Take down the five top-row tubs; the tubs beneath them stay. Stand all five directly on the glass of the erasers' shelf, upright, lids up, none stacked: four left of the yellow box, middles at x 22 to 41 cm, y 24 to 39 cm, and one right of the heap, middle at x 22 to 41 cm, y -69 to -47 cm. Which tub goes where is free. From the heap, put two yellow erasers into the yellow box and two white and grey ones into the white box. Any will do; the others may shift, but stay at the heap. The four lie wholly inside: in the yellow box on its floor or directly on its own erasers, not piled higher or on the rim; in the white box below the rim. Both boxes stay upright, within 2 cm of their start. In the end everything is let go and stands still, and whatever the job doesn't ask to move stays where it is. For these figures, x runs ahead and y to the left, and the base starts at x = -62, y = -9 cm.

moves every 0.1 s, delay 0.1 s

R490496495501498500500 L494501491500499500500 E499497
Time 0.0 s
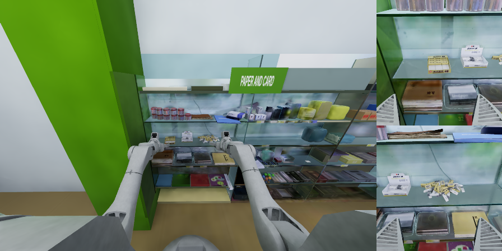C522 R561618444498544590600503500118e552596287 L445619442499546589600501500119e437597284 E500522

R480492490501496500500 L488501481500497500500
R472492485501495500500 L482504472500496500500
R470491484501495500500 L480505469500496500500
R469492483501494500500 L479506468500496500500
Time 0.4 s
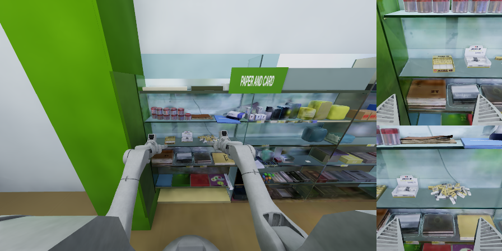C522 R553614440494541591600503505118e551597283 L440619434496544589600501504119e437599278 E500522

R469491483501494500495 L480506468499496500500
R470491483501495500495 L480506468499496500500
R470491483501495500500 L480505468500496500500
R481495488501496500500 L487505478500497500500
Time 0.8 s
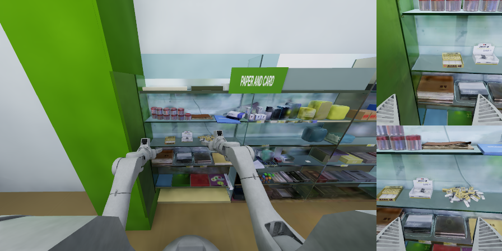C522 R540609434487539591599502513114e550599278 L432619422491544589600501509119e437603267 E500522

R481495488501496500500 L487505478500497500500
R474492486501495500500 L482502473500496500500
R469490484501494500500 L480503469500495500500
R480495489501497500500 L488504479500497499500
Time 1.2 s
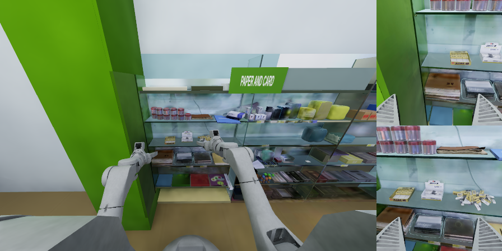C522 R531606429482538591598502519114e549600275 L427620413488544589599502513119e437605258 E500522

R481495488501497500495 L487504478500497499500
R475491485501495500495 L483501473500497500500
R471489484501495501500 L482503469500496500500
R481495489500497500500 L489504479
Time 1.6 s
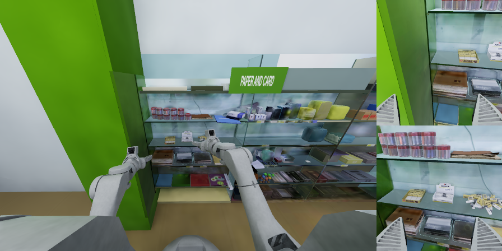C522 R520601423475536590597502526109e548601272 L419620402483543588598501519119e438605248 E500522

R480495489501496500500 L488503479500498499500
R475491486501495500500 L483501474500497500500
R470489484501495501500 L482502469500496500500
R481494489501497501500 L489502479
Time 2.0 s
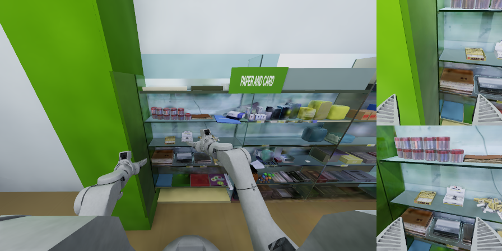C522 R512598419470534589595502531109e547602270 L414621393479543588597501522119e439605239 E500522

R481494489501496500494 L489503479500497499500
R474490486501495500494 L484502474501497500500
R470489484502495500500 L482502469501496500500
R481493490501497500500 L489503479
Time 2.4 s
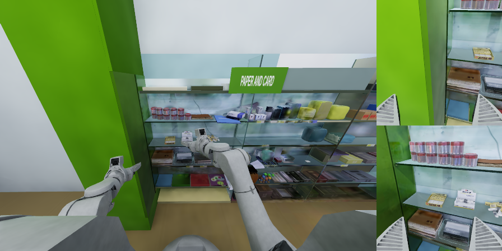C522 R500594412463532587592502538103e546602268 L407621382475543587596501528119e441603228 E500522

R483493490501497500500 L489503479500498499500
R476490487501495501500 L484501474500497499500
R471488485502495501500 L481502469500496500500e500488469
R480493489501496500500 L489502480e497490477
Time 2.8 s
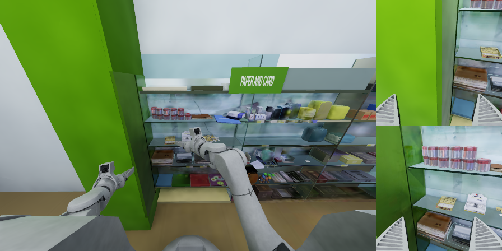C522 R492590408459531586590502543103e545602266 L401622373472543586595501531119e443601220 E500522

R481492490501497500495 L487503478500497501500
R474490487501496501495 L483501473501496500500
R471486485502495501500 L480502468500496500500
R483491491501497500500 L488502479e497488479
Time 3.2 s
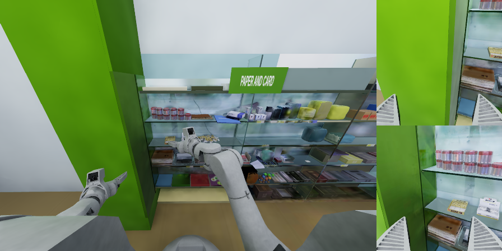C522 R480586402452528583587502550098e544602265 L394622362467542585593501536119e444596209 E500522

R483491492501497500500 L489502480500497500500e495486479
R475488488502495501500 L482501474501496500500
R471485485502495501500 L480502469500496500500
R480489491501497501500 L489502479
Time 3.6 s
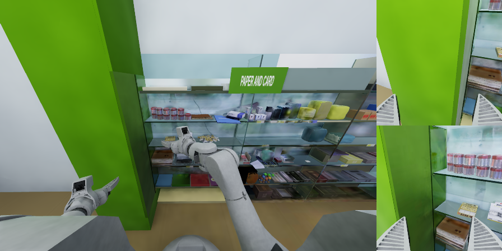C522 R472584397448527581584502554098e543601265 L389622354464541584592500540119e444591201 E500522

R481489492501497501495 L492501484500498500500e494486484
R475489488502495500495 L490500483e492484482
R470487485502495500500 L486502480500498501500
R481491491501497501500 L492502487
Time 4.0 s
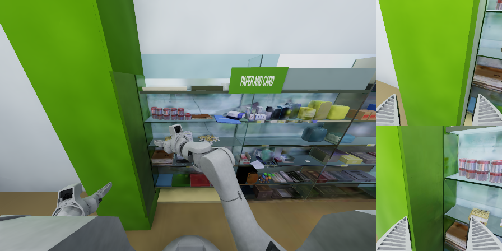C522 R460578391441525577580502560093e540601265 L384623345461541582590500543119e444585194 E500522

R482491492501497501500 L497502494
R475489488501495501500 Le488494495
R470485485502494501500 Le485494496
R480490490501496501500
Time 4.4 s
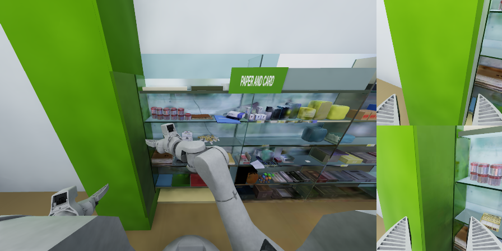C522 R453575387437523575577502564093e538600265 L383623342460541582590500544119e444582191 E500522

R479491490501496501494
R474489487501496501494e498498507
R475488488502496501500e499497509
R482490493502497500500 Le490496498
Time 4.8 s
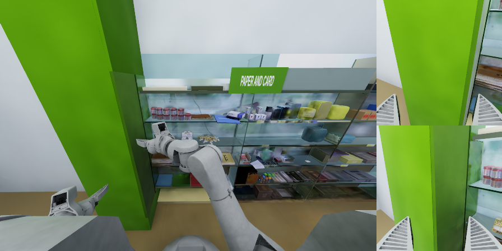C522 R442572381432521571573502569087e537599267 L382623342460541582590500544119e442581190 E500522

R489494495 Le489496498
R490494496501498501500
R490495495
R490494495500498500500
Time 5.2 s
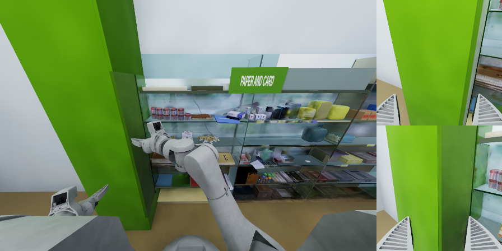C522 R437569379430520569570501571087e536598268 L382623342460541582590500544119e440580190 E500522

R492495496500498500500e502499507
R493497497e504500507
R495498499
R495497498501499500500 Le493497499
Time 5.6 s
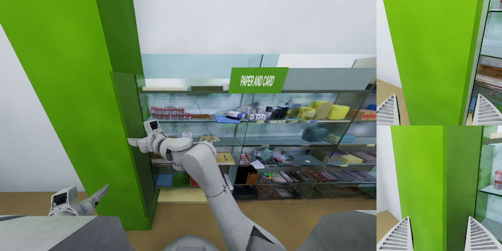C522 R434568377429520567569502573087e536598270 L382623342460541582590500544119e439580190 E500522

R494496497 Le493497499
R494496497
R496497498
R499498500e504501504
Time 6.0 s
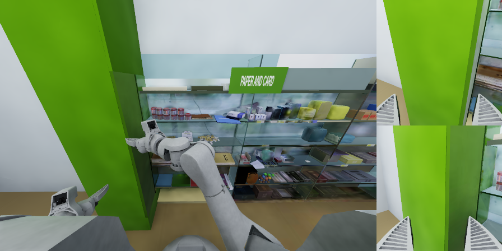C522 R432567376428519567568501573087e535597270 L382623342460541582590500544119e438580190 E500522

Re505501504
hold
hold
hold
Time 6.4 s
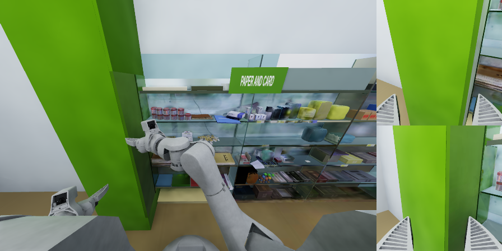C522 R432567376428520567568501573087e536597271 L382623342460541582590500544119e438580189 E500522

B505499499
B509497498
B514496497
B518495495
B520494495
B521493495
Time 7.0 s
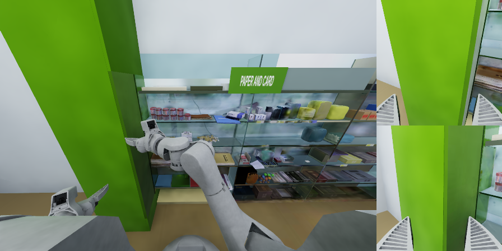C522 R432566376428519567568501573087e536597272 L382623342460541582590500544119e437579189 E500522

B521493495
B521493495
B521493495
B521493495
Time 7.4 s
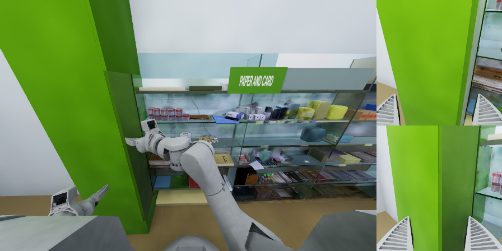C522 R430564377428519566568501574087e535596273 L381621343460541582590500544119e436578190 E500522

B521493495
B521492495
B521492495
B521492495
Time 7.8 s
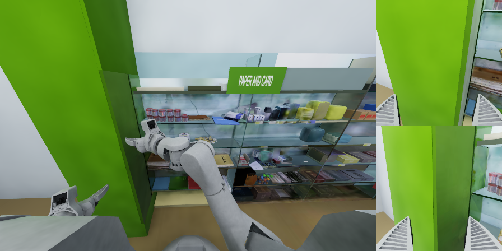C522 R429567372428519567568501573087e533598267 L380624338460541582590500543119e434580185 E500522

B522493495
B522493495
B522493495
B521493495
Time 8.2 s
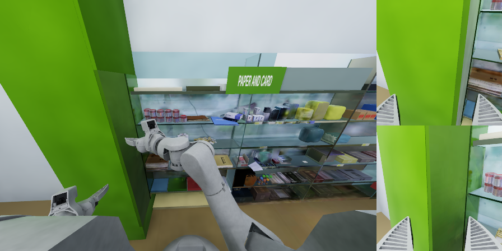C522 R431566379428519566568501573087e536597275 L382623345460541582590500544119e438579193 E500522

B521493495
B521492495
B521492495
B521492495
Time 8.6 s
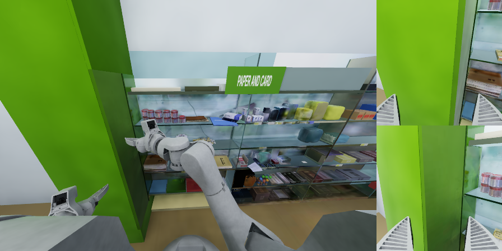C522 R431566375427519566567501574087e536597272 L382623341459541582590500544119e438579189 E500522

B521493495
B521493495
B521493495
B521493495
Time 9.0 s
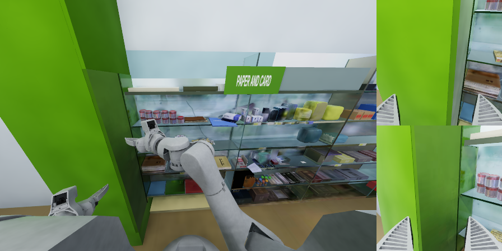C522 R433564376427519566567501574087e538595273 L384621342459541582589500545119e441577190 E500522

B522493495
B522493495
B522493495
B522492495
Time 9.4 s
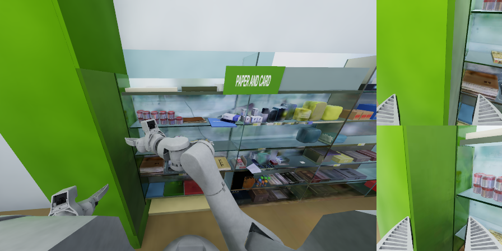C523 R429569370427519566567501574087e535600268 L381626336459541581589500545119e438582184 E500522

B521492495
B521492495
B521493495
B521493494
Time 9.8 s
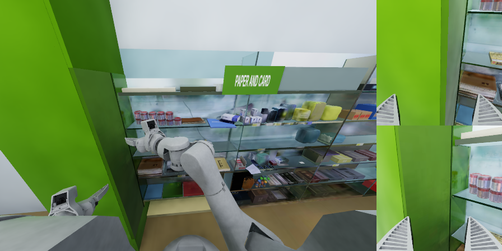C522 R431565377428519567568501573087e535596272 L381622343460541582590500544119e436579190 E500522

B521493495
B521493495
B521493495
B521493495
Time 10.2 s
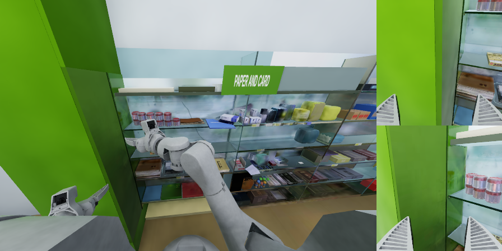C522 R435566373429519568569501572087e537597267 L385623341462541583591500542119e437579187 E500522

B522493495
B522493495
B522493495
B521492495
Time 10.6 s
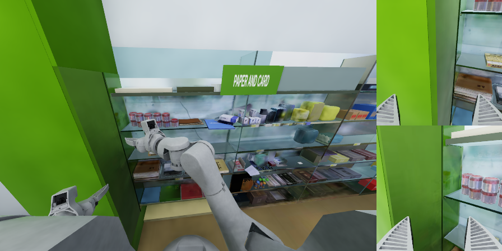C522 R431564377428519566568501573087e536595273 L382621343460541582590500544119e438577190 E500522

B521492495
B521492495
B521493495
B521493495
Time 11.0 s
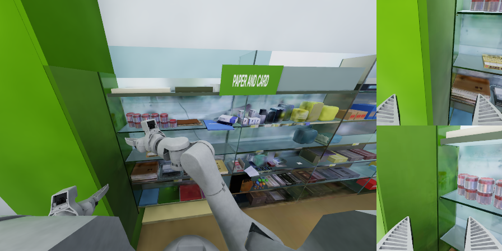C522 R430564375428519566568501574087e535595271 L381621341459541582590500544119e437577188 E500522

B521493495
B522493495
B522493495
B522493495
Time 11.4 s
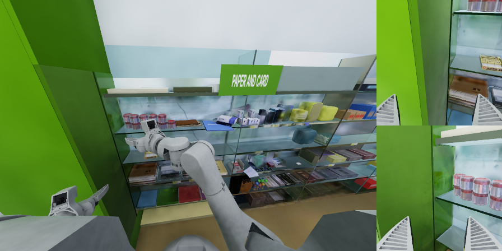C522 R432566376428519566568501573087e536597272 L382623342460541582590500544119e438580189 E500522

B522493495
B521493495
B521493495
B521493495
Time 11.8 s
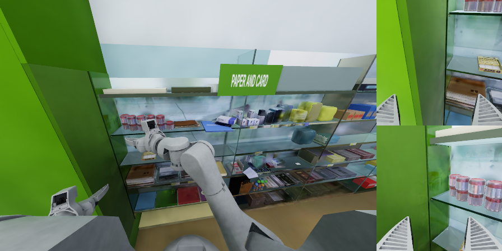C521 R430566381428519567568501573087e534597277 L381623348460541582590500543119e436579195 E500522

B521493495
B521493495
B522492495
B522492494
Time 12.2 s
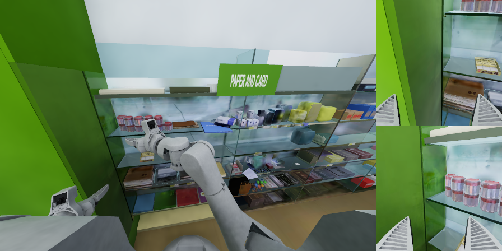C522 R430567374428519566568501574087e535598271 L381623340459541582590500544119e437580188 E500522

B522492494
B522493495
B521493495
B521493495
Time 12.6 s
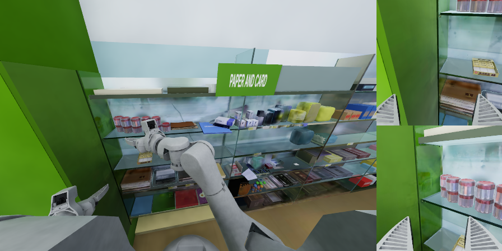C521 R432562379428519566568501574087e537593275 L383619345460541582590500544119e439576192 E500522

B521493495
B521493495
B522493495
B522493495
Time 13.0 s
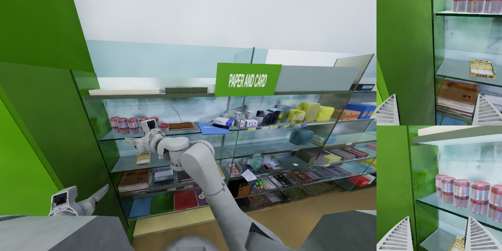C522 R431564375428519566568501574087e536595271 L382621341459541582590500544119e438578188 E500522

B522493495
B522493495
B521493495
B521493495
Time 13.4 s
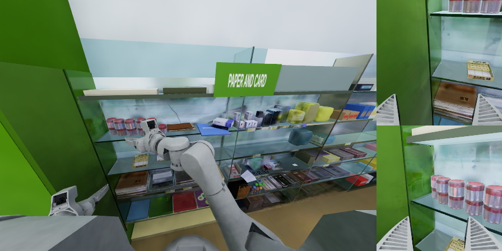C522 R432564375428519567568501573087e537595271 L383621341460541582590500544119e438578189 E500522

B521493495
B521493495
B521493495
B522493495
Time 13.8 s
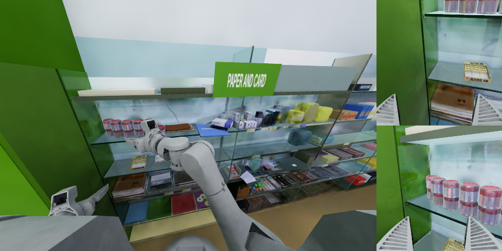C522 R430563375428519567568501573087e534594271 L381620342460541582590500544119e435577189 E500522

B522493495
B522493495
B522493495
B521493495
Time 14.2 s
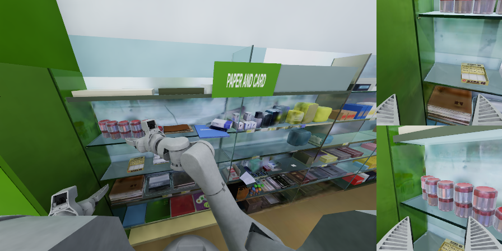C522 R427568378427519566567501574087e533600275 L378625344459541582590500545119e435582192 E500522

B521493495
B521493495
B522493495
B522493495
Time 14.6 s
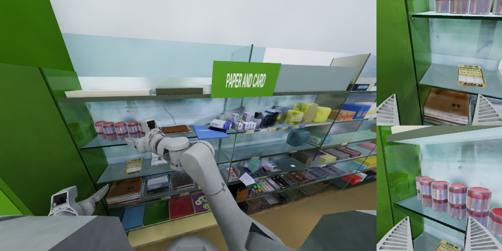C522 R432565373427519566567501574087e537596270 L383622339459541582589500545119e440579187 E500522

B522493495
B522493495
B522493495
B521493495
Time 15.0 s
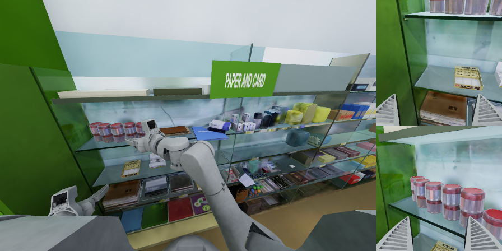C522 R429567374428519567568501573087e533599270 L380624341460541582590500544119e435581188 E500522

B521493495
B521493495
B521493495
B522493494
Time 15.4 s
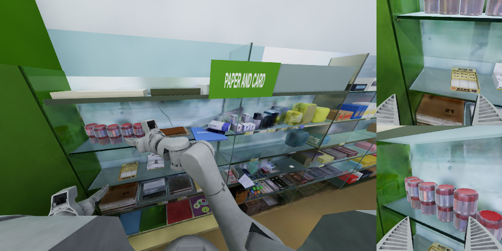C522 R428568380428519566568501573087e533599276 L379625346460541582590500544119e434582193 E500522

B522493495
B522493495
B522493495
B522493495
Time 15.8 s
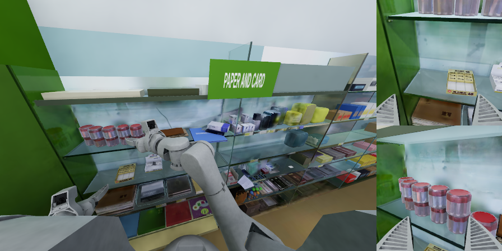C522 R428563378428519566568501574087e533594274 L379620344459541582590500544119e435576192 E500522

B522493495
B521493495
B521493495
B521493495
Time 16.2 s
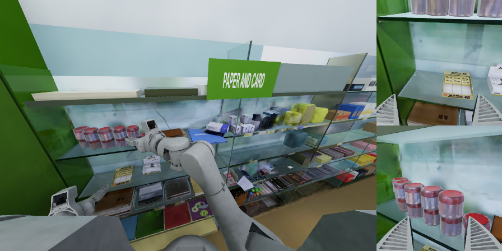C522 R433565377428519567568501573087e536596272 L383622343460541582590500543119e437578190 E500522

B521493495
B517494496
B512495498
B508497499
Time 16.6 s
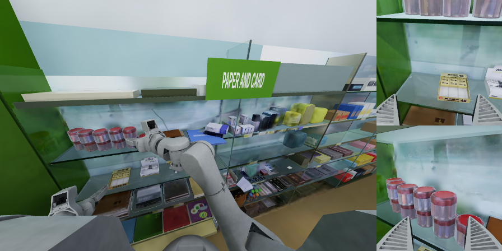C521 R430562380429519567569501573087e533593275 L380619347461541582590500543119e434576193 E500522

B505498499
hold
hold
hold
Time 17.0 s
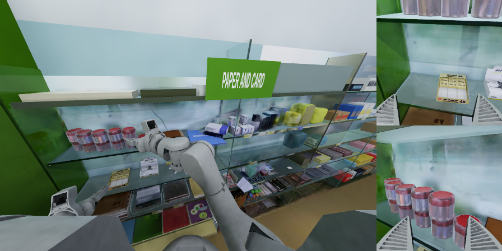C522 R431568375428519567568501573087e536599272 L382625342460541582590500544119e437581189 E500522

hold
R493502507500499500500
R487504515
R481503522499499499500
R478503526498499499500
R483499519e496488522
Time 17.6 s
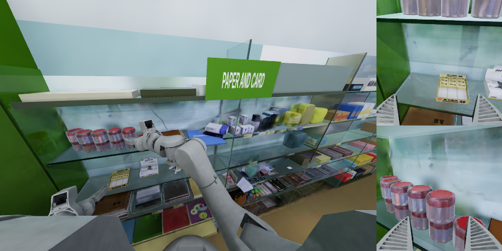C522 R426571382428521566567501574087e534596276 L382625342460541582590500544119e437581189 E500522

R483499518499499499500e498488523
R482502525
R481500523500499499500
R483499517499499499500
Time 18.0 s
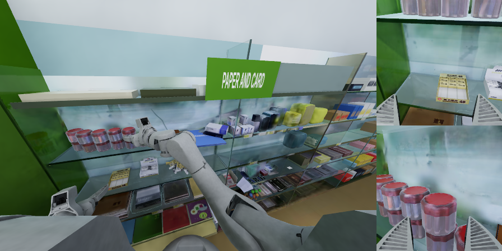C522 R418573390427524565567501575087e531591284 L382625342460541582590500544119e437581189 E500522

R484498515
R484498513499499500500e496485518
R490498508e502490516
R494497510500501499500
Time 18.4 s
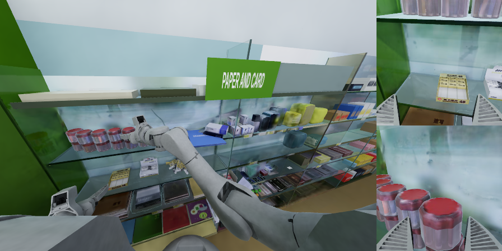C522 R412573395427525563566502576087e528586290 L382625342460541582590500544119e437581189 E500522

R492500509
R491498507
R494498505500500499500e503492513
R496498502500499499495e505495512
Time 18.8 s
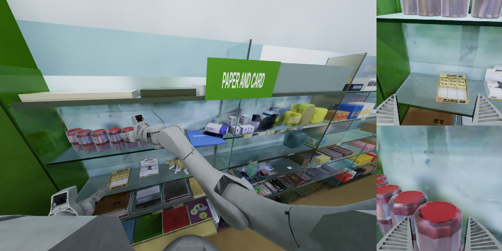C522 R409573398427527563566502575087e526583293 L382625342460541582590500544119e437581189 E500522

R502497505501500499495
R501499502500500500490
R500499501500500500490
R500499501500500500490
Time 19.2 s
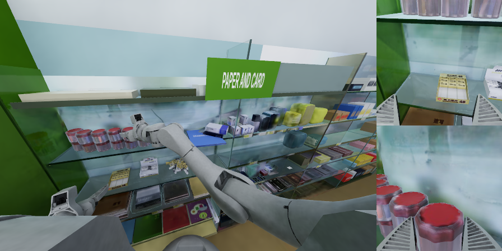C522 R408573399427527563566501575076e527581295 L382625342460541582590500544119e437581189 E500522

R500499500500500501490
R500499500500500501495
R500500500500500500495
R501493500500500500495
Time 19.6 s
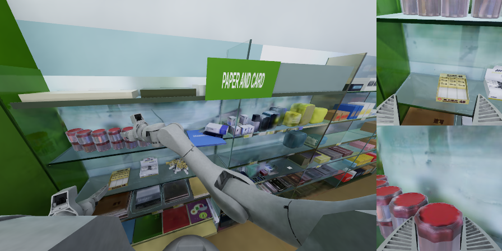C522 R408573399427527563566501575073e527581296 L382625342460541582590500544119e437581189 E500522

R501486500500500500505
R499488500
R499495499e502497505
Re504499504
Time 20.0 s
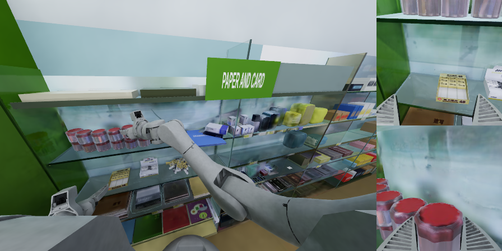C522 R408569399427527563566501575073e527580296 L382625342460541582590500544119e437581189 E500522

hold
R499498500
R499498499
hold
hold
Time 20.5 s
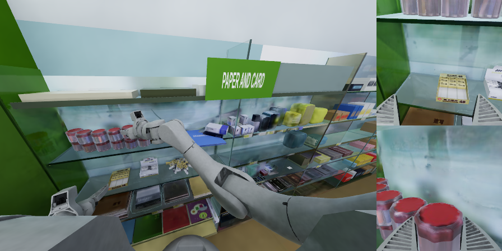C522 R409570399427527563566501575073e528580297 L382625342460541582590500544119e437581189 E500522

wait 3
R509499492501501501500
R518497484
R525506478500501501500
R529508478501502501500
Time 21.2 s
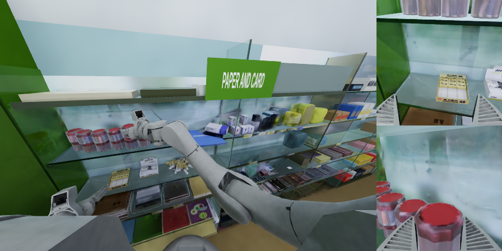C522 R413567395427524564566501575073e531584295 L382625342460541582590500544119e437581189 E500522

R528510479500503501500
R528512479500502501500e523521484
R530513479500502501500e527521484
R533514482501503500500
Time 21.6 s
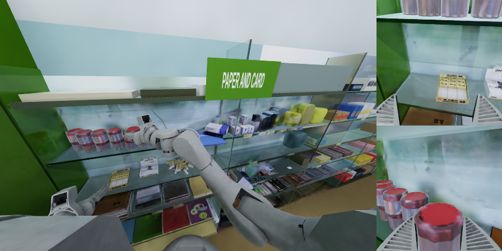C522 R422568387428521567568501573073e537592289 L382625342460541582590500544119e437581189 E500522

R522512486
R522515487499502500500
R528516485500503500500
R532518484500504500500
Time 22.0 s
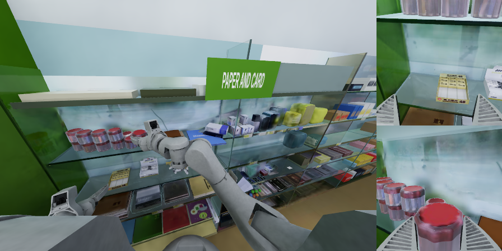C522 R434571380431519569571501571073e547599281 L382625342460541582590500544119e437581189 E500522

R523513490500503500500
R521518493499504500500
R527523496499505500500
R529528494499505500500
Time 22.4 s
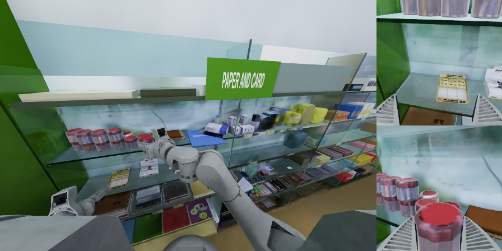C522 R444576376434519573574501567073e554604273 L382625342460541582590500544119e437581189 E500522

R521521496500504499500
R518524500499504499500
R521528503499505500500
R524534504499506499500
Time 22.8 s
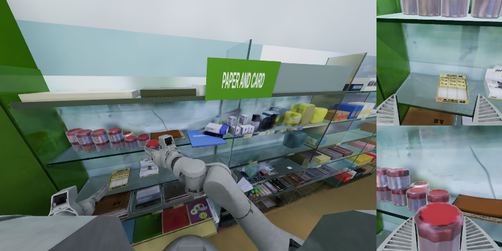C522 R453584376438519576578501563073e562606265 L382625342460541582590500544119e437581189 E500522

R516527502499504499500
R516527502499504499500
R520530503499505499500
R522535503498505499500
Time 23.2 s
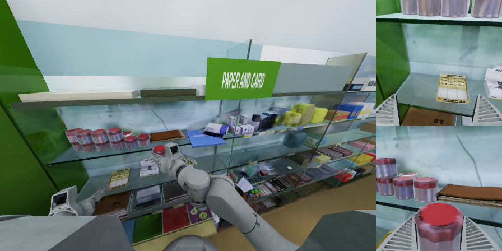C522 R460594377443519580582501557073e567607259 L382625342460541582590500544119e437581189 E500522

R515526502498504499500
R517525503499504499500 L503495504501499500500
R521529505499505499500 L506489507502498501500
R524535505499506499500 L507486508e498504505
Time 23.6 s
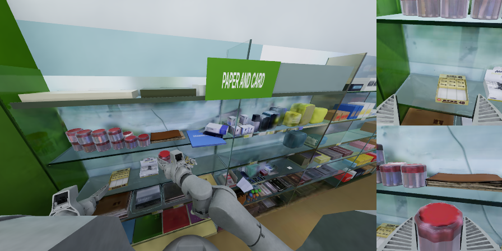C522 R466604379448521583585502553073e571608253 L383624342459540582589500545119e437582189 E500522

R518525503499504499500 L504491505e496502503
R518524504499504499500 L508486510502499501495
R523526507499505499500 L511479514504498502495
R526531507499506499500 L512474516504497502494
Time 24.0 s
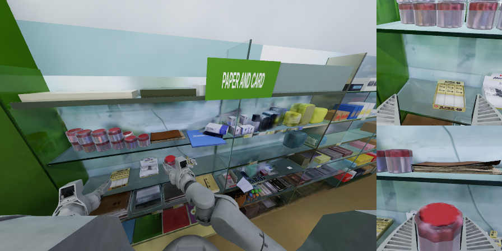C522 R474614381453522586588502547073e574607249 L386618346457537582588500547115e437584192 E500522

R519522504499504499500 L508481511503498501500
R520521505499504499500 L508479512503498502492
R526523509499505499500e500500490 L510476514504497503494
R529528510499506499500e499500489 L513471518505498503500
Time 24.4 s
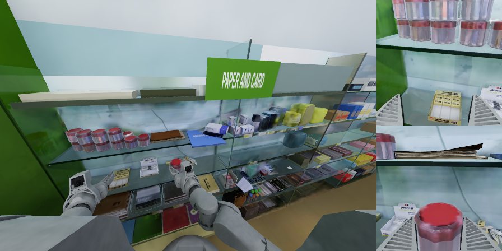C522 R482623384459523588591501541073e575607246 L390610351453533582587501550105e438589197 E500522

R518520504499504500500 L508479512503499502500
R519517506499503500500 L508479512503498502495
R526518511499504499500 L511476515504497502495
R530523511499505499500 L513471518504497502500
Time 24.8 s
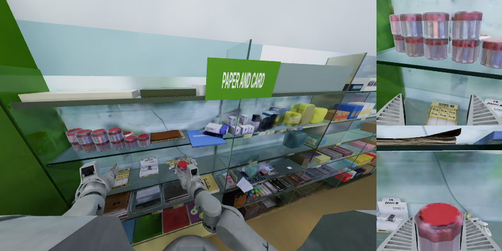C522 R491630388465524591593501535073e575607244 L394601356449527582585501552100e438594203 E500522

R520517507499503500500 L508479513503498502500
R520516508499503500500 L508478513504498502495
R526516511499504500500 L511475515504497502495
R530518513499505499500 L512472517504497503494
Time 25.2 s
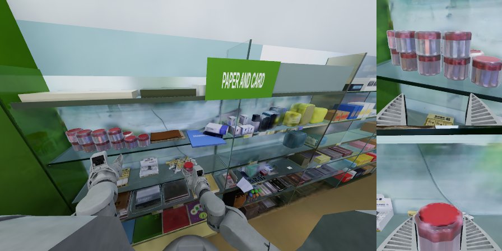C522 R501636393471524592595501530073e576607244 L399592362446522581583500555095e439599213 E500522

R521514508499503499500 L507479513503498502500
R521513509499503500500 L505481516502497501495
R527515513499504500500 L505478520501494501500
R531517515499504500500 L505474524502493501500
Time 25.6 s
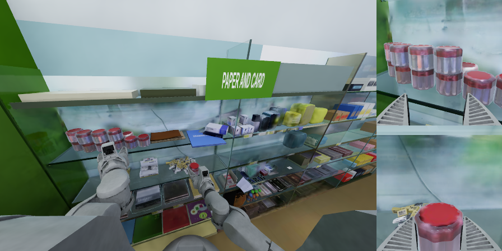C522 R510641397475525594597501525073e577607245 L402585367443518580581501558089e440604224 E500522

R521511510500503500500 L503480518502495501500
R521510510500503499500e495501502 L500484519501494500500e527504544
R526513514499504500500 L497485522499491499500e536501555
R517510508e497501503 L502490518500495498500e519500539
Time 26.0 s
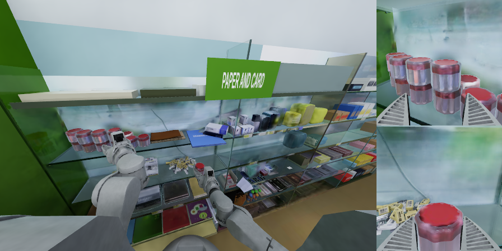C522 R521647403481526595598501519073e576607247 L402577375434516573574502567087e447608246 E500522

R516510509500503500500 L500487517500495498500
R515507509 L499491514500495499500
R519510515500503500500 L500489515500495499500
R522512521499503500500 L498490515500494499500
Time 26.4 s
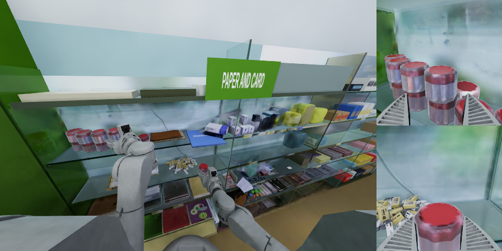C522 R528651406485526595599501515073e575607249 L402573381429518568569501573087e454607261 E500522

R525513524499504500500 L499489516500494499500
R517507518 L499492511500496499500
R512506521500502500500 L499495505e516495509
R513508528500502500500 L498499500e515497501
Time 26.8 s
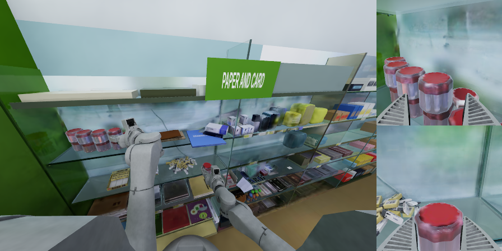C522 R536656414489528596599501511073e573607255 L401570386425519563564501577087e458604271 E500522

R515507532501502500500 L501502501
R511504524
R508503520500502500500
R507504519
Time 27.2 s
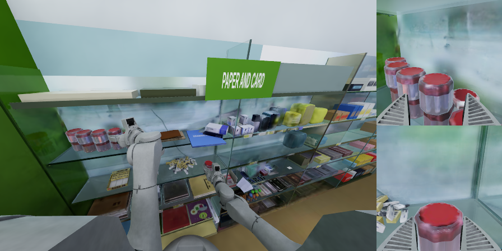C522 R541659424492527596600501508073e569606264 L401570387425519563564500577087e461603271 E500522

R506502519
R505502516
R504501511501501501500
R502502507 Le506499499
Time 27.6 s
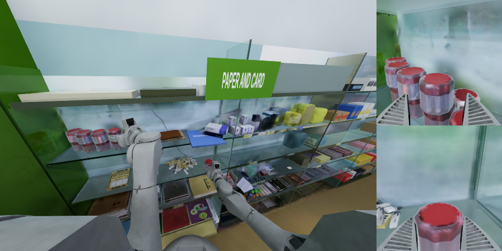C522 R543660431493527596600501507073e566605270 L401570386424519563564500577087e462603271 E500522

R501505505 Le506499499
R500505505 L502502500
R500504504
R498504503
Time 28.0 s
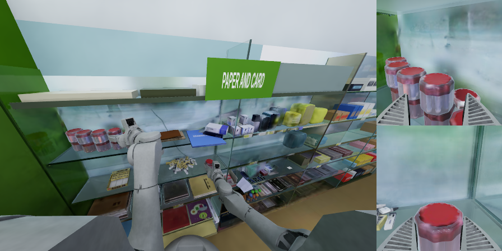C522 R544662433494527596600502506073e564605273 L401570386424519563564500577087e463603271 E500522

R498505502
R497504501
R497503500
R497502500
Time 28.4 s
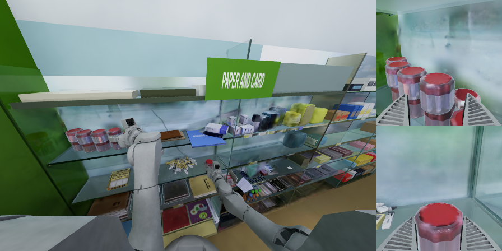C522 R544664434494527596600502506073e563604275 L401570386424519562564500577087e463603271 E500522

R497502499499499499520
R498502499499499499520
R499503499499500499512
R500505498
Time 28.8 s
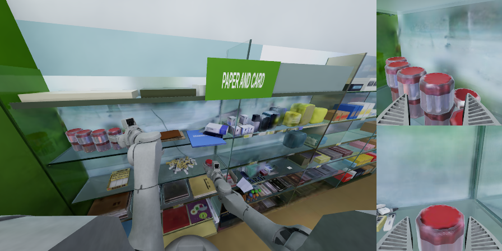C522 R544663434494526596600502506090e563604275 L401570386424519562564500577087e463603271 E500522

R499503498
R500502499
hold
hold
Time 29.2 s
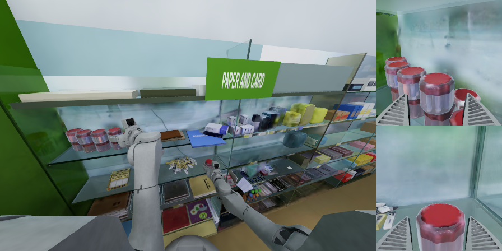C522 R543663434494527596600501506090e562604275 L401570386424519562564500577087e463603271 E500522

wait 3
L494501505499500499500
L488502510498500498500
L485503512498500498500
L485502513498500497500
L485502513498500497500
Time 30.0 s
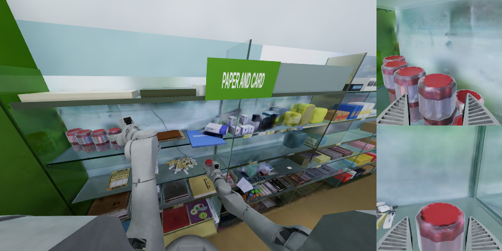C522 R544664434494527596600501506090e562604275 L396572390425523562564501577087e462602275 E500522

L486501514
L492501509
L492501507499500498500
L490501508
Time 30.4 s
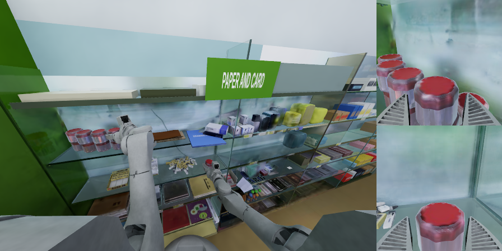C522 R544664434494527596600501506090e562604275 L391573394425525561564501577087e460600280 E500522

L491500508499500498500
L494501505
L497500503499501500495e493499504
L499501501499501500495e494500502
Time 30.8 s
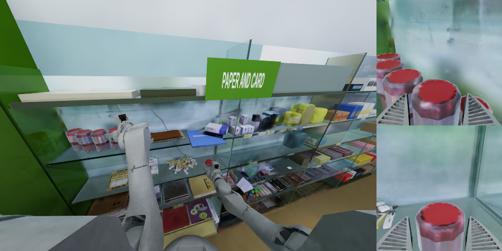C522 R544664434494527596600501506090e562604275 L389573397426528562564500577086e459599284 E500522

L496500498500499500490
L497500498500499500490
L498500499500499500490
L499500500500500500490
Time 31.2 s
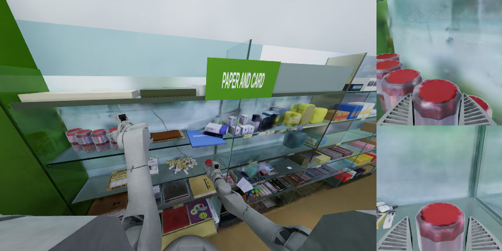C522 R544664434494527596600501506090e562604275 L389573397426528562564500577073e458599284 E500522

L499500500500500500495
L499500500500500500495
L500493500500500500495
L500486500500500500505
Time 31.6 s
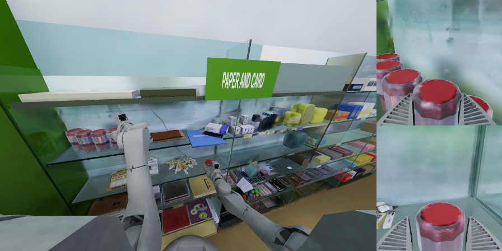C522 R544664434494527596600501506090e562604275 L389573397426528561564500577073e458599284 E500522

L500488499
L499494499
L499498499
L499498499
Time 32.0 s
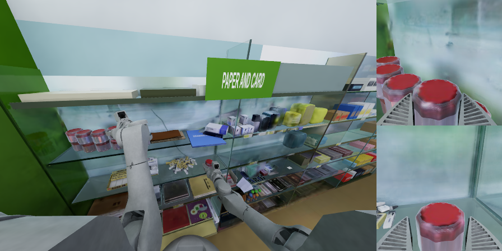C522 R544664434494527596600501506090e563604275 L389570397426528562564500577073e458598286 E500522

hold
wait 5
R501499493 L507498491500503501500
R503497485 L513497481501505501500
R503496478 L512501472502508502500
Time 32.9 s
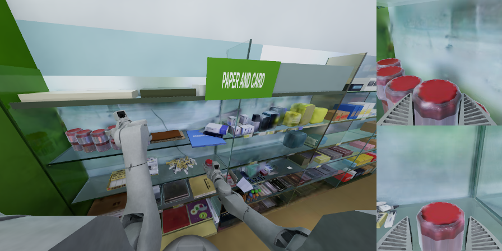C522 R543663432494527596600501506090e564605273 L390568394427527563566500575073e457599284 E500522

R504496474 L510502467502510502500
R503497476 L507503469501508502500
R507498475 L502504469501508502500
R511496473499501501500 L499505467502510502500
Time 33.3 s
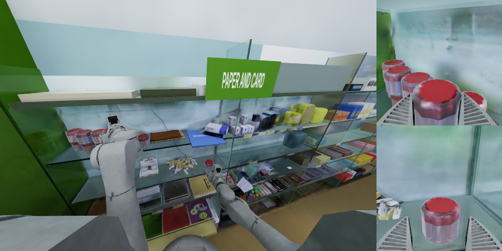C522 R544662424494527596600501506090e568607264 L393567383433523571573500568073e454604271 E500522

R512496471498502501500 L494506462502509503500
R507498481 L497505475501506502500
R514499483497502500500 L495510478500505501500
R526496480495505500500 L492514476501507501500
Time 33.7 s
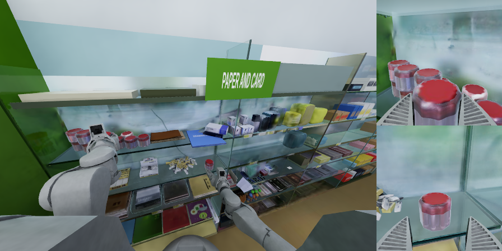C522 R547660414495528596600501505090e574607254 L393568371442519579580500559073e446608250 E500522

R528495476495505500500 L489518470501508502500e490485414
R516498483497502500500 L494515480500505501500e492487441
R517498484496503500496 L491522487
R525495481495505501500 L486527491499502500500
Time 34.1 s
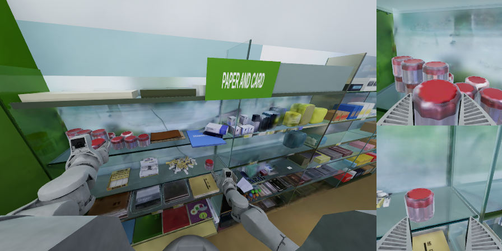C522 R557658406501534594600501499090e580606246 L389574362449516584586500552073e444604223 E500522

R527494477495504501500 L483535490498502499500
R516498484496502500500 L490523493
R516498484496503500500e502498486 L490523495e492488478
R524495481496504501500e503497484 L485528496500501499500e489486477
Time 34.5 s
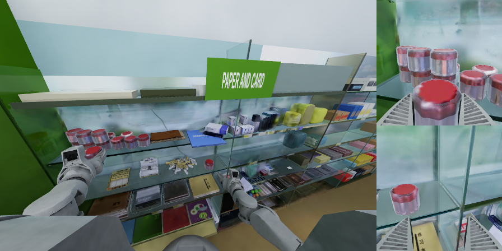C522 R566656400505540592600501494087e584605241 L384583359450518585586501550073e445599212 E500522

R525497476495504502500 L480534494
R515499484496503501500 L489522496
R516498484496503500500 L489522496499501499500
R524495481495504501500 L485528496e491492489
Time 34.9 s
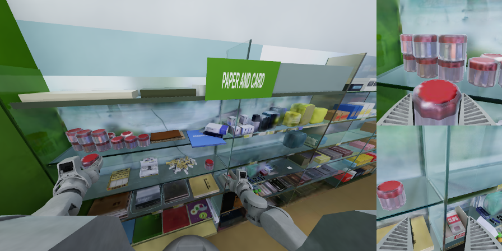C522 R575655393510545589599501488087e586603235 L378593358451518585587501550073e442595205 E500522

R527495477495504501500 L482534494499501499500e490491489
R515497485497503501500 L487521495
R515498484496503501495 L488521496
R523495481495504501495 L485526497499501500500
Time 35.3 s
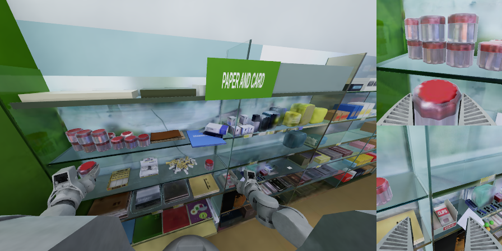C522 R585652385515551585598501482086e590601230 L372604356453520586588500548073e440593201 E500522

R525495478495504501500 L481532495
R514498485497502501500 L488519497
R511499488498502501500 L488519497
R514497488497503501500 L484525496500500499500e491498500
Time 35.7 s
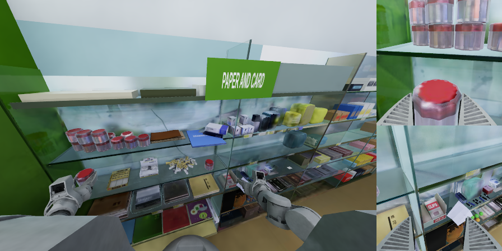C522 R593651379518555581597501477082e592599227 L367614355453521586588501548073e439592201 E500522

R516496486497503501500 L481531495e490499502
R509497491 L488518497
R502500496e496501499 L488519500499500500500
Re495503501 L484525502
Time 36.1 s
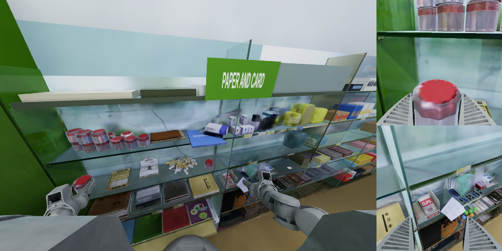C522 R599650375521558579597501474082e593598225 L362624353453522586588500548073e436592201 E500522

R499499501 L482530502499499500500
R499498502 L488518502
R499498502 L489517506500499499500
R499498502 L486524509500498499500
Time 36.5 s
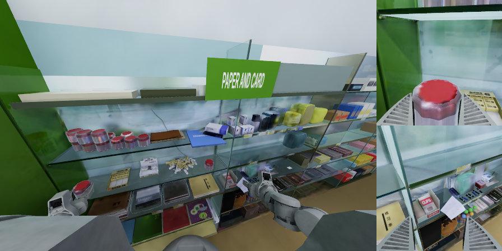C522 R599650374521558579596501474082e591598225 L357635354453524585587501548073e434594205 E500522

R500498502 L484529511499497500500
R500499502 L490517508
R500499501 L492515513500498499500
L489520519499497499500
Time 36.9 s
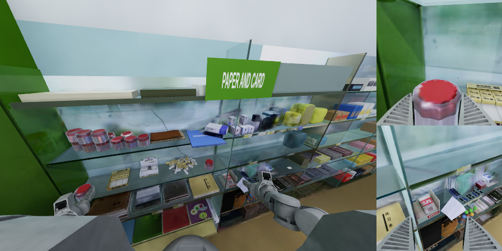C522 R599650374521558579596501474082e591598225 L352646357450526583586501551073e432598213 E500522

L488524523499496499500
L491512516
L493506521
L492508529
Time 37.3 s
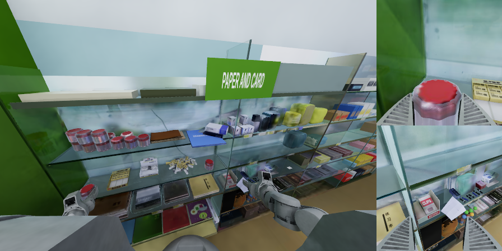C522 R599650375521558579596501474082e591598225 L348654364448528580584500554073e430601223 E500522

L491509535501499500500
L493503523
L495499525
L494501531
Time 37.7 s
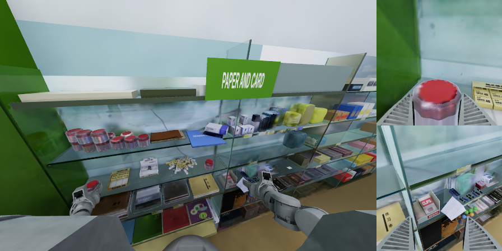C522 R599650375521558579596501474082e591598225 L345658375447528580583500555073e427603234 E500522

L493500538
L495497525
L495497525
L494501531
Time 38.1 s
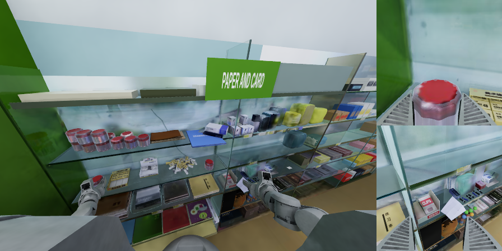C522 R599650375521558579596501474082e591598225 L343659386447528580584500555073e424603246 E500522

L494500534
L495497524
L495497519
L496499518
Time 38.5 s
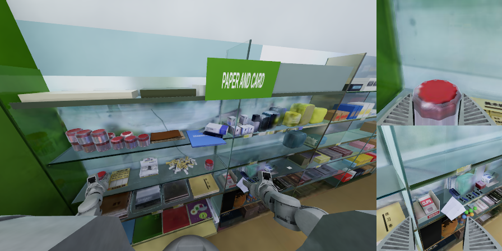C522 R599650375521558579596501474082e591598225 L341660397447528580583500555073e421602257 E500522

L497499517
L498499514
L498498510
L499500507
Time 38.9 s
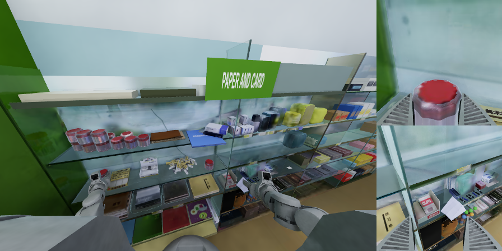C522 R599650375521558579596501474082e591598225 L340661402447528580583500555073e419600264 E500522

L499503505
L500504505
L500501504
L501502503
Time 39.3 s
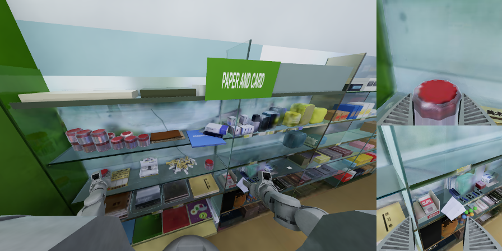C522 R599650375521558579596501474082e591598225 L340662404447528580583500556073e419599267 E500522

L501504503
L501502502
L500500502
L501501501
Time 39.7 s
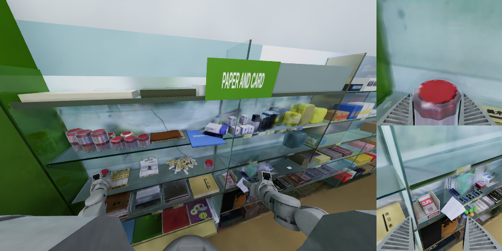C522 R599650375521558579596501474082e591598225 L340663405447528580583500555073e418598269 E500522

L501501501500500500514
L501501500500500500514
L501501500500500500509
hold
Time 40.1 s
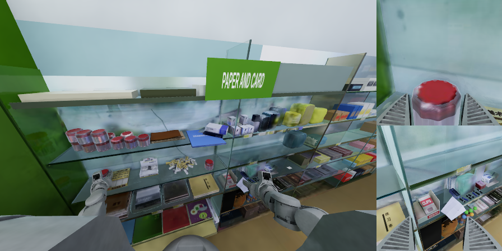C522 R599650375521558579596501474082e591598225 L340663405447528580583500555084e418598269 E500522

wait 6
L504499493
L507497487
L513499476
L518499468
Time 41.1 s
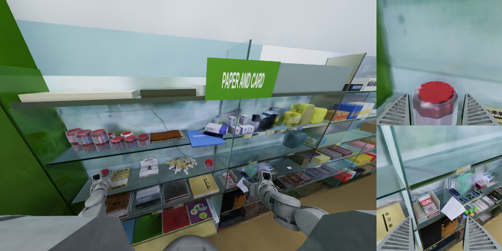C522 R599650375521558579596501474082e591598225 L342661403447527580583500555084e420600264 E500522

L512503476
L511502476
L514494472500501499500
L515496470
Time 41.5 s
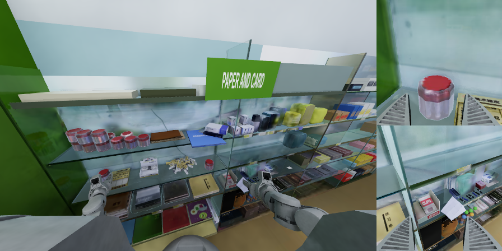C522 R599650375521558579596501474082e591598225 L348659393447527581584500555084e425604251 E500522

L514495469499501500500
L514490468499502500500
L514489466500502500500
L509495476
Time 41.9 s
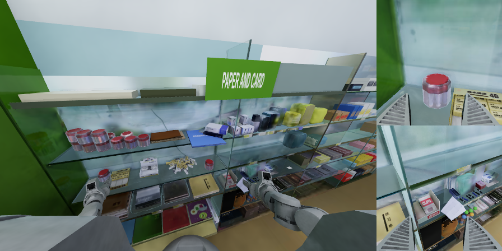C522 R599650375521558579596501474082e591598225 L355653382449526582585501553084e429604237 E500522

L509494477500502499500
L512487473500503500500
L514486468
L509494477
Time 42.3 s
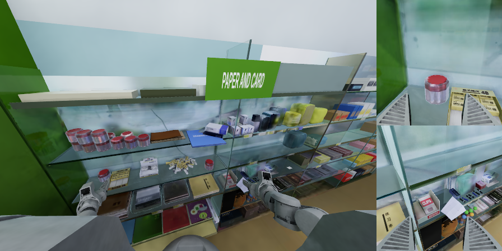C522 R599650375521558579596501474082e591598225 L360648373451525584587501550084e432602225 E500522

L512483476500502500500
L519468471501503500500
L521458474501502500500
L518454481501502501500
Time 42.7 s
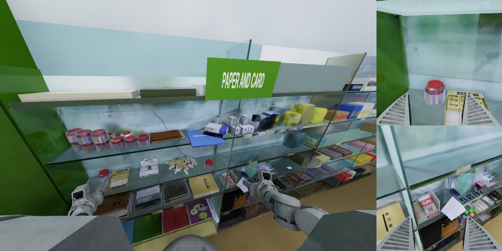C522 R599650375521558579596501474082e591598225 L365639365453523585588501548084e435599214 E500522

L516449491502501501500
L515448498502500501500
L516447502
L515447502502500500500
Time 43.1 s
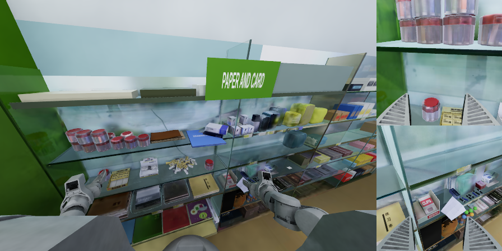C522 R599650375521558579596501474082e591598225 L373615361454520586588501547084e438595205 E500522

L515446502503500501500
L515445503
L515445507502500501500
L512442509502499501500
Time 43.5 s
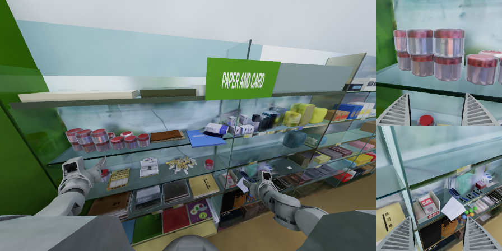C522 R599650375521558579596501474082e591598225 L378593362453517587588501548084e437597209 E500522

L508450523500495500500
L501454536499491499500
L499460539500491499500
L496466536500491499500
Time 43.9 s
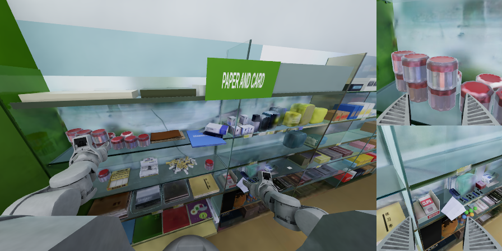C522 R599650375521558579596501474082e591598225 L380579370447519582584501554084e435605231 E500522

L497482521500495499500
L500490508
hold
hold
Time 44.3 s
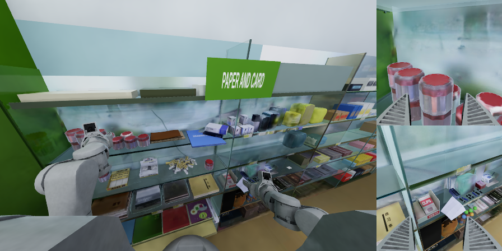C522 R599650374521558579596501474082e591598225 L379570379441519578580500560084e435606254 E500522

hold
L495503505498500500500
L490504511498500499500
L488502515498500498500
L489502517498501498500
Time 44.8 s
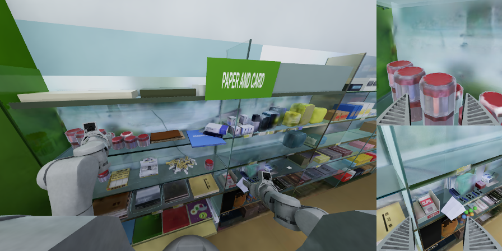C522 R599650374521558579596501474082e591598225 L377571381440522577579501561084e434606258 E500522

L489501518498501498500
L489502517498500498500
L494500511
L494500509499501499500e489495508
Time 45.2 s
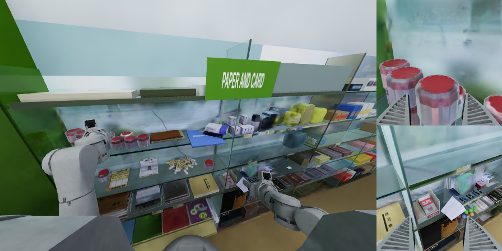C522 R599650374521558579596501474082e591598225 L372573387441526576579500561084e432604266 E500522

L493501510e487494508
L490500508498499500500
L494500506
L497499503500500500495
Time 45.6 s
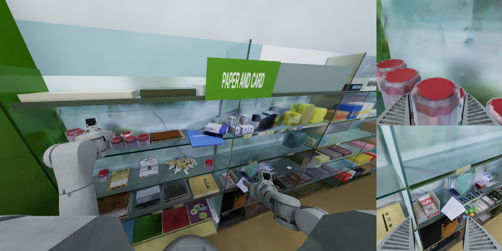C522 R599650374521558579596501474082e591598225 L370573391442528576579501561084e429602269 E500522

L498499500500500500495
L499499500500500500490
L499500500500501500490
L500500500500501500490
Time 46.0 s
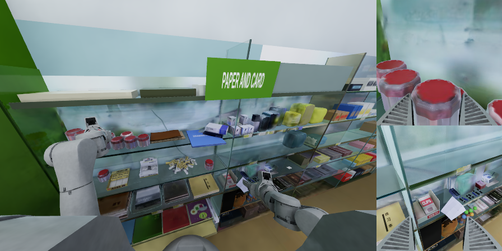C522 R599650374521558579596501474082e591598225 L369573391441528576579501561076e429602270 E500522

L500500500500500500490
L501500500500500500495
L501500500500500500495
L501493500500500500495
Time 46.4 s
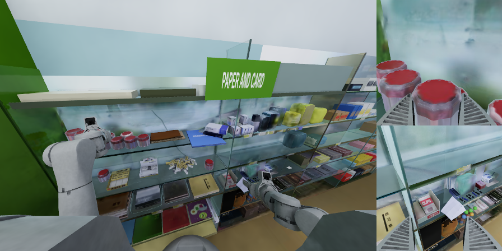C522 R599650374521558579596501474082e591598225 L369573391442528576579501561073e428602270 E500522

L501486500500500500505
L497487499
L492493497
L497498499
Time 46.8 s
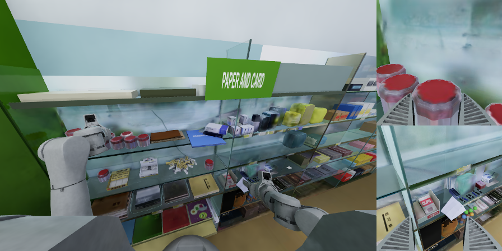C522 R599650374521558579596501474082e591598225 L370570391442528576580500560073e423600270 E500522

L498499500
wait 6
L505498489501502500500
L511497478502504501500
L509499469502505503500
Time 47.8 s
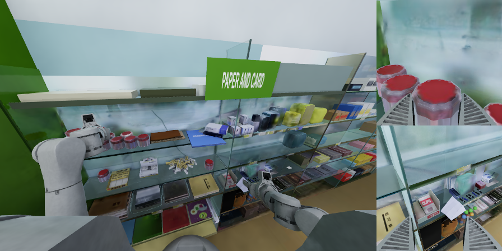C522 R599650374521558579596501474082e591598225 L371569389443527578581500559073e422600267 E500522

L510501466502506502500
L509502467502505502500
L506504468502506502500
L503506465502507502500e485486420
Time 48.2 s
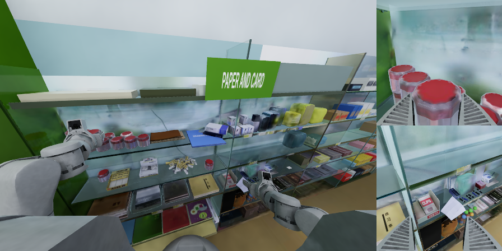C522 R599650374521558579596501474082e591598225 L374567376448522583585500553073e421602247 E500522

L502507463502507502500e487477411
L501508475500505502500
L499518479499504501500
L495522477501505500500
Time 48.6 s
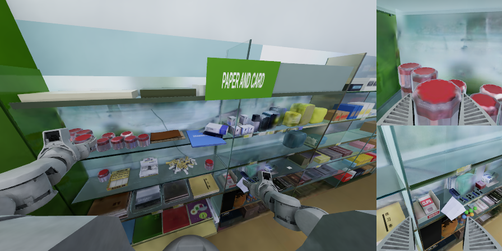C522 R599650375521558579596501474082e591598225 L374569364455518587589500546073e419595219 E500522

L490529471500504500500
L493523480e508477459
L491526489e504484477
L489530494499501500500
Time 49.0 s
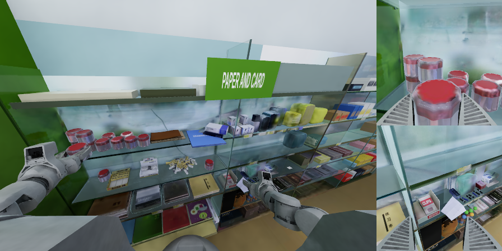C522 R599650374521558579596501474082e591598225 L371576356459517589591500542073e423587201 E500522

L487537494
L491526495
L491525496498501499500
L489530497
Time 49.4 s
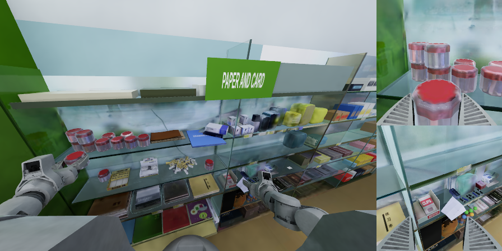C522 R599650374521558579596501474082e591598225 L366588354460518590591500541073e424583196 E500522

L487535496
L493524497
L491524496
L489530497499501500500
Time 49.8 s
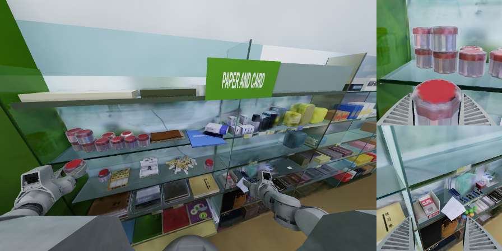C522 R599650374521558579596501474082e591598225 L361599353460519590591500541073e425583195 E500522

L487536496
L493523497499501499500
L493522498
L490528498499501500500e503507506
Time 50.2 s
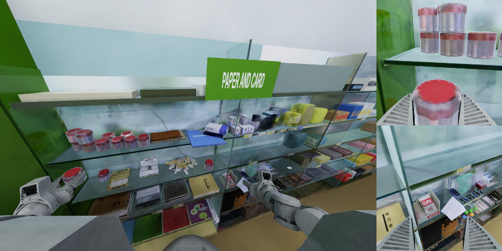C522 R599650374521558579596501474082e591598225 L357609352461521590592500540073e425584195 E500522

L488534497
L493522499
L493523501499501499500
L491529502
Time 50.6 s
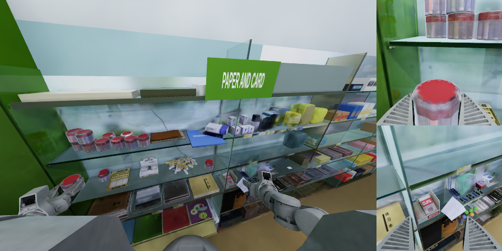C522 R599650374521558579596501474082e591598225 L352621350461522590592501540073e425586198 E500522

L488533502
L493522502
L494521506499500500500
L492528510498499499500
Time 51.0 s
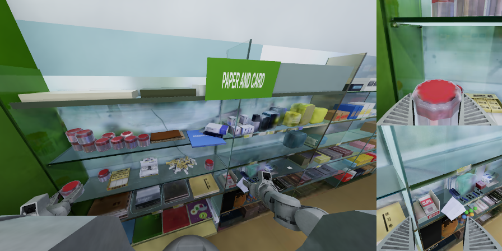C522 R599650374521558579596501474082e591598225 L347632350461523589592500540073e424589203 E500522

L490532512
L494520509
L494518513499500500500
L492524518498499500500
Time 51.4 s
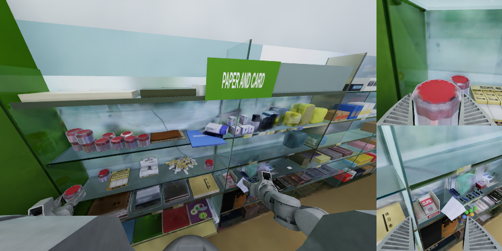C522 R599650374521558579596501474082e591598225 L342643353460525588591500541073e422592210 E500522

L490527521498498500500
L493516515
L492511520
L490513527
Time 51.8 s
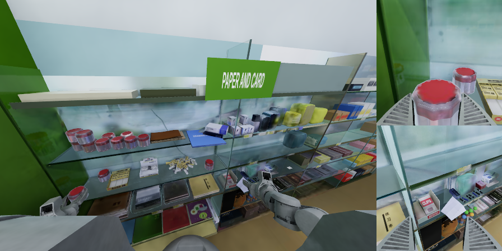C522 R599650374521558579596501474082e591598225 L339652359458528587590501543073e419595218 E500522

L489514533500500499500
L493507524
L494503526
L492504532
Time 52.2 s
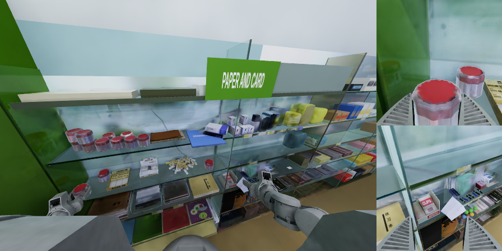C522 R599650374521558579596501474082e591598225 L333658369457528586589500545073e415597231 E500522

L491502536
L494500527
L496500522
L496501521
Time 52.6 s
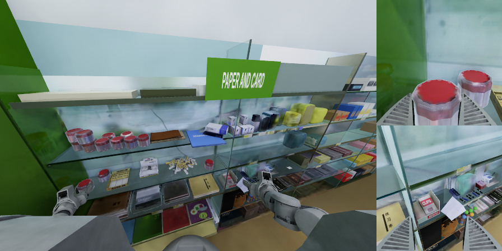C522 R599650374521558579596501474082e591598225 L329659378457528586590500545073e411597241 E500522

L497500520
L498499517
L500500512
L501502509
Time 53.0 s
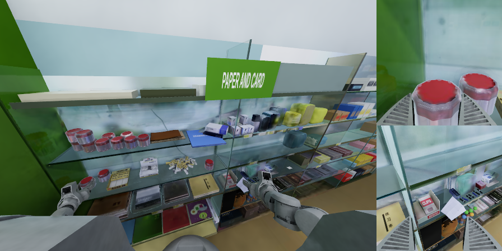C522 R599650375521558579596501474082e591598225 L327660384457528586589500545073e409596250 E500522

L502504507
L502504507
L502503506
L503503505
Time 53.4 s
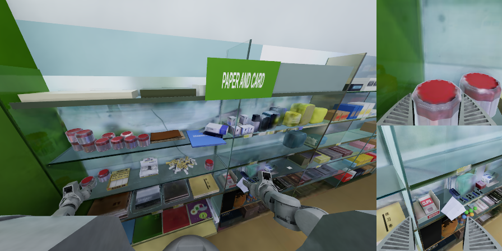C522 R599650375521558579596501474082e591598225 L326662387457528586589500545073e408595254 E500522

L503504504
L504504503
L504502503
L504502503
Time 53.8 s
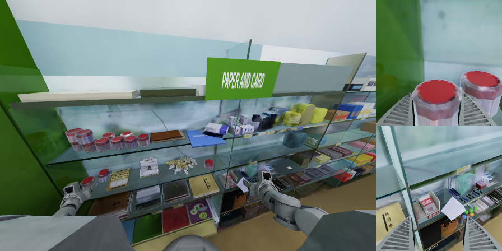C522 R599650375521558579596501474082e591598225 L326663387457528586589500545073e408595256 E500522

L504501502500501501514
L504501502499501501514
L504502502499501500509
L504504500
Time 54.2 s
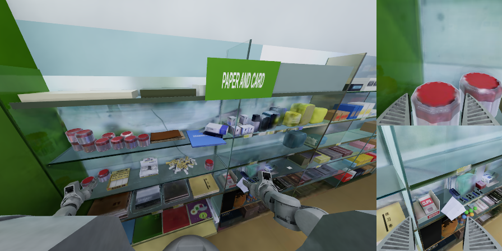C522 R599650375521558579596501474082e591598225 L326663388457527586590500544084e408594257 E500522

L503503500
L502502500
L502501500
hold
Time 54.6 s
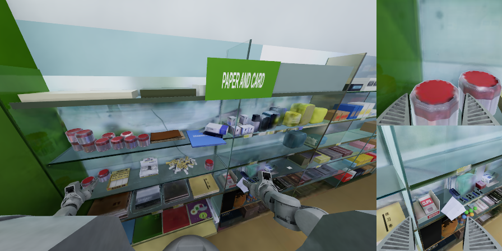C522 R599650375521558579596501474082e591598225 L326663388458528586590500544084e408595256 E500522

hold
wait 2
L502499493
L504497486
L507496474
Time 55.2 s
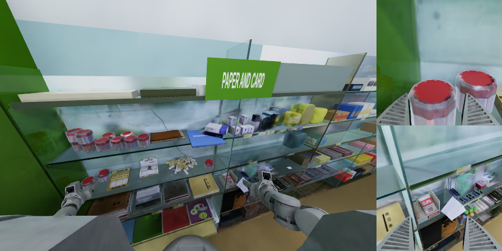C522 R599650375521558579596501474082e591598225 L328663388458528586590501543084e408595255 E500522

L510495466
L508499474
L508496475
L510489471501500500500
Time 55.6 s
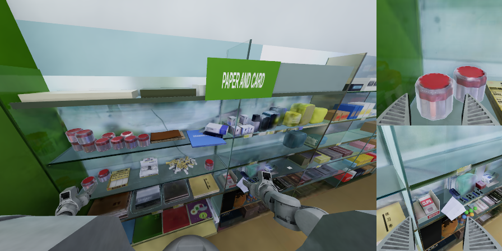C522 R599650374521558579596501474082e591598225 L333661378459528587590500543084e413597240 E500522

L511490470
L516481465501502500500
L520468461501503501500
L522462462501503501500
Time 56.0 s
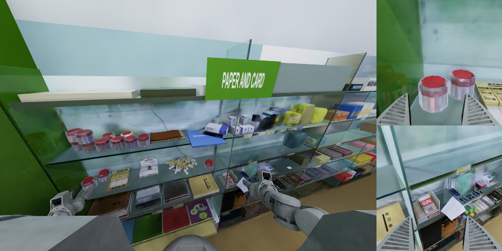C522 R599650374521558579596501474082e591598225 L339652366461526588591500541084e417596225 E500522

L521459466501502501500
L517452477502501501500
L514448486502501501500
L512445494502501501500
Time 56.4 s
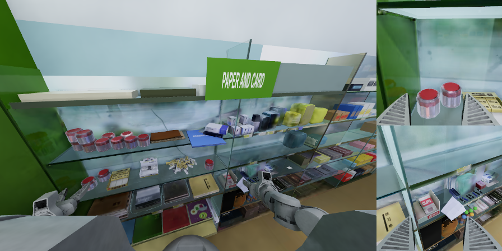C522 R599650374521558579596501474082e591598225 L348633356463523590593501537084e421590207 E500522

L511444498502501501500
L511443501503501501500
L510442501503501501500e503495492
L510442502e502497494
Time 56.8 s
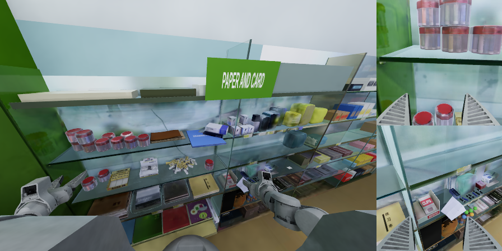C522 R599650374521558579596501474082e591598225 L353610356465519592593501536084e422586200 E500522

L512442502503500501500
L511441507503500501500
L509442511
L505449527500499501500
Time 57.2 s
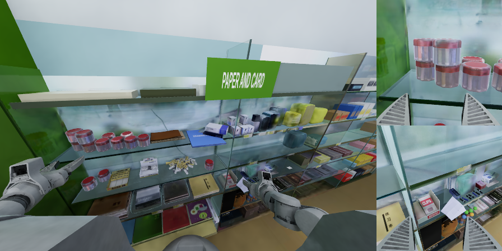C522 R599650374521558579596501474082e591598225 L356590357465517592593500536084e421585199 E500522

L500456541499497501500
L498467534
L500477521501499501500
L498490512e494506522
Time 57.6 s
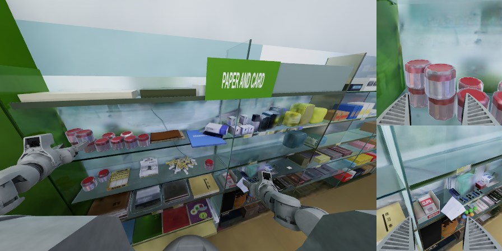C522 R599650374521558579596501474082e591598225 L357574368462518591592501539085e411589215 E500522

L499492509500499499500
L499493507
L500493507
L499495507500499500500
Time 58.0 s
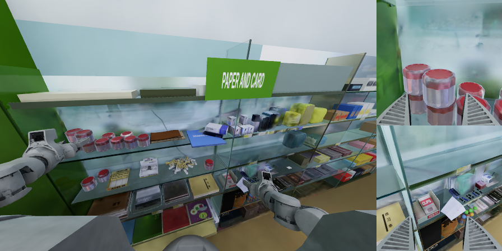C522 R599650374521558579596501474082e591598225 L356572372461519590592500540085e409591222 E500522

L499496506
L499495506
L499496504
L500498502
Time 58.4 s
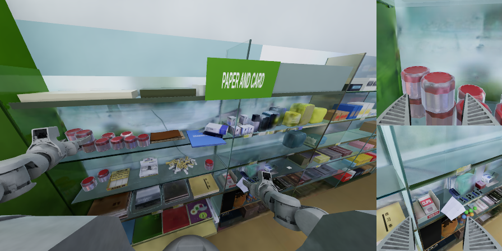C522 R599650374521558579596501474082e591598225 L356570374460519590591501541085e408591225 E500522

hold
hold
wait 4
L497500507498500499500
L494501514
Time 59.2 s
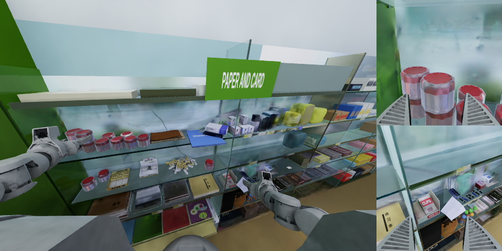C522 R599650374521558579596501474082e591598225 L356570375460519590591500541085e407591226 E500522

L492500518498500499500
L491501518497499499500
L492501519497500499500
L492500519497500499500e484488517
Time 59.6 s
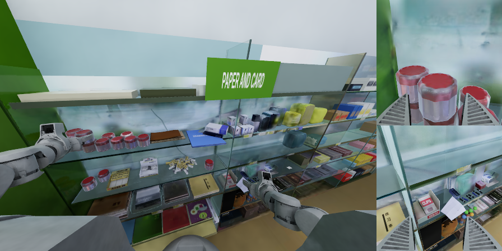C522 R599650375521558579596501474082e591598225 L353572381460524589591500541085e403590234 E500522

L494499511e487489507
L494498509
L495500511499500500500
L494500510
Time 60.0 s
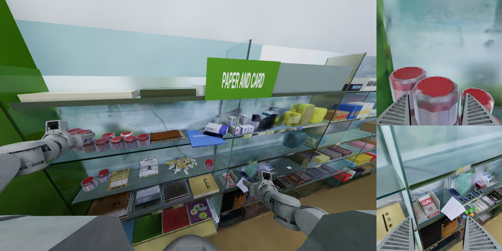C522 R599650375521558579596501474082e591598225 L351573387461527588591500541085e398586240 E500522

L495499506
L497499503499500500495e494493501
L499498501500500500495e495494499
L498498500500500500490
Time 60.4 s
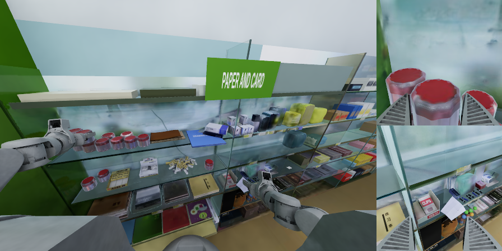C522 R599650375521558579596501474082e591598225 L350573390461528588591500541083e396584242 E500522

L499501500500500500490
L499500499500500500490
L499500499500500500490
L500500500500500500495
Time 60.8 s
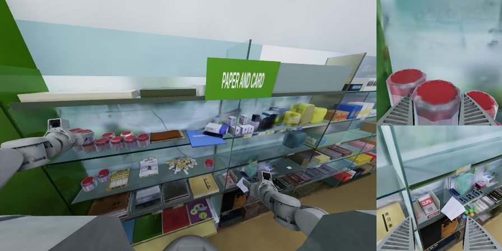C522 R599650375521558579596501474082e591598225 L349573390461528588591500541073e395584242 E500522

L500500500500500500495
L500493500500500500495
L500486500500500500505
L499487500
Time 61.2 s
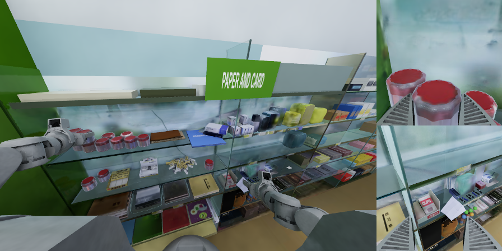C522 R599650375521558579596501474082e591598225 L350573390461528588591500541073e395584242 E500522

L499493500
L500497500
L500498500
L500498500
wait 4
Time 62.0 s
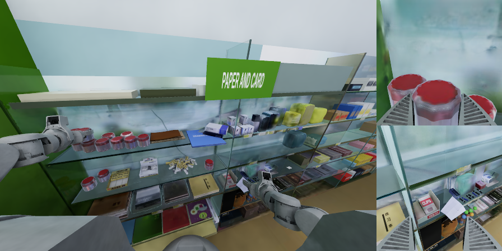C522 R599650375521558579596501474082e591598225 L350569390461528588591500541073e395583243 E500522

hold
L503498489501501501500
L507497477
L512502470502502501500
L513504467503503501500e511501453
L511505468502503501500e511498453
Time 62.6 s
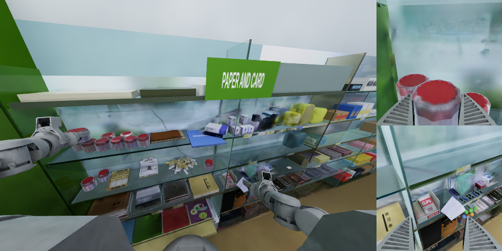C522 R599650374521558579596501474082e591598225 L352566380462524589592501539073e398585233 E500522

L511508468501503500500
L511507466502503500500
L510508464503503501500
L506508475
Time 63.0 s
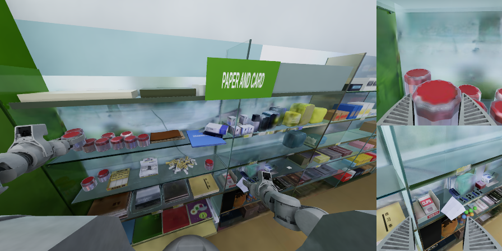C522 R599650374521558579596501474082e591598225 L357567367466520592594501535073e405584216 E500522

L504516477
L505520474501501500500
L505525470502501500500
L503519481
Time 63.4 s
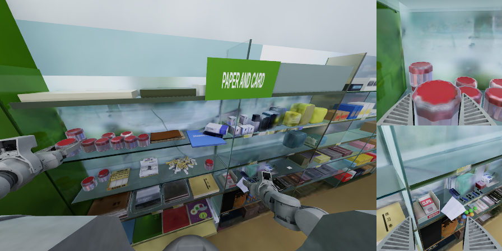C522 R599650374521558579596501474082e591598225 L359572357467517593594501533073e414583203 E500522

L500525491
L500532496499500500500
L498538494
L499525496
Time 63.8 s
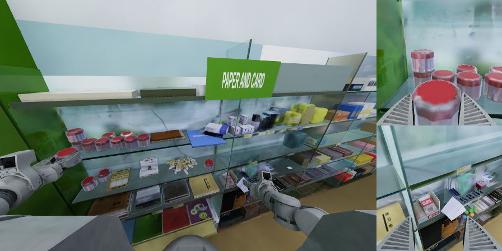C522 R599650374521558579596501474082e591598225 L359582354467517593594501533073e421582196 E500522

L498526497499499499500
L499533499
L498538498499498499500e512508502
L498525498e510507502
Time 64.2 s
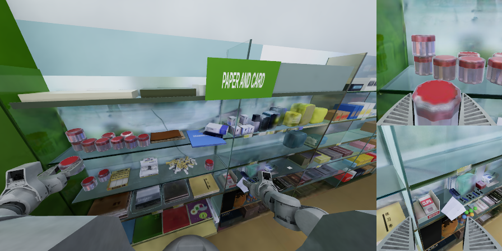C522 R599650374521558579596501474082e591598225 L359595353466519592594501534073e424583195 E500522

L499524499
L500531500499500500500
L499538499
L499524499499499499500
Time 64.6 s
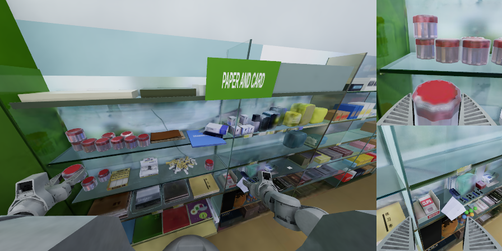C522 R599650374521558579596501474082e591598225 L358607352465520591593501536073e426585196 E500522

L499524499
L499532500
L499538500499499500500
L499524500
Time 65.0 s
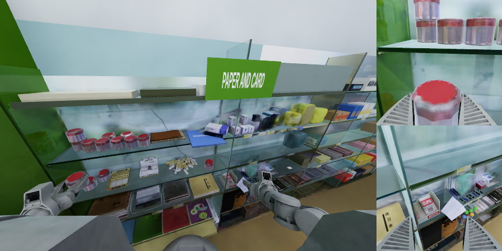C522 R599650374521558579596501474082e591598225 L357617352464521591593501537073e428587198 E500522

L498524502500499499500
L496531505499499499500
L496536506499499499500
L498522506
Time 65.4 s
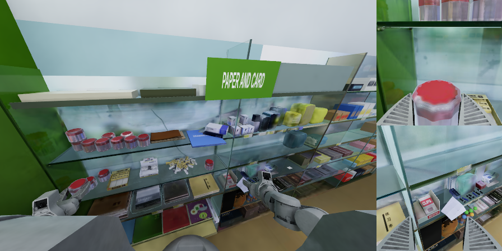C522 R599650374521558579596501474082e591598225 L355631353462524589592500539073e428590202 E500522

L496521509499499500500
L493527512498498500500
L491531514
L495520510500499500500
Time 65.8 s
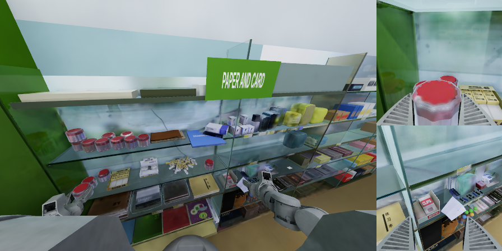C522 R599650374521558579596501474082e591598225 L352642356460526588591501541073e428594208 E500522

L496517515499499499500e500510520
L494522521
L493527525499499499500
L496516518
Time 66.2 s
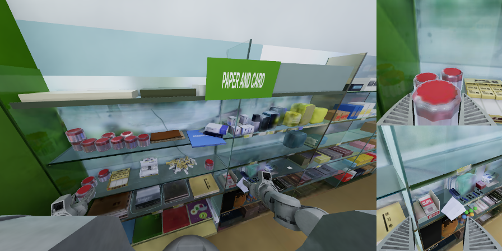C522 R599650374521558579596501474082e591598225 L349652361458528587590500543073e426598217 E500522

L499508523
L499509531
L500509535500500500500
L500504525
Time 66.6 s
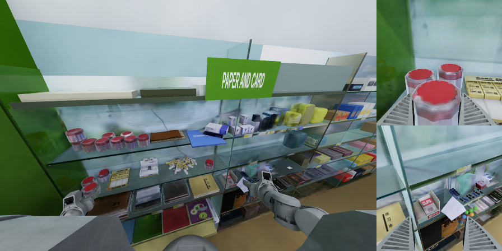C522 R599650374521558579596501474082e591598225 L347658371458529586590500544073e424601227 E500522

L501503521
L501504520
L502502520
L502501516
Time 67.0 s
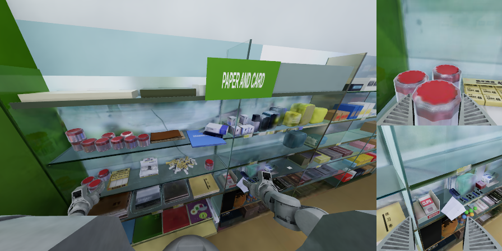C522 R599650374521558579596501474082e591598225 L347660378458529586590500544073e422602235 E500522

L502500511
L502502508
L502504506
L502505506
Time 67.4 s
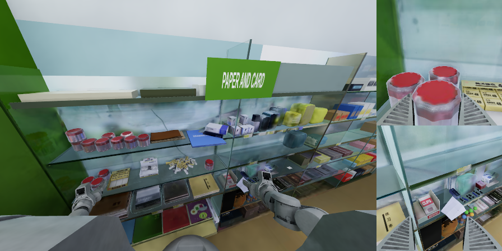C522 R599650374521558579596501474082e591598225 L347660383458528586590500544073e422602239 E500522

L502503505
L503504504
L503505503
L503504503
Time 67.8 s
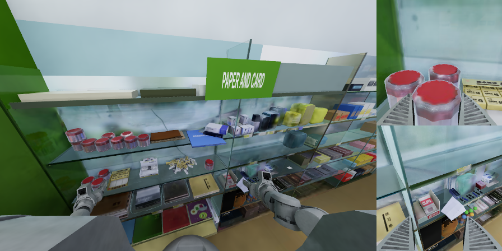C522 R599650374521558579596501474082e591598225 L346662384457528586589500545073e421602241 E500522

L503502503
L504501502
L504501502500501501514
L504501502500501501514
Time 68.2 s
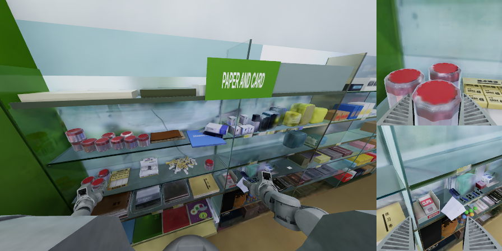C522 R599650374521558579596501474082e591598225 L346663384457528586589500545073e421602242 E500522

L504501502500501500509
L504501501
L503501501
L502501500
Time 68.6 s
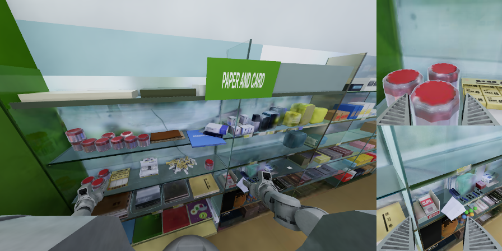C522 R599650374521558579596501474082e591598225 L346663384457528586590500544085e421602243 E500522

hold
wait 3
L502499493
L504497487
L509498476
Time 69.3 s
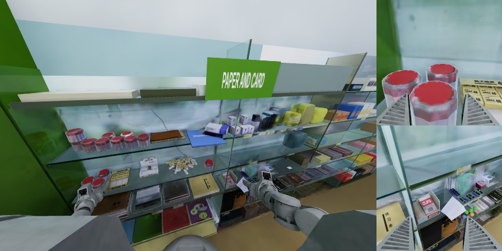C522 R599650374521558579596501474082e591598225 L347662384458528586590500544085e421602242 E500522

L511496468
L512494465
L513491466
L510492472
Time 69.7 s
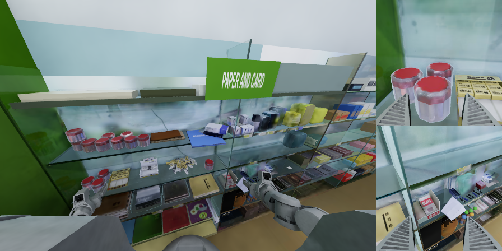C522 R599650374521558579596501474082e591598225 L353659375459527587590500543085e426602230 E500522

L512480473501501500500
L515465471502503501500
L512457473502503501500
L507454476501503501500
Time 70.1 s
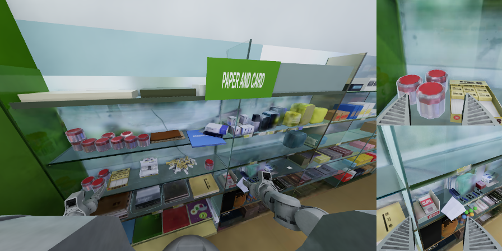C522 R599650374521558579596501474082e591598225 L359649365461525588591500541085e430599216 E500522

L497451483502502501500
L489450489502501501500
L485449493502501501500
L484448495502502501500
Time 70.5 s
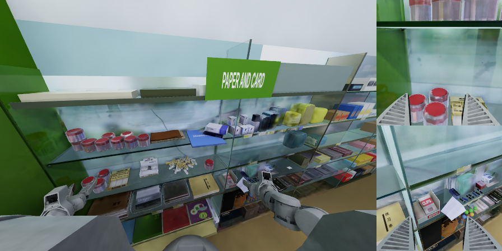C522 R599650374521558579596501474082e591598225 L358626358463522590592500538085e429592205 E500522

L484448495
L485448496502501501500
L486448497503501501500e491494498
L485449496502501501500
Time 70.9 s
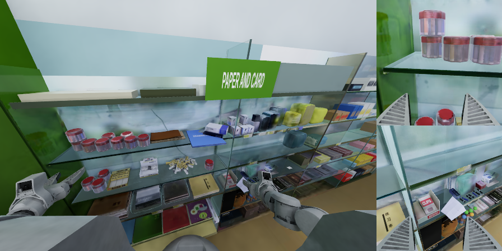C522 R599650374521558579596501474082e591598225 L352607355464519591593500537085e425588201 E500522

L485447501502501501500
L485447506
L486452521
L486457534500498501500
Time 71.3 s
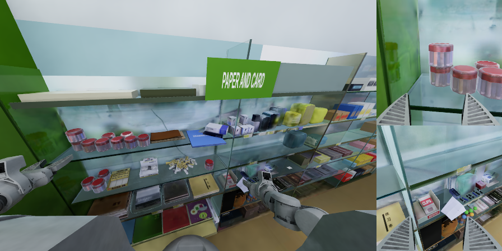C522 R599650374521558579597501474082e591598225 L344585356465517592593500536085e417586204 E500522

L489468537e472507544
L492477532500498500500
L494485526
L496487521500498499500
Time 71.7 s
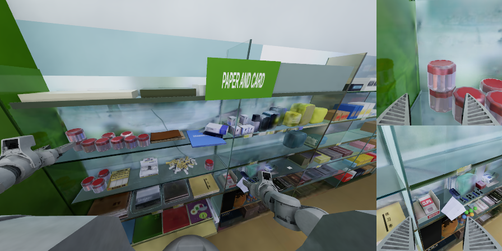C522 R599650374521558579596501474082e591598225 L341576367462518591592501538085e408588217 E500522

L497492513
L498493511
L497495511
L497495510499499500500
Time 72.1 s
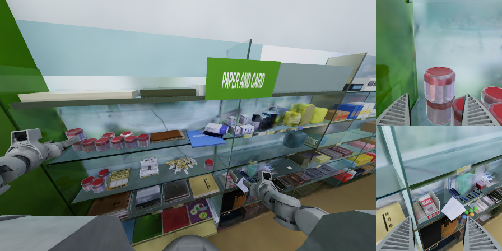C522 R599650374521558579596501474082e591598225 L339572374461518590592500540085e404588225 E500522

L498496508
L499496507
L498497506
L498497506
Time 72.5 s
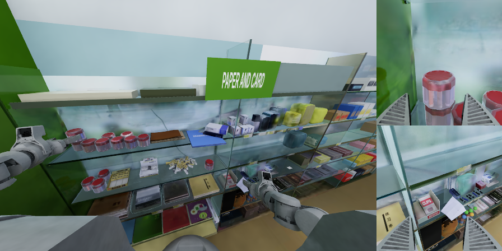C522 R599650374521558579596501474082e591598225 L339571377460519590591501540085e402587229 E500522

L498497506
L499498505
L499499503
hold
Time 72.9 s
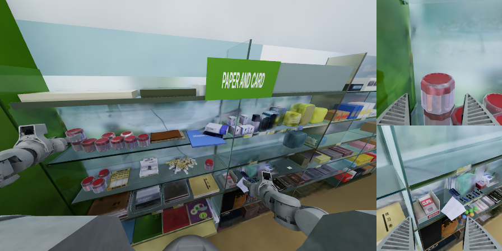C522 R599650374521558579596501474082e591598225 L338570380460519590592501540085e400587231 E500522

hold
hold
L496501507499499499500
L494503514498499498500
L492501518497500499500
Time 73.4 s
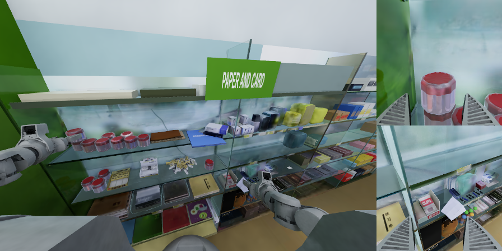C522 R599650374521558579596501474082e591598225 L338571381460520589591501541085e400587233 E500522

L491500519497500499500
L491499519498500499500
L491499518498500499500
L494499511
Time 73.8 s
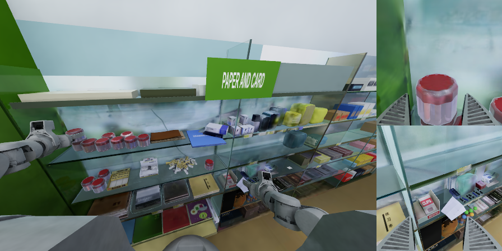C522 R599650374521558579596501474082e591598225 L335572388460525588591501541085e395583241 E500522

L494498509499499499500
L494501510
L495499511499500499500
L496498508
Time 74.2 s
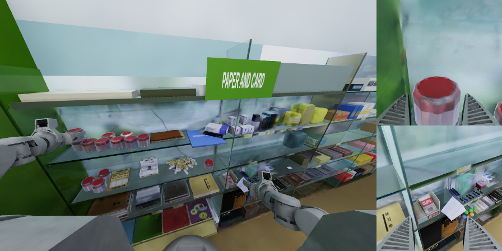C522 R599650374521558579596501474082e591598225 L332573393460528588591500541085e393581246 E500522

L497497503500500500495
L499499501500500500495
L500499500500500500490
L500499500500500500490
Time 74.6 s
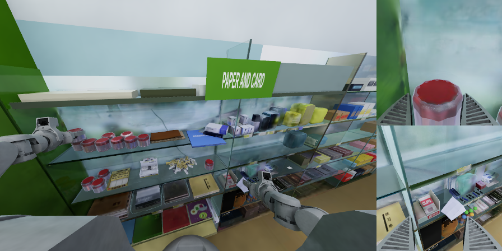C522 R599650374521558579596501474082e591598225 L331573395460528587591500541080e392580248 E500522

L500500500500500500490
L500499500500500500490
L500499500500500500495
L500499500500500500495
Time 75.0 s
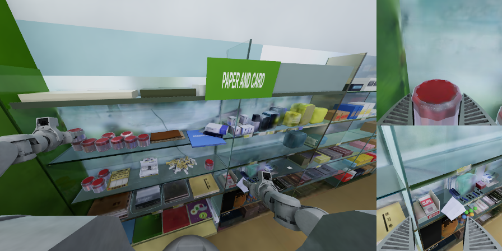C522 R599650374521558579596501474082e591598225 L331573395460528587591500541074e392580248 E500522

L500493500500500500495
L500486500500500500505
L499487500
L498492500
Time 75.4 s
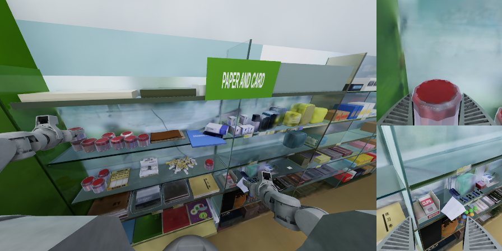C522 R599650374521558579596501474082e591598225 L332571395461529587591500541074e391579249 E500522

L499497499
L499498499
hold
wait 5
L504499489501501501500
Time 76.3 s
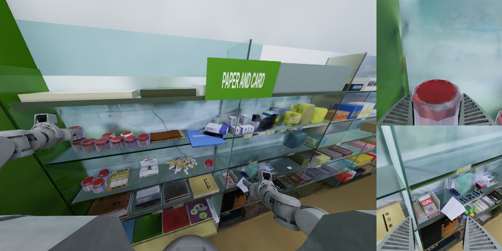C522 R599650374521558579596501474082e591598225 L331569395460528587591500541074e391579249 E500522

L508497478502502501500
L513502471502503501500
L514504468502503501500
L513505470502502501500
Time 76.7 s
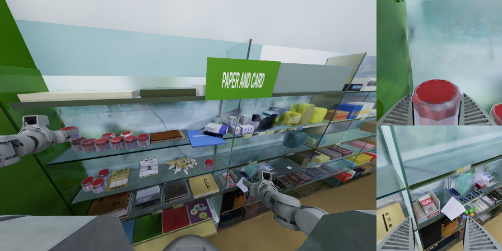C522 R599650374521558579596501474082e591598225 L334567385462525589592501539074e394581240 E500522

L512505469502502500500
L513505467502503500500
L513506465
L509507477500502500500
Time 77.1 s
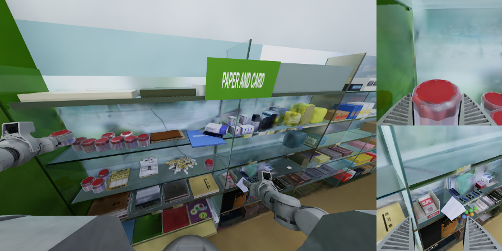C522 R599650374521558579596501474082e591598225 L338567372464521591593500537074e400585226 E500522

L509507478501502501500e514500471
L510504470502502501500
L512507465502502500500
L508507477
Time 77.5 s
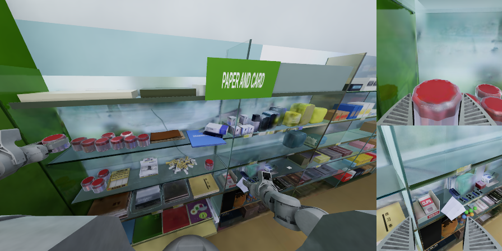C522 R599650374521558579596501474082e591598225 L342568361466519592594501535074e407585214 E500522

L507517481
L508524479501502501500
L507530476
L504521484
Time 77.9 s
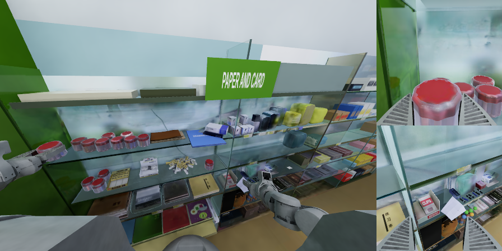C522 R599650374521558579596501474082e591598225 L345574352468517593594501533074e416585204 E500522

L503524493
L503532499499501500500
L502539498
L501526498
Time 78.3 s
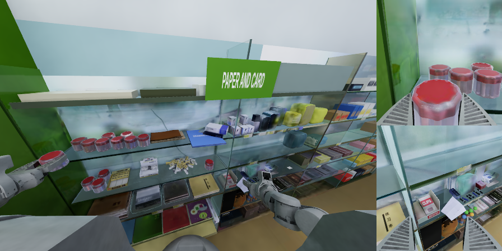C522 R599650374521558579596501474082e591598225 L346583350468517593595501532074e421585200 E500522

L501526498499500499500
L502533500
L502538499499501499500
L501525499
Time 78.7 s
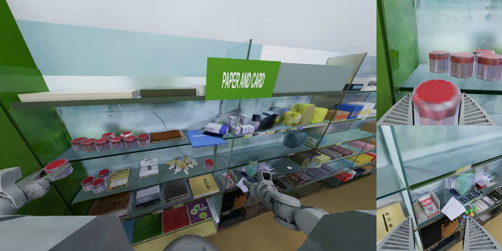C522 R599650374521558579596501474082e591598225 L347597350468519593595501532074e424586199 E500522

L501525499
L503533500499501500500
L502538500
L501525500e506507505
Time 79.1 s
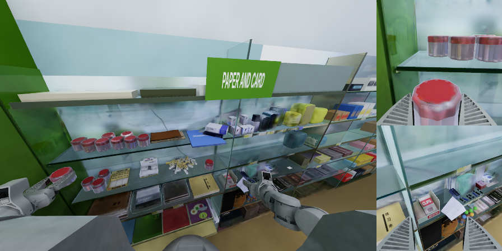C522 R599650374521558579596501474082e591598225 L347609349469520593595501531074e426588200 E500522

L502525501499500500500
L502531502
L502537502499501499500
L502524501
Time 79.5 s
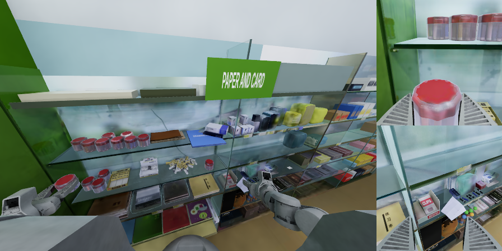C522 R599650374521558579596501474082e591598225 L347621349469522593595501532074e428590203 E500522

L500523504499500500500
L498530507
L497536509498500499500
L499522507
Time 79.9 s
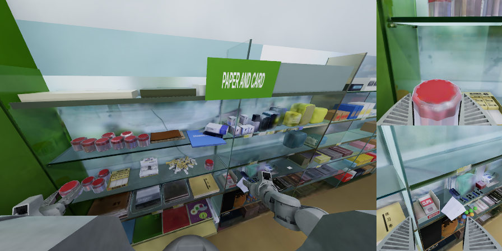C522 R599650374521558579596501474082e591598225 L345633350469524592595500532074e427593207 E500522

L496520510
L493527514499500500500
L492531516
L495518512
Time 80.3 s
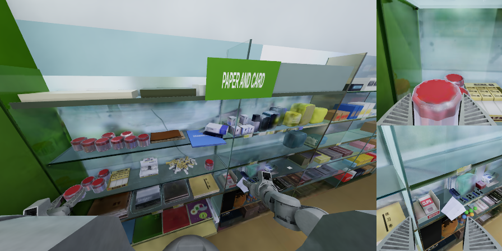C522 R599650374521558579596501474082e591598225 L342644354468526591594500533074e425595213 E500522

L494518514499500500500
L491524518
L489524520499500500500
L494515515
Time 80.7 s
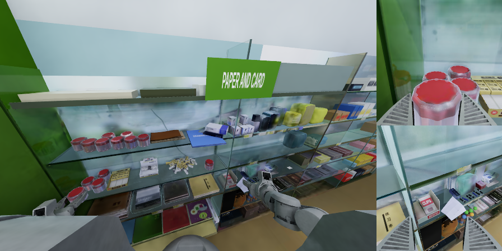C522 R599650374521558579596501474082e591598225 L338654359467527590594500534074e421597222 E500522

L495509515
L495508516
L495506516
L497505513
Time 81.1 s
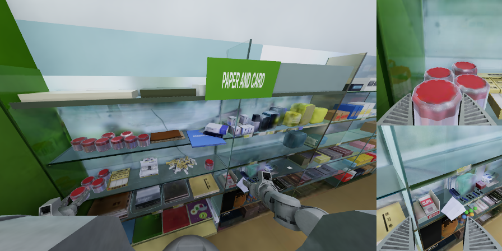C522 R599650374521558579596501474082e591598225 L334659364467528590594500535074e417598229 E500522

L499503510
L501503507
L501505506
L502506505
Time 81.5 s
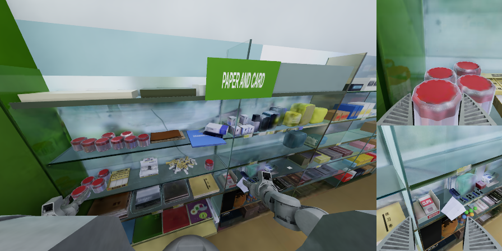C522 R599650374521558579596501474082e591598225 L333661367467528590594500535074e415598234 E500522

L503503505
L503504504
L503505504
L503504503
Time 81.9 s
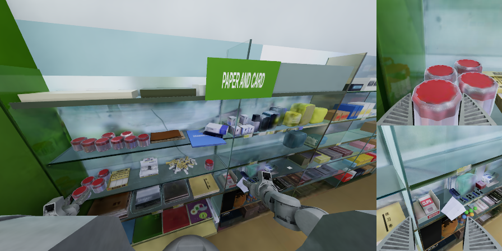C522 R599650374521558579596501474082e591598225 L332663367467528590594500535074e414598236 E500522

L504502503
L504502502
L504501502499501500514
L503501502499501500513
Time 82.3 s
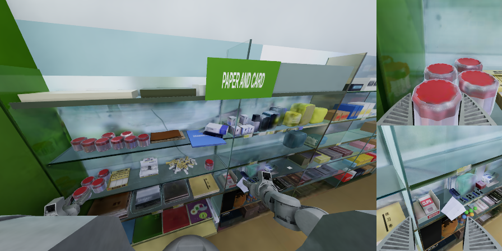C522 R599650374521558579596501474082e591598225 L332663368467527590594500535076e414598237 E500522

L503502501499501500508
L503503500
L502502500
L502501500
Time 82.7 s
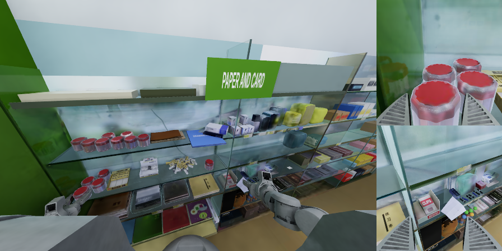C522 R599650374521558579596501474082e591598225 L333663368467528590594500534084e414598237 E500522

hold
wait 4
L501499493
L502497485
L506496473
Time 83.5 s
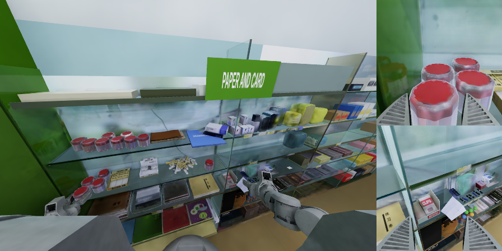C522 R599650374521558579596501474082e591598225 L334663367468528590594501533084e415598235 E500522

L509496466
L506500476
L510498477
L515493473500501500500
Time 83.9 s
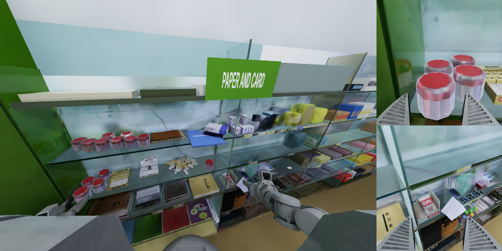C522 R599650374521558579596501474082e591598225 L337661358468528591594501533084e419598225 E500522

L513496472
L520496485499502499500
L530493497499503499500
L535492502499504499500
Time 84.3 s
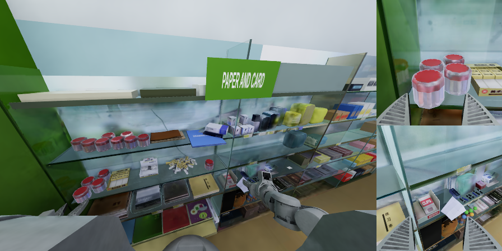C522 R599650374521558579596501474082e591598225 L345658351471529591595501530084e424596216 E500522

L520496499
L519497501499503500500
L528495505499504500500
L534492506499504500500
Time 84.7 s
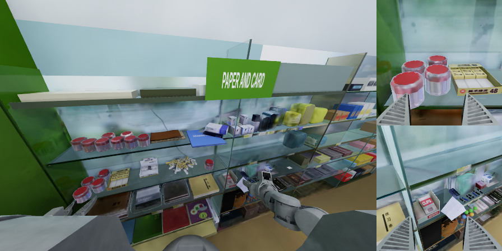C522 R599650374521558579596501474082e591598225 L355656352475530592597500526084e427596212 E500522

L521495502
L521496502499503500500
L529494505498504499500
L533492506498505499500
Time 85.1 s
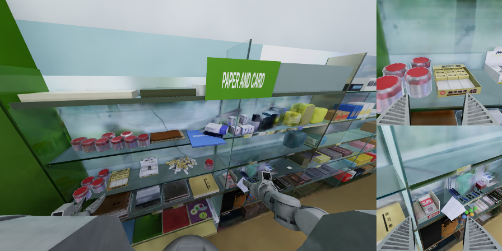C522 R599650374521558579596501474082e591598225 L368654355482532593598500519084e430595208 E500522

L520495503
L520496503499502500500
L529494506499504500500
L533492507499505500500
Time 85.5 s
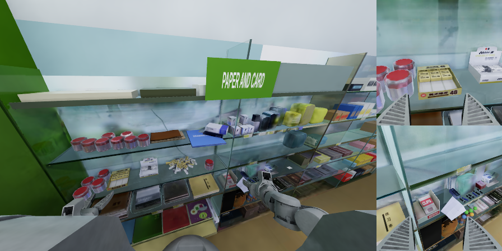C522 R599650374521558579596501474082e591598225 L378652357486533593599500515084e431594206 E500522

L520495503
L520495503499502500500
L528494505499504500500
L533492507499505500500
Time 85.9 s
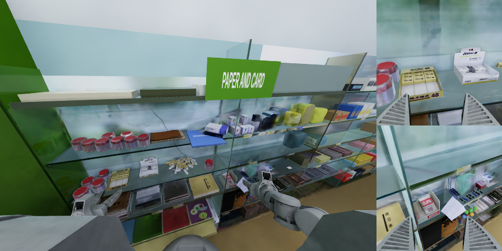C522 R599650374521558579596501474082e591598225 L391649361493535593600500508084e432593205 E500522

L520495504
L520494504499502500500
L528493506499504500500
L533492507499505500500
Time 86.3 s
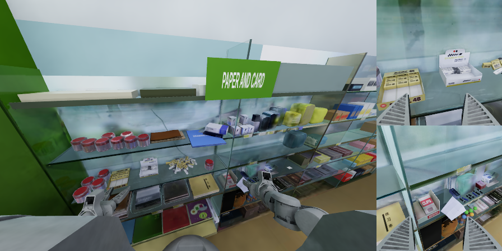C522 R599650374521558579596501474082e591598225 L403646363498536593600500502084e433593204 E500522

L520495504
L520494504499502500500
L528493506498504500500
L532491508499505500500
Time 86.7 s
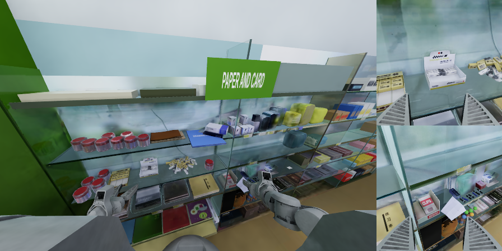C522 R599650374521558579596501474082e591598225 L414644366503538592600500496084e433593204 E500522

L519494505
L520494505499503501500
L528492507498504501500
L532490509499505501500
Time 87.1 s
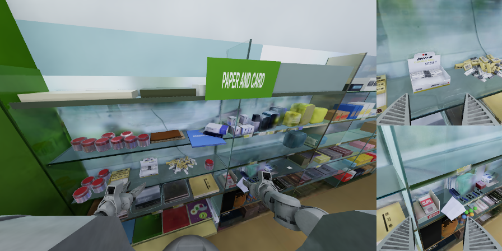C522 R599650374521558579596501474082e591598225 L424642368508540592600500491084e433594205 E500522

L520492507
L520493506500502500500
L528492508499504500500
L532490509499505500500
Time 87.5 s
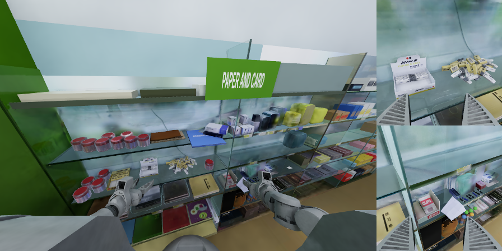C522 R599650374521558579596501474082e591598225 L437639371514541590599500485085e432595208 E500522

L519492507
L519492507500503501500
L525492507499504501500
L525491508500503501500
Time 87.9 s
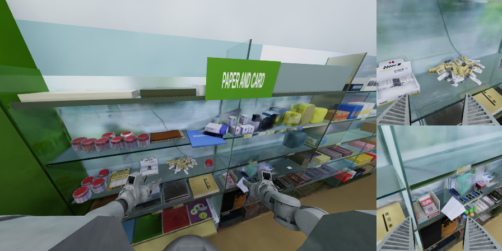C522 R599650374521558579596501474082e591598225 L448637373519543588598499479085e432597212 E500522

L519492507500502501500
L510495505
L508495504500501500500
L509496504500502500500
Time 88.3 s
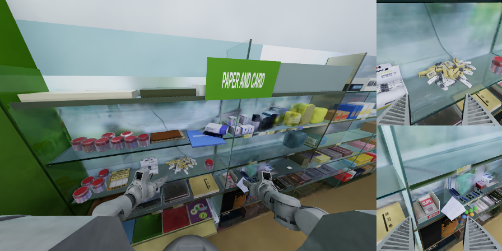C522 R599650374521558579596501474082e591598225 L456635375522544587597500476085e431599215 E500522

L509496504
L508496503
L506497503500501500500
L504497503
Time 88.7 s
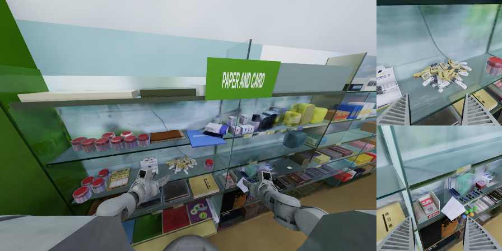C522 R599650374521558579596501474082e591598225 L460634376524544587597500474085e431599217 E500522

L505497503
L506497502500501501500
L504497503
L501497502
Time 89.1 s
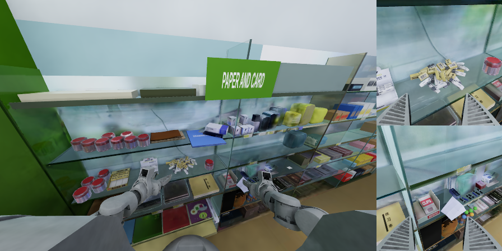C522 R599650374521558579596501474082e591598225 L462634376525544586596500473085e431600219 E500522

L499498502
L499499501
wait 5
B502503506
B502508512
B502512517
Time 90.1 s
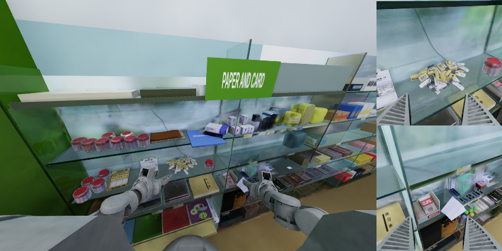C522 R599650375520558579597501474082e591598225 L462633377524544586596500473085e431600219 E500522

B502517519
B502519519
B502521519
B502521519
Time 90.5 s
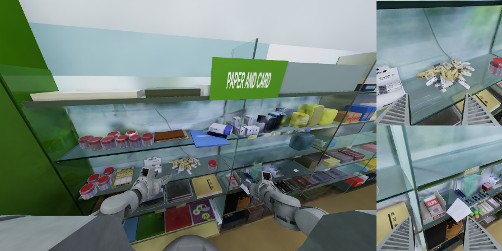C522 R597651375521558579597501474082e589599225 L461634378524544586596500473085e429601220 E500522

B502521519
B502521520
B502521519
B502521519
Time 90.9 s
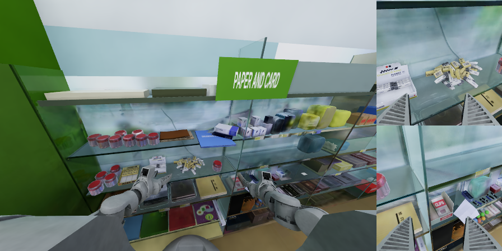C522 R596651376520558579597501474082e589599226 L460634378524544586596500473085e429601220 E500522

B503522519
B503522519
B503522520
B503522520
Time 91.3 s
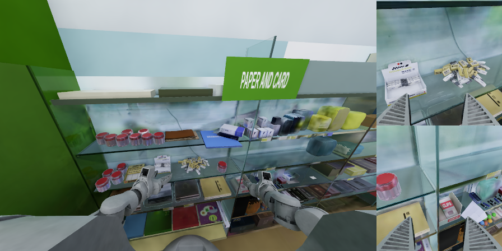C522 R600644378520558579597501475082e594593228 L464627379523544587596500474085e434594221 E500522

B502521520
B502521520
B502521519
B502521519
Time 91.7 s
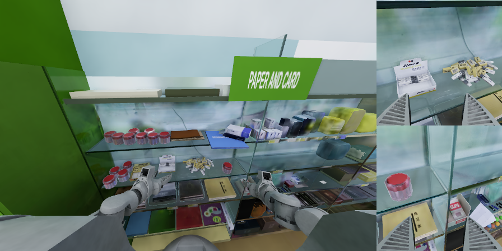C522 R597648376520558579597501475082e592597226 L461631377523544587597500474085e431599219 E500522

B503521519
B503521519
B503521519
B503521520
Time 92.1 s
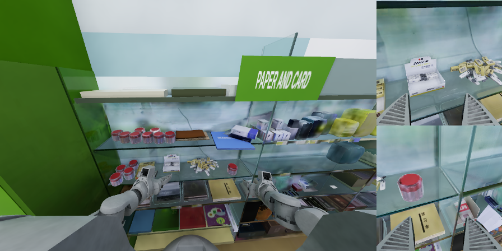C522 R596652378520558579597501475082e590600228 L459635379523544587596500474085e429602221 E500522

B502521520
B502521520
B502521519
B503521519
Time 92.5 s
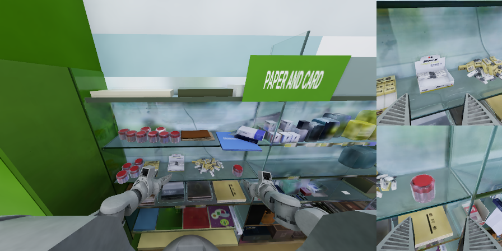C522 R600643371520558579597501474082e593592221 L464626373524544586596500473085e432594216 E500522

B503521519
B503522519
B503521520
B503522520
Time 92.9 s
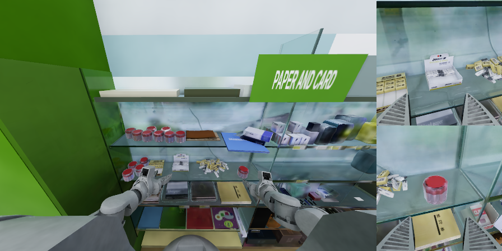C522 R598646381520558579597501474082e591594231 L461629382524544586596500473085e431596224 E500522

B503521520
B503521519
B503521519
B503521519
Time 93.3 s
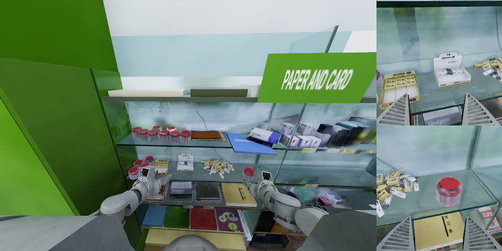C522 R600647377520558579597501475082e594595228 L464630379523544587596500474085e434597221 E500522

B503521519
B503521519
B503521520
B503521520
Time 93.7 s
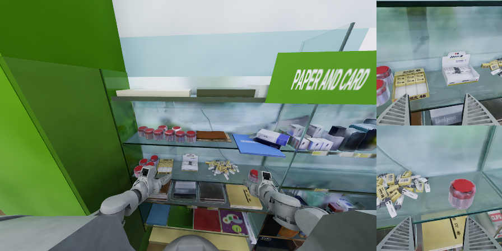C522 R597650372520558579597501474082e590599222 L460634374524544586596500473085e429601216 E500522

B502521520
B502521519
B502521519
B502521519
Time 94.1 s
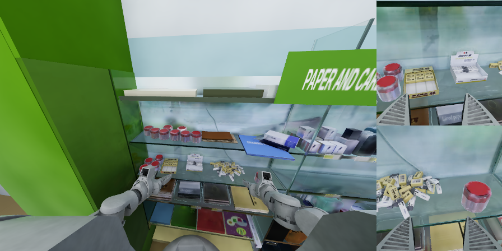C522 R598648376520558579597501474082e591596226 L461631378524544586596500473085e430598220 E500522

B502521519
B501521520
B501521520
B500521520
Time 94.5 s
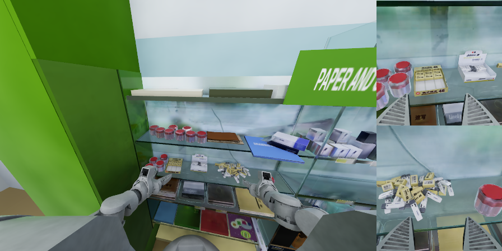C522 R597649376520558579597501475082e591598226 L461632377523544587596500474085e431600219 E500522

B500521519
B500522519
B500522519
B500522519
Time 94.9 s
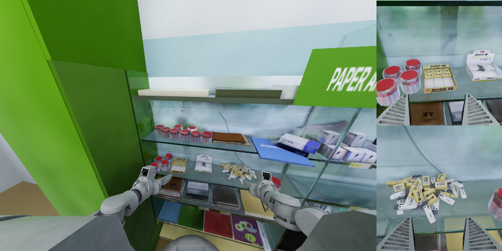C522 R598644376521558579596501473082e589593227 L461628380525544586596500472085e429595222 E500522

B500522520
B500521520
B499517514
B499512508
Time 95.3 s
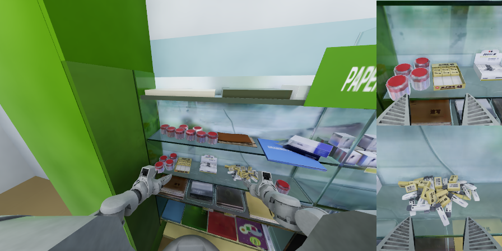C522 R599647377520558579597501475082e593596227 L463630378523544587596500474085e433598220 E500522

B499508503
hold
hold
hold
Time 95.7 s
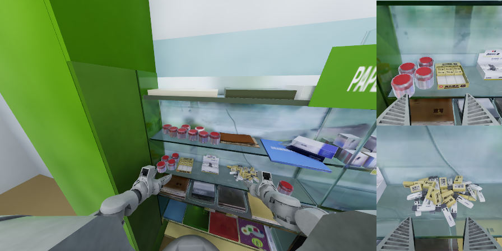C522 R597649375520558579597501474082e591597225 L461632377524544586596500473085e430599219 E500522

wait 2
R501501504500497500495
R503502507501494501495
R507503511502490501495
R508505513502487501495
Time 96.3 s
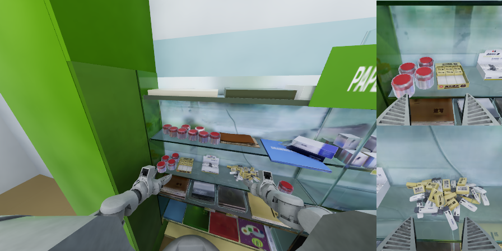C522 R598649378514557581598503481077e594595226 L461632377524544586596500473085e430599219 E500522

R512505514503486500495
R512505515503486500495
R512506515502486500495
R513504517503486500495
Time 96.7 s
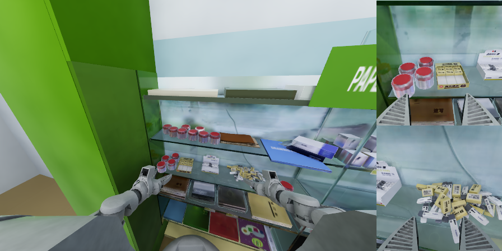C522 R600651383496554584600506502069e603591229 L461632377524544586596500473085e430599219 E500522

R514501519504486501495
R513501519503485502495
R513501520503485501495
R513499521504487501495
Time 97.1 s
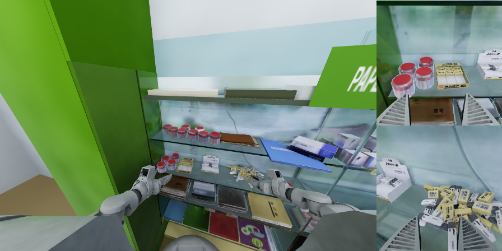C522 R603654389478551583597508521062e609588236 L461632377524544586596500473085e430599219 E500522

R510496515503492501495
R510495514502494500495
R506499512502492501495
R507497513502493501495
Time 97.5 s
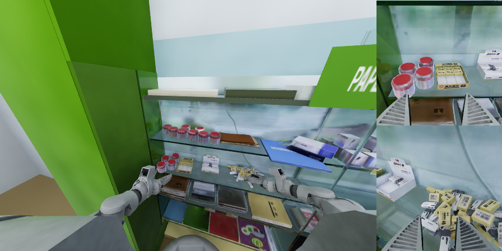C522 R606655394463548579592510537053e611588248 L461632377524544586596500473085e430599219 E500522

R507495512502495500495
R504495508502497500495
R503497507502497500495
R502500507501495501495
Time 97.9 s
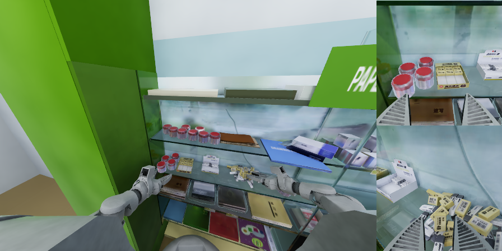C522 R608655397457547577590510543046e610588257 L461632377524544586596500473085e430599219 E500522

R504498509501495501495
R505495510502496501500
R502496507
R501497504
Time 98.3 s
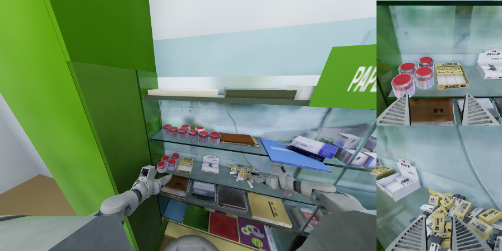C522 R609655399452545575587511549040e609588264 L461632377524544586596500473085e430599219 E500522

hold
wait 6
R495505505
R491510511500499499500
R490509514501498500500
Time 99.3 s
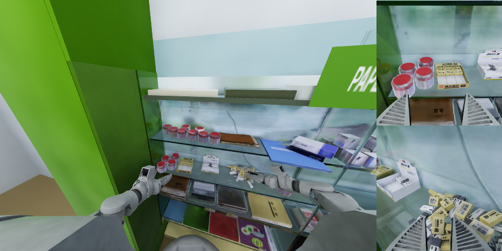C522 R607657400451546575586510550040e607589267 L461632377524544586596500473085e430599219 E500522

R491506515
R494504513
R496503510
R496504508
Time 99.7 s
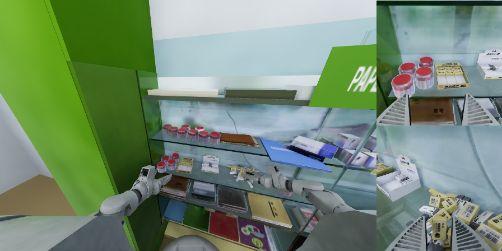C522 R604661404450545574585510551040e603590275 L461632377524544586596500473085e430599219 E500522

R496504507
R498501505500500500495
R499499502500500500495
R500500501500500500495
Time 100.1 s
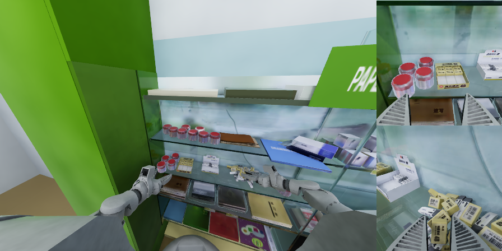C522 R603662406450545574585510551036e601590278 L461632377524544586596500473085e430599219 E500522

R501501500500500500495
R501500500500500500495
R500499500500500500495
R500500500500500500495
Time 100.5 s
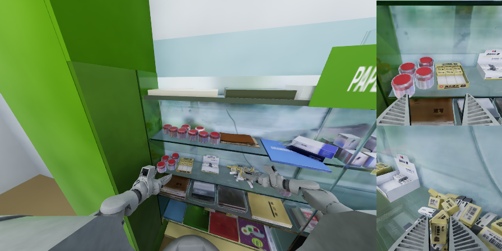C522 R603662407450545574585510552029e601590279 L461632377524544586596500473085e430599219 E500522

R502502499499500500495
R502501499499500500495
R500500500500500500495
R499500500500500500495
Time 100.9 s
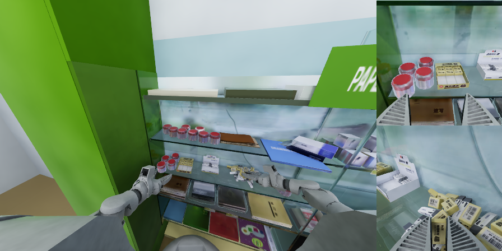C522 R603662406450545574585510552023e601590279 L461632377524544586596500473085e430599219 E500522

R500500500500500500495
R501501500500500500508
R501501500
R499499500
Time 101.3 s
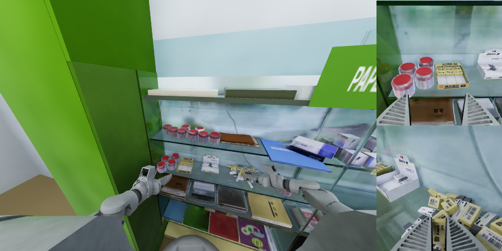C522 R603662406450545574585510551021e601590278 L461632377524544586596500473085e430599219 E500522

R498491497
R499485494
R499482491
R499481489
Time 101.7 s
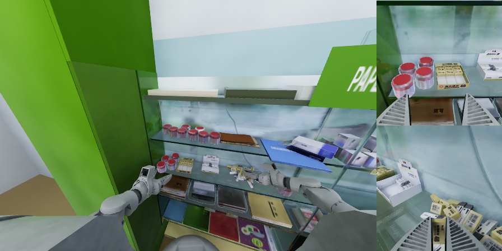C522 R602657406450544574585510552021e604590274 L461632377524544586596500473085e430599219 E500522

R500490492
R500500495
hold
hold
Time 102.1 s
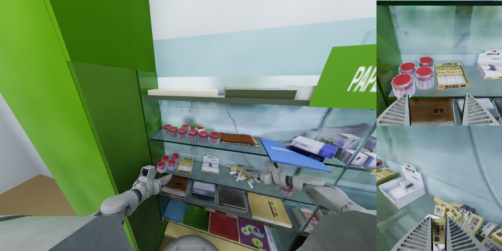C522 R602653404450545574585510552021e607589268 L461632377524544586596500473085e430599219 E500522

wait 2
R489499503499502500505
R477499506
R466500505498502500500
R464501506498503500500
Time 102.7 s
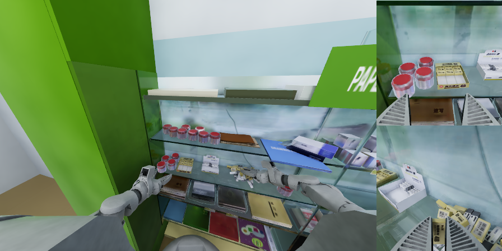C522 R596653406452546575586510549020e607589265 L461632377524544586596500473085e430599219 E500522

R462501505498502500500
R475500503
R474501503498501501500
R468501506498502500500
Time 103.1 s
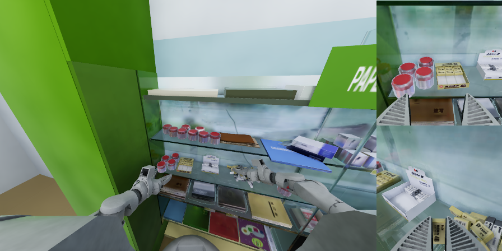C522 R585652408455548575588511546020e606591262 L461632377524544586596500473085e430599219 E500522

R460500507498502500500
R472499505
R472497506499501501500
R467497509499502500500
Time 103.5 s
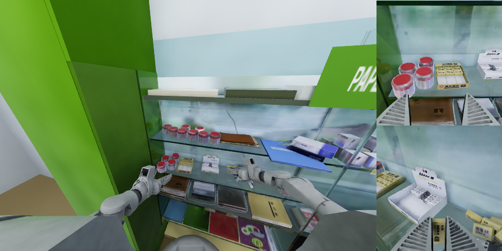C522 R573654410457550575589511543020e602594262 L461632377524544586596500473085e430599219 E500522

R461496510499502500500
R472496508
R472496508499502501500e482509507
R468497510e478510510
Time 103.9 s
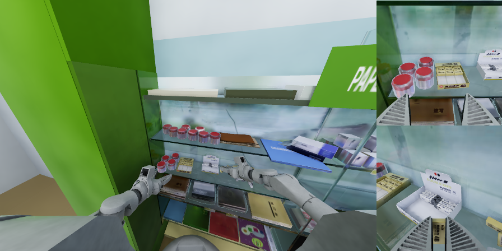C522 R561654412460552575591512540020e597596264 L461632377524544586596500473085e430599219 E500522

R461496511499502501500
R473496509
R473495510500501500500
R469498511500502499500
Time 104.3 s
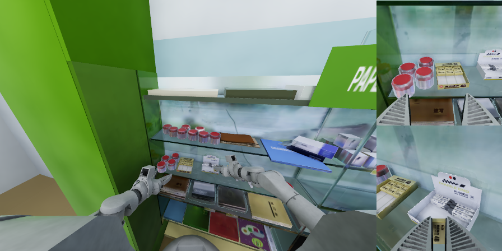C522 R549654415462554575592513537020e589599268 L461632377524544586596500473085e430599219 E500522

R462497511499502500500
R473495509
R473495510
R468498512500501500500
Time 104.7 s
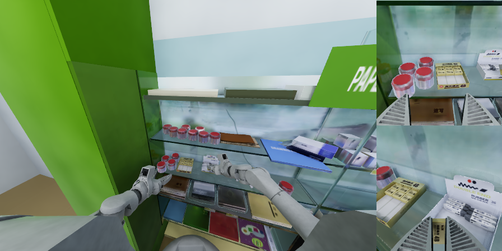C522 R538654417464555575593514535020e583601271 L461632377524544586596500473085e430599219 E500522

R463498512499502500500
R474496510
R473496510500501500500
R469498511499502500500
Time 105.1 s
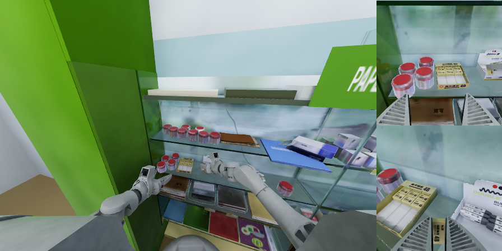C522 R526654420465556575593514533020e574602275 L461632377524544586596500473085e430599219 E500522

R462497511
R473496510500501500500
R474497510
R468498511500502500500
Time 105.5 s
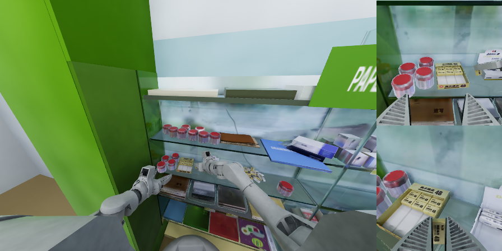C522 R513655424467557575594514530020e564601280 L461632377524544586596500473085e430599219 E500522

R463496512500502500500e467493513
R472494510
R470495509500501501500
R468497512499502500500
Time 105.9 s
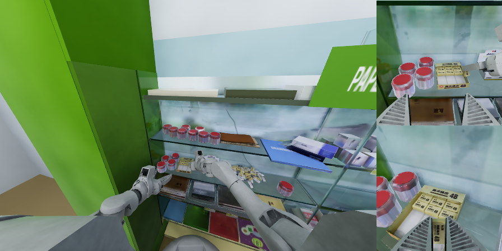C522 R502656426469559575595514528020e554599284 L461632377524544586596500473085e430599219 E500522

R461495513499502501500
R472493511
R475495509500501500500
R478498510499501499500
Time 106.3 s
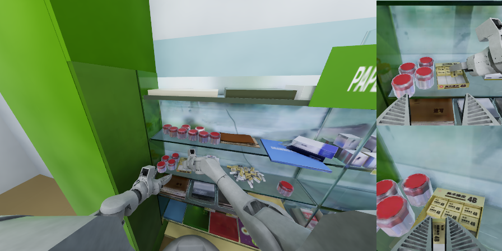C522 R490656429471560574596515525020e545594288 L461632377524544586596500473085e430599219 E500522

R476497509499500500500
R483495508500501499500
R491500506497500498500
R494504505494500498500
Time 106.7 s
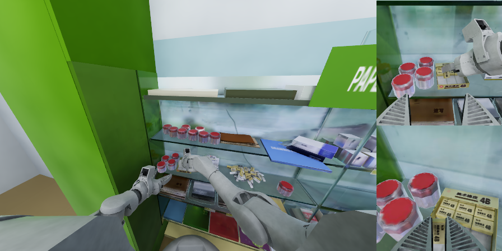C522 R483658431473563573596515523020e538589293 L461632377524544586596500473085e430599219 E500522

R497504505494500498500
R496500504497500499500
R498500503497500499500
R499502502496500499500
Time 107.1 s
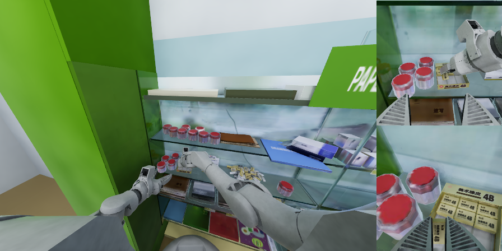C522 R483661432475569568597514522020e535583299 L461632377524544586596500473085e430599219 E500522

R499502504496500499500
R498502504496500499500
R496499503497499499500e499485514
R496496503499499500514e502493508
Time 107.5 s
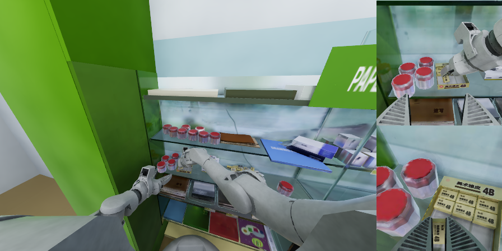C522 R482664431476574563597513522020e533578303 L461632377524544586596500473085e430599219 E500522

R504494507501501499512
R502496505501501500507
R499496504
R499496503
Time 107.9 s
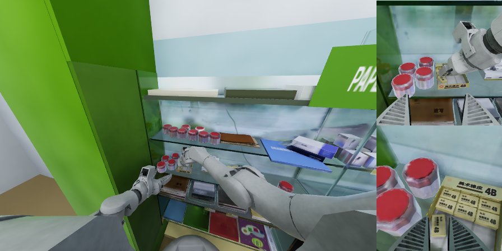C522 R483664432477575562597512521030e533577305 L461632377524544586596500473085e430599219 E500522

R499497502
R499498501
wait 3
R500493496504500501500
R500487493507500503500
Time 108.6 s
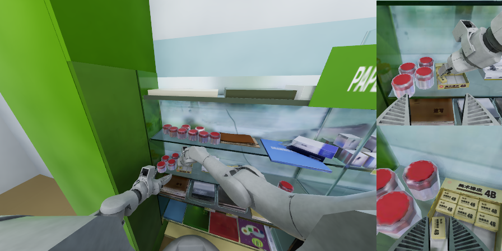C522 R482661433476573564597513521030e534578303 L461632377524544586596500473085e430599219 E500522

R516497482505501501508
R529502477504503499508
R531504478503503499505
R532506479501503499512
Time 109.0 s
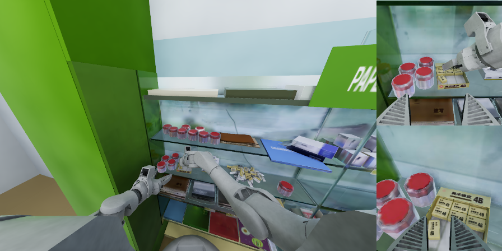C522 R488655429476566571597514521037e541590293 L461632377524544586596500473085e430599219 E500522

R535507481500504498511
R536507481499504498506
R525507485499503499500
R526506485499503498511
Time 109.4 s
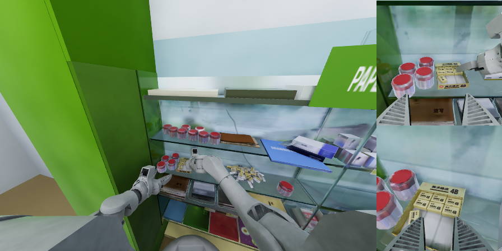C522 R500655424480565573598513516046e548597284 L461632377524544586596500473085e430599219 E500522

R531505483500504498511
R536505481500504498506
R525507484499503499500
R525507485499503498510
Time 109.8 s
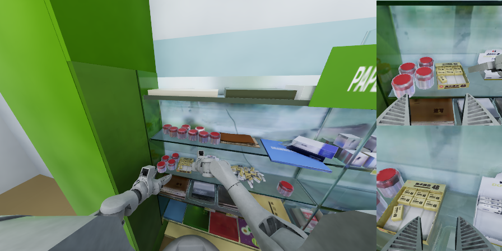C522 R512654419484564575599511511056e552601278 L461632377524544586596500473085e430599219 E500522

R531505484500503498510
R536505482500504498506
R525506485499503498500
R524507485499503498508
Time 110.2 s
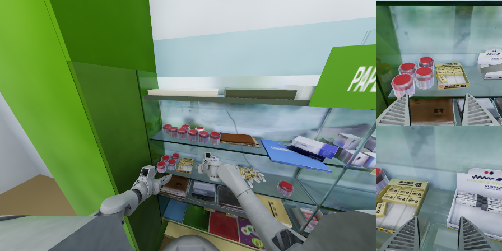C522 R524654415489563576599510506064e557603272 L461632377524544586596500473085e430599219 E500522

R531505484499503499508
R536506482499504498505
R525506486499503498500
R524507487499502498500
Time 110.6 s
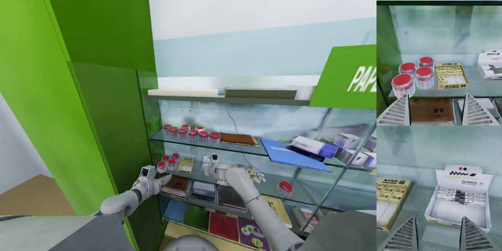C522 R535654411493563577600508501071e561605266 L461632377524544586596500473085e430599219 E500522

R532506486500503498500
R535507484500504498500
R523506488
R523506489499503499500
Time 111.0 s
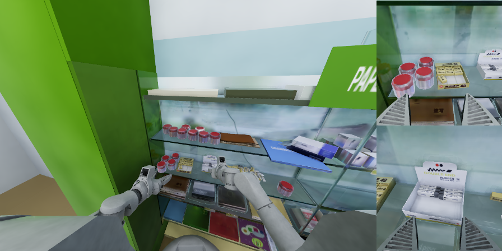C522 R547655407498563578600506497071e565606261 L461632377524544586596500473085e430599219 E500522

R530505488500504499500
R535506486500504499500
R524506489
R523505489499502499500
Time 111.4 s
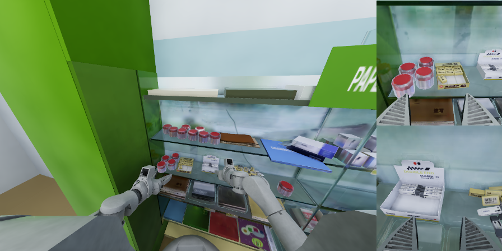C522 R558656404503562578600506492071e569606257 L461632377524544586596500473085e430599219 E500522

R530505488500503498500e503500487
R534506486500504498500e504500485
R522506488499503499500
R523505490500503499500
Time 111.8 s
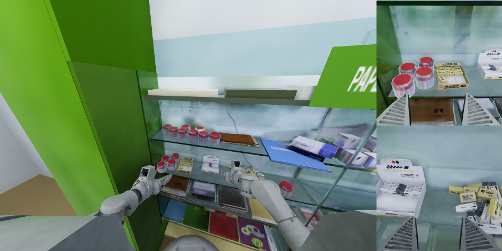C522 R571656401508562578599504487071e571606253 L461632377524544586596500473085e430599219 E500522

R529505489500503499500
R528506488499503498500
R522505490
R513504493500501499500
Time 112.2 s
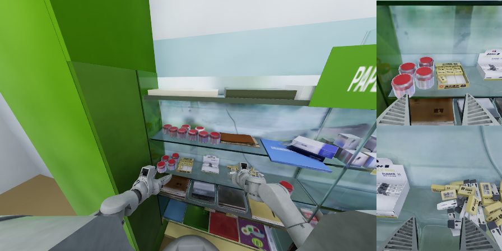C522 R582657398512562578599502483071e574606250 L461632377524544586596500473085e430599219 E500522

R511503494500502499500
R512503494
R513503494
R509503494
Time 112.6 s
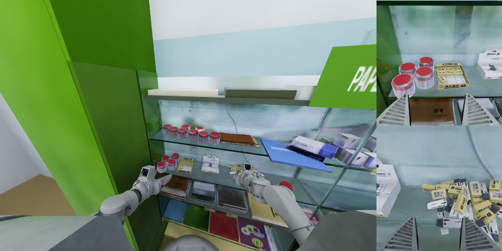C522 R587657396514561578598502481071e576605248 L461632377524544586596500473085e430599219 E500522

R507503495500501500500
R507503496
R506504496
R507504495499501499500
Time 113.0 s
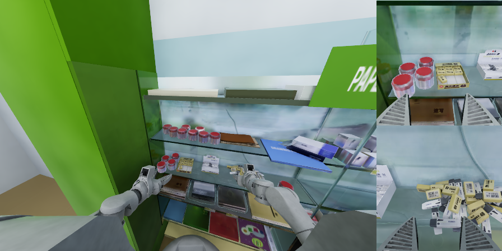C522 R590657396514561578598502481071e577605247 L461632377524544586596500473085e430599219 E500522

R506504495
R504503496
R503503497
R502503497
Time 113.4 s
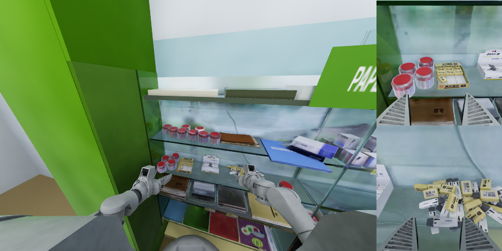C522 R591658395515561578598502480071e577605246 L461632377524544586596500473085e430599219 E500522

R502503497
R502503497
R502503497
R502502497
R501501498
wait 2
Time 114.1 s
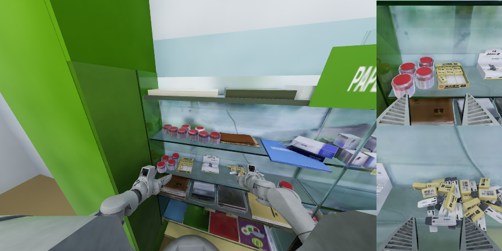C522 R591658395515561578598501480071e577605246 L461632377524544586596500473085e430599219 E500522

hold
R501508505
R503515510
R503514515501501500500
R503512516
R500508514
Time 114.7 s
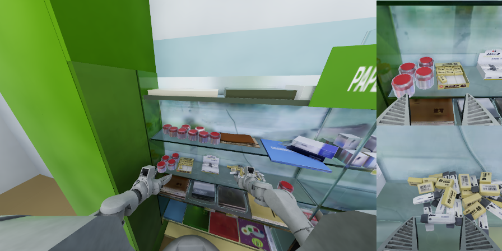C522 R593665397517562577598500478071e577605249 L461632377524544586596500473085e430599219 E500522

R500505511
R499504510
R499504510
R498500508501500501495
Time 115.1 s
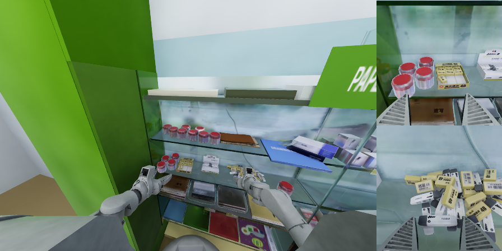C522 R594669400517562577598500478071e576605252 L461632377524544586596500473085e430599219 E500522

R498497505501500501495
R498497504501499500495
R498498503500499500495
R498498503500500500495
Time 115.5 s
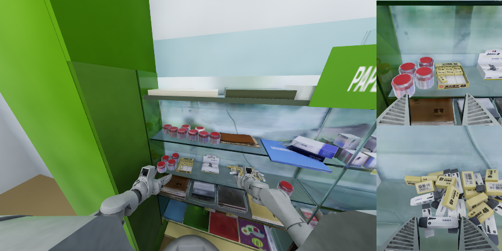C522 R594669401517562577598501478065e576605253 L461632377524544586596500473085e430599219 E500522

R498498503501500500495
R499499501500500500495
R500499501500500500495
R499491498500500500508
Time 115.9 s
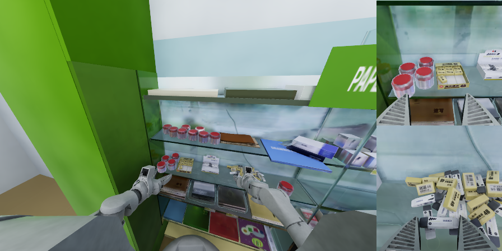C522 R593668402517562577598501478063e576605253 L461632377524544586596500473085e430599219 E500522

R498483495
R499480492
R498481490
R499489493
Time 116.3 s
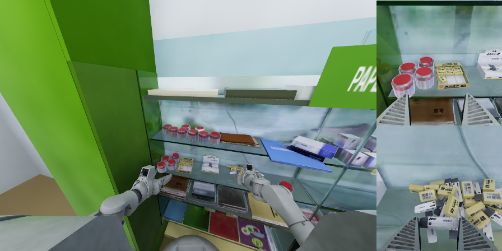C522 R593661401517561578598501478063e576605252 L461632377524544586596500473085e430599219 E500522

R499499496
R501502497
R501502497
R501502497
R501502497
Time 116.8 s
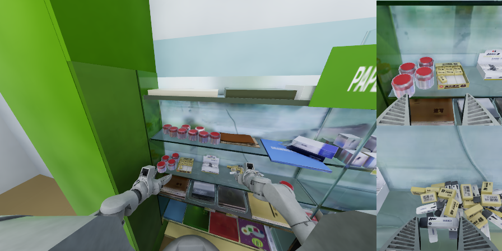C522 R592659400516561577598501479063e576605251 L461632377524544586596500473085e430599219 E500522

R501501499
R500501499
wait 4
R490499502500500500505
R480497503
R469495507500500501500
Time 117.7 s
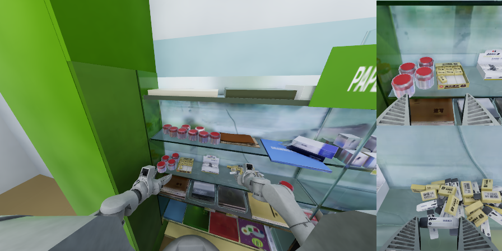C522 R590660399517562577598501478063e575606251 L461632377524544586596500473085e430599219 E500522

R466493510500501500500
R468492510
R470493514500501500500
R470495518
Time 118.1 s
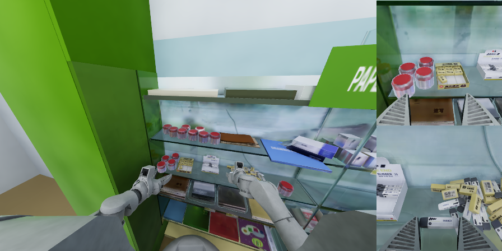C522 R577659401518563576597501477063e567606255 L461632377524544586596500473085e430599219 E500522

R468495521
R472496525500500501500
R474497529
R476497530501501500500
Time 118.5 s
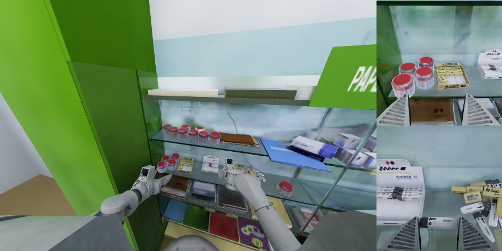C522 R565659408517564575597501476063e559605263 L461632377524544586596500473085e430599219 E500522

R476496530
R476496531
R477496531500501500500
R478496530e478486529
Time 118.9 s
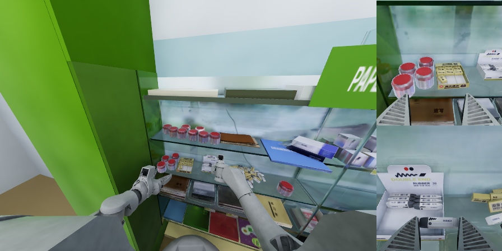C522 R556661418518564574597501475063e552602273 L461632377524544586596500473085e430599219 E500522

R478495528
R481495521
R488499515
R492505512
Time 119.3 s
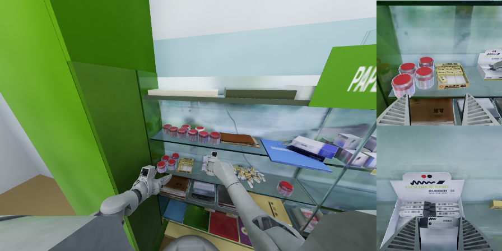C522 R549661426519565574597501474063e546598281 L461632377524544586596500473085e430599219 E500522

R495503508
R497503505
R498504504
R499505503
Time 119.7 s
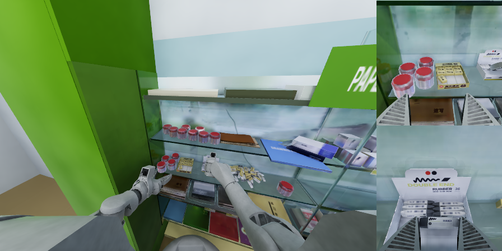C522 R547665428519565574597501474063e545597283 L461632377524544586596500473085e430599219 E500522

R499501504
R499500504
R499501504
R499502504
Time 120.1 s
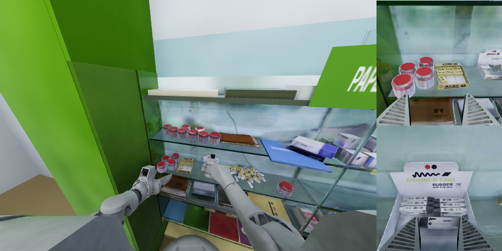C522 R547667428519565574597501474063e545597283 L461632377524544586596500473085e430599219 E500522

R499502504
R499501504
R499499504501500499514
R499497504501500499511
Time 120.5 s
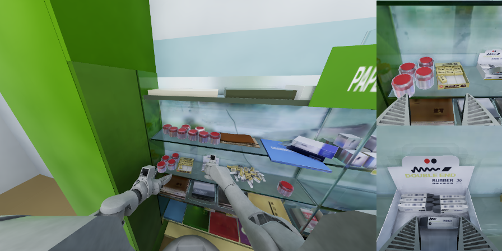C522 R547670428519565574597501474065e545597283 L461632377524544586596500473085e430599219 E500522

R499495503501500500507
R500495503
R500497503
R500498502
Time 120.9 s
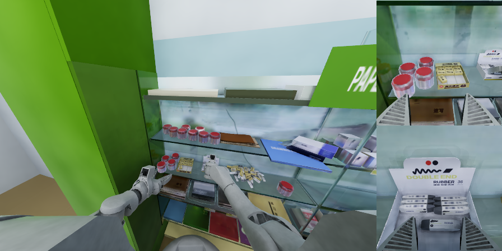C522 R547669428519565574597501474072e545597284 L461632377524544586596500473085e430599219 E500522

R500498502
hold
hold
hold
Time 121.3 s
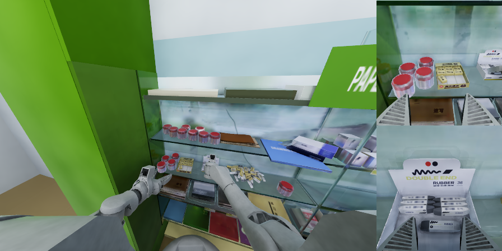C522 R547669429519564574597501474072e545597284 L461632377524544586596500473085e430599219 E500522

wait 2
R499489496
R498479493
R502478483499499500496
R507478476499498500500
R517489470499497500495
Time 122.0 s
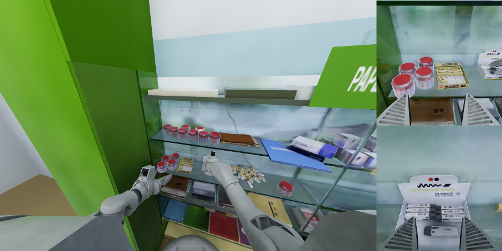C522 R547659426518563575597501475070e546599280 L461632377524544586596500473085e430599219 E500522

R523499467499497500495
R524504466499496500495
R523505467500496500495
R526505468500496499495
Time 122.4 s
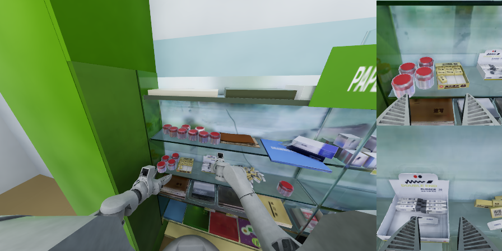C522 R555655415515562577598502480062e554604269 L461632377524544586596500473085e430599219 E500522

R526505467499496499495
R528506471499495499495
R529508474499495500495
R532509475499495500495
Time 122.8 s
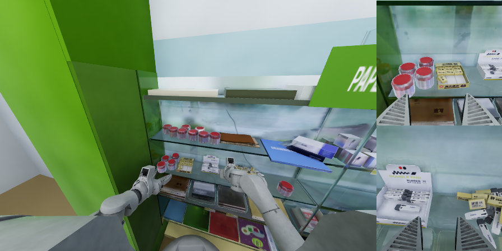C522 R564655406511562578599502485055e564606259 L461632377524544586596500473085e430599219 E500522

R532510479499495499495
R530509484500496499495e523497482
R525508488500497500495e518497486
R520507490500497500495
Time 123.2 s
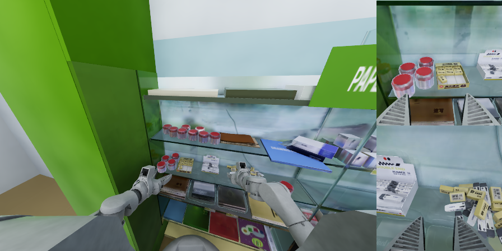C522 R578657399505561579600501492047e576605250 L461632377524544586596500473085e430599219 E500522

R513506493499498500495
R511506493499499500495
R510505494500499500495
R510505494500499500495
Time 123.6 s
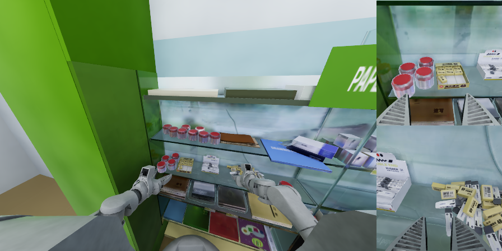C522 R583658397504561579600501494040e580604248 L461632377524544586596500473085e430599219 E500522

R509504495499499500495
R508503496499499500495
R506504495499499500495
R506505495
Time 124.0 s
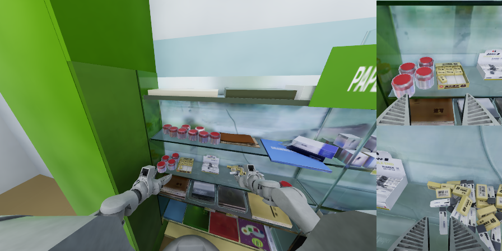C522 R587659396503561579600501496031e583604246 L461632377524544586596500473085e430599219 E500522

R507504496500499501500
R505502496
R503503496
R500502497
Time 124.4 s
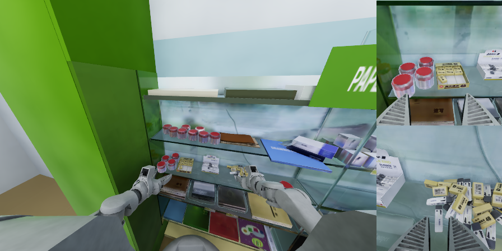C522 R589660396502561579600501497030e585603246 L461632377524544586596500473085e430599219 E500522

R500501498
R500501498
R500501498
R499501499
R499501499
hold
R500508505
R500515511
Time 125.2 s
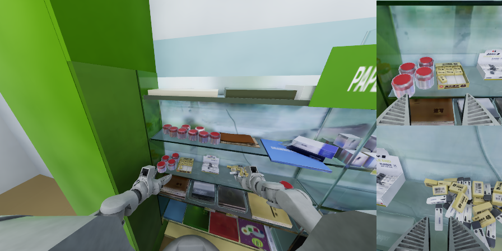C522 R589661395501561579600501497030e585603246 L461632377524544586596500473085e430599219 E500522

R501515515
R502513516
R501509513
R500505511
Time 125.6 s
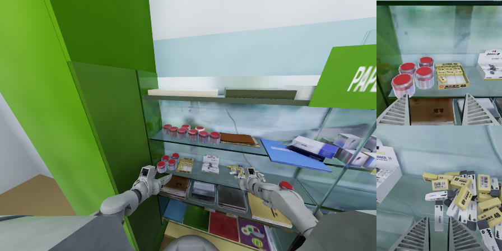C522 R589667399501562579600502497030e584603249 L461632377524544586596500473085e430599219 E500522

R500505510
R500505509
R500502506501500499495
R499500504500500499495
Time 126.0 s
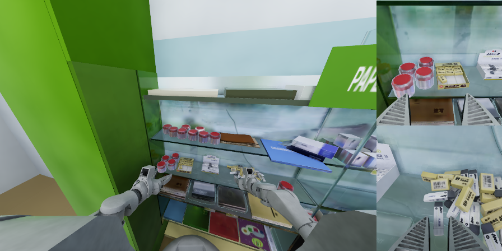C522 R590670402501562579600502497028e583604252 L461632377524544586596500473085e430599219 E500522

R499500502500500500495
R500499501500500500495
R500499501500500500495
R500499501500500500495
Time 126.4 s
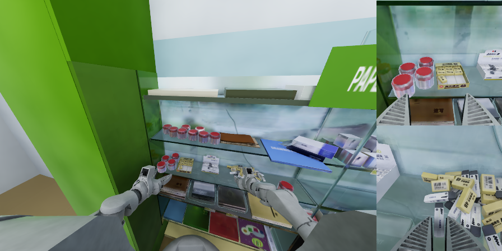C522 R589670403501561579600501497020e583604253 L461632377524544586596500473085e430599219 E500522

R500500501500500500495
R500500501500500500495
R500500501500500500495
R500500500500500500495
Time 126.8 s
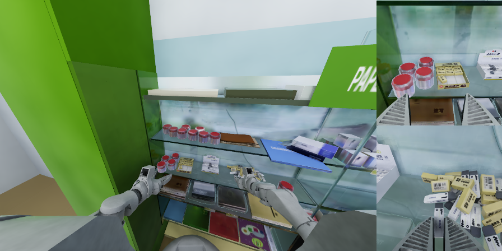C522 R589670403501561579600501497015e583604253 L461632377524544586596500473085e430599219 E500522

R500500500500500500495
R499492497500500500508
R498484494
R499480491
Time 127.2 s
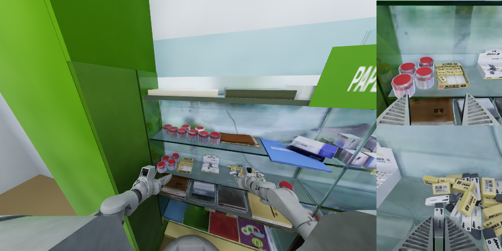C522 R589667403501561579600502497015e583604252 L461632377524544586596500473085e430599219 E500522

R499480490
R500489493
R501499496
R502502497
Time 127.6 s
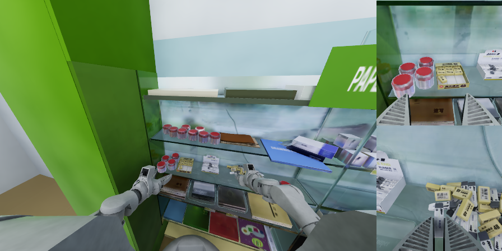C522 R588661401501561579600502497015e584603250 L461632377524544586596500473085e430599219 E500522

R502501498
R502501498
R502501498
R502501499
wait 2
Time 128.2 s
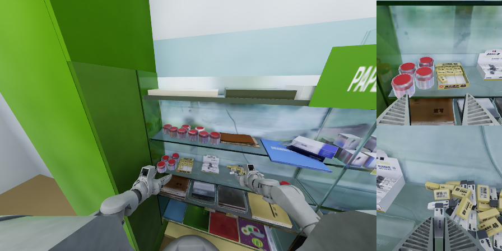C522 R588661400501561579600501497015e584603250 L461632377524544586596500473085e430599219 E500522

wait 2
R489498502499497500505
R478496503499495500500
R467491508499492500500
R463490509498491500500
R466489510499492500500
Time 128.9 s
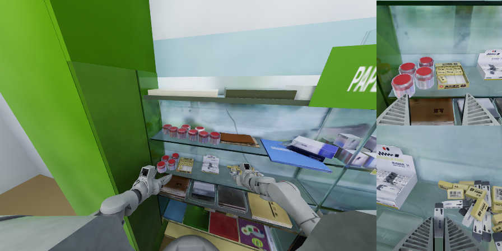C522 R580661400496564577600501505015e585603253 L461632377524544586596500473085e430599219 E500522

R466490513499492500500
R465492516499492500500
R466491519499492500500
R468493522499493500500
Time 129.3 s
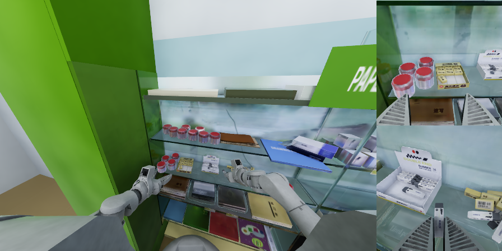C522 R566659404488566574599501516015e584603260 L461632377524544586596500473085e430599219 E500522

R470495526499494500500
R471495528500494500500
R483493519501497500500
R484494520500497500500
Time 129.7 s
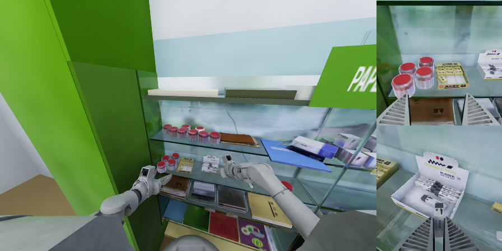C522 R554659412481568571597502524015e582601271 L461632377524544586596500473085e430599219 E500522

R476498524499495499500
R472495528500494499500
R483493520501497500500
R486493518501498500500
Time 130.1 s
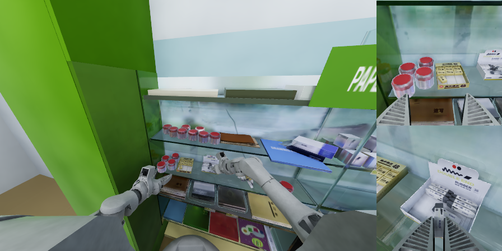C522 R546660418478569569596501529015e579599280 L461632377524544586596500473085e430599219 E500522

R482497518500496500500
R481495519501496500500
R488493516
R490498511501498500500
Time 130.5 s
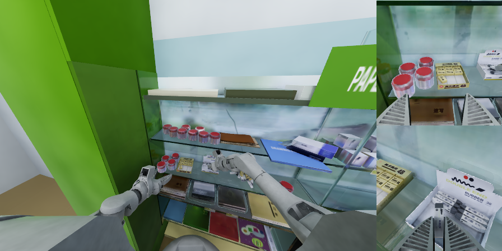C522 R540660424476570568595501533015e576597286 L461632377524544586596500473085e430599219 E500522

R492503508
R494503507
R494500505
R496500504
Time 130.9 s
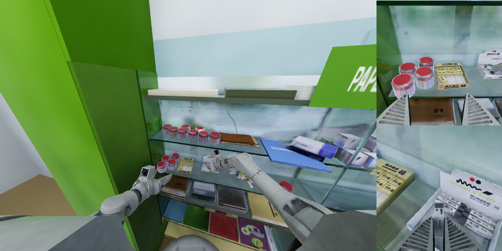C522 R538662426475570567594501533015e574596288 L461632377524544586596500473085e430599219 E500522

R497502503
R497503503
R497503503
R497503503
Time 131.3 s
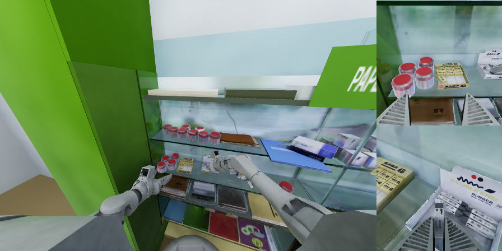C522 R538664426475570567594501533015e574596288 L461632377524544586596500473085e430599219 E500522

R497500503501499500514
R497497502501499500511
R497497502500499500507
R497497502
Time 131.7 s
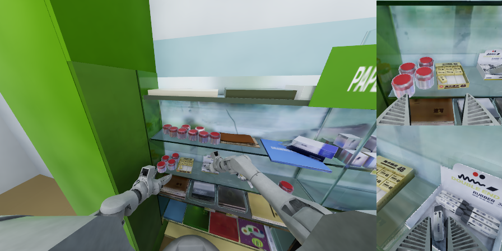C522 R538665426475570567594501534025e574596289 L461632377524544586596500473085e430599219 E500522

R498497502
R497498501
R498499501
hold
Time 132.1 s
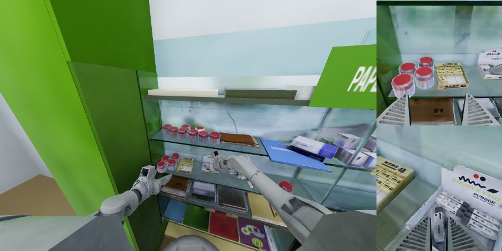C522 R537665427474570567594502534025e574596289 L461632377524544586596500473085e430599219 E500522

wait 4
R501489494
R503479489
R517483483501506500500
R528492479502510500500
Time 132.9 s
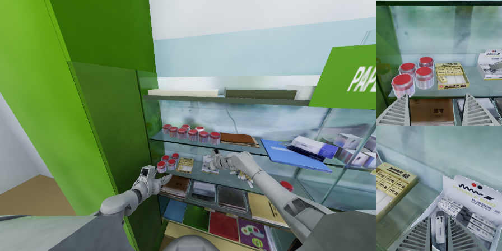C522 R539658425475569569594501533025e575597287 L461632377524544586596500473085e430599219 E500522

R525499476501509501500
R525501476501509501506
R528501477501511501506
R529502476501511501500
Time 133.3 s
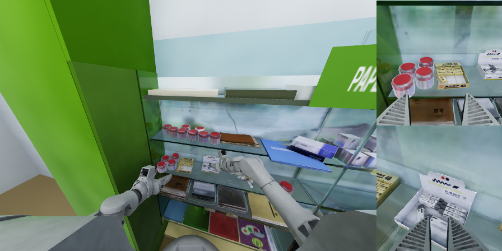C522 R549654420484566573598500521027e576601277 L461632377524544586596500473085e430599219 E500522

R517503483500507501500
R517503483500507501500
R527499482502510500500
R531500479502511500500
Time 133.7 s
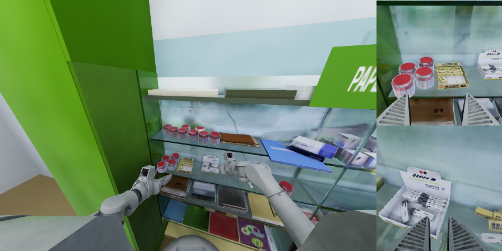C522 R559653414493564576600501509029e574603269 L461632377524544586596500473085e430599219 E500522

R519501486501507501500
R521501489501507501506
R531498490502511500506
R535499488502512500500
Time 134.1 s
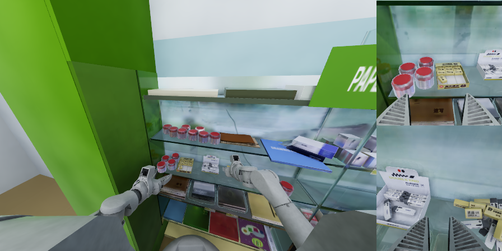C522 R571652408504562578600501494032e572605261 L461632377524544586596500473085e430599219 E500522

R521500492501507500500
R523501497501507500500
R534500499501510500500
R540501499501512499500
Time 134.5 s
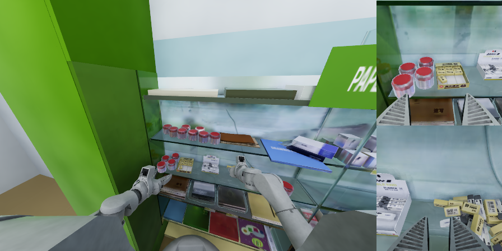C522 R580652407512561579599502484034e570606258 L461632377524544586596500473085e430599219 E500522

R526501500501508499500
R525499503502508500500
R535499505502510500500
R539499506502511499500
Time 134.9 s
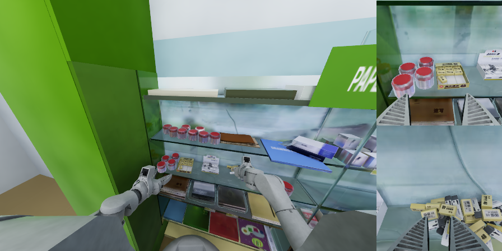C522 R592652407522559577596501472034e568606259 L461632377524544586596500473085e430599219 E500522

R527499504501508499500e492499510
R527499504501508500500e491498512
R530500505501509500500
R529499506502508500500
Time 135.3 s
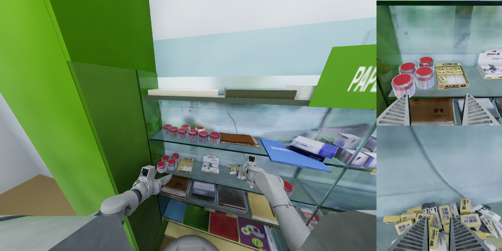C522 R605653409532558575592501460034e565605264 L461632377524544586596500473085e430599219 E500522

R525498505502507500500
R518498502501505499500
R515498501501504499500
R516499501501504500500
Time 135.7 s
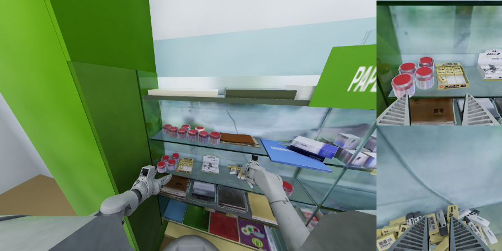C522 R614653411539557572588501452034e564604268 L461632377524544586596500473085e430599219 E500522

R515499501500504500500
R512498501500504500500
R511498501501503499500
R510499501501503499500
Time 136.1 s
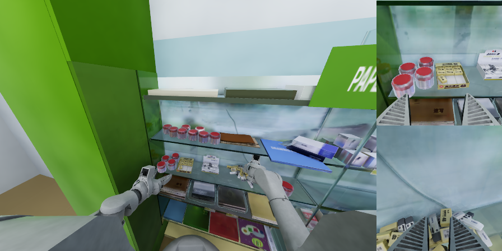C522 R618653412542557571586501448034e564604270 L461632377524544586596500473085e430599219 E500522

R510500500
R510499500500503500500
R510498500
R506498500
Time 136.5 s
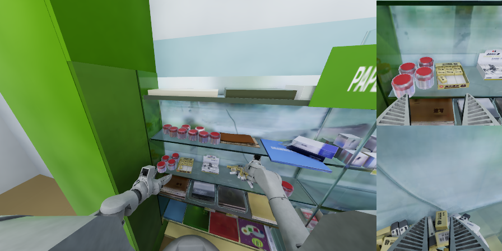C522 R621653412544556570584501446034e564604272 L461632377524544586596500473085e430599219 E500522

R504499499
R504499499
R504499499
R504499499
R503500499
R502500499
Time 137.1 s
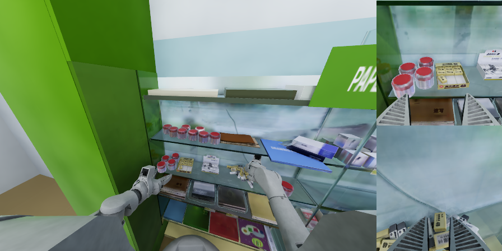C522 R622653412545556570584501445034e564603272 L461632377524544586596500473085e430599219 E500522

hold
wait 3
R504507505
R508513510
R508514514500501500500
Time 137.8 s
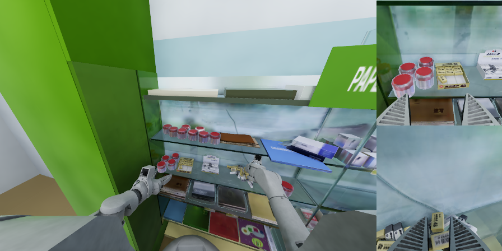C522 R624655413546556569583501444034e564603273 L461632377524544586596500473085e430599219 E500522

R507514514
R503510513
R502507509
R501506509
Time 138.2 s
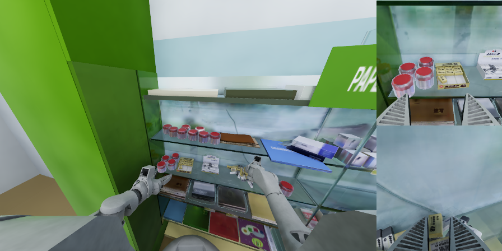C522 R628660417547556568582501443034e565602278 L461632377524544586596500473085e430599219 E500522

R501506508
R499503506501499500495
R497500504501499500495
R496500502500499500495
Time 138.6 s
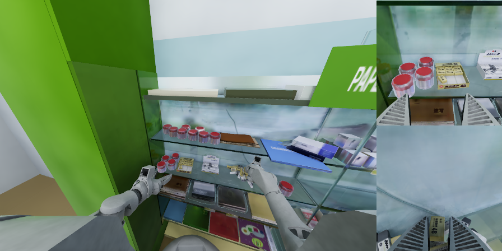C522 R629662419547556569582501443031e565601280 L461632377524544586596500473085e430599219 E500522

R496501501500499500495
R497501501500499500495
R497500502500499500495
R498500501500500500495
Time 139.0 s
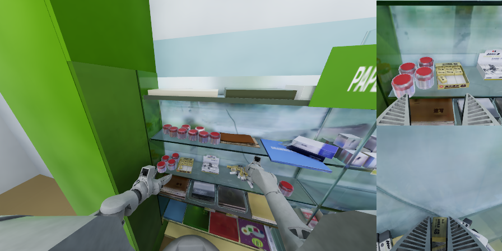C522 R629662419547555569582501443024e565601280 L461632377524544586596500473085e430599219 E500522

R498501500500500500495
R499501500500500500495
R500500500500500500508
hold
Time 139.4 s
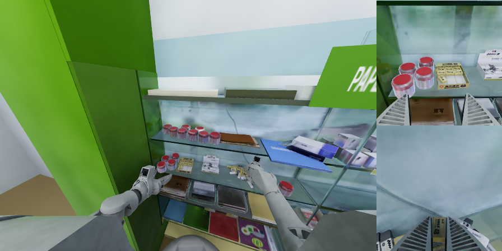C522 R628662419547555569583501444022e565601280 L461632377524544586596500473085e430599219 E500522

R499494497
R498487495
R498485491
R499485489
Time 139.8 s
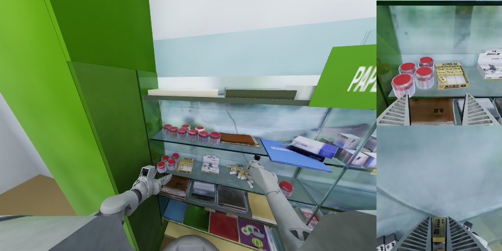C522 R627658419546555570583501444022e565601279 L461632377524544586596500473085e430599219 E500522

R500492492
R500500496
R501503497
R501503497
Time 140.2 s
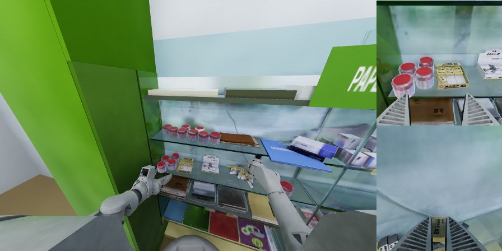C522 R627654417546555570583501444022e565602277 L461632377524544586596500473085e430599219 E500522

R501502498
R501502498
R501502498
R500501499
R500501499
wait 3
R488500499500498500505
R476499498499496500500
R466500497499494500500
R463500497500493500500
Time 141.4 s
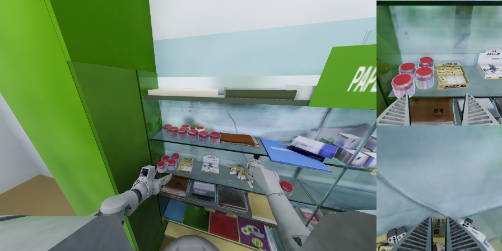C522 R621654416544556571585501447021e564603275 L461632377524544586596500473085e430599219 E500522

R462501496500493501500
R462501496499493501500
R461500497499493500500
R461500497500493500500
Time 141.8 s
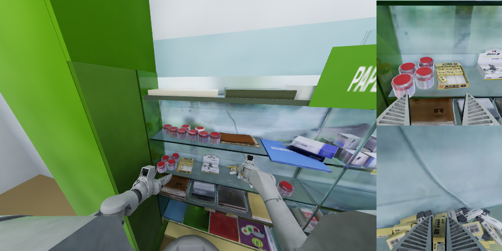C522 R606654414537556574589501455021e562604269 L461632377524544586596500473085e430599219 E500522

R475500497500496500500
R476500497500496500500
R468499497500494500500
R463499496500493500500
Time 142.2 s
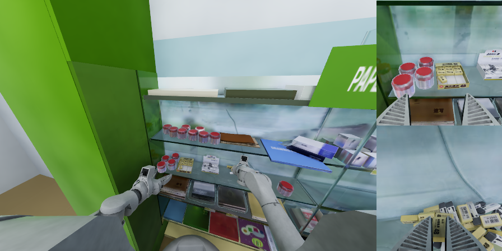C522 R594654413531556576592502461021e560605265 L461632377524544586596500473085e430599219 E500522

R475499498500495500500
R475500499500495500500
R467500500500494499500
R462500501500494499500e490500496
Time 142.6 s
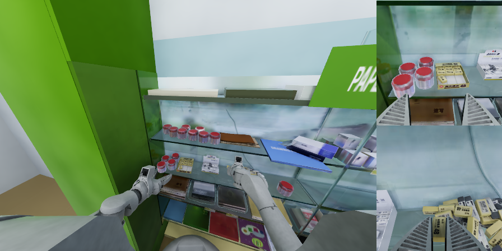C522 R584654412526557578594502467021e559606262 L461632377524544586596500473085e430599219 E500522

R476499501500496500500
R474500503500496501500
R467500504500495500500
R462500506500494500500
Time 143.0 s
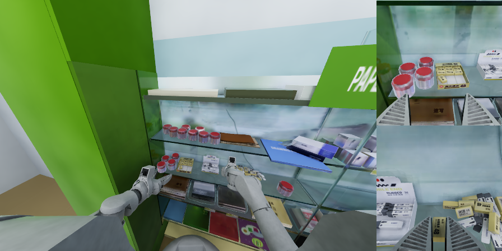C522 R570655412520557579597502474021e556606261 L461632377524544586596500473085e430599219 E500522

R477497506500496499500
R477498508500496499500
R469499511500495500500
R464498513501495500500
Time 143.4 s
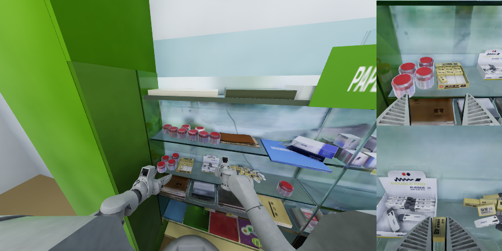C522 R559656413515558580598501481021e554605262 L461632377524544586596500473085e430599219 E500522

R476496510501497500500
R476496511501497500500
R469498513501496500500
R464498514501495500500
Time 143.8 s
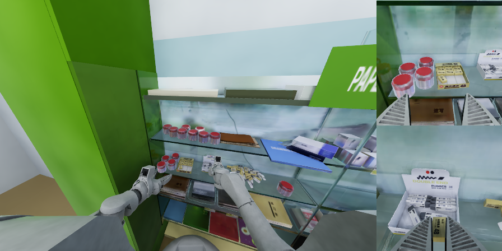C522 R547657416511559580599501486021e551604265 L461632377524544586596500473085e430599219 E500522

R477496511501497500500
R476495512501497500500
R468496514501496500500
R464496515501495500500
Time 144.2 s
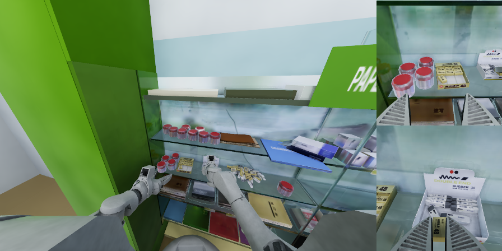C522 R536658419507559580600501491021e548603269 L461632377524544586596500473085e430599219 E500522

R476495512502496500500
R476495512502496500500
R469497513501496500500e487493512
R463496514501495500500e485491515
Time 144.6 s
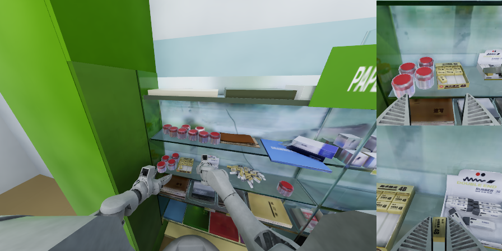C522 R525659422502559581600501496021e545601273 L461632377524544586596500473085e430599219 E500522

R473495511501496500500
R475495512501497500500
R468496513501496500500
R462496515501495500500
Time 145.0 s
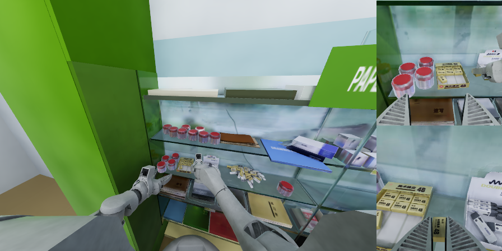C522 R513660425498559580600501501021e540598277 L461632377524544586596500473085e430599219 E500522

R475495512502496500500
R478494511502497500500
R478497510501497500500
R477495510501497500500e499493514
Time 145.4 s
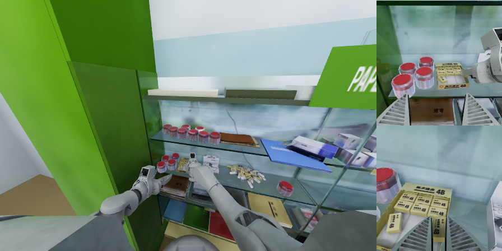C522 R503661428494559580600501506021e537595282 L461632377524544586596500473085e430599219 E500522

R485494508e503496511
R498499508
R498504506501499500500
R496505504
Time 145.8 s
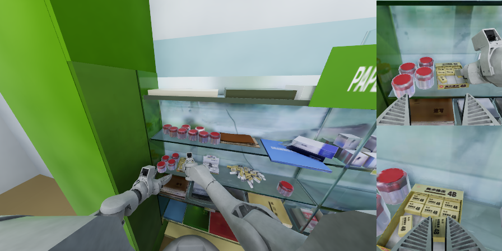C522 R498662430493559580600501508021e536593285 L461632377524544586596500473085e430599219 E500522

R496500504
R496500503
R496500503
R497502503
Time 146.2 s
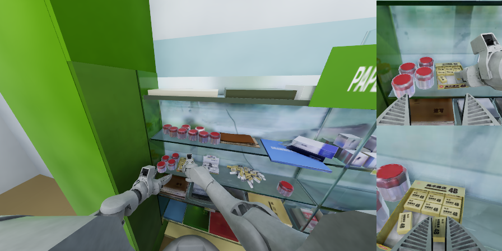C522 R497664430493560580600501508021e536592286 L461632377524544586596500473085e430599219 E500522

R497502503
R497501503e505500504
R497498504e506500504
R504496506502500499514
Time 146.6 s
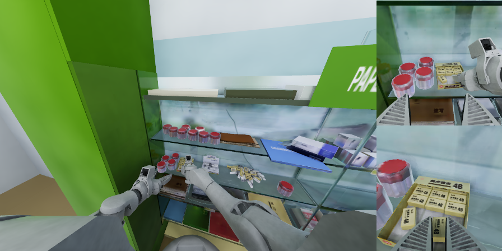C522 R496667430491560580600502509021e536592287 L461632377524544586596500473085e430599219 E500522

R502496504502500499512
R500496503501500499507
R500497502
R499496503
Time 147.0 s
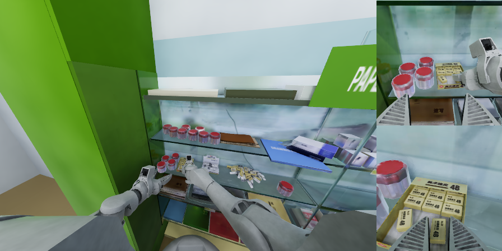C522 R497667430492559580600501509031e537592287 L461632377524544586596500473085e430599219 E500522

R499498502
R500498501
hold
hold
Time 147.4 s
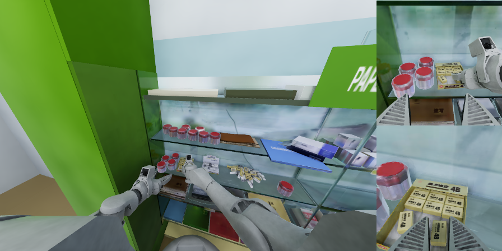C522 R497666431492559581600501509031e537592288 L461632377524544586596500473085e430599219 E500522

hold
hold
R500491495
R500481491
R500478478501500501508
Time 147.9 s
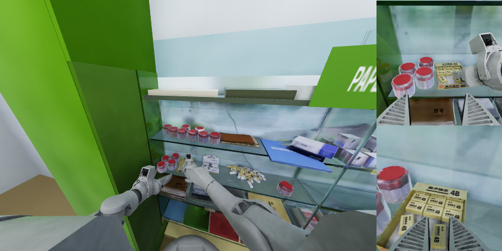C522 R496662431492558581600500509031e538593286 L461632377524544586596500473085e430599219 E500522

R502478468501500501508
R503486463501500501518
R502492466501500501515
R502496471501500500508
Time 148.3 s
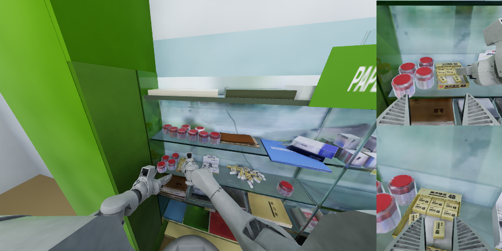C522 R497652420492555583600501509047e542599275 L461632377524544586596500473085e430599219 E500522

R501496477
R501499485
R501499488500500500509
R502499488501500500509
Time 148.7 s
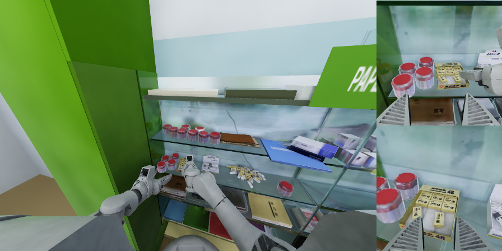C522 R498650413492554584600501509053e544602268 L461632377524544586596500473085e430599219 E500522

R502499488501499500505
R501499490
R501499492
R501500492
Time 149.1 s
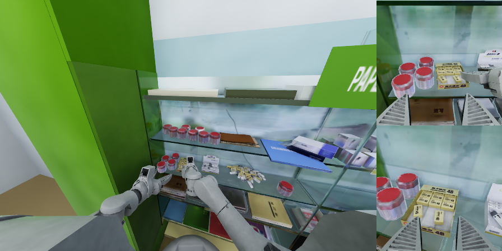C522 R498649409492553584600501509058e546603264 L461632377524544586596500473085e430599219 E500522

R501500492
R500500492
R500501494
R500502496
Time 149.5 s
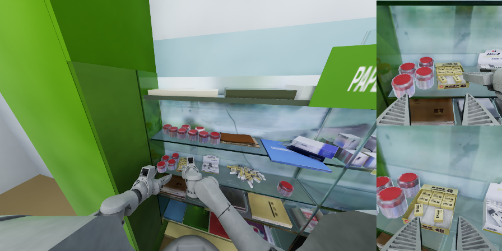C522 R499647407492553584600501509058e547604262 L461632377524544586596500473085e430599219 E500522

R500502498
R500502498
R500502498
R500501499
hold
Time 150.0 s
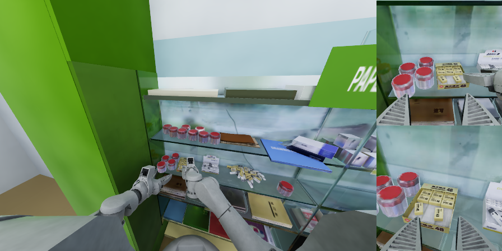C522 R499648406492553584600501510058e547604262 L461632377524544586596500473085e430599219 E500522

hold
hold
hold
hold
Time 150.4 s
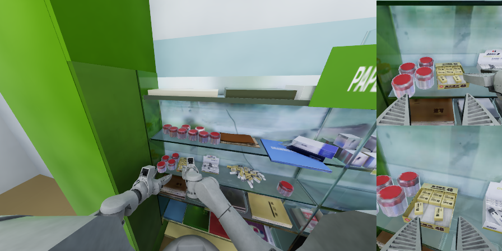C522 R499648406492553584600501510058e547604262 L461632377524544586596500473085e430599219 E500522

hold
hold
hold
hold
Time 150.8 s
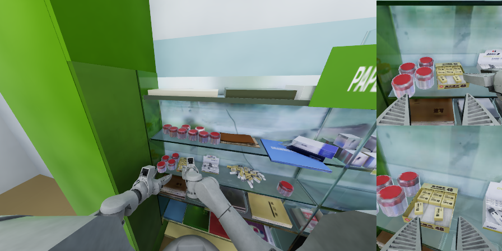C522 R499648406492553584600501510058e547604262 L461632377524544586596500473085e430599219 E500522

hold
hold
hold
hold
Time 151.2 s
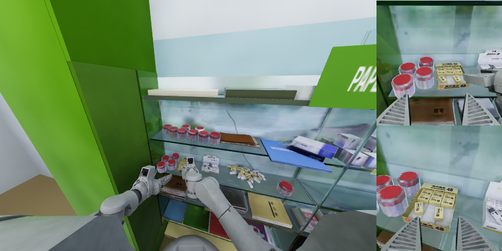C522 R499648406491553584600501510058e547604262 L461632377524544586596500473085e430599219 E500522

done
